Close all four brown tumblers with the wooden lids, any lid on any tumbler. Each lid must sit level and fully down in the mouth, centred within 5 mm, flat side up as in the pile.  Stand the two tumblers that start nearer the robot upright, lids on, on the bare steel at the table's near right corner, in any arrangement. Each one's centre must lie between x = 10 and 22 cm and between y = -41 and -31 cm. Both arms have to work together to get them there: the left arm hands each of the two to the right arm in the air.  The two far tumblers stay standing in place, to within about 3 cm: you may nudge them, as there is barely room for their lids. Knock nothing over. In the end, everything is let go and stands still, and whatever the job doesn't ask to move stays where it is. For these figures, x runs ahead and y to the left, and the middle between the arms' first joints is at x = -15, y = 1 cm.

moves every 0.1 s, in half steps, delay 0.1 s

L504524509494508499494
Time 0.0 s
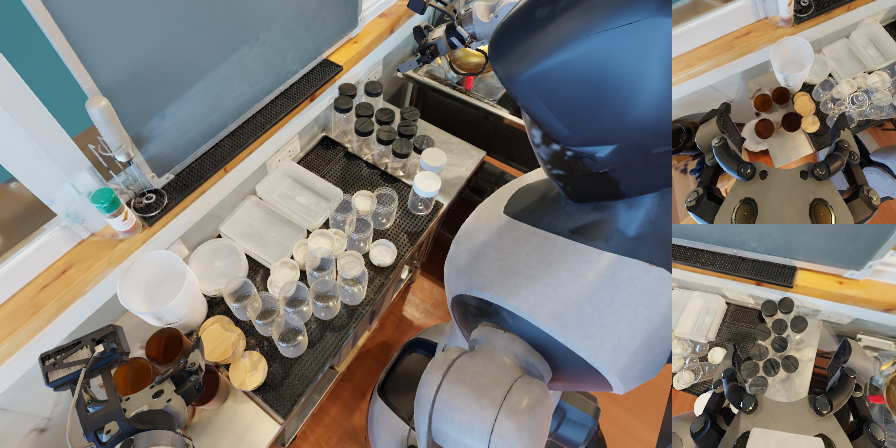C558 R538636451425558532540501592121e642652418 L437630280459559570588505548121e510646202

L506548519489516498494
L507560523487518496488
L507562523485518495488
L507562523485518495488e498466488
L507562523485518497488e498460488
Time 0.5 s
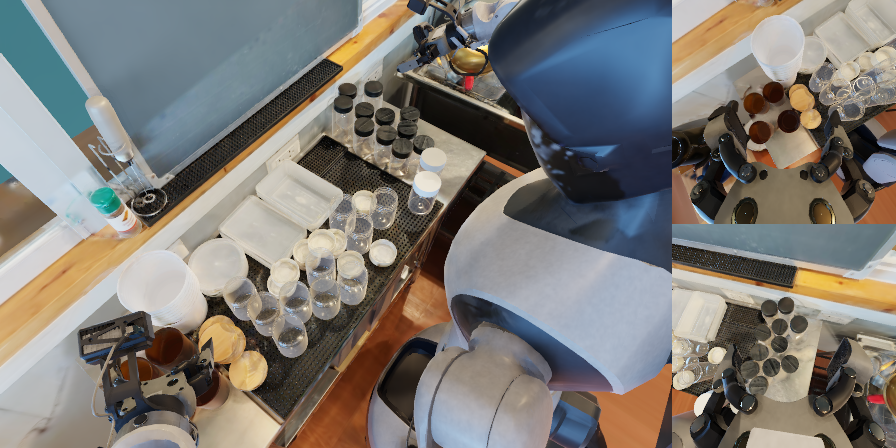C558 R538636451425558532540501592121e642652418 L438641285470566569594508534105e509644202

L508564521485516495488
L508564521485518495488
L506562521485518497490
L506562521485518497494
L509562523485518495500
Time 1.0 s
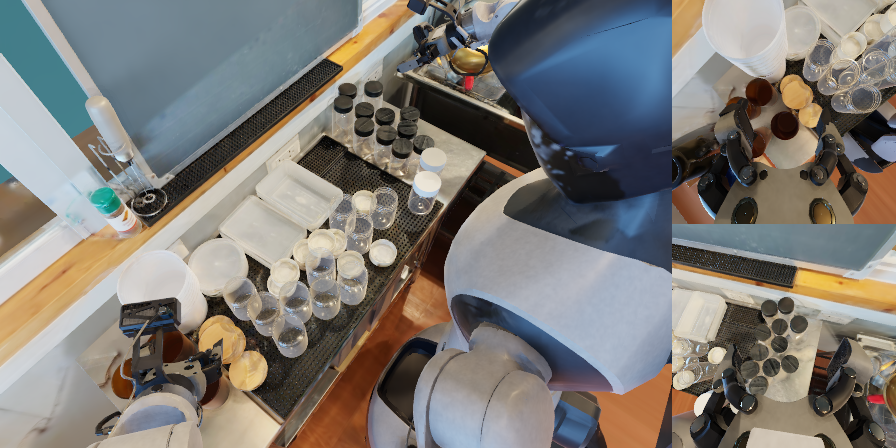C558 R538636451425558532540501592121e642652418 L440656291482575564598509517086e506636201

L509560523485518495500e473458507
L508556519485516497500
L507550515487514496500
L504540511489512498500
L501524506494506499500
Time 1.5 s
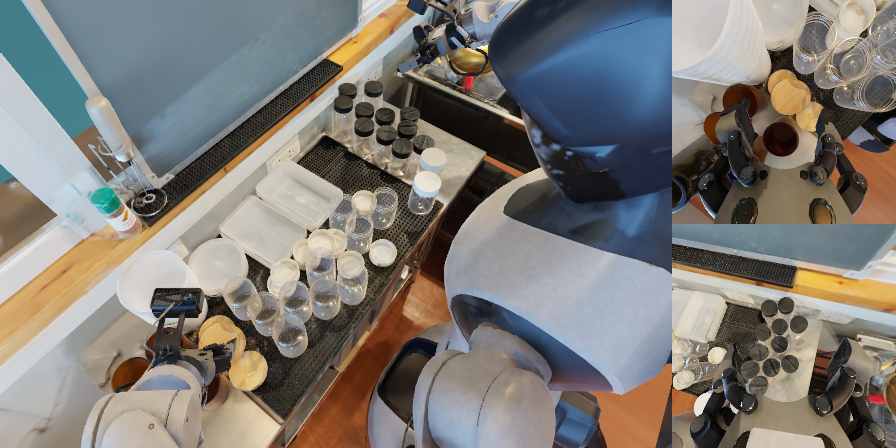C558 R538636451425558532540501592121e642652418 L442669296493582557600507502085e500628203

L503520505496504499500
L501520506496506499500
L501520506496506499500
L501516504496504499500
L502514502
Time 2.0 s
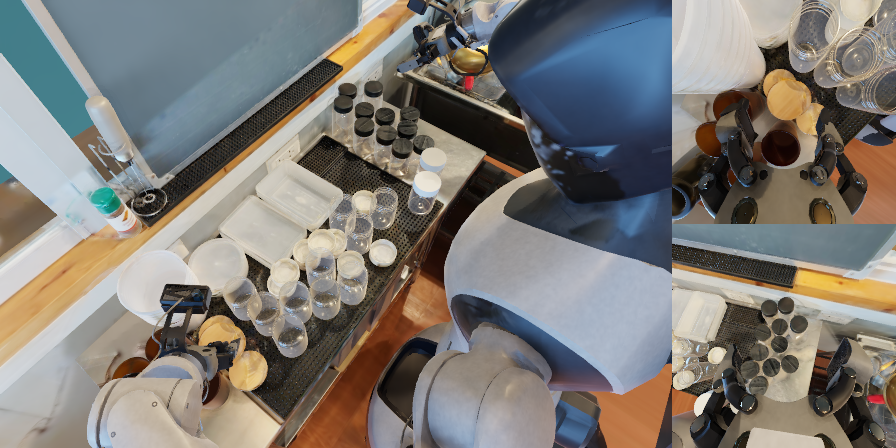C558 R538636451425558532540501592121e642652418 L443674298496584554600507497085e497625205

L500512502496504499500
L500512502
L501512504498504500500
L500512502498504500500
L500508500
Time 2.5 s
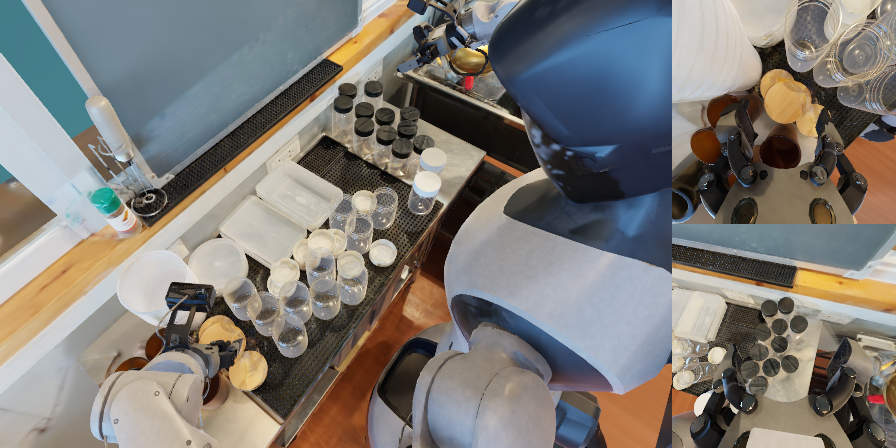C558 R538636451425558532540501592121e642652418 L443677299498585553600506494085e495623206

hold
hold
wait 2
L499522504
L498540509
L502546508
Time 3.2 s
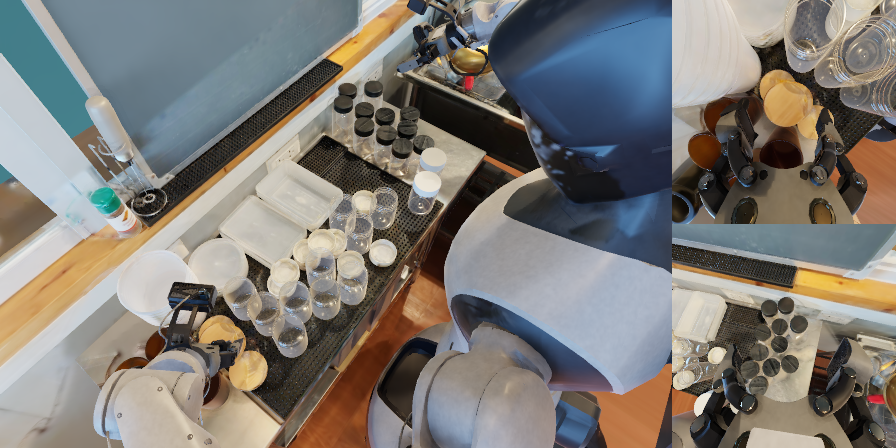C558 R538636451425558532540501592121e642652418 L443680300498585553600507493085e494622206

L502540508
L501528506
L500518502
L500508502498498498494
L500504500498498498494
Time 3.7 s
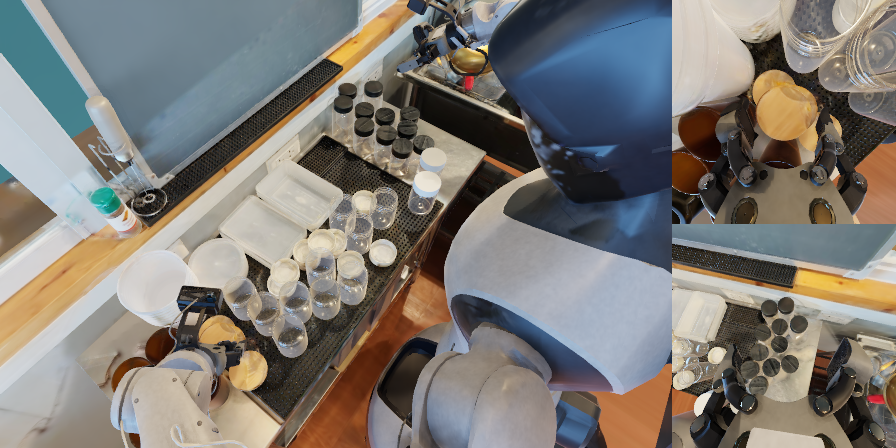C558 R538636451425558532540501592121e642652418 L443687302499585552600506493084e492620208

L498500500500500500488
L498500498500500500488
L500500500500500500488
L500500500500500500488
L500500500500500500494
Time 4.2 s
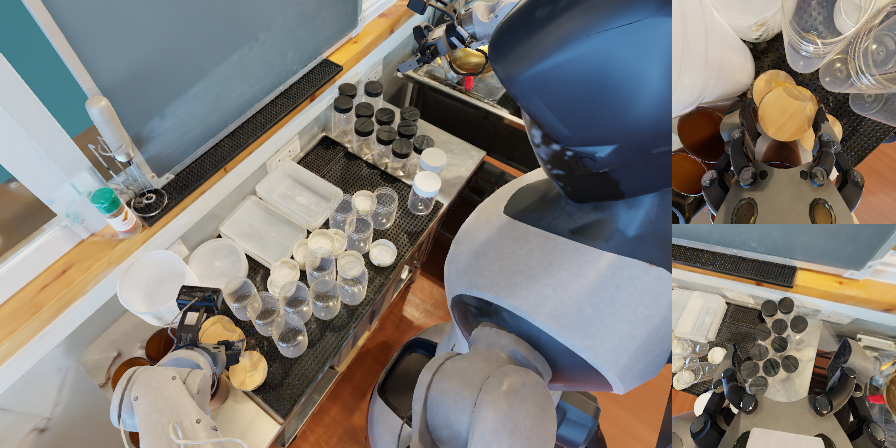C558 R538636451425558532540501592121e642652418 L443687302499586552600506493076e492620208

L500500500500500500494
L500468500500486500494
L500434500500470500504
L499410504504466501500
L498410502505466503500
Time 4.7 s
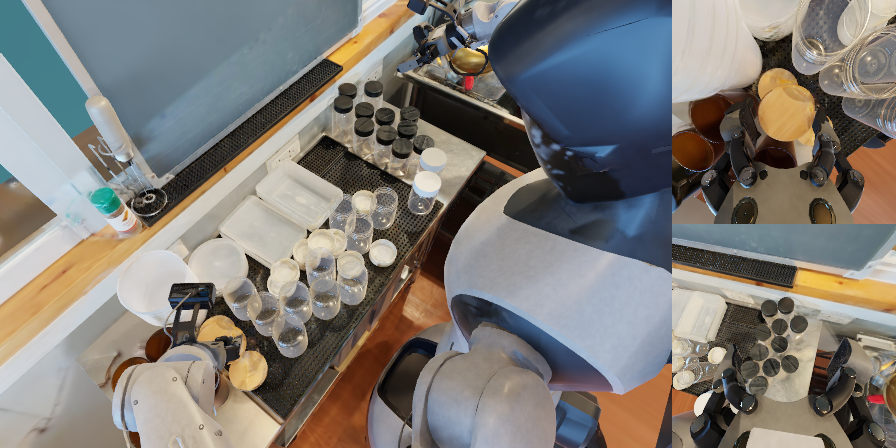C558 R538636451425558532540501592121e642652418 L443680301492586550600505508076e495623206

L500438480503466504500
L504464458502468502500
L505488442502468502500
L504496438502470502500
L503500463502484502500
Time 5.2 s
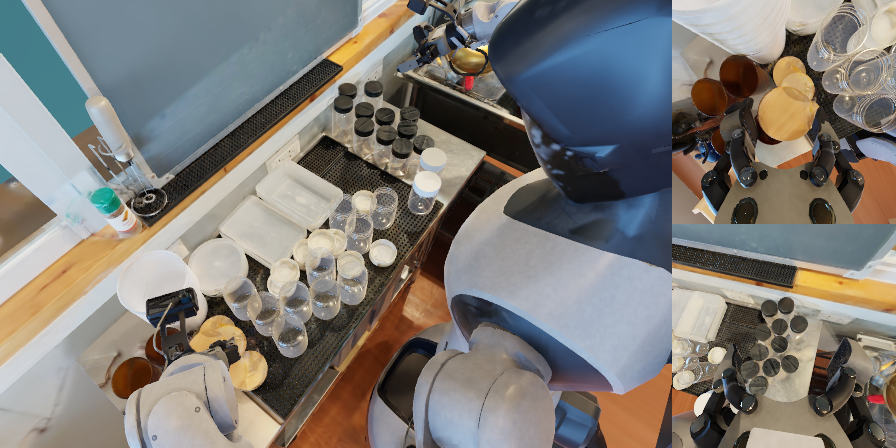C558 R538636451425558532540501592121e642652418 L443670291477586545593506537076e503632201

L502502467502486502500
L502502461500482500500e536508485
L502502459500482500500e538502484
L502502477500490502500
L500502482502492500500
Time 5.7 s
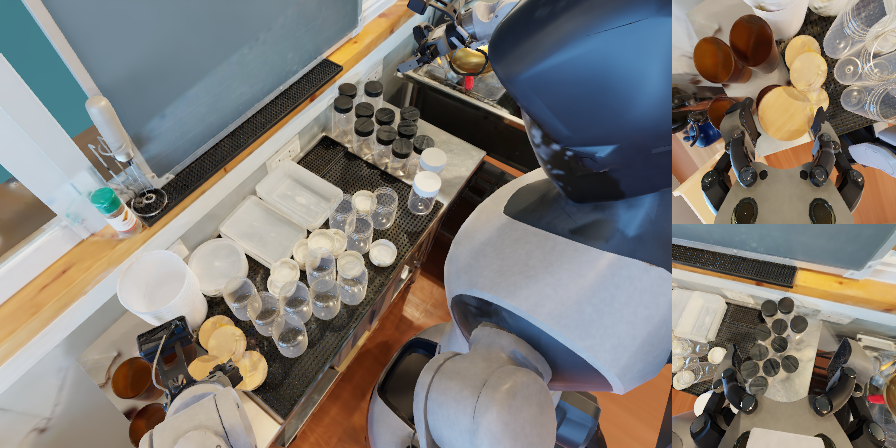C558 R538636451425558532540501592121e642652418 L444670282470586542587506550076e512637198

L502500479502492500500
L502500477500490500500
L501500484500492502500e519492492
L500500488500494502500e515488491
L502502487
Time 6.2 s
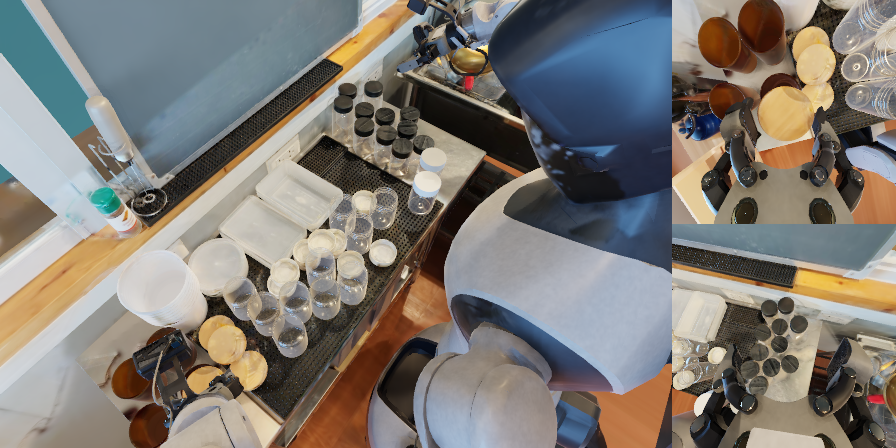C558 R538636451425558532540501592121e642652418 L444671277467586540583506556076e516638197

L500500488500494500500
L500500490
L500500490500496500500
L500500492
L499498494
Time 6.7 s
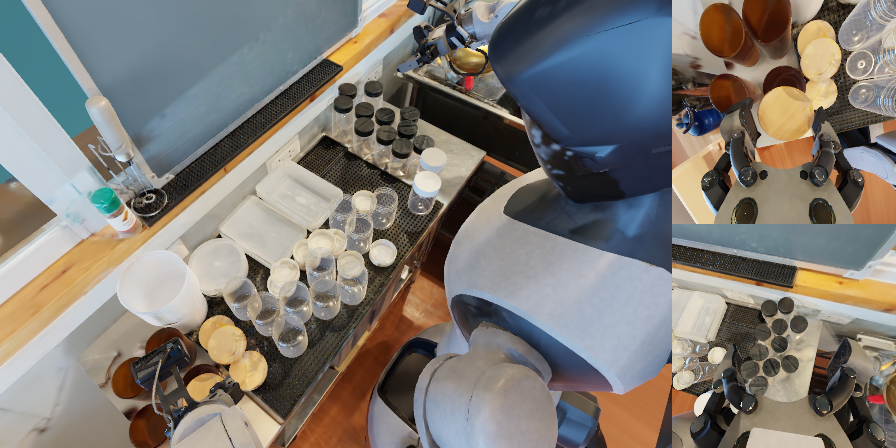C558 R538636451425558532540501592121e642652418 L444671275466586539581505558076e518637196

hold
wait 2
L490504512
L478510525
L474512532
L474512532
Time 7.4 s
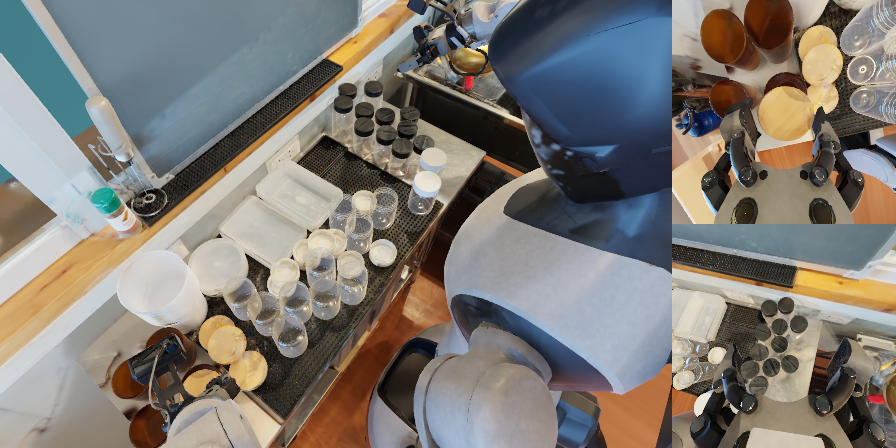C558 R538636451425558532540501592121e642652418 L442673278466586539581505559076e516636197

L482516522
L490518510
L496520503
L498520500
L498518500
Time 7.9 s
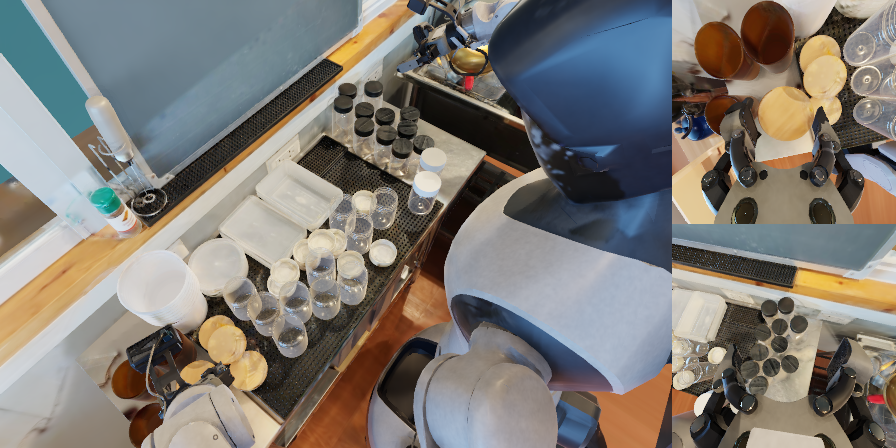C558 R538636451425558532540501592121e642652418 L439677281466586539581506559076e511633198

L498516500
L500508500500498500514
L500502500500498500508
hold
hold
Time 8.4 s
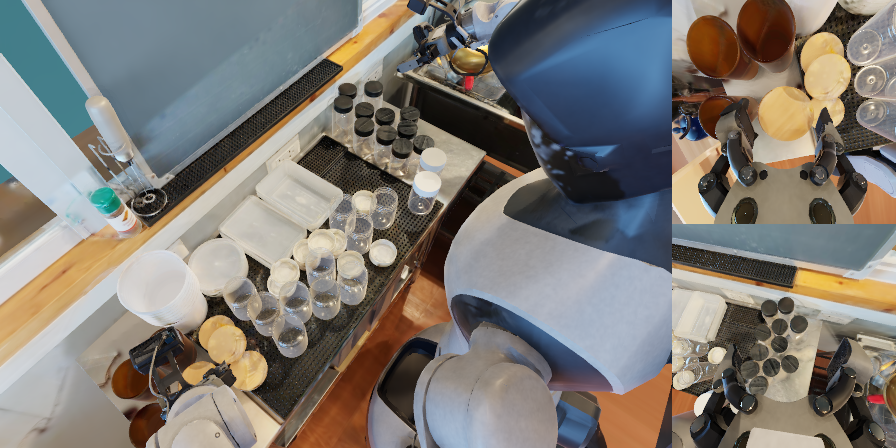C558 R538636451425558532540501592121e642652418 L438679281466586538580506559084e512633197

hold
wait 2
L500504500512496510500
L500506500524492518500
L505512497528490517500e578532484
L506510499528490517500e577528489
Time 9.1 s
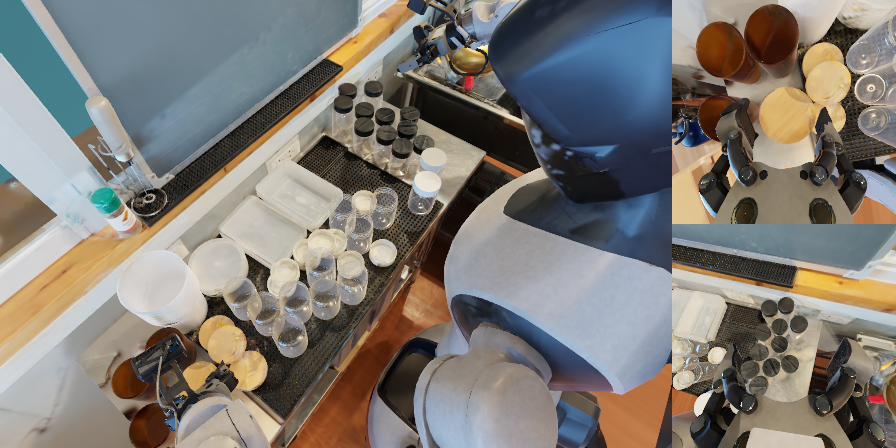C558 R538636451425558532540501592121e642652418 L438679282457578546578506563084e519638196

L507510496526490517500
L507510496528490517500
L506510499528490519500
L505512497528490517500
L508512498528490517500
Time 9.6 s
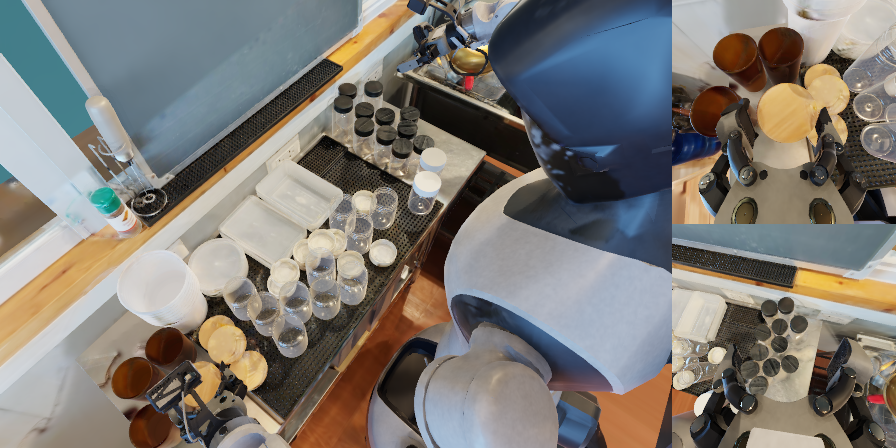C558 R538636451425558532540501592121e642652418 L438680281440555558571503571084e538645196

L505512497528490517500
L506512499528490517500
L502512498528490517500
L502512498528490517500
L501512496528490517500
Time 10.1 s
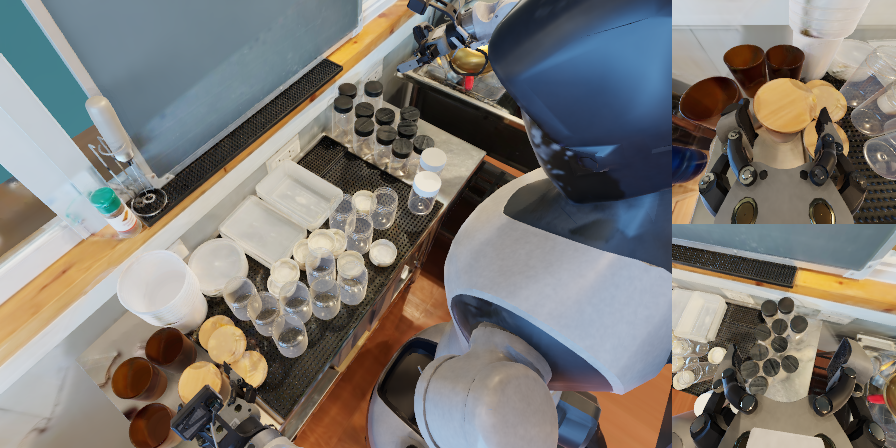C558 R538636451425558532540501592121e642652418 L439682281427528563565496576084e551652200

L502508498516494509500
L502506500504498501500
hold
hold
L495500503
L489500508
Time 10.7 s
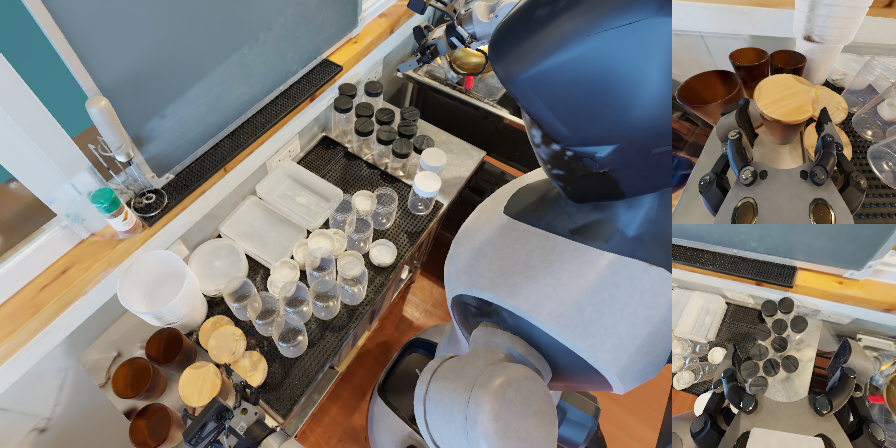C558 R538636451425558532540501592121e642651418 L439683281424518563562492578084e555656203

Re518480500 L491500506500500500494
Re518480500 L496500503500500500494
R505504503 L500502500500500500488
L500502500500500500488
L498500500500500500488
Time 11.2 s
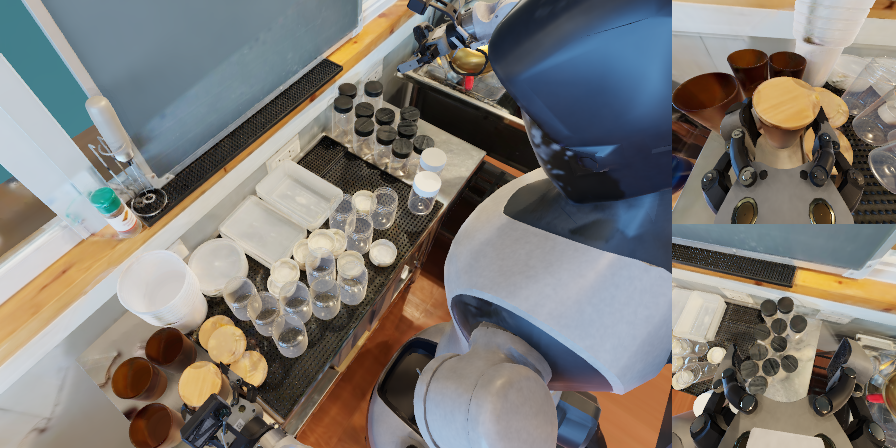C558 R538636451426559532540501591121e644649418 L438683282424518563562492578073e554657203

L498500498500500500488
L500500498500500500494
L500500500500500500494
L498474498500500500494
L496448499500502500504
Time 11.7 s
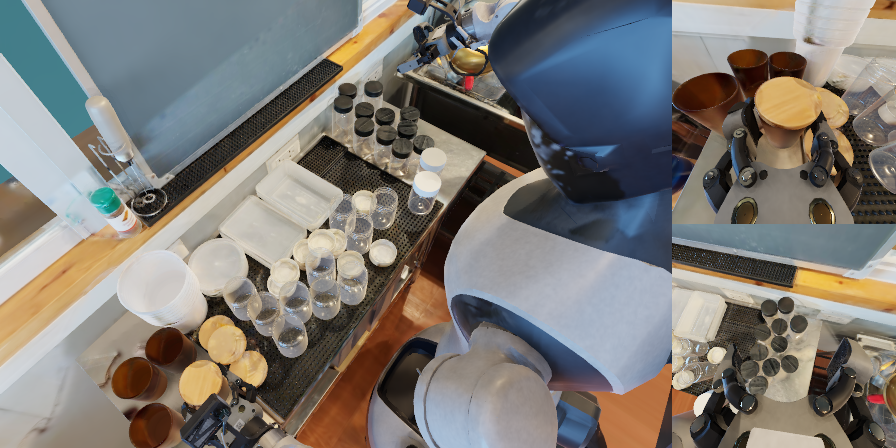C558 R538637451425558532540501592121e645649418 L438683282424518562562492578070e554657203

Re522470500 L499426504500510502500
Re528462498 L504422509500518502500
R503502504 L506422509501520504500
L503450505499512504500
L506452509498514502500
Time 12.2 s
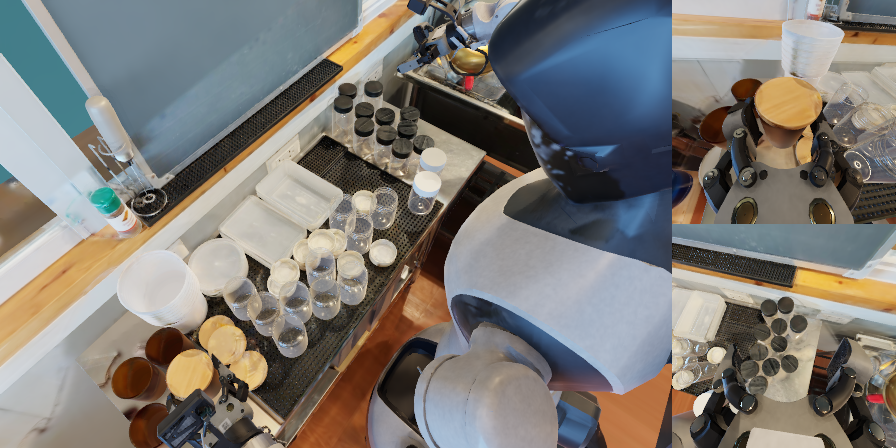C558 R538636451426558532540501592121e648645418 L438667283431517570570492571070e551652200

Re520470498 L511440516500522500500
Re522468498 L509422516500524502500
R503502504 L504454507498514502500
L512464520498516502500
L526460538500524500500
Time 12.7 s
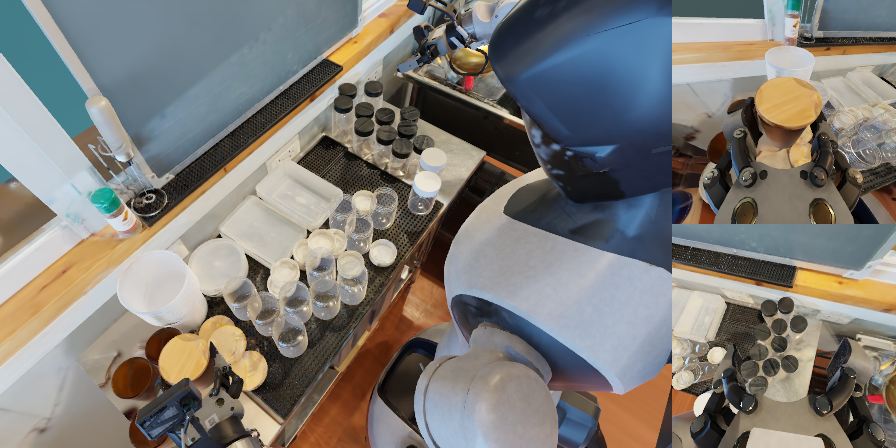C558 R538636451426558532540501592121e650642418 L441654286443517581581492558070e546649197

L524458536500522502500
R489506474499490504494e507508495 L526474540498520502500
R477512447498480511494e502530489 L532482549500522500500
R472518432496474511488 L540488557500522500500
R472520432494474511488 L540494559500522500500
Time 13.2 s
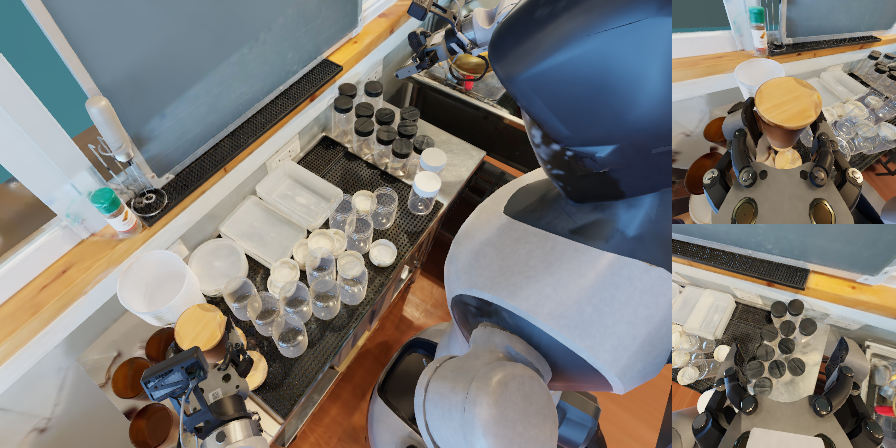C558 R535637445421555525532503595114e650645416 L448647297460517590590492542070e538646196

R473516434495474513488 L543496561500522500500
R472516432495474513488 L543496561500522502500e462502504
R472516432495476513488 L543496561500522502500e460502506
R472516432495474513488 L543496561500522500500
R472518430494474511491 L543496561500522500500
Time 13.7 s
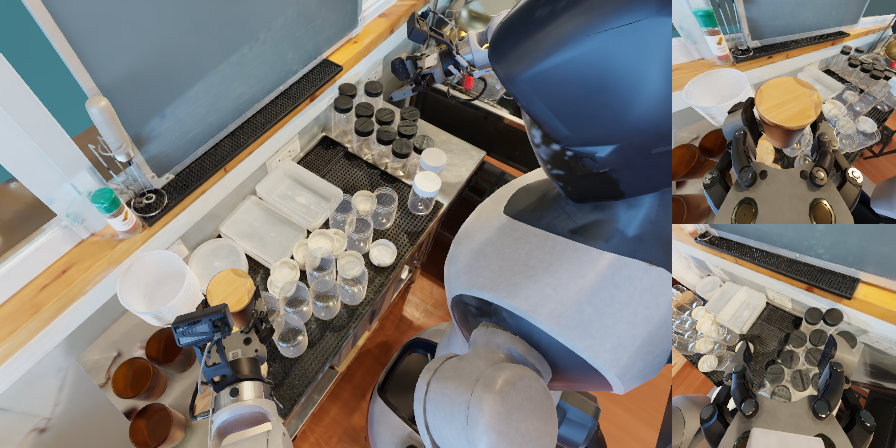C558 R528641429412546505509508599093e648655413 L457647311477518596597492525070e529644196

R472518432494474511495 L543496561502522500500
R474518430496474511500 L542496559502520500500
R474518432494476511500 L540498557500520500500
R474516430495474513500 L542496559500522500500
R472516432496474513500 L540498559500522500500
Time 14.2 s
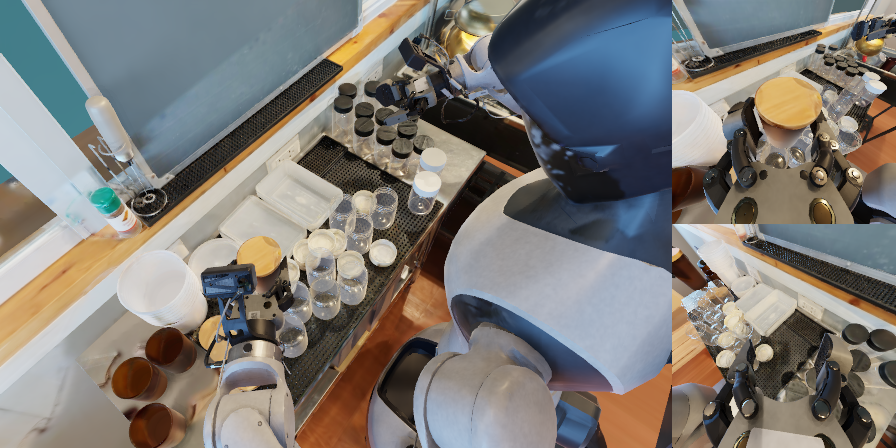C558 R522645414409538485488511599086e646662411 L467647324493517598599492509070e516640197

R473516434496474511500 L540498557500522500500
R473514434494474511500 L540500557500520500500
R473514434495476513500 L538500558500520500500
R473514434495476513500 L540500555498522500500
R474514432494474511500 L540500555498522502500
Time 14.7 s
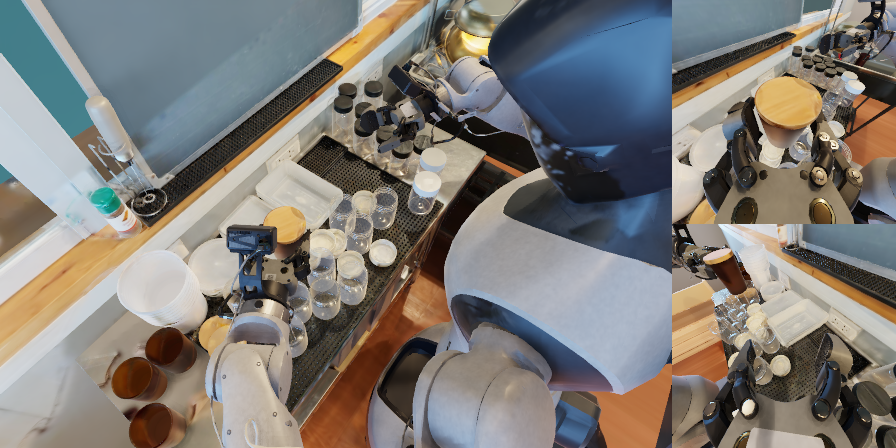C558 R514649396412526461463511592086e640668409 L478646340513517598599492488070e497625205

R475512434494474511500 L540502555498520502500
R473510434495476513500 L540506555498520500500
R473510434495476513500 L540506555498520500500
R469510435496478511500 L540504557498522500500
R464506440496482509500 L540502555498522500500
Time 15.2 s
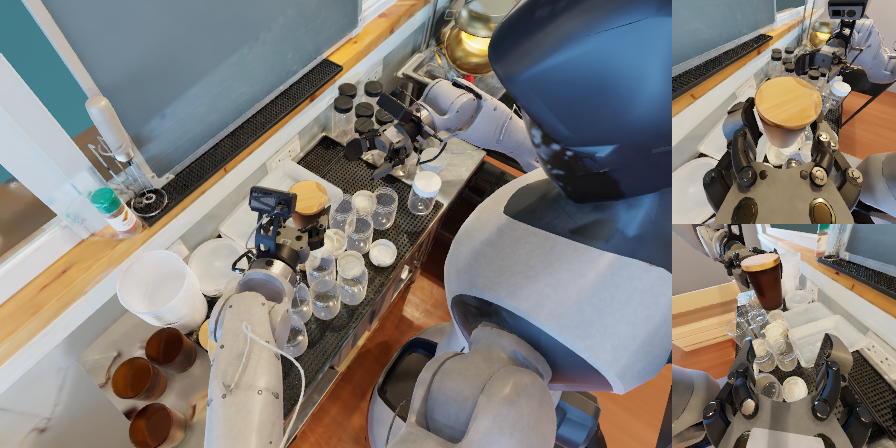C558 R508653379420516442443509582086e630675406 L487646355530517594595493471070e481605222

R476500462497490505500 L525502532500512500500
R476496472 L522502528500510500500
R473498477 L523500532500512498500
R474496473 L527498533500514500500
R482496481 L516500521500508500500
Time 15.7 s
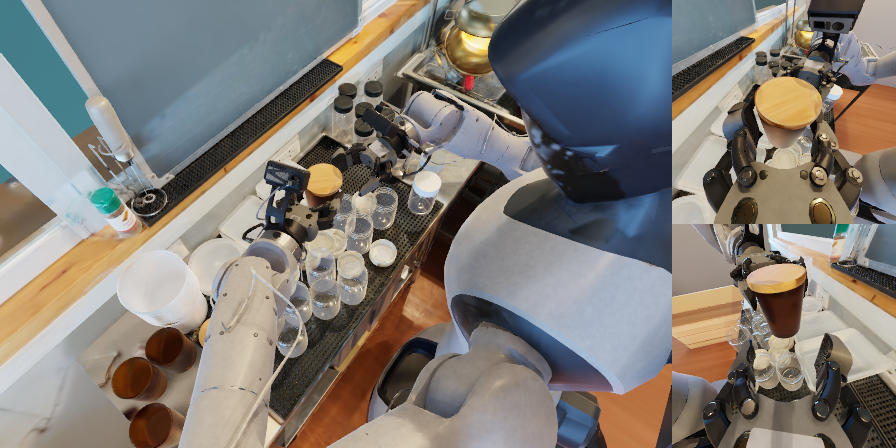C558 R501654371423514438438508578086e621679404 L494646364541517589591493459070e475599237

R485498485 L508500509
R485500487
R487498486
R487498488
R490498490
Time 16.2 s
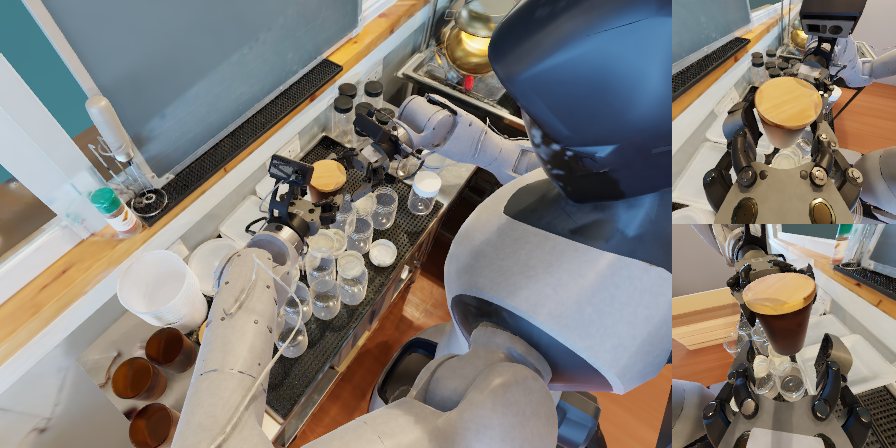C558 R497654367423514438438508578086e616681403 L495646366544518588590493457070e474598240

R492498491
R492498491
R492500491
R492500491
R495500495
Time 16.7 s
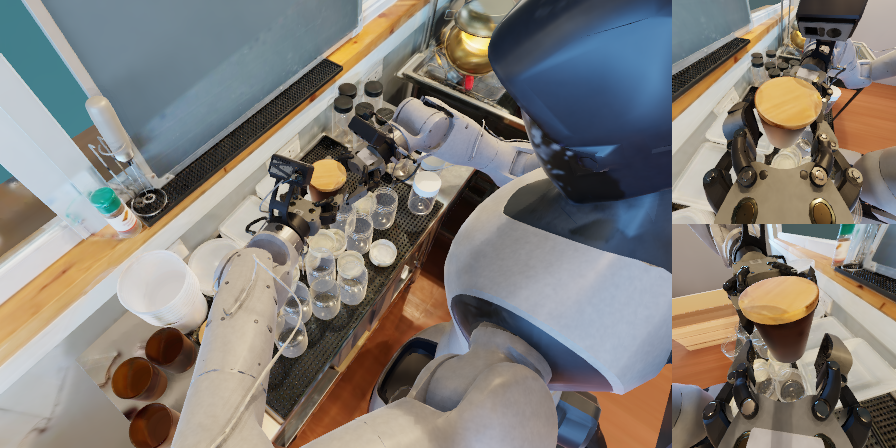C558 R495654366423513438438508578086e614681402 L495646366544517588590492457070e474598240

hold
hold
hold
R497498496498498502494
R495498495498498502494
R497500496500500500488
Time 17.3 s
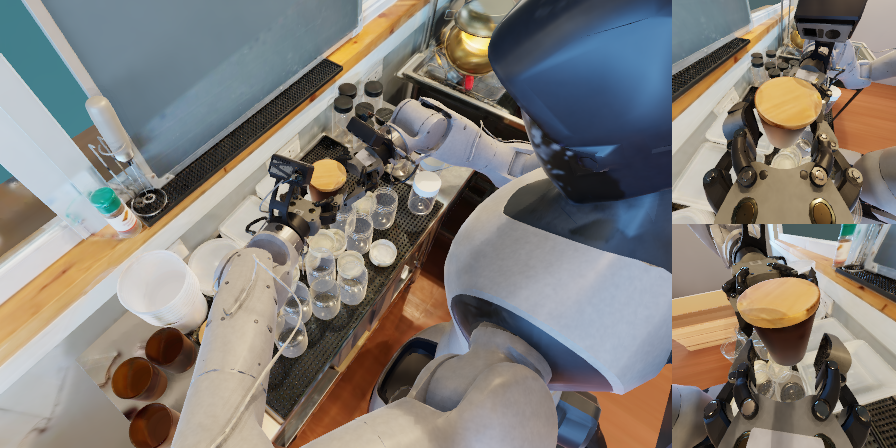C558 R494654365423513437438508578083e613681402 L495646366544517588590492457070e474598240

R500498498500500500488
R500498498500500500488
R500500498500500500488
R502500500500500500488
R502500500500500500488
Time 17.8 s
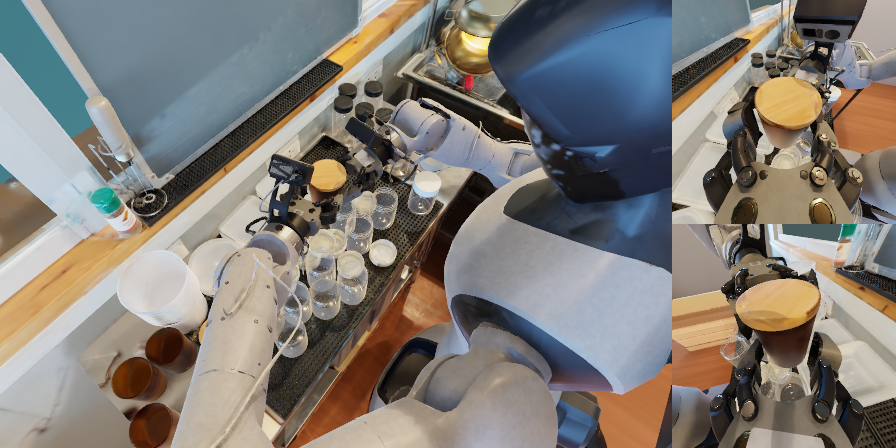C558 R493653365423513437438508578063e612682402 L495646366544517588590492457070e474598240

R500500500500500500488
R500500500500500500494
R500500500500500500494
R500500502500500500494 L500500500500500500516
R500500500500500500504 L500500500500500500516
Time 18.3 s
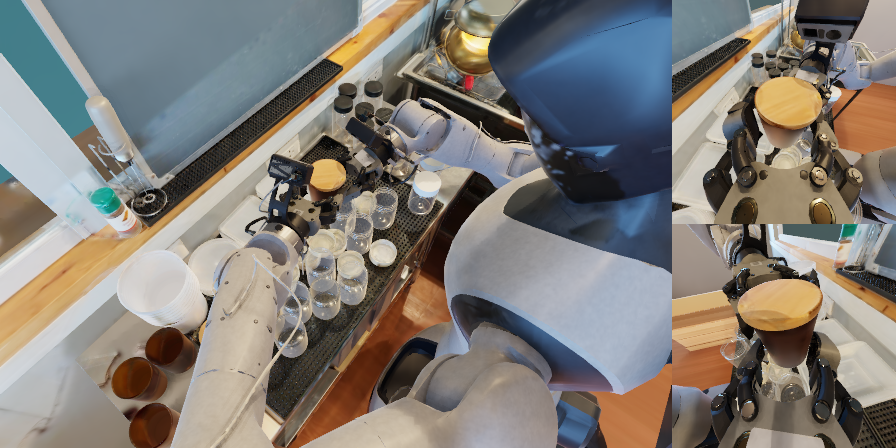C558 R493653365423513437438508578061e612682402 L495646366544517588590492457072e474598240

L500500500500500500512
hold
hold
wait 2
R513500522500504500500 L489500478
R527500542500510500500 L479500455
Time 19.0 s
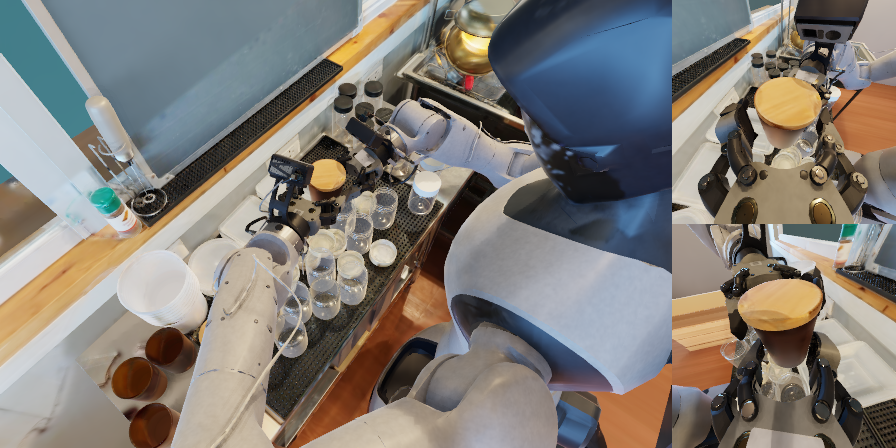C558 R494653365423513437438509578061e614681402 L495646365544517588590492457086e475599239

R537500554500512500500 L467502445500496500500
R542502555500512500500 L466504444498494500500
R545504554502514500500 L464512442494488501500
R549504549502514500500 L462516442494484501500
R551504549500514500500 L464518444494482501500
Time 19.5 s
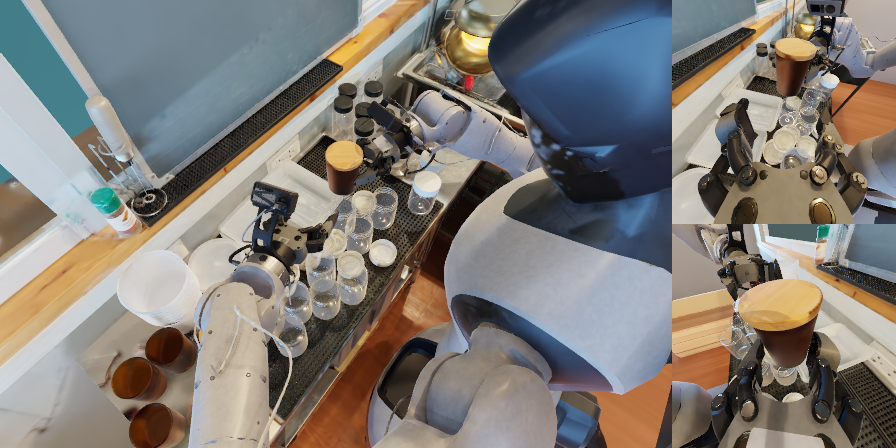C558 R503653378417512446447508584061e627679403 L488648351540520590592491461086e481605224

R551506549500514500500 L462520444492480502500
R551506549500514498500 L462518444493478504500
R550506547500512498500 L463518446493478504500
R551506549502512500500 L463516446492480502500
R551506549502514500500 L461516447494480501500
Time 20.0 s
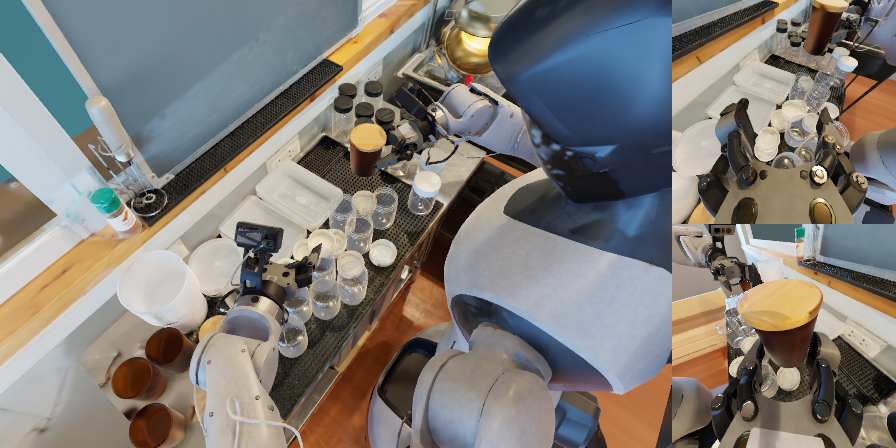C558 R516654390411512456457508590061e643675400 L479655337523530593597491478086e494623207

R550504547500514500500 L463516446494478501500
R550504547500512500500 L464520444492478502500
R551504549500514498500 L462520444492480502500
R551504549498514498500 L462522444490480502500
R550504547498514500500 L462524444490478502500
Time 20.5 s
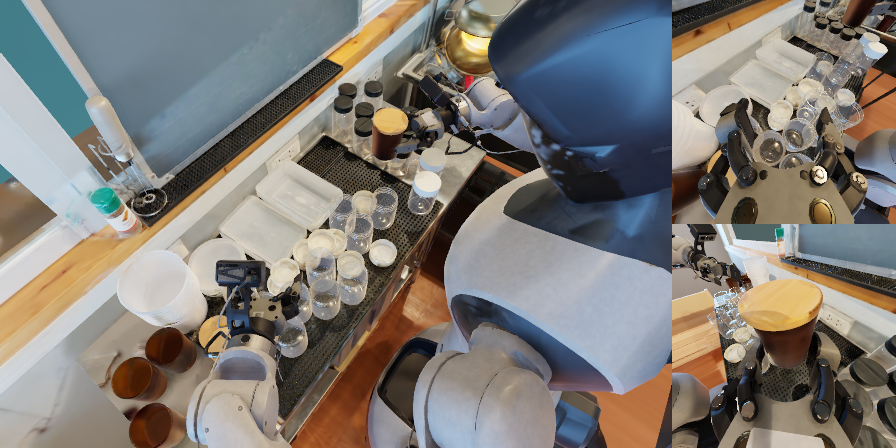C558 R528655402407513467468508594061e655672392 L470660323507537593600492496086e510638199

R551504549500514500500 L462524442492478502500
R551504551500514500500 L462524442490480502500
R549504551498514500500 L464524442490480502500
R549504551498516500500 L464524442490478502500
R551504551500516500500 L464526442490478502500
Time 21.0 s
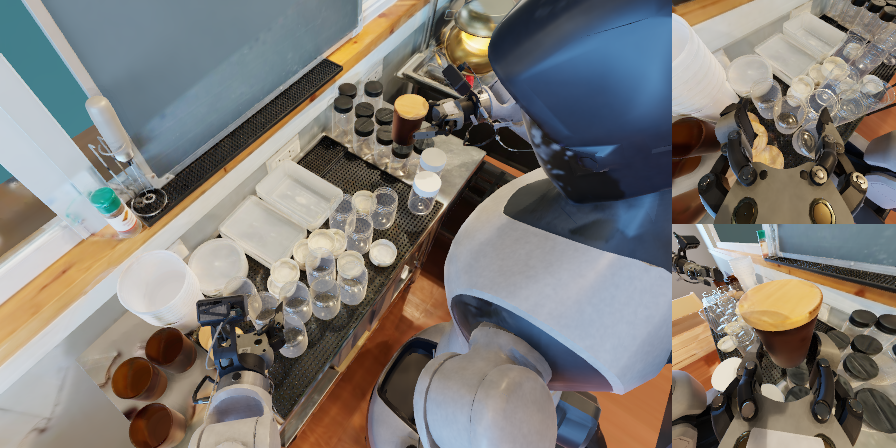C558 R540656414403513478478508597061e662672383 L461666309490545589599494514086e522643197

R551502551500514500500 L464526442490480502500
R551502551498514500500 L462526440490478502500
R551504551500514500500 L459536447488476502500
R551504551500514500500 L459544457488474502500
R551504551498514500500 L469554488488476500500
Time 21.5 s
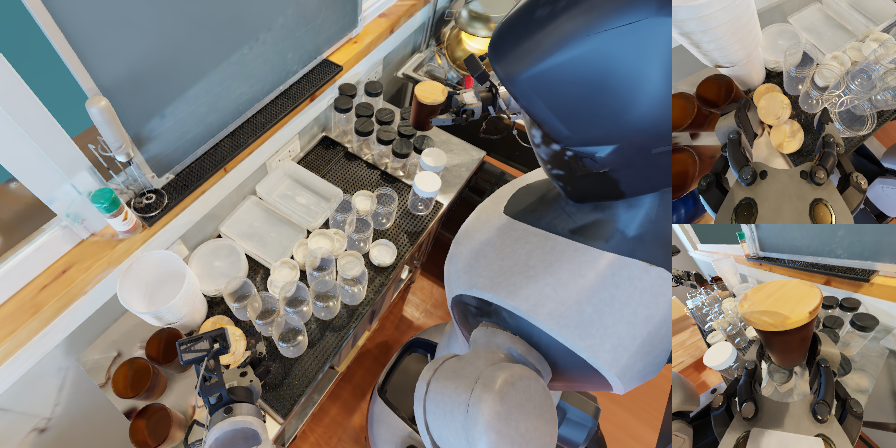C558 R553656427401513489490508599061e665671377 L451673296472553580594500533086e530645196

R551504551498514500500 L478558515490478500500
R549512551500516500500 L496534521496490501500e489512506
R549518549500518500500 L504510509e497512505
R543534540500518500500
R535548534500518502500
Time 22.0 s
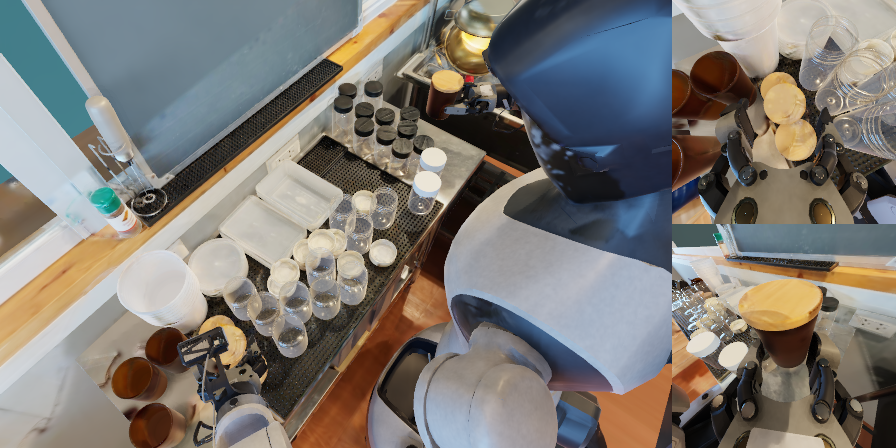C558 R564658438401513501502508600061e666672372 L448682297462556574590502544086e530647197

R523556522498516502500
R513560514496514503500e482524459
R503558505499512504500e484518460
R500554500498510502500
R499544496498508500500
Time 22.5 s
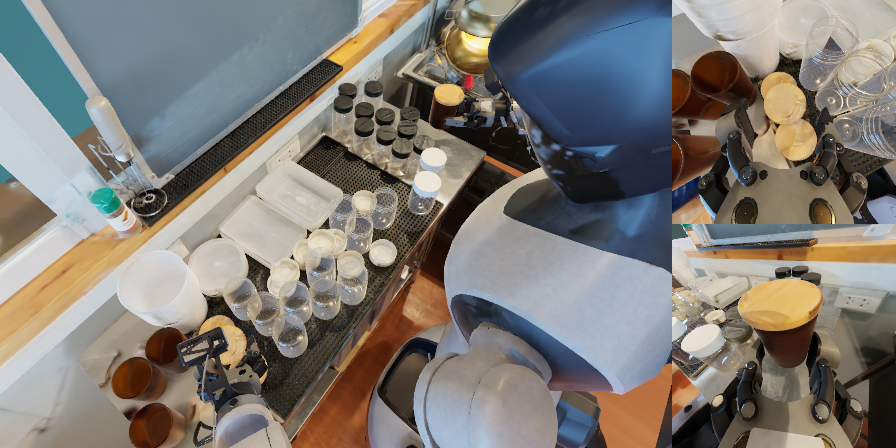C558 R569674443402513515516507598061e662678362 L448682296462556573590502544086e530647197

R500520498
R498514500498504502500e509492494
R498518500e516486497
R499526496498502500500
R500518498
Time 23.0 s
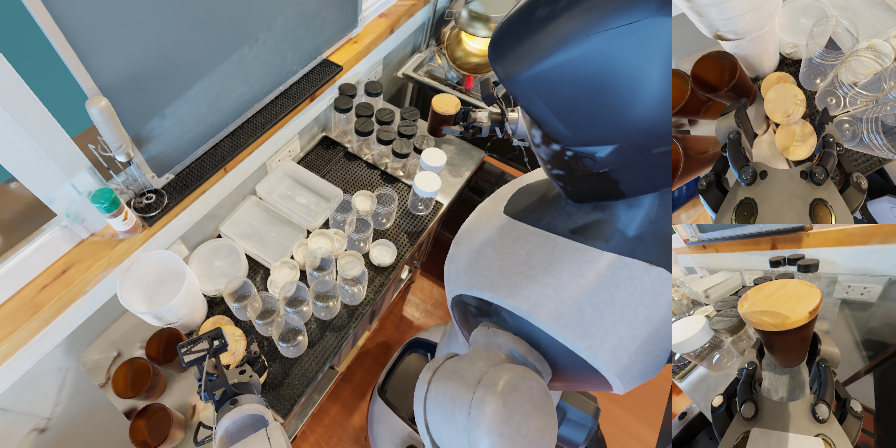C558 R569680443403513519520508598061e661679358 L448682296462556573590502545086e530647197

R500512500e516486501
R498510500500502500500e525478505
R500516498
R499512496500502500500
R500508498e519482502
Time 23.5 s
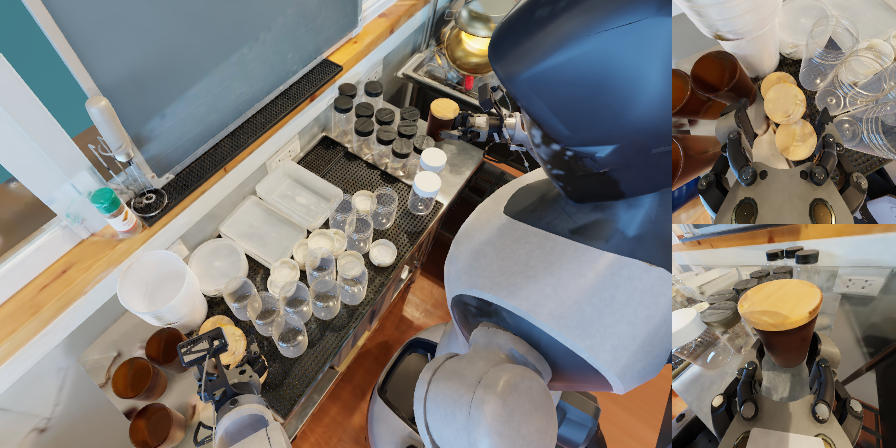C558 R569684443403513521522508597061e663677358 L448682296462556573590502545086e530647197

R498506498e526474509
R499510496
R500504498
hold
hold
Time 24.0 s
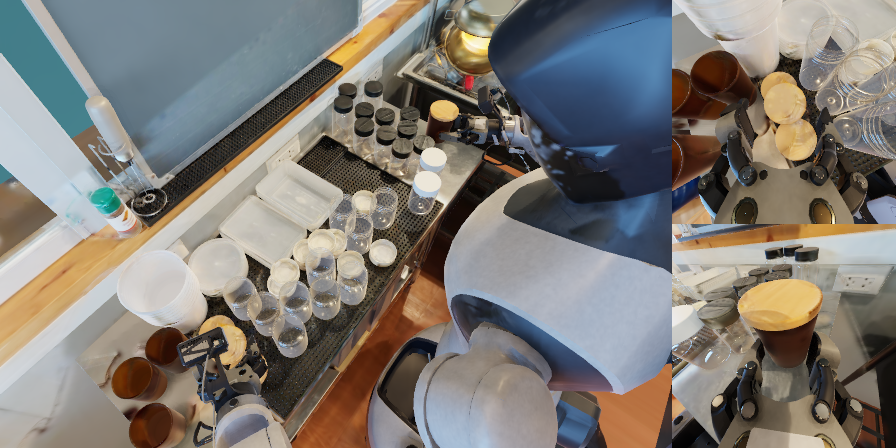C558 R569685443403512522523508597061e666674359 L448682296462556573590502545086e530647197

hold
R500512500 L494518511500500498500
R500522500 L490536520
R500526500e512488508 L488538521
R498520500e519478515 L489534518
R499522496 L493522514
R500514498 L496516509
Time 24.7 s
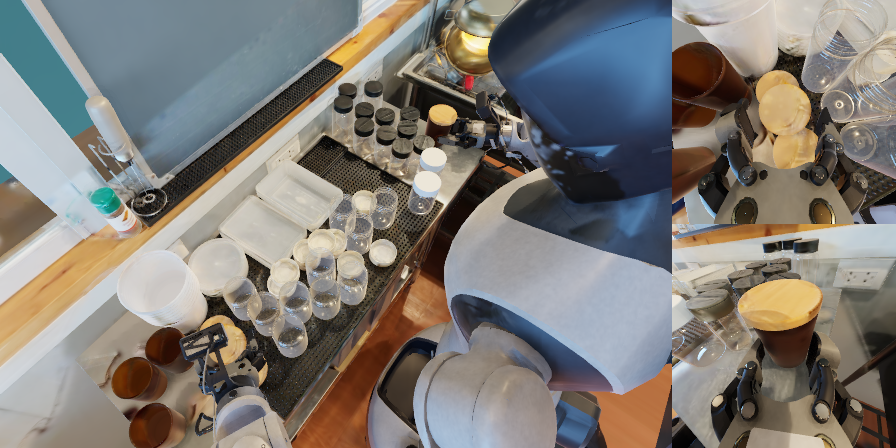C558 R569689443403512522523508597061e668672360 L446689301463557573590501544086e524647198

R500506500500500500522e512486510 L496506503500500500494
R500502498500500500522e512484510 L496502501498500500494
R499506496499498496515 L496498501500500500488
L498498500500500500488
L500500500500500500488
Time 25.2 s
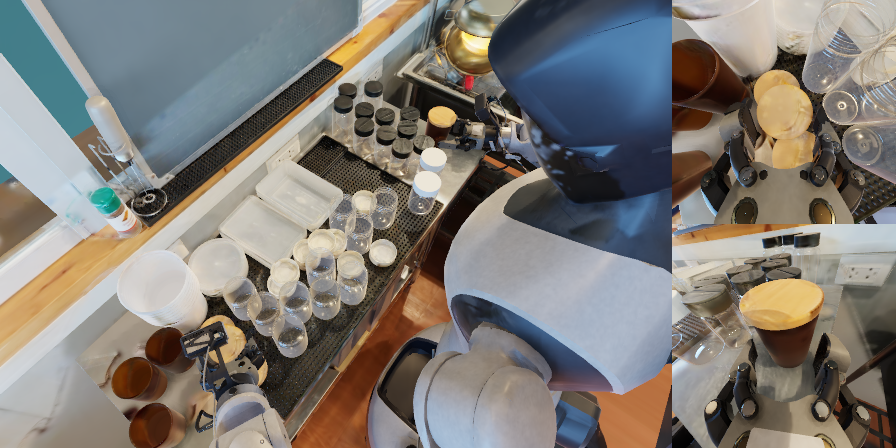C558 R569691443403513522523508597082e669670361 L445690301463557573590501544076e523647198

L500500500500500500488
L500500500500500500494
L500500500500500500494
R520494496 L500470500500500498494
R539488490 L500440500498498498504
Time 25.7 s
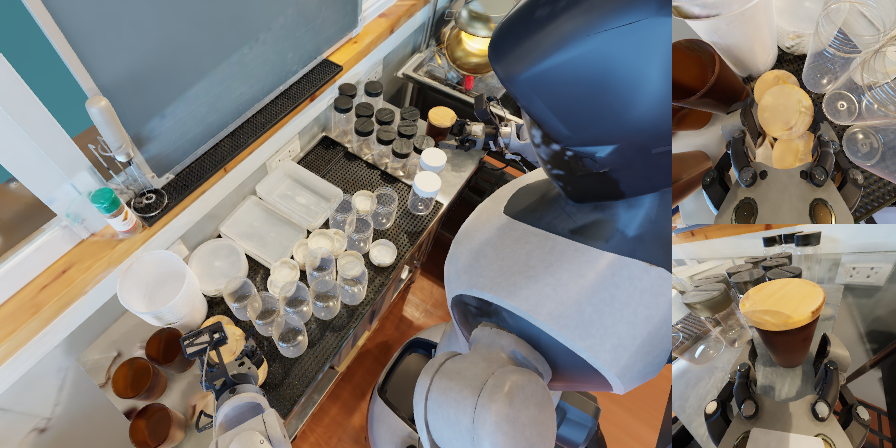C558 R570691443403513521522508597082e670669361 L445690301463558573590501544073e523646198

R538490495 L496444503
R528464496e537446501 L498440498498498500500
R522432496e546428507 L496426493
R509426494 L488434480498498500500
R497430496 L483462467
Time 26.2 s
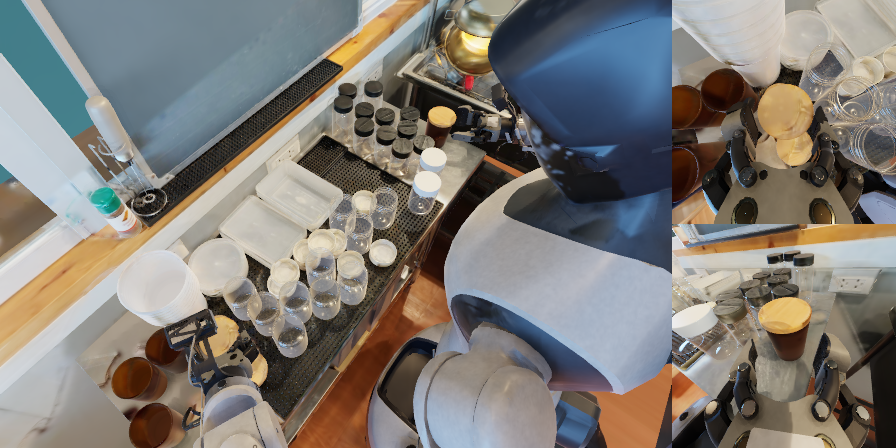C558 R576680442403512522523509597082e676660360 L445675300463560571589500546073e522645197

R492430500 L482476459498498500500
R492428500 L481488455498496498500
R492428502 L480496453
R492428502 L482500453
R494458501 L479500445498496498500
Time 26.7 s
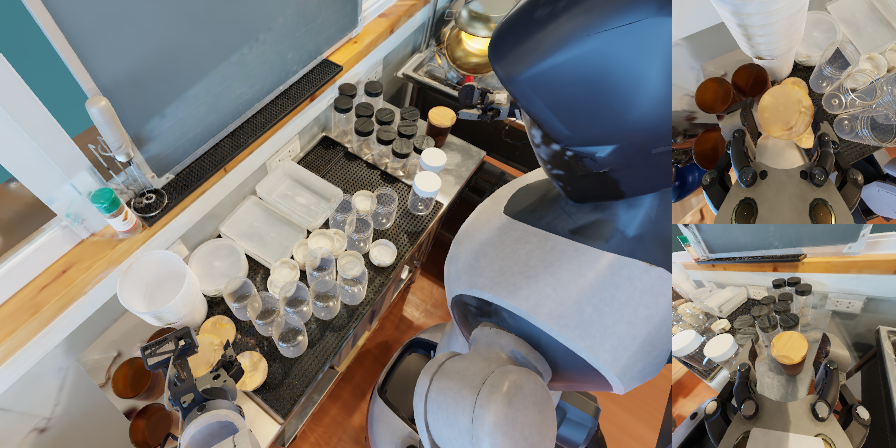C558 R575662442403512522523509597082e680651363 L441670290463561570589501546073e525646197

R498488500 L475500436498496498500
L472500432498496498500
L472502430497494496500
L474502432497496496500
L474500432
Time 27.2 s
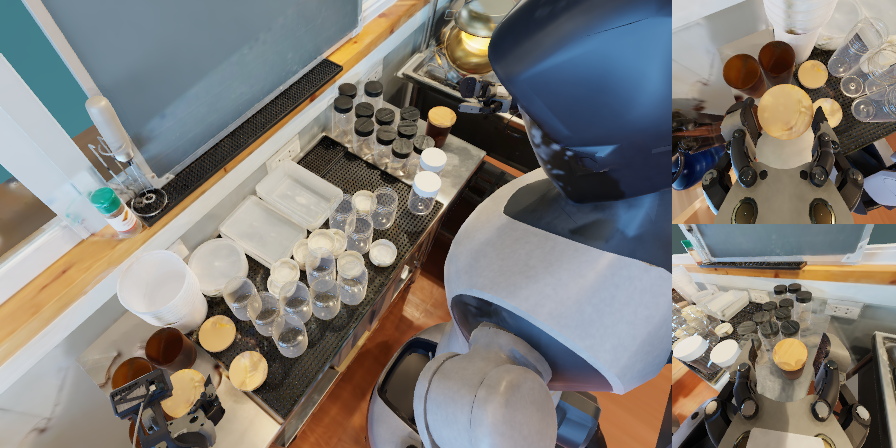C558 R574658442403513521522508597082e681649364 L435670275463563568588500548073e527645196

L484500458
Re504490501 L484500462500496498500
Re504488501 L486502460498496498500
L483502456e498506502
L491500477e499510504
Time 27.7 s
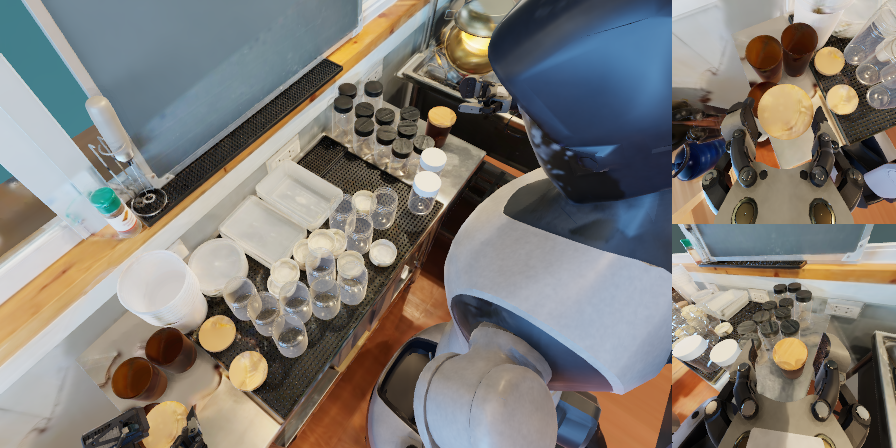C558 R574658442403513521522508597082e681648364 L431670264462565566587500550073e528645196

L490498482
L492498479
L491500477
L493498483
L495500487498498498500
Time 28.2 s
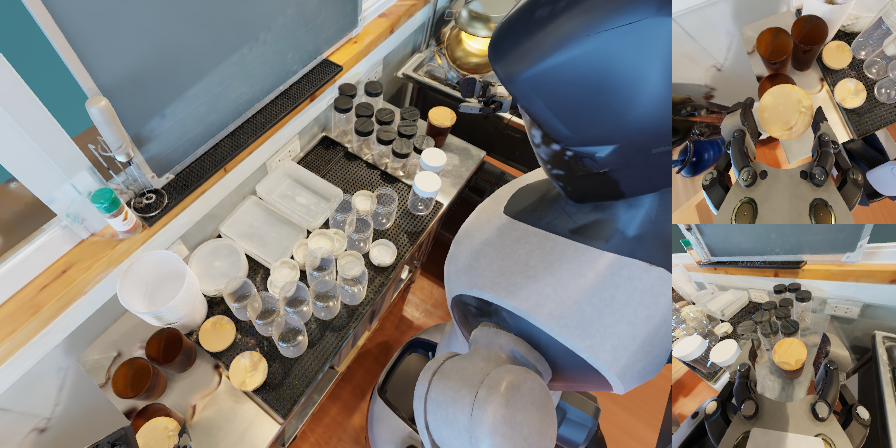C558 R574658442403513521523508597082e682648364 L429670258462565566587500550073e527646196

L495500487
L496500489
L496500489
L496500491
L496500491
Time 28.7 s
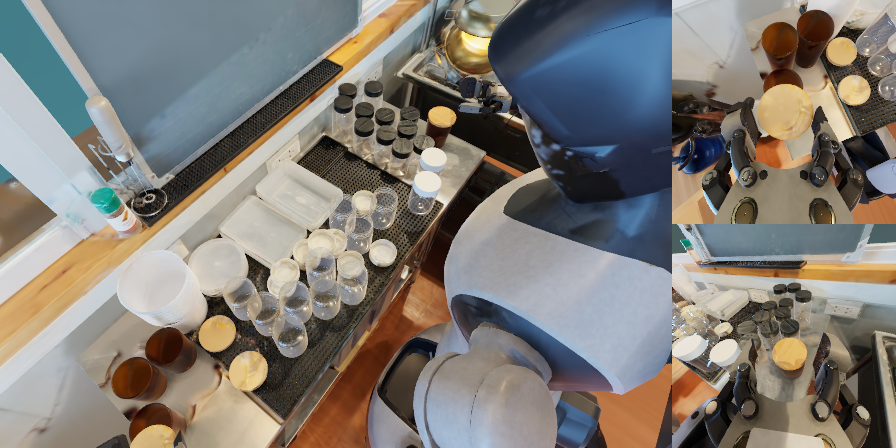C558 R574658442403513521523508597082e682648364 L428670256462566565586500551073e527645196

L499500494
hold
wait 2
L489504518
L479508537
L473510548
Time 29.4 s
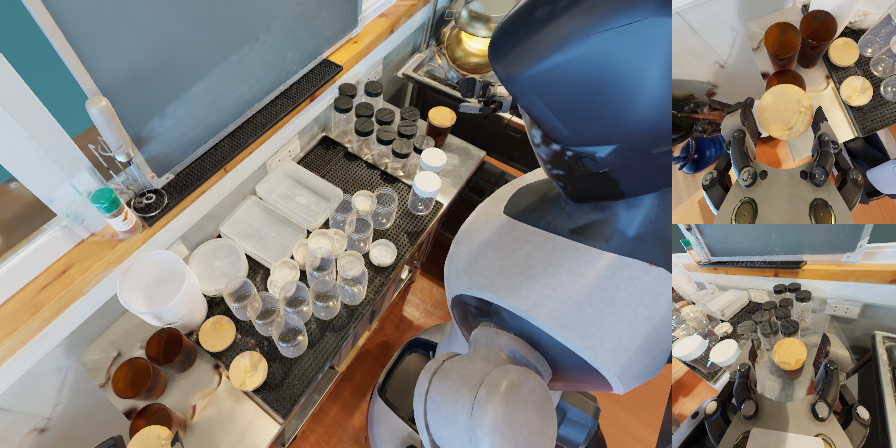C558 R574658442403513521523508597082e682648364 L426671257462566565586500551073e525645197

L473510546
L482514532
L489518518
L495520505
L496520503
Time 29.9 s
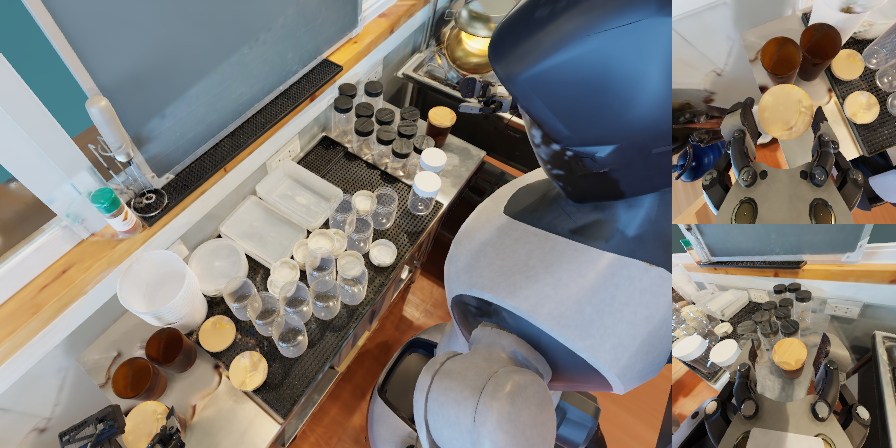C558 R574658442403513521523508597082e682648364 L422674265462566565586500551073e519643198

L498518500
L500516500
L500508500500500500514
L500502498500500500508
hold
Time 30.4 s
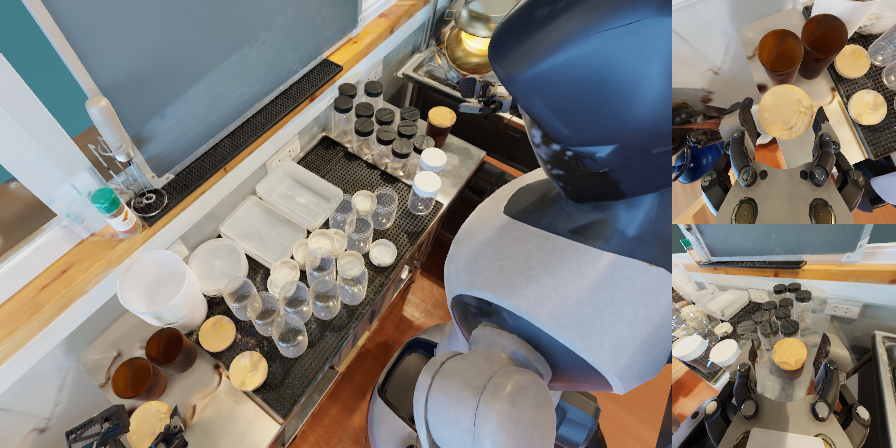C558 R574658442403513521523508597082e682648364 L422678265462566565586500550079e519644198

hold
hold
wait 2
L500506500515498505506
L500512500529498513506
L501520496535496513500
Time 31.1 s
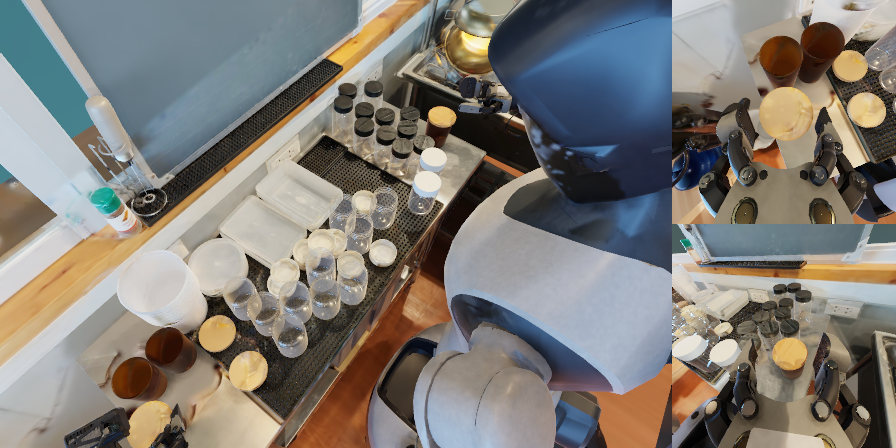C558 R574658442403513521523508597082e682648364 L421677266460560569586500550084e521647198

L502518500535496513500
L502516500533496512500
L500514500526496509500e521528512
L498510500522498508500e513512505
L502514500520500506500
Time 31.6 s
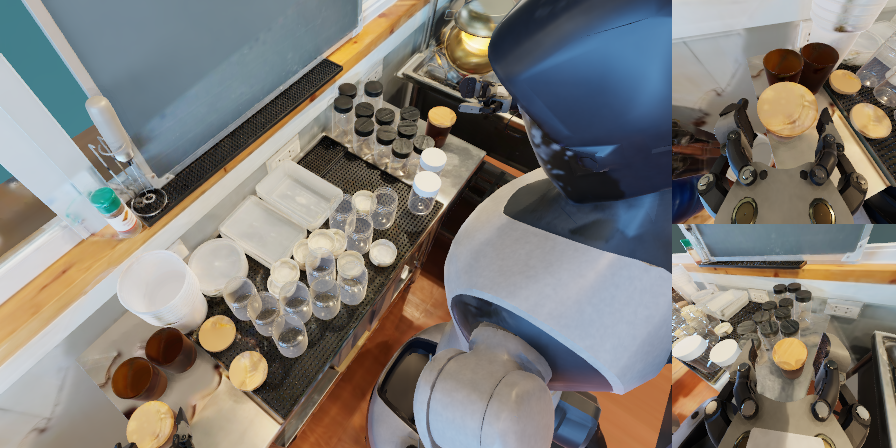C558 R574658442403513521523508597082e682648364 L421680265452533581585495552087e530659203

L502516498522498506500
L500510498522496508500
L500506500515498505500e504498497
L500504502507500503500e497480486
L502508500
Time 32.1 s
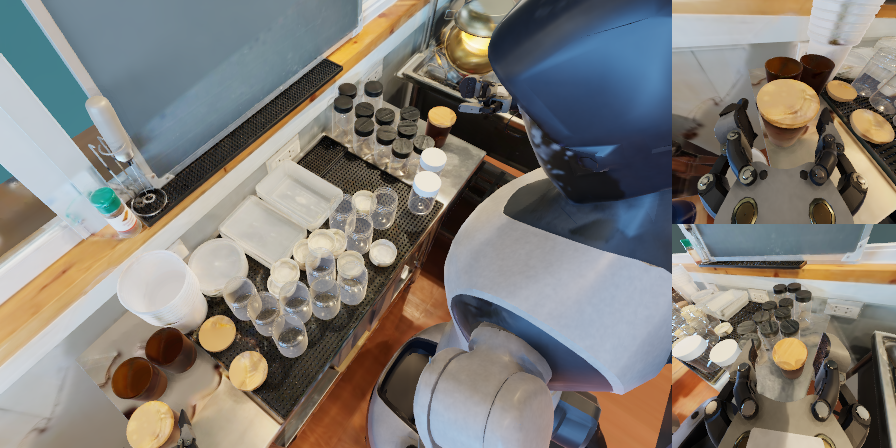C558 R574658442403513521523508597082e682648364 L421682265450516585585492552087e532663206

L500506500
hold
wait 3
L500500500500500500494
L500500500500500500494
L500500500500500500488
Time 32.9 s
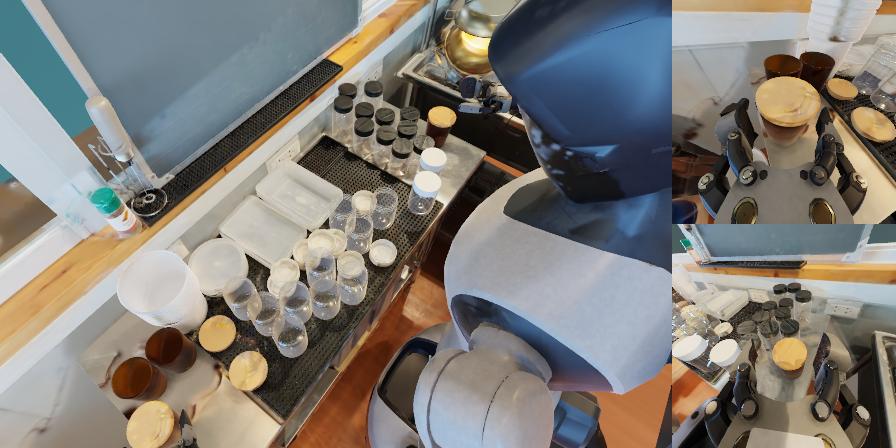C558 R574658442403513521523508597082e682648364 L422683265450517585585492552083e531662205

L500500500500498500488
L500500500500500500488
L502500502500500500488
L500500498500500500488
L500500500500500500488
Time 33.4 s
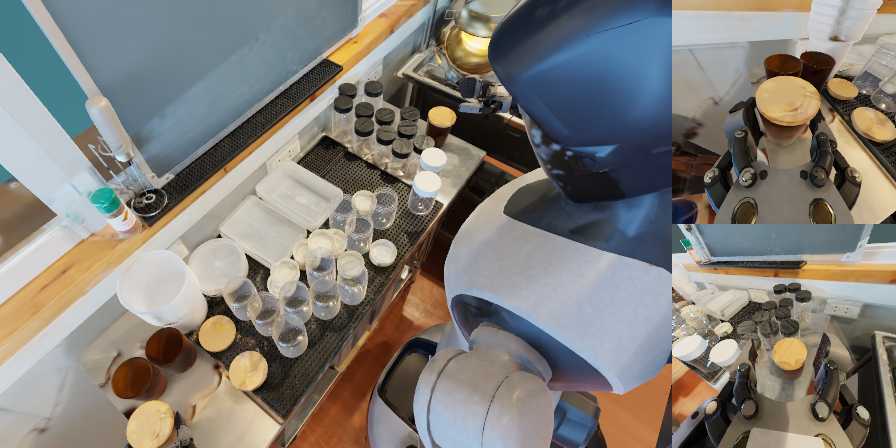C558 R574658442403513521523508597082e682648364 L422683265450517585585492552067e531661204

L500500500500500500494
L500500500500500500494
L502472502500500500494
L505444503500502500504
L516430519500508502500e498446468
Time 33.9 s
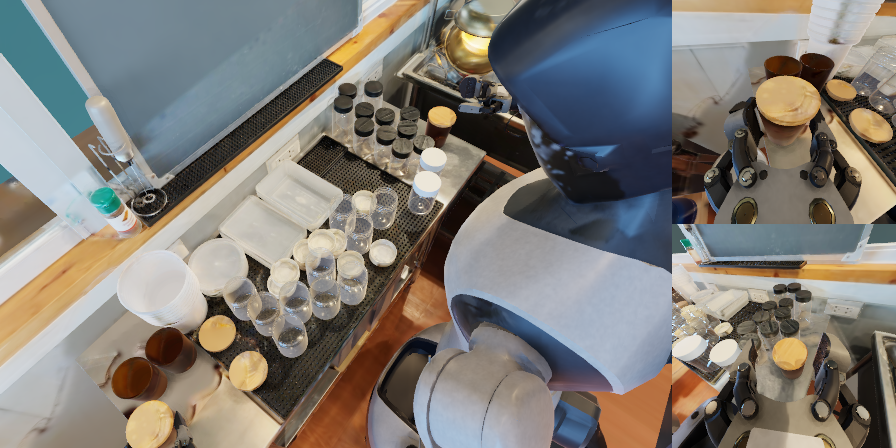C558 R574658442403513521523508597082e682648364 L422680265450517585585492552067e532660203

L529438531498514500500e496442468
L536446536498516500500
L523462524498510500500
L525460524500512500500
L531450531500514500500e495456483
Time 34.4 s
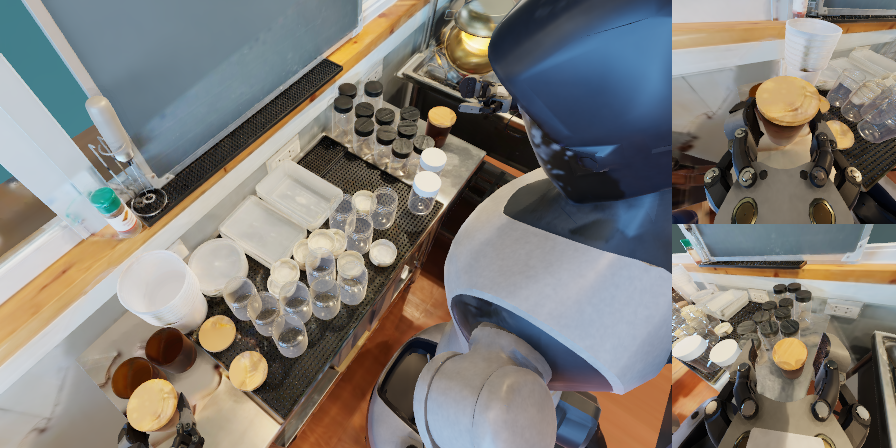C558 R574658442403513521523508597082e682648364 L428666271458517589590492544067e531650198

L534440538500516502500e492452481
L524460526498512500500
R483494487500496500500 L526464527498512500500
R467490476500490500500 L534456536500514500500
R461488469500486500500 L537450542500516502500
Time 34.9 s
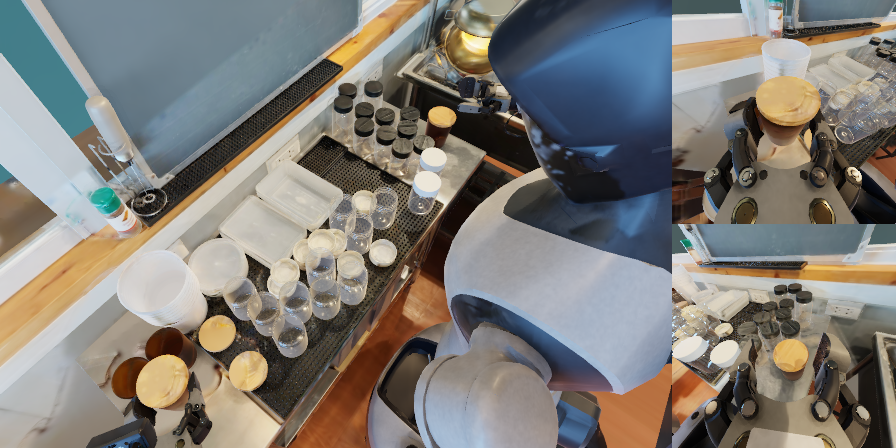C558 R572657441403513520521508597082e681647365 L435655279468518593594492534067e530642195

R455488466500484500500 L538462546500516502500
R445486462500482500500 L541468551500516500500
R440484457500480500500 L542478557500516500500
R440484457500480500500 L540486559500516500500
R442486454500480500500 L543494561500516500500
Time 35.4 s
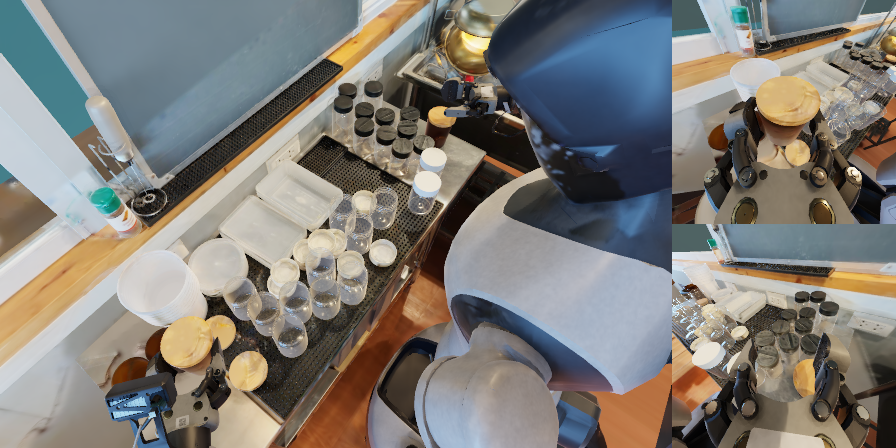C558 R562655434401513508509508599082e681646373 L444647289480517596597492522067e527638194

R443486450500478500500 L543496563500516500500
R445490450500478500500 L541496563500516500500
R445492450500480500500e479504549 L541496561502516500500
R445494448500480500500e477504549 L543496561502516500500
R446492445500480502500 L543498561500516500500
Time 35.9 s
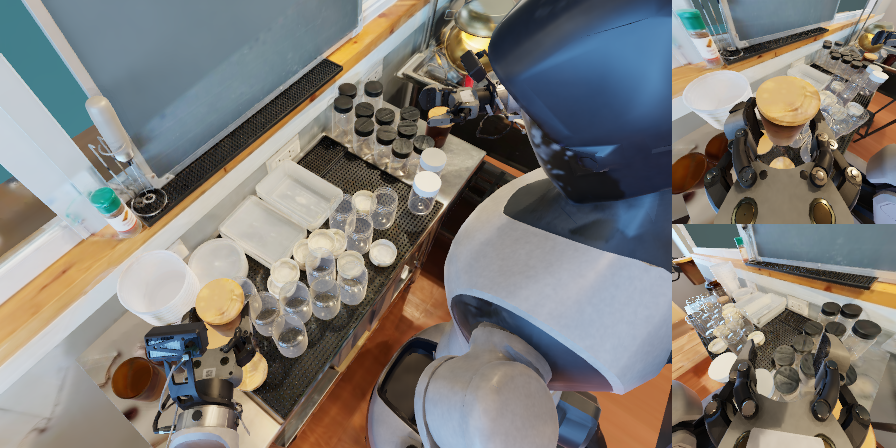C558 R547652421401513489491509599082e677644386 L455647306494517598599492507067e520636195

R448494443500478502500 L543496563500516502500
R450498443500478500500 L543496563500516502500
R452502444500480500500 L543498561500516500500
R454504444500480500500 L543498561500516500500
R454506442502480498500 L543498561500516500500
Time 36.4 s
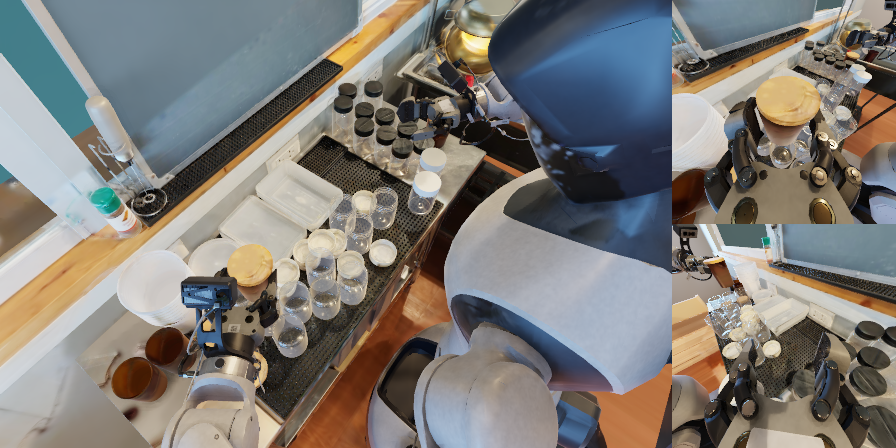C558 R534651408404512473474509596082e669640400 L465646321507517598600492494067e510632198

R452504442502480498500 L545498560500516500500
R454504442502480500500 L543498561500514500500
R454506444500480500500 L543498561500516500500
R454506442500480498500 L545498560500516500500
R454508442502478498500 L542500559500516500500
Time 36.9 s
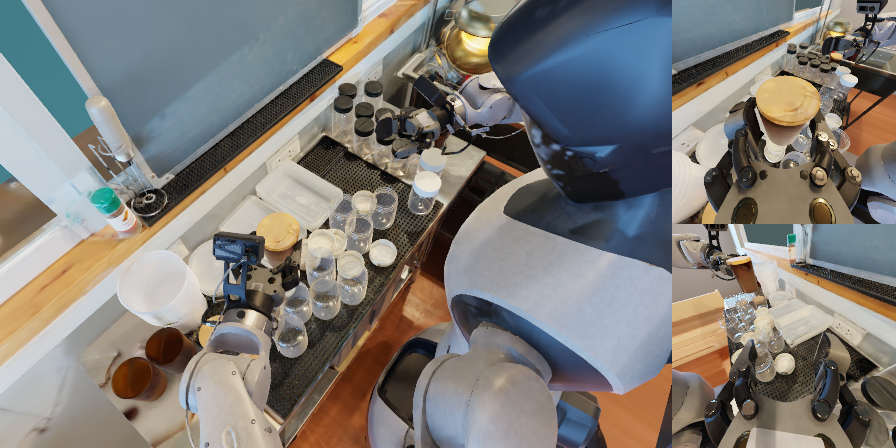C558 R522651395410511458459508591082e657630415 L475646336519517597598492482067e497623205

R456508442502478498500 L542500559500516500500
R456510444501480496500 L540502559498514500500
R456510442502480498500 L542502559498514500500
R454508442502480500500e402446528 L542502559500516500500
R454508442500482498500e402452522 L540502559500516500500
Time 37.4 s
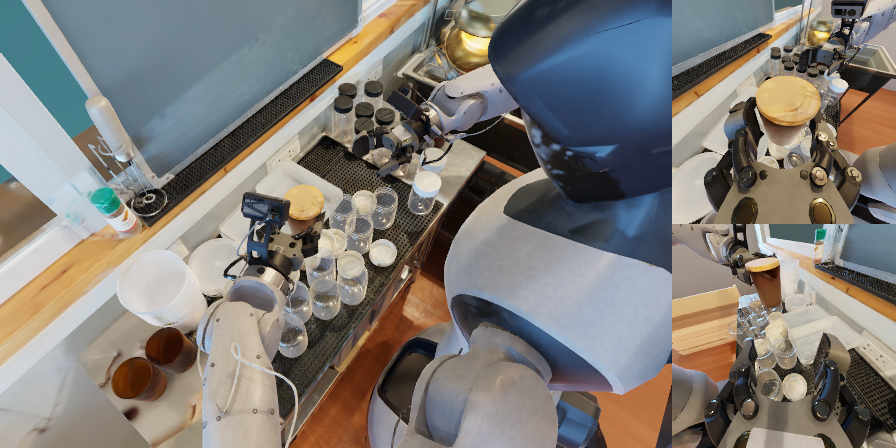C558 R511652381418512443444508582082e637618425 L485645351532517593595493469067e483612218

R455508446502486498500 L538502558498514500500
R471506467502492498500 L523500534500508500500
R476504474 L520498531500508500500
R473502477 L521500535500508500500
R474502473 L524498536500508500500
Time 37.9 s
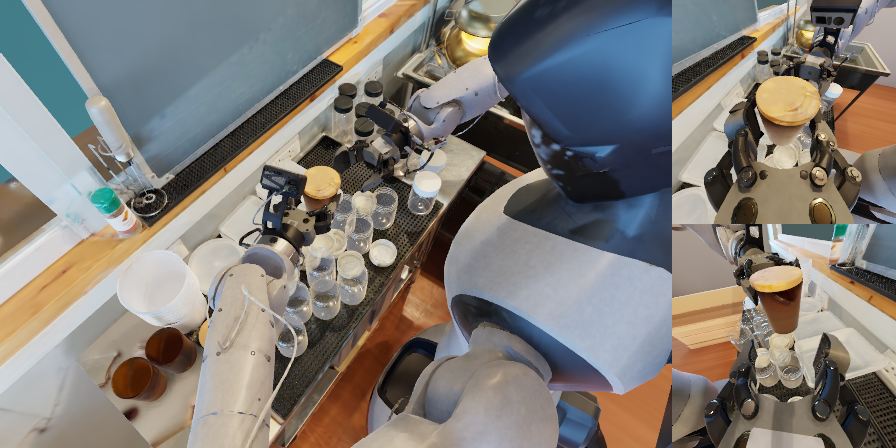C558 R502653372423513438438508578082e621611428 L493645362541518590591493460067e476605232

R482502481 L515500524
R485500485 L506498511
R485500487
R485500487
R488500490
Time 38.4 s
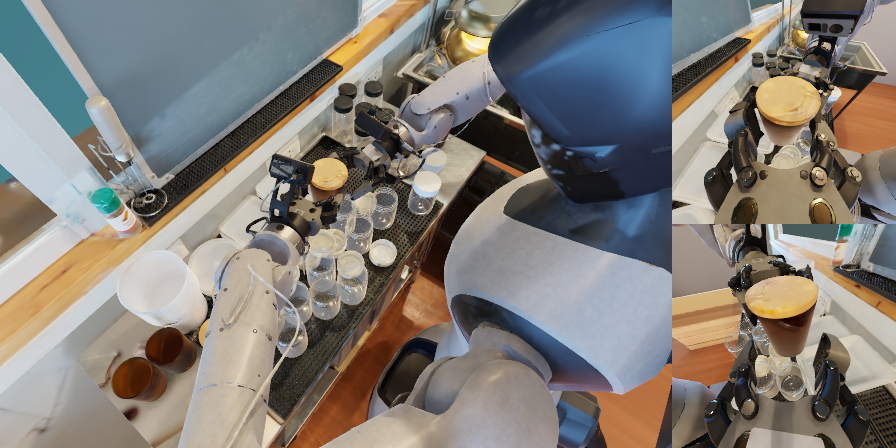C558 R497653368423513437438508578082e614610428 L495646366543518589590493458067e474603237

R490500492
R493500493
R493500493
R493500493
R493500493
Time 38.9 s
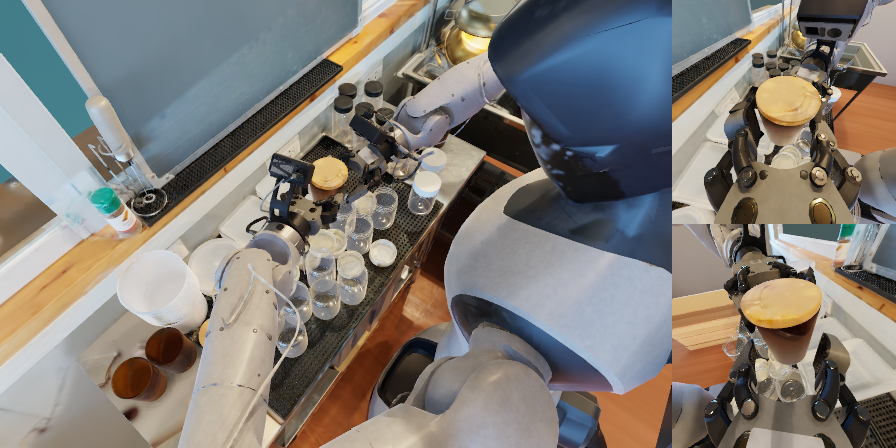C558 R495653366423513437438508578082e611609428 L495645366543518589590492458067e474603237

R495500497
hold
hold
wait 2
R500500500500500500494
R500500500500500500494
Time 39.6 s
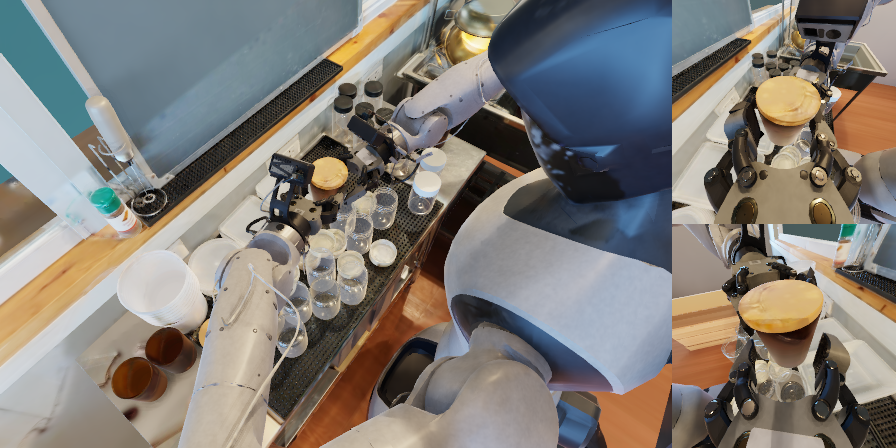C558 R494653365423513437438508578081e610609428 L495645366543518589590492458067e474603237

R500500500500500500488
R500500500500500500488
R500500500500500500488
R500500500500500500488
R500500500500500500488
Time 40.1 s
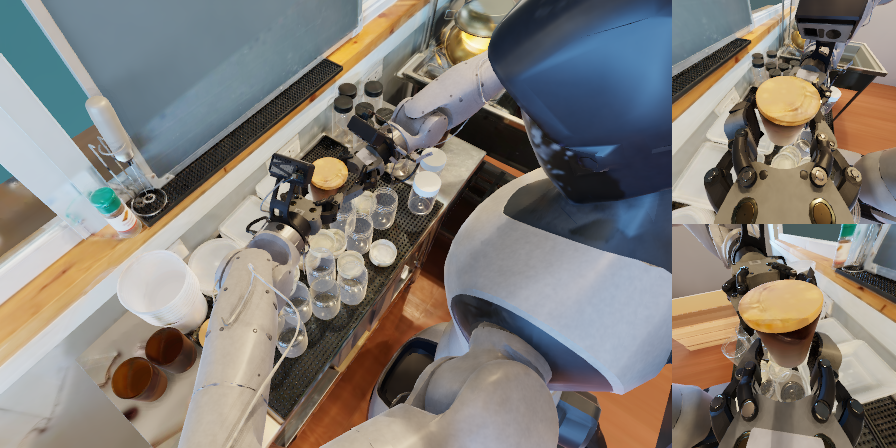C558 R494653365423513437438508578063e610609428 L495645366543518589590492458067e474603237

R500500498500500500488
R500500498500500500494
R500500498500500500494
R500500498500500500494 L500500500500502500519
R500500498500500500504 L500500500500502500519
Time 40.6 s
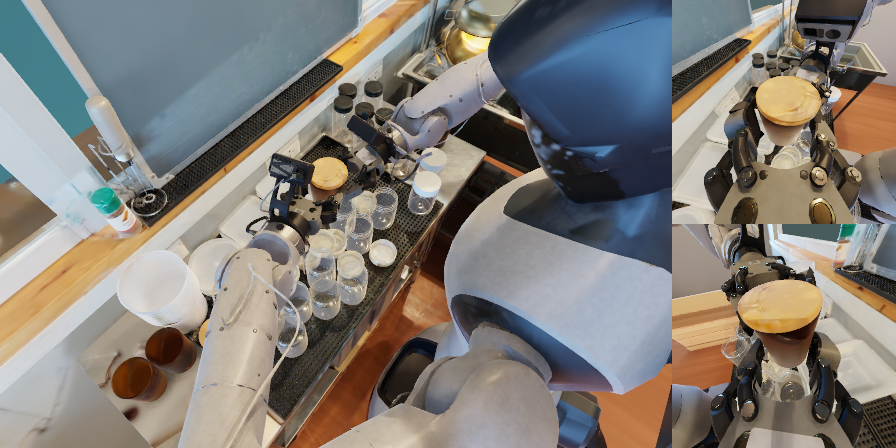C558 R494653365423513437438508578061e610609428 L495645366543517589590492458069e474603237

L500502500500502500514
hold
hold
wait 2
R515500522500504500500 L489500478
R527500544500510500500 L479500455
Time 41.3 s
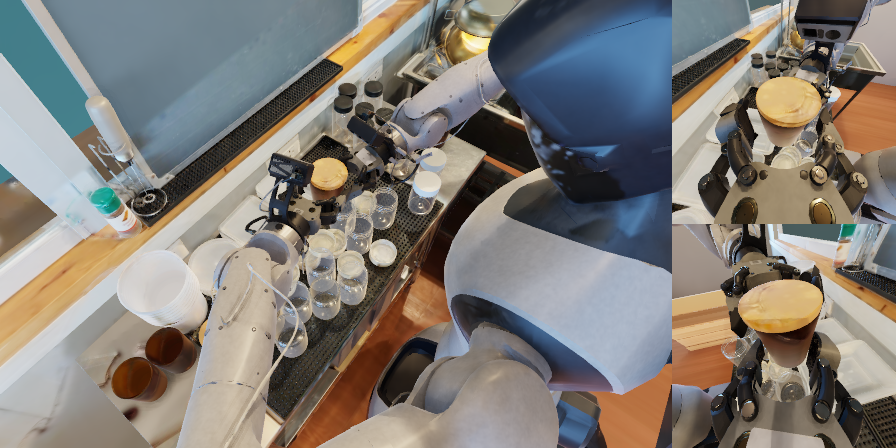C558 R495653365423513437438508578061e611610428 L495645365544517588590492456085e474604236

R540500555500514500500 L468502441498496500500
R545500554500516500500 L467502439498494500500
R553500551500516500500 L467504439496488501500
R558500546500516502500 L467508439492484502500
R560498543498516502500 L469508439490484502500
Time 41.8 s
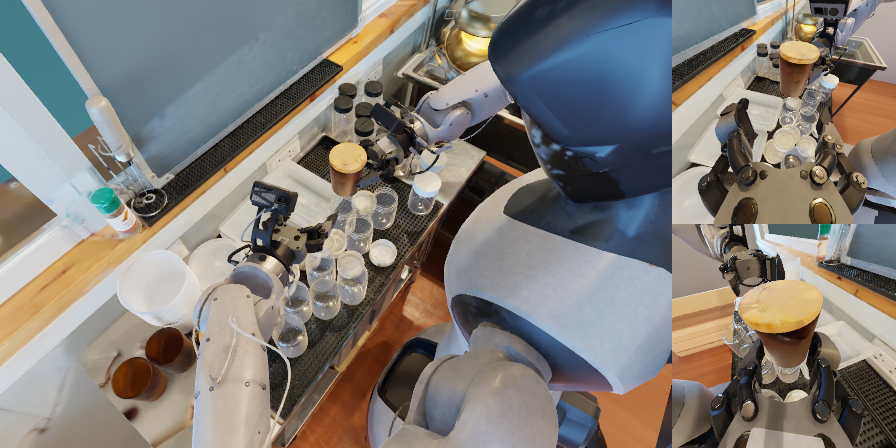C558 R505654377417514446447508584061e629614427 L488647351539521589592492462085e481610221

R560498543498516500500 L467508439490482502500
R560498543498516500500 L467508439490482502500
R557496542498516502500 L467508439490482502500
R557496542496516503500 L468506441491480504500
R557496542496516503500 L468506441493480504500
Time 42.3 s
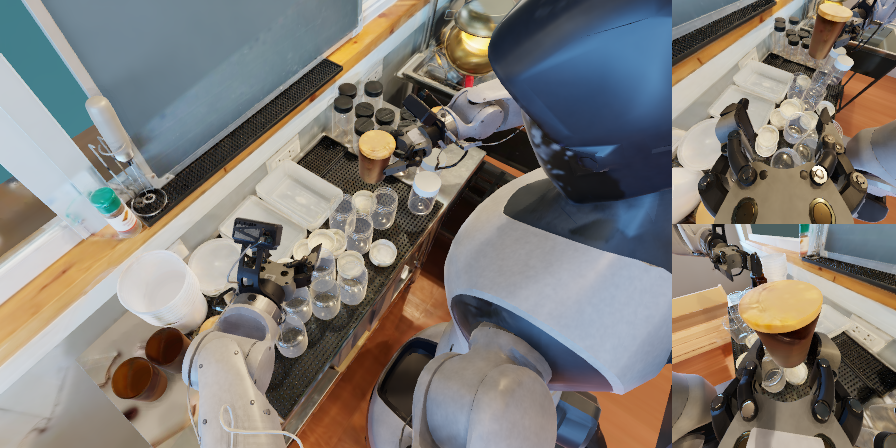C558 R520655386411514457458508590062e653627417 L479651335524533591597491477085e496623206

R560496543499516504500 L468506441492482502500
R560494543499516504500 L467508439490482502500
R560498545498518502500 L469510439490480502500
R560500543498518500500 L469510439490480502500
R559502541498518500500 L467512439488482502500
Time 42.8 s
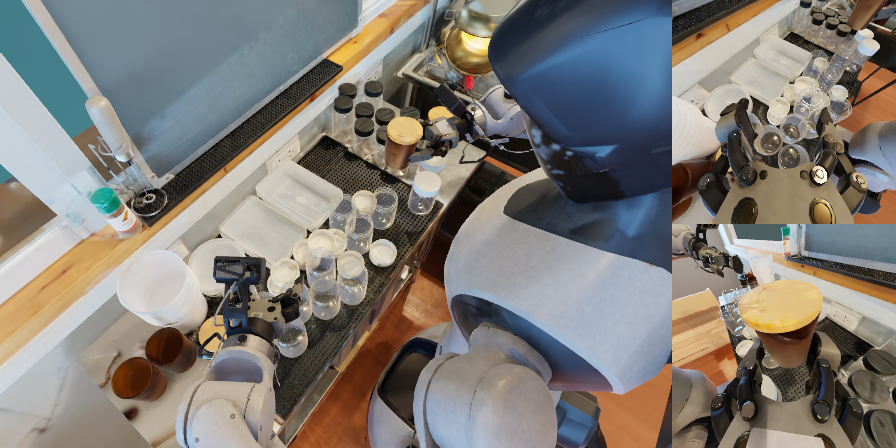C558 R535655396406513468469508595062e671644396 L471654320508542590600492494085e511634198

R559502541498516502500e533536408 L467512439489482504500
R559504541500516500500e525530411 L469512439491480504500
R560502545500518500500 L469514439488480502500
R561502541500516500500 L467514439488482502500
R561504541498516500500 L467514439488482502500
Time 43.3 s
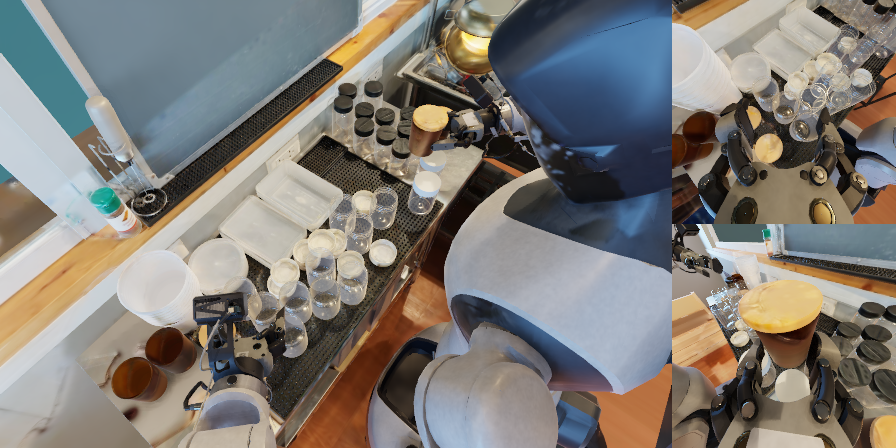C558 R550655405403513480481508598062e678651376 L463658304493552585599496511085e523639195

R562506543498516500500 L467524439488478502500
R562506543500516500500 L470534443486476503500e541524500
R561506541500518500500 L482550459486478503500e537528503
R561506541498518500500 L489558478487480505500
R561514539498516500500 L498566492488480502500
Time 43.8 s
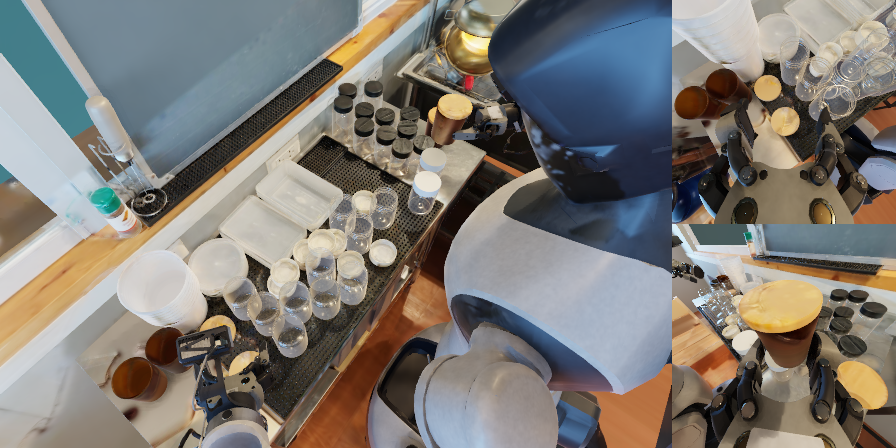C558 R564656414401512493494508600062e681651361 L456667291475561575595502531085e532643195

R561522539500518500500 L504568499490482502500
R552538535500520500500 L507572503490484500500
R545548530498520500500e491512455 L506572501488484500500
R528556519498518500500e488518460 L509544502494492499500
R518566509498514500500 L509514504
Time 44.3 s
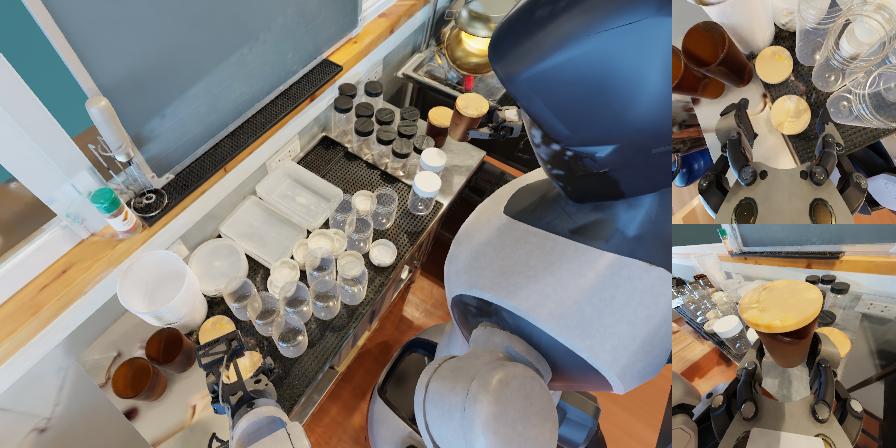C558 R577664423401513508509507599062e679653349 L455684290462568563589508545085e536645195

R507562503498512502500
R502552502498510502500
R498540500498508502500e498500488
R498522500498506502500e513476504
R499524494
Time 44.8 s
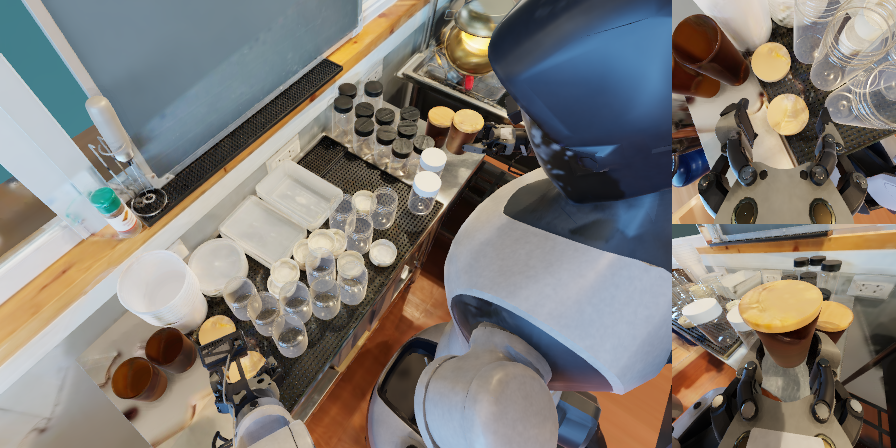C558 R578676424402512518519507598062e675659343 L455684290462568563589508545085e536645195

R499526496498502500500
R500524498
R500518500498504500500e515474511
R500514500e522462518
R500518492
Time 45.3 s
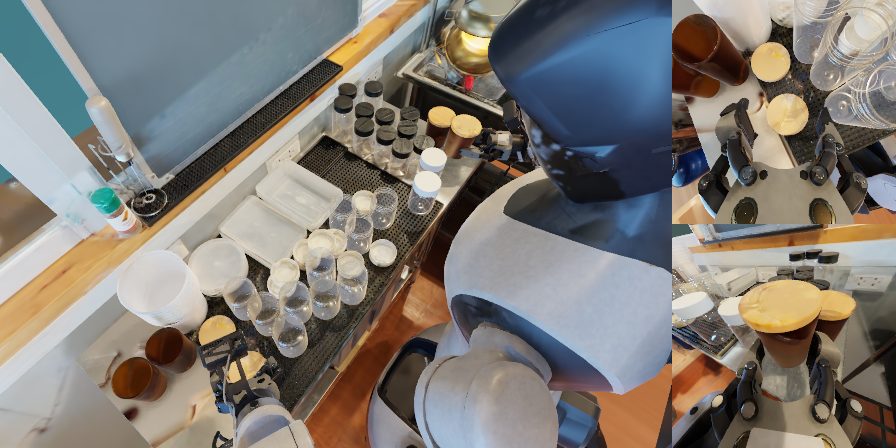C558 R578681425403512521522508597062e677656343 L455685290462568563589508545085e536645195

R499516496500500500500
R500514498
R500512498498504500500e513474516
R500508498e518464521
R498510490
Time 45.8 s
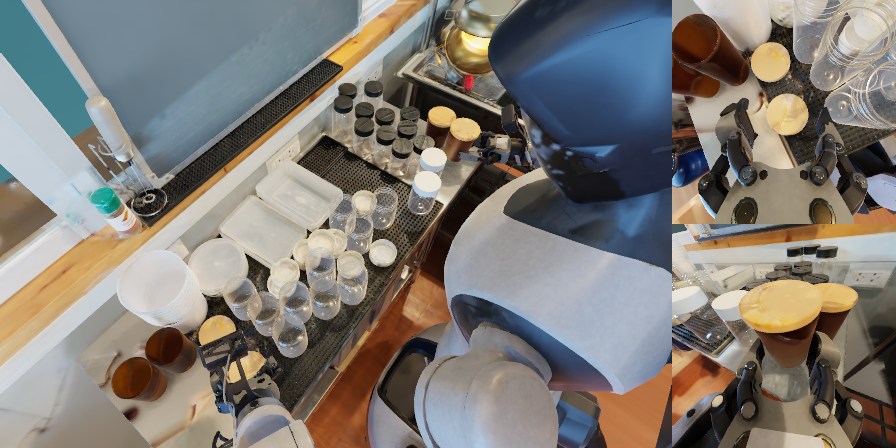C558 R579684425403512523524508597062e679653345 L455685290462568563589507545085e536645195

R499504494
hold
hold
R498512498 L500520500
R500524500 L500542502
R500526502 L500548498
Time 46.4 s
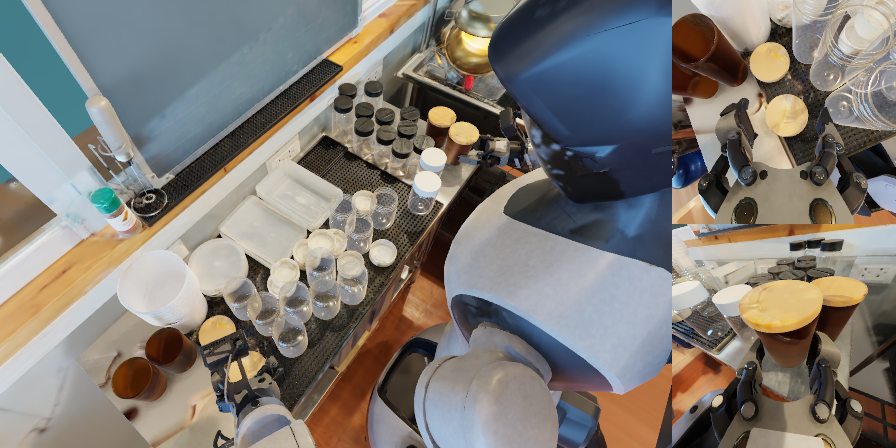C558 R578686424403513522523508597062e680650347 L455687291462567564589508545085e536645195

R500522502e506494521 L500542498
R498514500e509486523 L500530498
R499516496 L500520500
R500508498500498500521 L498510500498500500494
R502504502500500500521 L498504498498500500494
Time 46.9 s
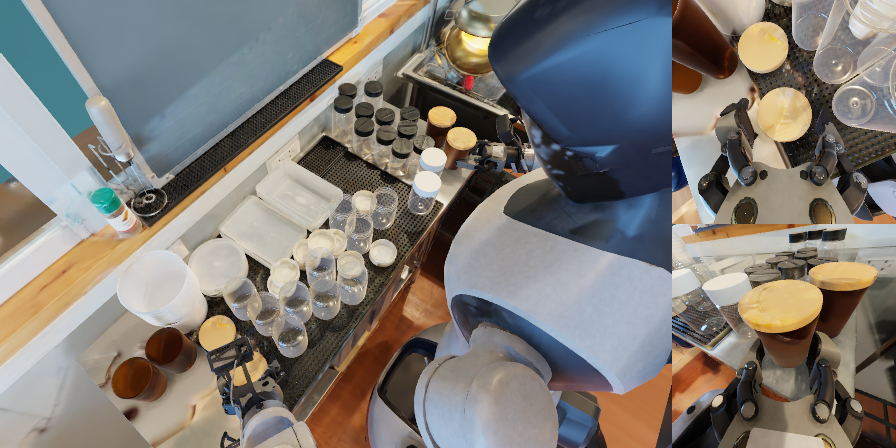C558 R578690424403513522523508597064e680650350 L456694291463568563589507545085e536646196

R500502502500500500515 L498502498500500500488
L498502498500500500488
L500500498498500500488
L500500498498500500488
L500500498500500500494
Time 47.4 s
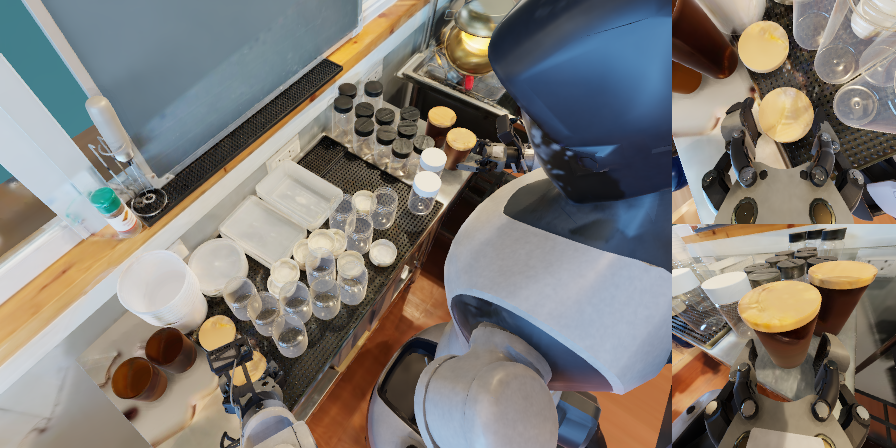C558 R578690424403512522523508597081e680650350 L456695291462568563589507545074e536646196

L500500498500500500494
R515496495 L500470500500504500494
R529490492 L500440500500506500504
R528494496e511466496 L496448503
R530490496e511462496 L494448499500506502500
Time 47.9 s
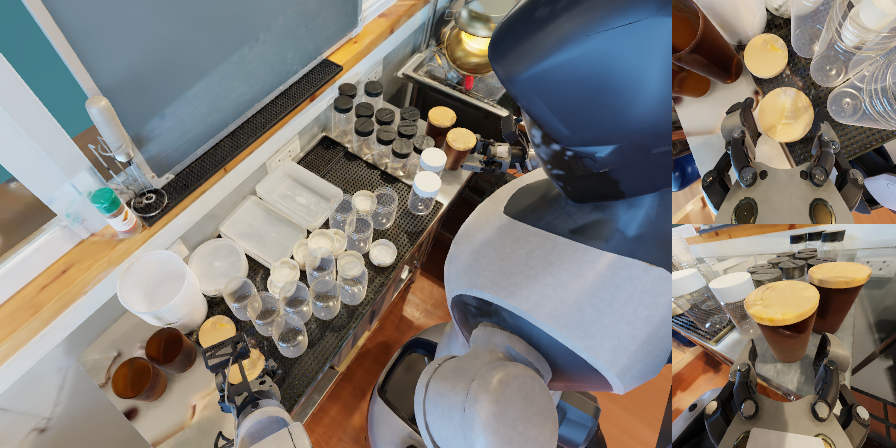C558 R581689423403512521523509597081e681648348 L455688290464568564590507543074e535645195

R535486491 L495436497500508500500
R529488494 L489446498499506504500
R533470493 L472462491501506504500
R541450490 L458468486500508500500
R533460493 L458476484
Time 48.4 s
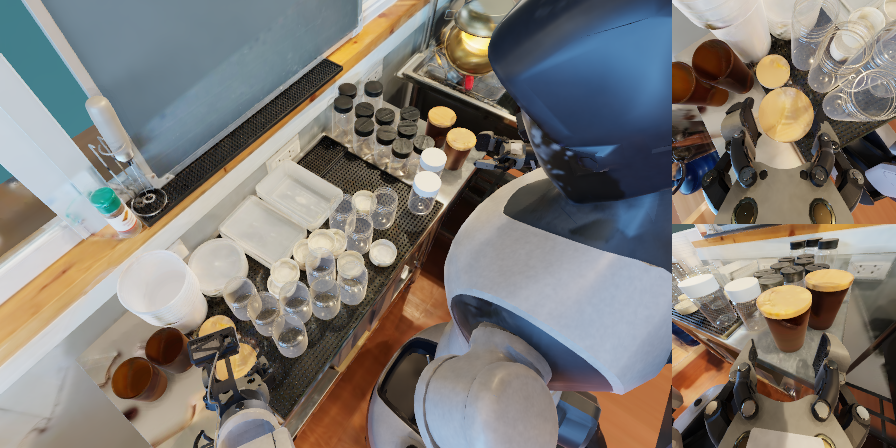C558 R589684421403512521522509597081e683641346 L452677289468568566593507537074e531643195

R516486499 L456484484500504502500
R504496499 L447492480500508500500
L434490476500506500500
L434490476500506502500
L436490478500506502500
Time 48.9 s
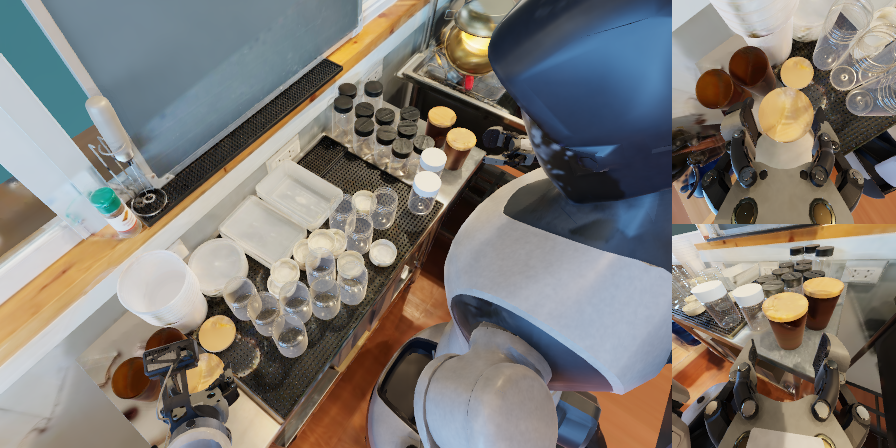C558 R592681421403513521523508597081e683637343 L439674284472568568595508532074e521639196

L436492476500506500500
L436492478502506500500
L436492476502506500500
L462494485
L465494489
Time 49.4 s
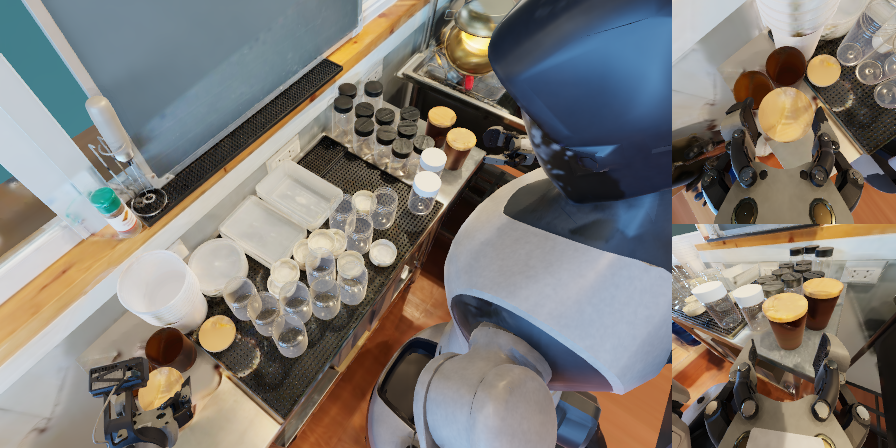C558 R592680420403513522523508597081e683637343 L425672278476568570596508526074e510634198

L465496489500504500500
L460494485
L476496491
L482498493500502500500
L482498493
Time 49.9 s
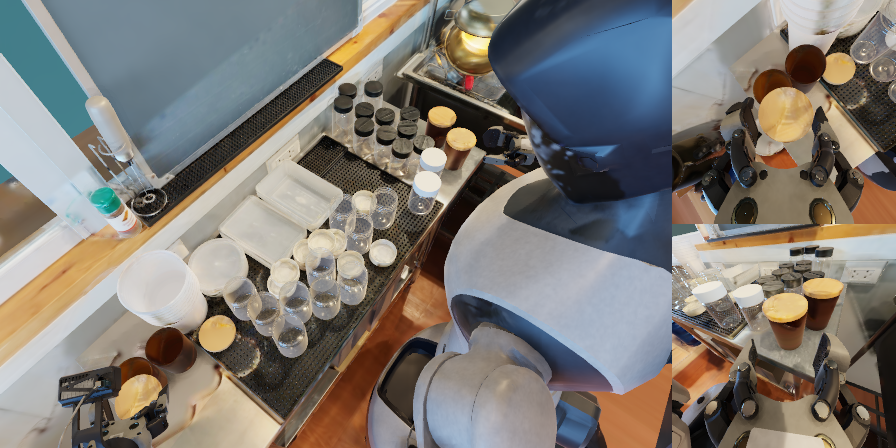C558 R592680420403513522523508597081e683637343 L417671276477568570597508525074e504630200

L480498492500502500500
L483498495
L487498496
L489498496500502500500
L489498496
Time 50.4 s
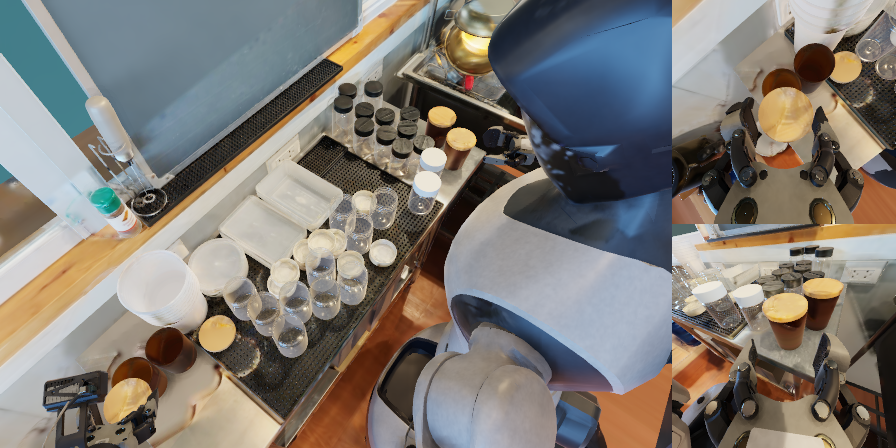C558 R592680420403513522523508597081e683637343 L413671274478568570597507523074e501627202

L489498496
L491498498
L493498497
hold
hold
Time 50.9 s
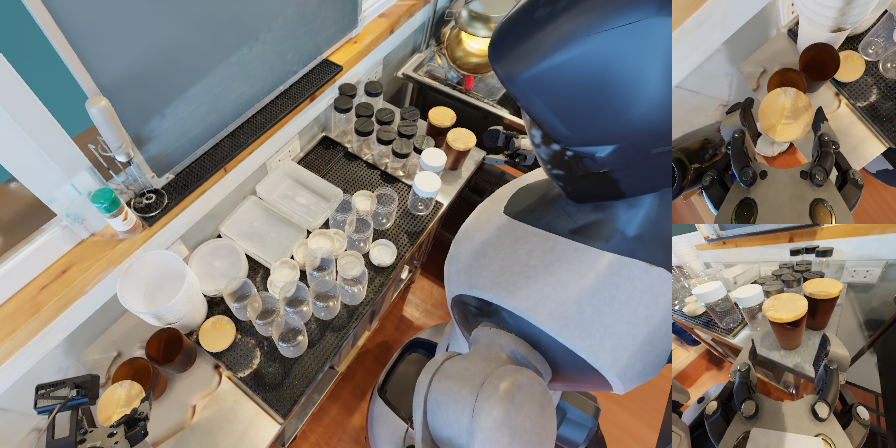C558 R592680420403513522523508597081e683637343 L411670274479568571597507522074e499626203

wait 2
L494504522
L490510543
L490512553
L492516553
L497520535
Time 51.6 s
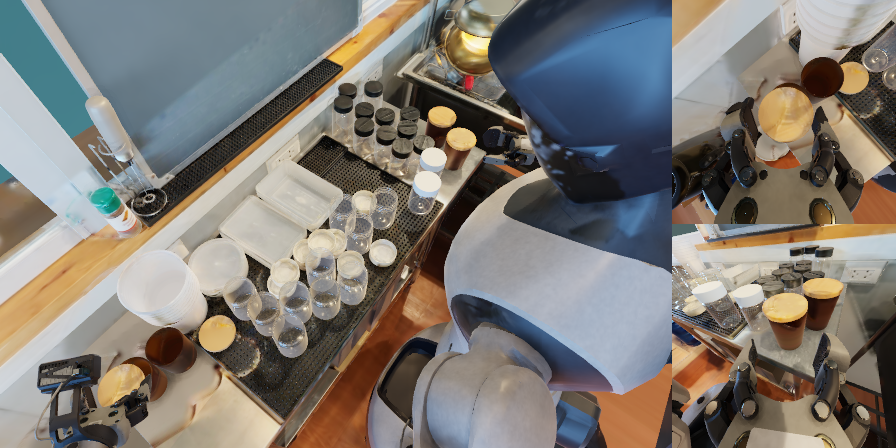C558 R592680420403513522523508597081e683637343 L409672282478567571597508523074e495622206

L500522518
L501524504
L500524500
L500522498
L500518498
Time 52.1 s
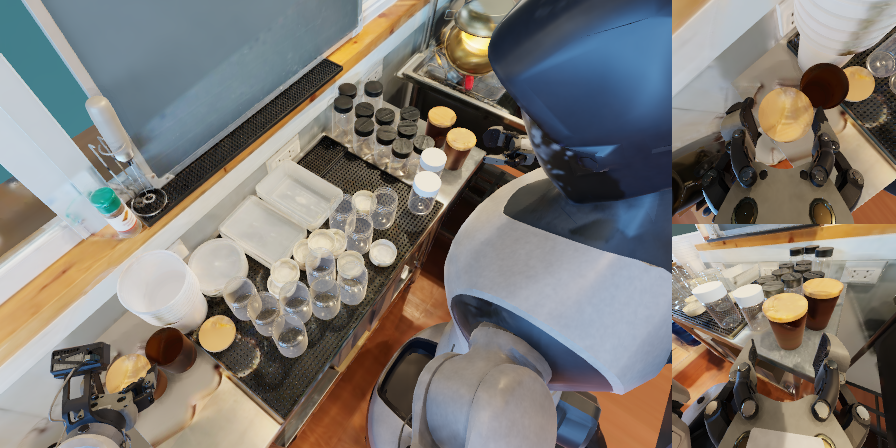C558 R592680420403513522523508597081e683637343 L409676285479567571597508522074e492620208

L498510498
L495504495
L484502493
L480502490
L477504486
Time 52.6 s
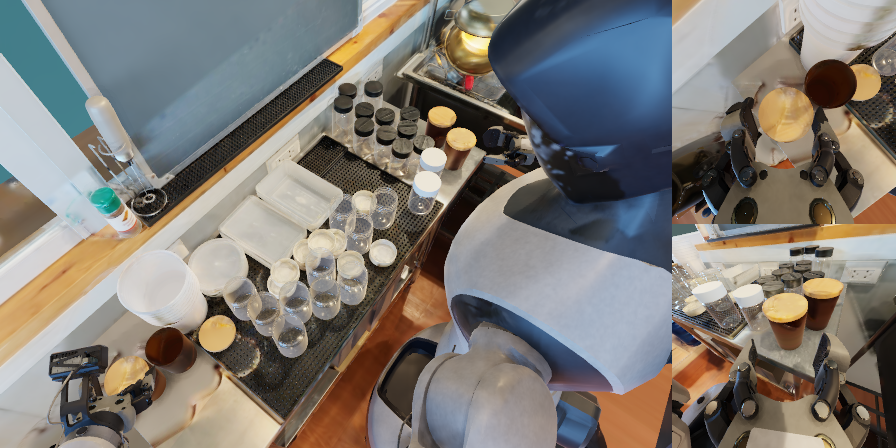C558 R592680420403513522523508597081e683637343 L407677285479567571597508522074e491619209

L477504486
L484504491
L491504494
L495504497498502500514
L497502496498502500508
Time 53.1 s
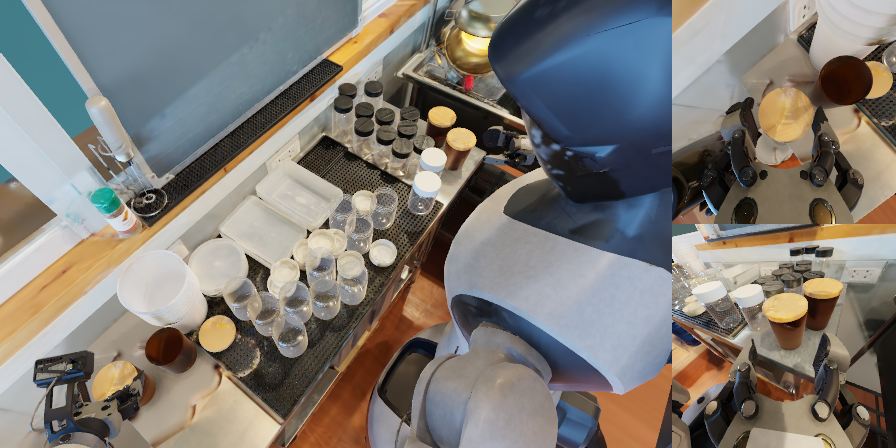C558 R592680420403513522523508597081e683637343 L402678283479567571597508522075e488616212

L500502498500500498505
hold
L502504500
L502504498
L507486482
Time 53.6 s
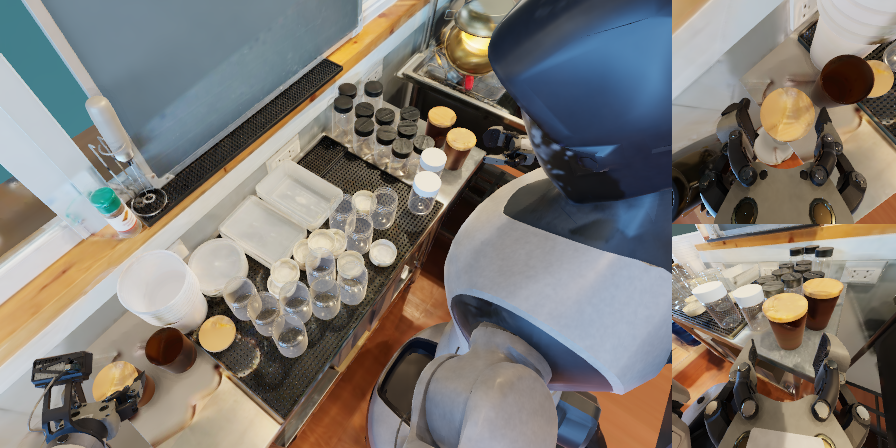C558 R592680420403513522523508597081e683637343 L402678283479568571597508522083e488616212

L510468469
L514452469505494503494
L524450475507492503494
L539468502513480502500
L548486527517470503500
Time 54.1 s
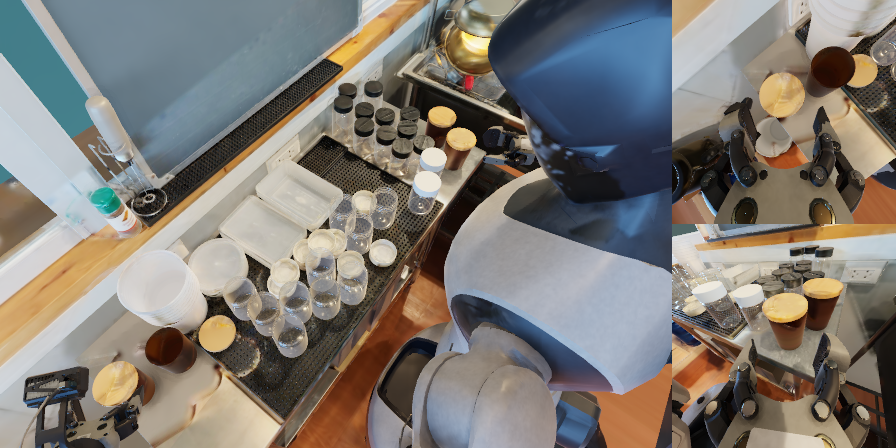C558 R592680420403513522523508597081e683637343 L407671276475568569596507527077e496623205

L563500538519472502500
L562504537519472502500
L564506536516470501500
L564508534516470501500
L562510535516470501500
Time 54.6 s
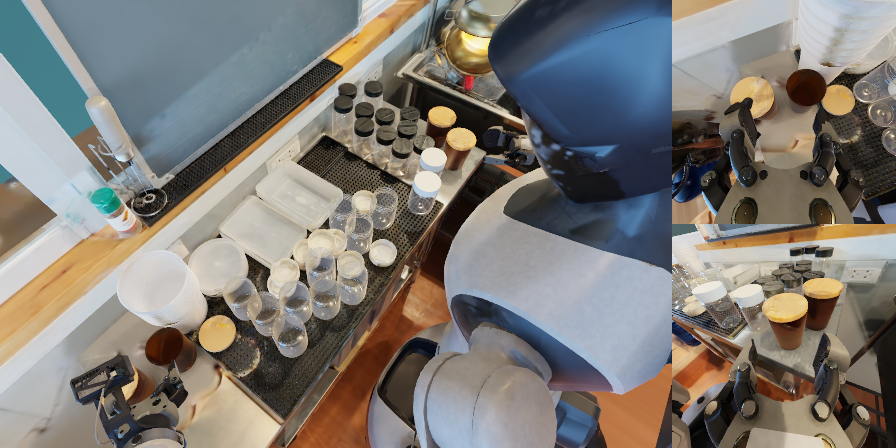C558 R592680420403513522523508597081e683637343 L420672284454557568584503554077e515639198

L558516533516468501500
L543530530516470501500
L530542527516470501500
L508556521516470499500
L496556521514476499500
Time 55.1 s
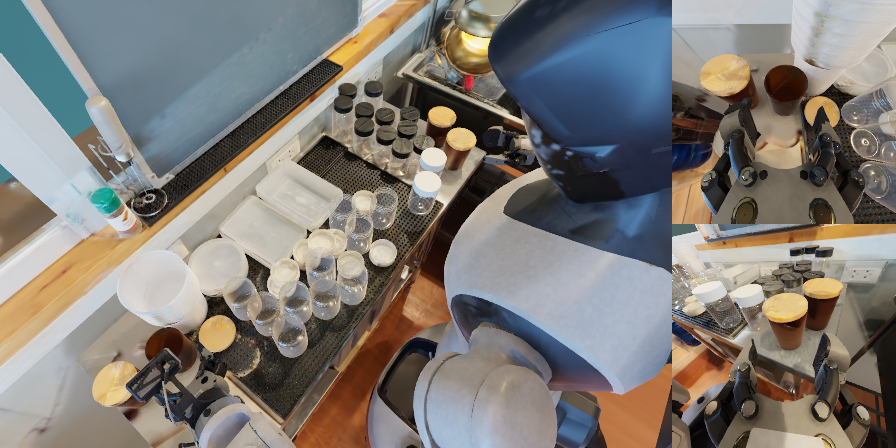C558 R592680420403513522523508597081e683637343 L429678290433546558564495577077e527648197

L492538512508486498500
L485522515
L473510518
L473508518
L484504509
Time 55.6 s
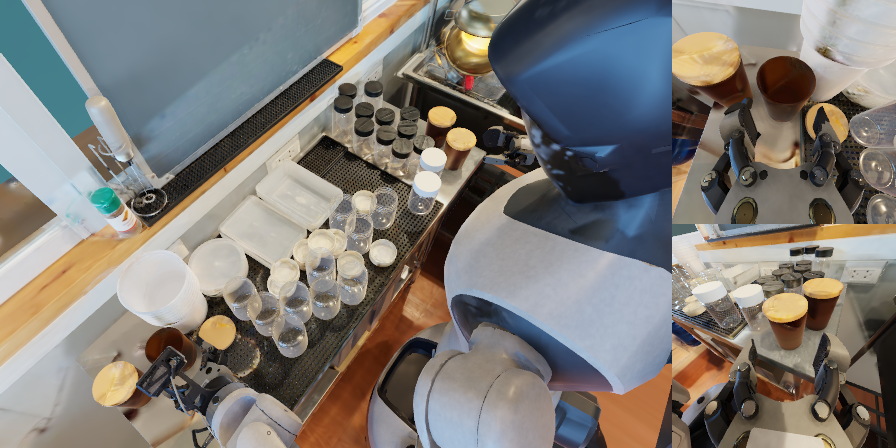C558 R592680420403513522523508597081e683637343 L425686294429544555557491582077e523652200

L487504507
L485504509
L485504509
L487502507
L489502504
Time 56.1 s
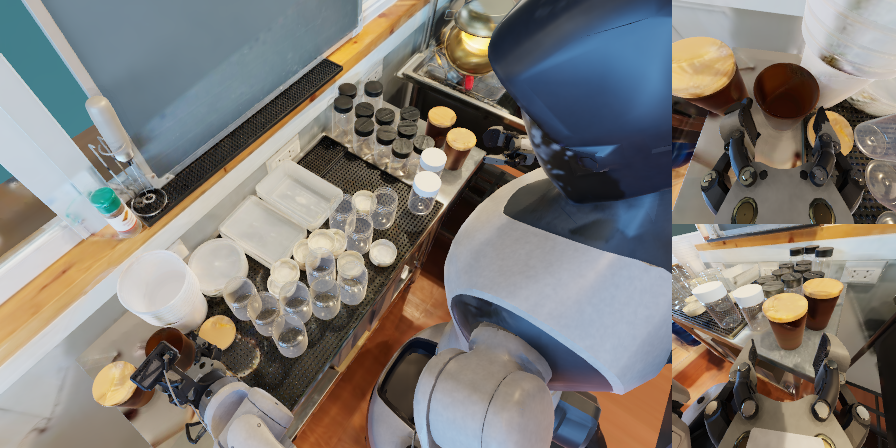C558 R592680420403513522523508597081e683637343 L422687296429544555557491582077e519652202

L491502504
L491502506
L491502506
L493500504
L496500501
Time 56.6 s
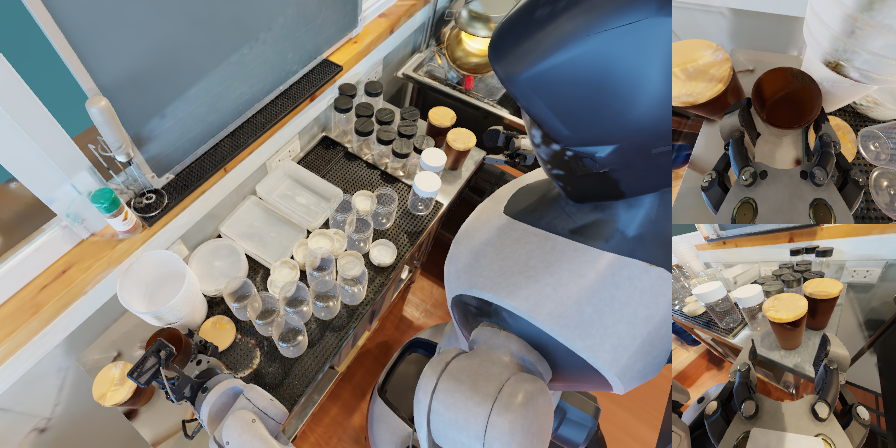C558 R592680420403513522523508597081e683637343 L420688298429544555557491582077e516652202

hold
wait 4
L498500500500500500494
L498500500500500500494
L500500500500500500488
L500500500500500500488
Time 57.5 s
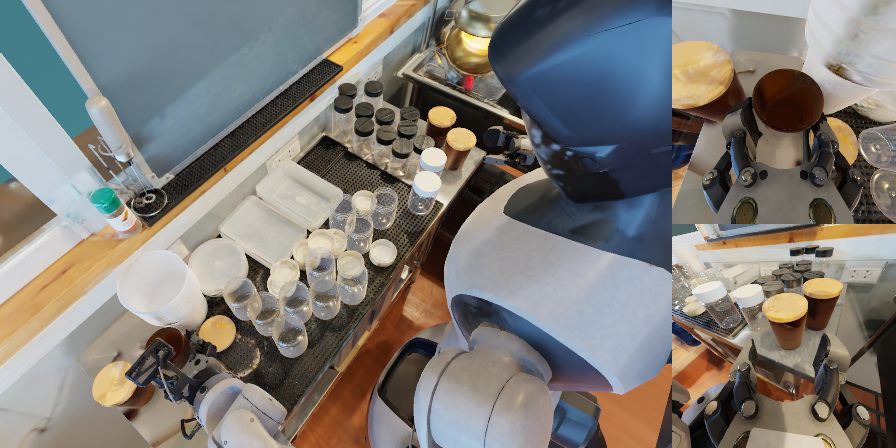C558 R592680420403513522523508597081e683637343 L419688298429544555557491582071e516652203

L500500500500500500488
L500500500500500500494
L500500500500500500494
L500500490500500500494
L500500482500500500504
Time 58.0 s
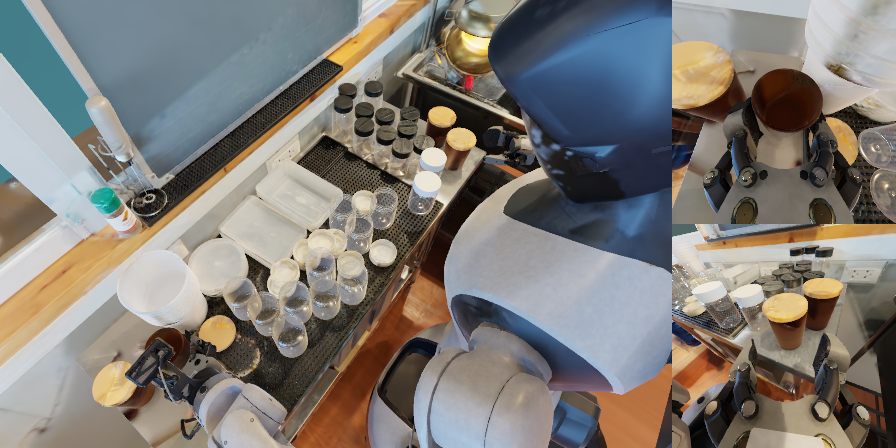C558 R592680420403513522523508597081e683637343 L419688297429544555557491582069e516652203

L500500478
L499500476
L499500484500498500514
L498502492500498500508
hold
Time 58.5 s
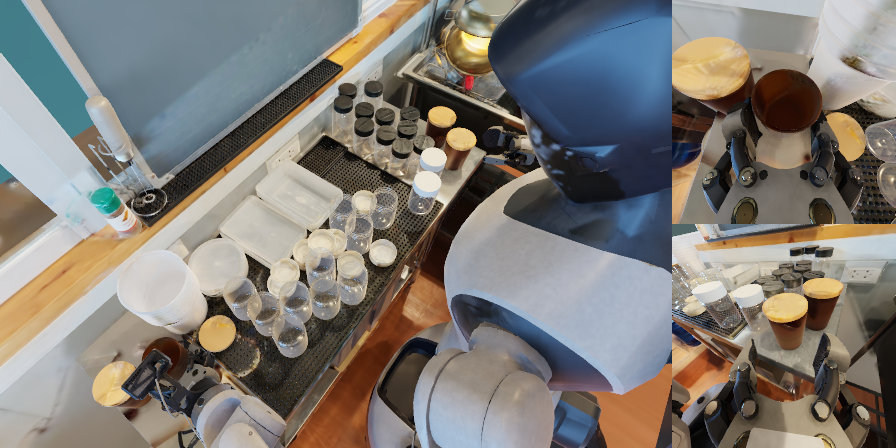C558 R592680420403513522523508597081e683637343 L419688293428544554556491582075e519652201

hold
hold
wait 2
L522494487
L540486474
L555480479496508499505
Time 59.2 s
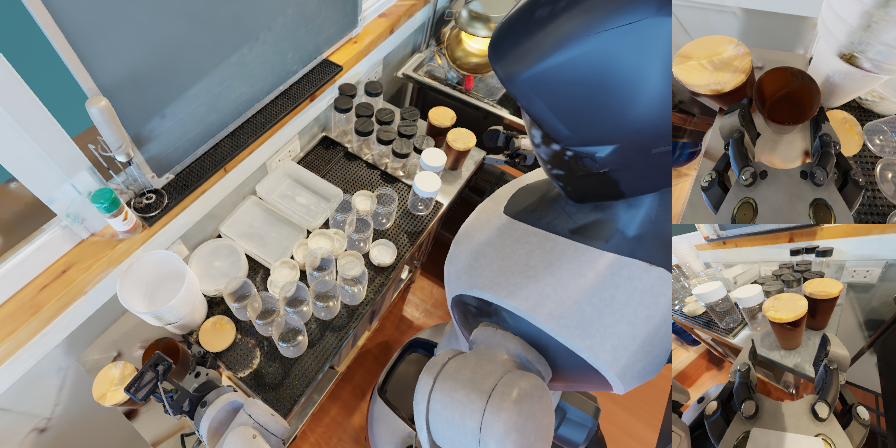C558 R592680420403513522523508597081e683637343 L422687291428543554556491582077e522651200

L559478488492516500505
L555476507488526500500
L549478519484532499500
L542478528482536502500
L539482531482536502500
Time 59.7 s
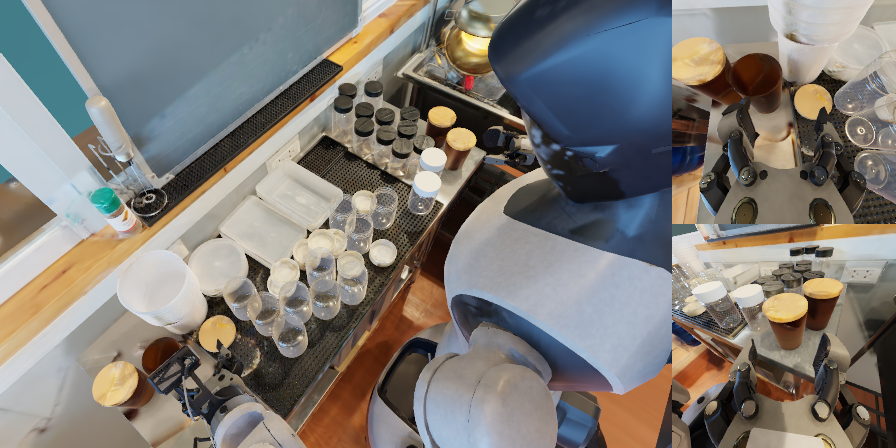C558 R592680420403513522523508597081e683637343 L436682292441550564573498569082e529646197

L522490518490520500500
L514500520490520500500
L515510526486528501500
L506506519490520502500
L498508513494514499500
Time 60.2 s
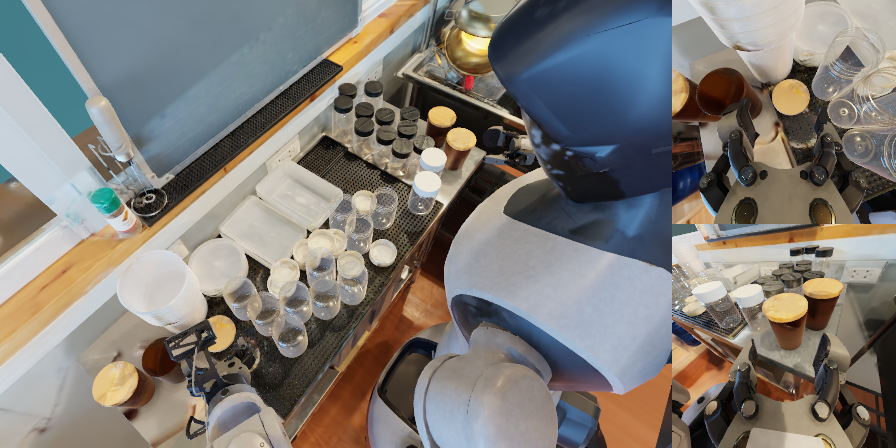C558 R592680420403513522523508597081e683637343 L441682298456557570586505550082e522641196

L496514513494512499500
L494512511494510501500
L498510511496510501500
L497508507496508501500
L495508507496506501500
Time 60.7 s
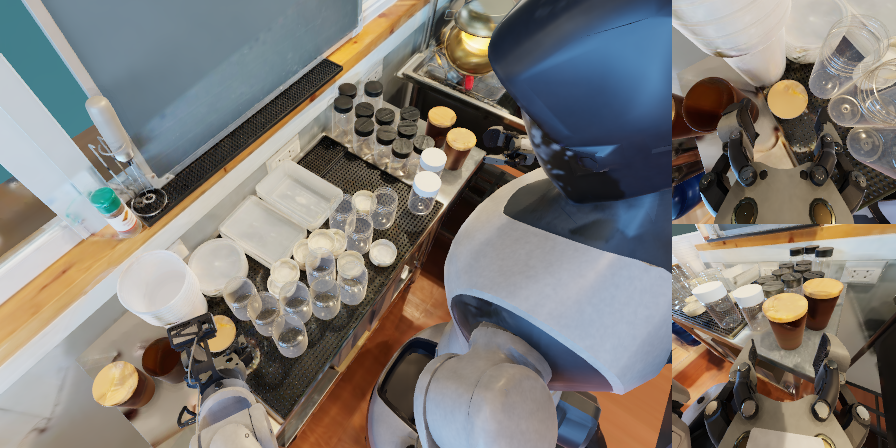C558 R592680420403513522523508597081e683637343 L441684301463560571591507541082e516638197

L495506507496506501500
L497508507496508501500
L497506507498506500500
L499504504
hold
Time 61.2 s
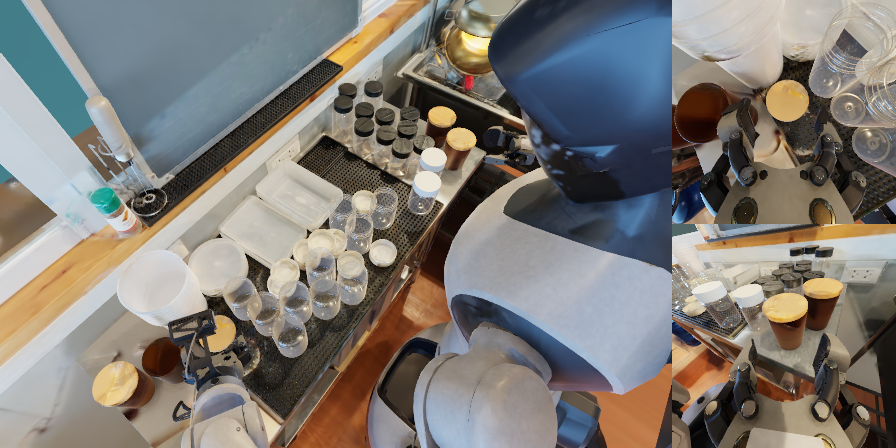C558 R592680420403513522523508597081e683637343 L440686302467562571593508536082e513636198

hold
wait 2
L500504500
L502512500498500498500
L496522509
L492528520
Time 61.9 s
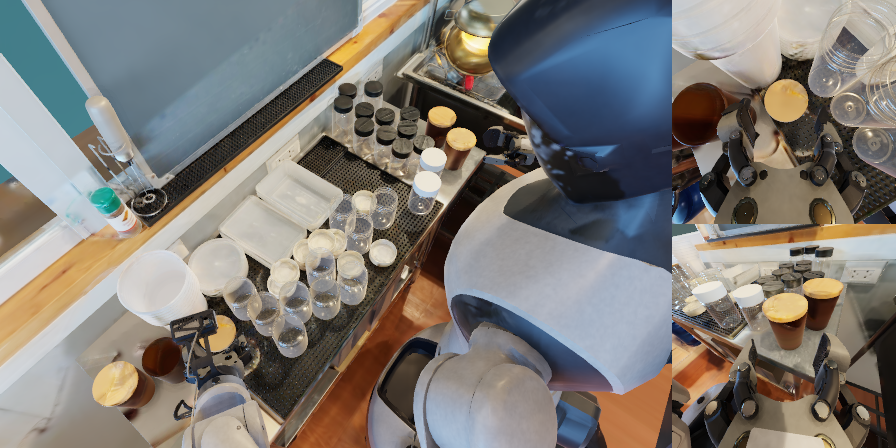C558 R592680420403513522523508597081e683637343 L441687303467562571593508536082e512636198

L491528524
L493528524
L493520518
L496514511
L497506505500500500494
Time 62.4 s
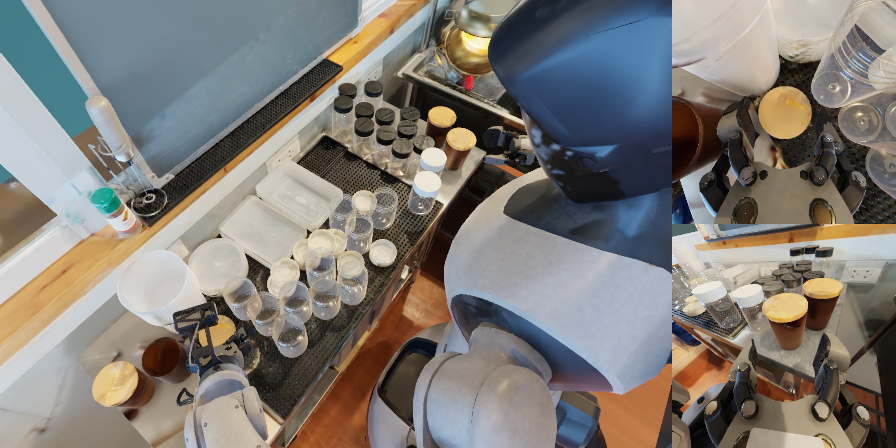C558 R592680420403513522523508597081e683637343 L438694308467563571593508536082e503631201

L498502502500500500494
L500500500500500500488
L500500500500500500488
L500500500500500500488
L500500500500500500494
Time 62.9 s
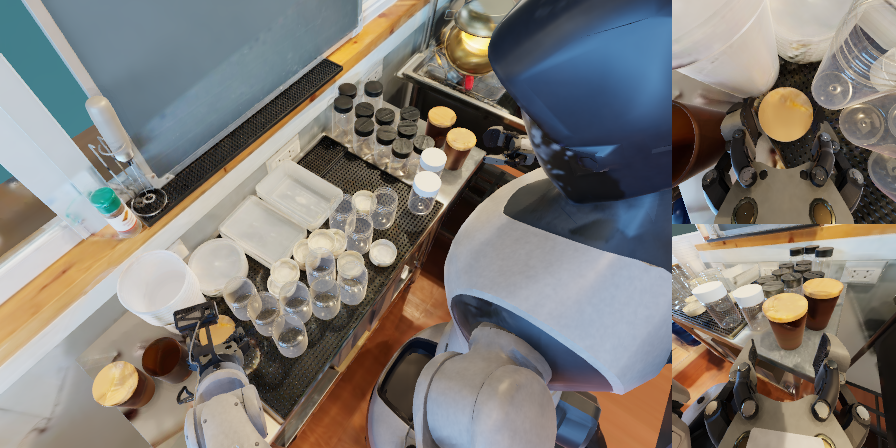C558 R592680420403513522523508597081e683637343 L438694309468563571593508536073e502630202

L498500500500500500494
L509480494500500500494
L520460488500500500504
L516436491
L507426496
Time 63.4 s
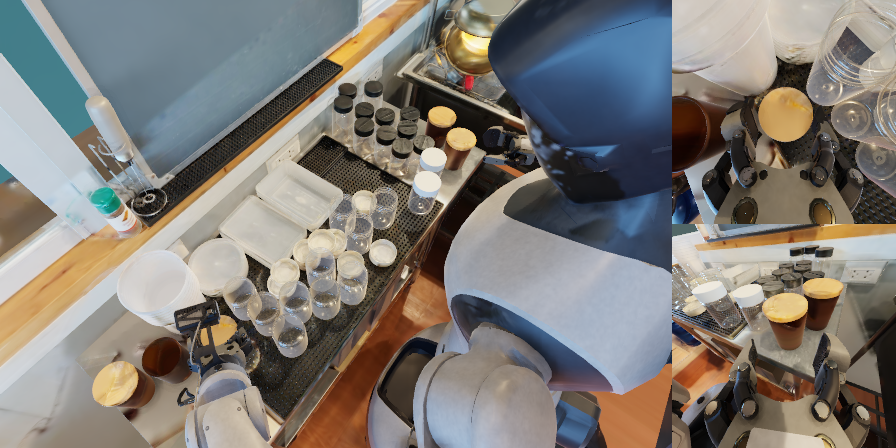C558 R592680420403513522523508597081e683637343 L441689307468563570593508535073e506633200

L494422489502488502500
L485426478502478502500
L481448467502470502500
L478466464500466502500
L478482460500464500500
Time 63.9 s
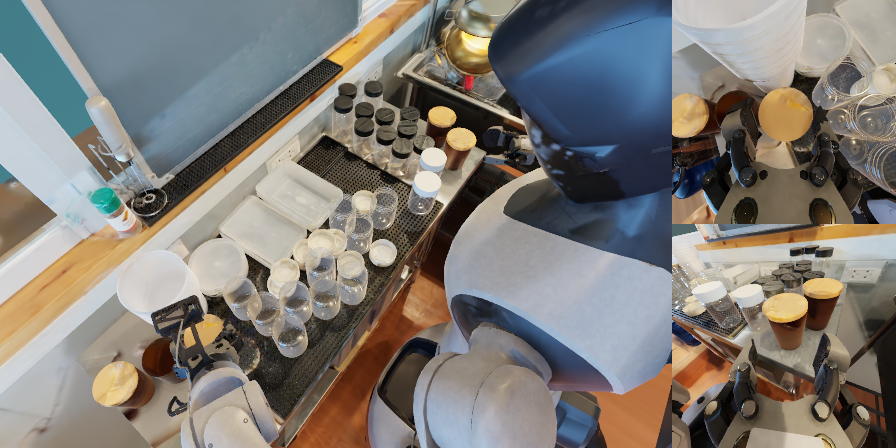C558 R592680420403513522523508597081e683637343 L438674302458563565587508549073e513638198

L478486462500466502500
L489494478500480500500
L492494481500484500500
L487494474500478500500
L487492476500478500500
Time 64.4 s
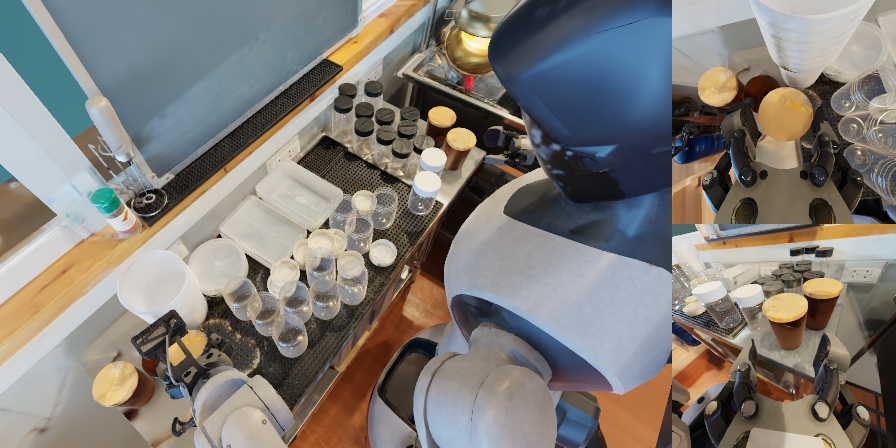C558 R592680420403513522523508597081e683637343 L433671293441563551570508571073e516640197

L495496487500488500500
L496496491500492500500
L493496487500488500500
L493494487500488502500
L496494493500492502500
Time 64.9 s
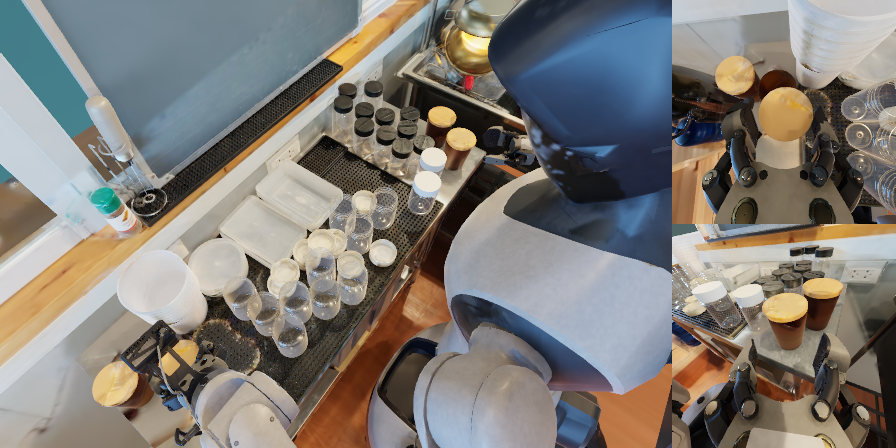C558 R592680420403513522523508597081e683637343 L431671289435563543560508579073e517640197

L496496493500492500500
L494498491500492500500
L495496493500494500500
L496496493500494500500
L497496496
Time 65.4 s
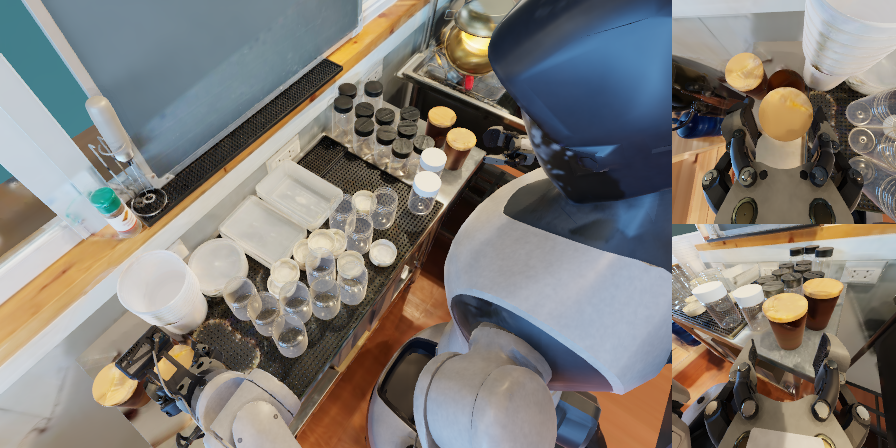C558 R592680420403513522523508597081e683637343 L429670287432563538555508583073e516640197

hold
hold
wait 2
L482504514
L462510526
L453514530
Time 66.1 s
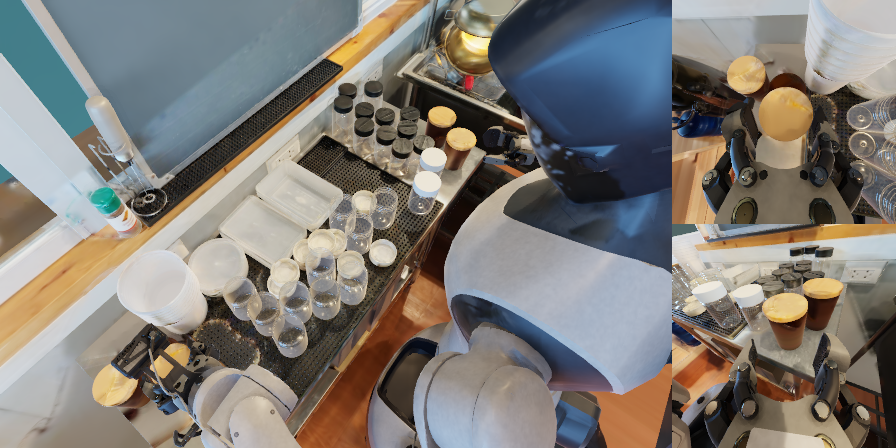C558 R592680420403513522523508597081e683637343 L427670288432562538554508584073e514639198

L453514528
L467516519
L482520510
L493524504
L498522500
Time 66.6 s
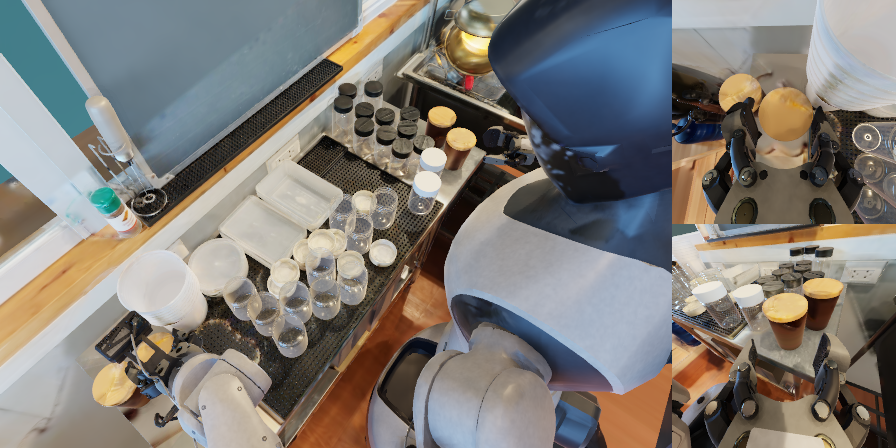C558 R592680420403513522523508597081e683637343 L419674293432562538554508584073e503632201

L500520498
L500518498
L500512498500500498514
L500506498500500498508
hold
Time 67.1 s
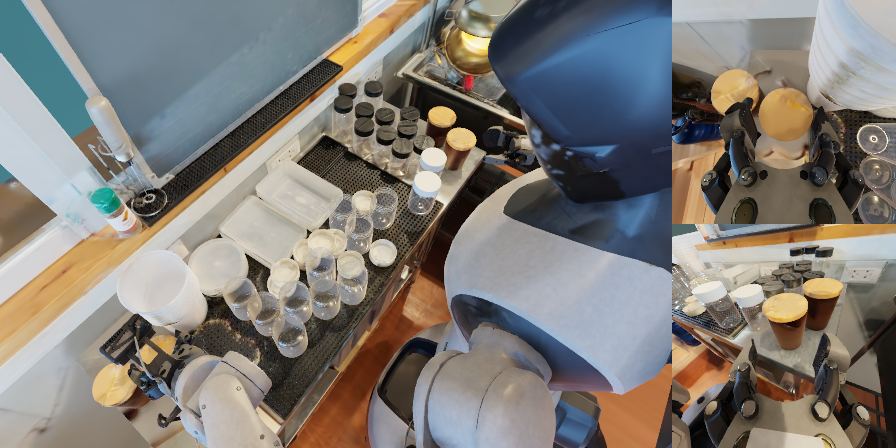C558 R592680420403513522523508597081e683637343 L418677293432562538554508584079e503632202

hold
hold
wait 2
L513488493
L524474485
L531458482
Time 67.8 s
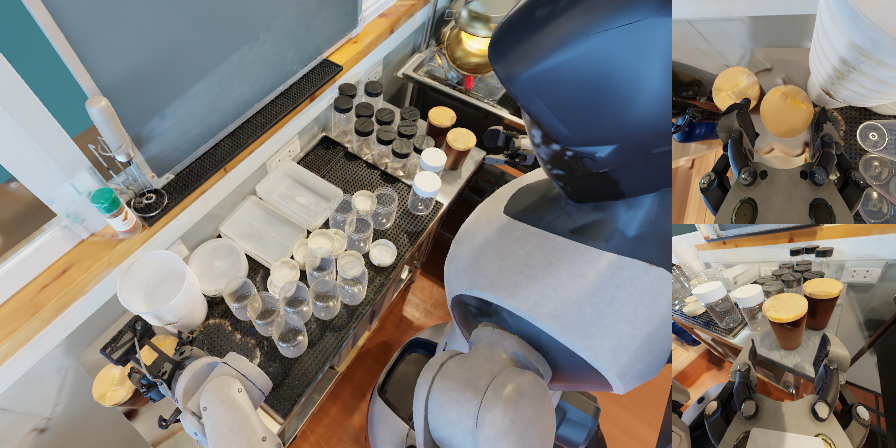C558 R592680420403513522523508597081e683637343 L419677293432563538554508584081e504633201

L536450476
L542440473
L545434471
L525456483
L507482495
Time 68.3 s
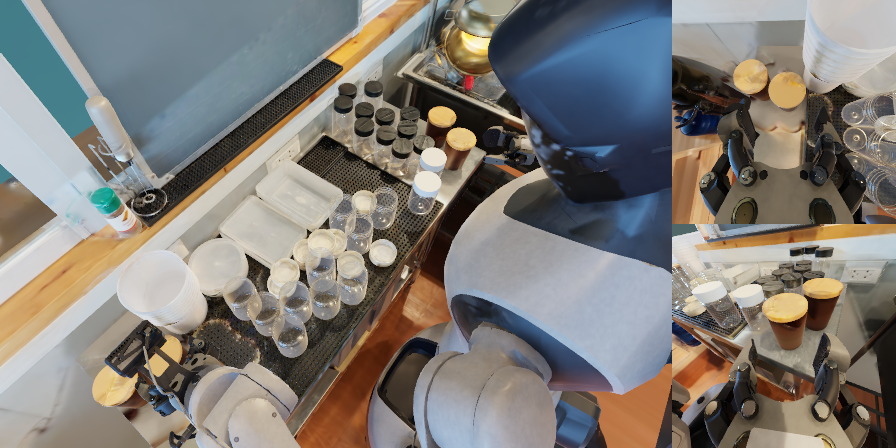C558 R592680420403513522523508597081e683637343 L430663286433563538554508584081e515640198

hold
hold
hold
hold
hold
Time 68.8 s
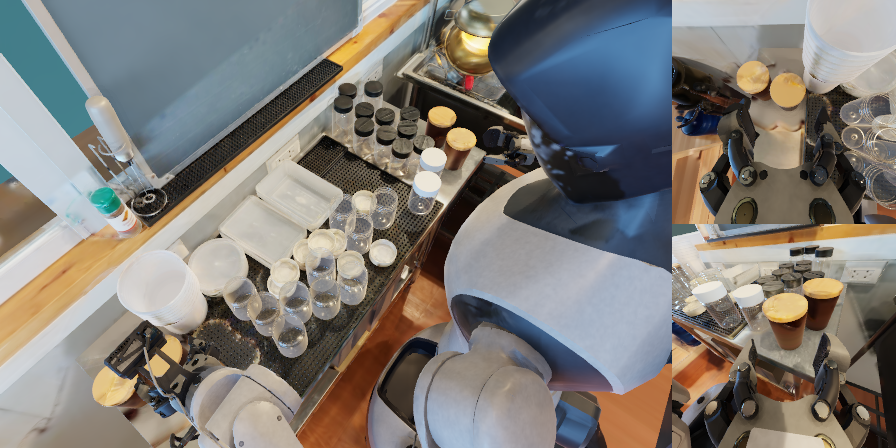C558 R592680420403513522523508597081e683637343 L430662286432563538554508584081e516640198

hold
hold
hold
hold
hold
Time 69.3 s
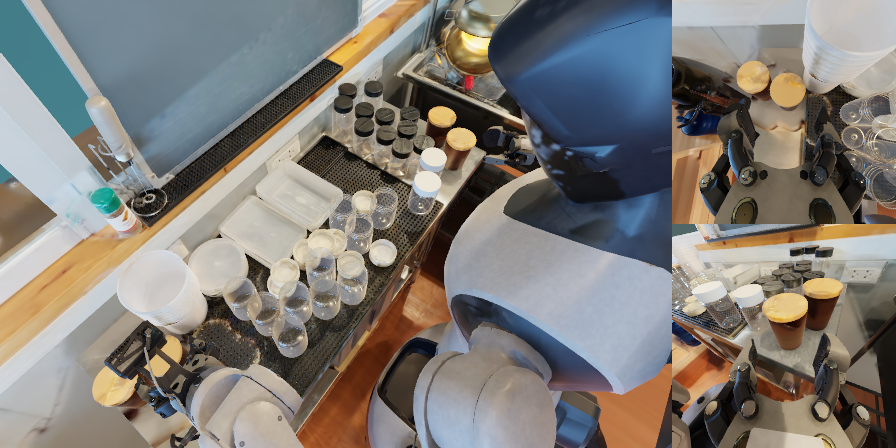C558 R592680420403513522523508597081e683637343 L430662286432563538554508584081e516640198

hold
hold
hold
hold
hold
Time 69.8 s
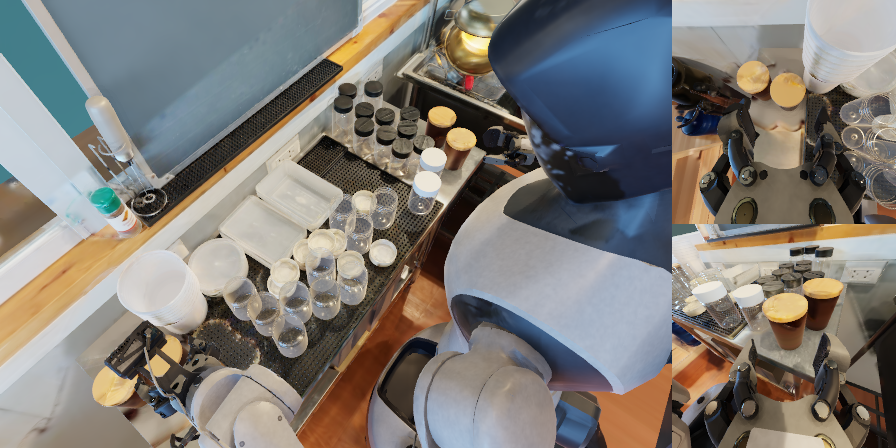C558 R592680420403513522523508597081e683637343 L430662286432563538554508584081e516640198

done
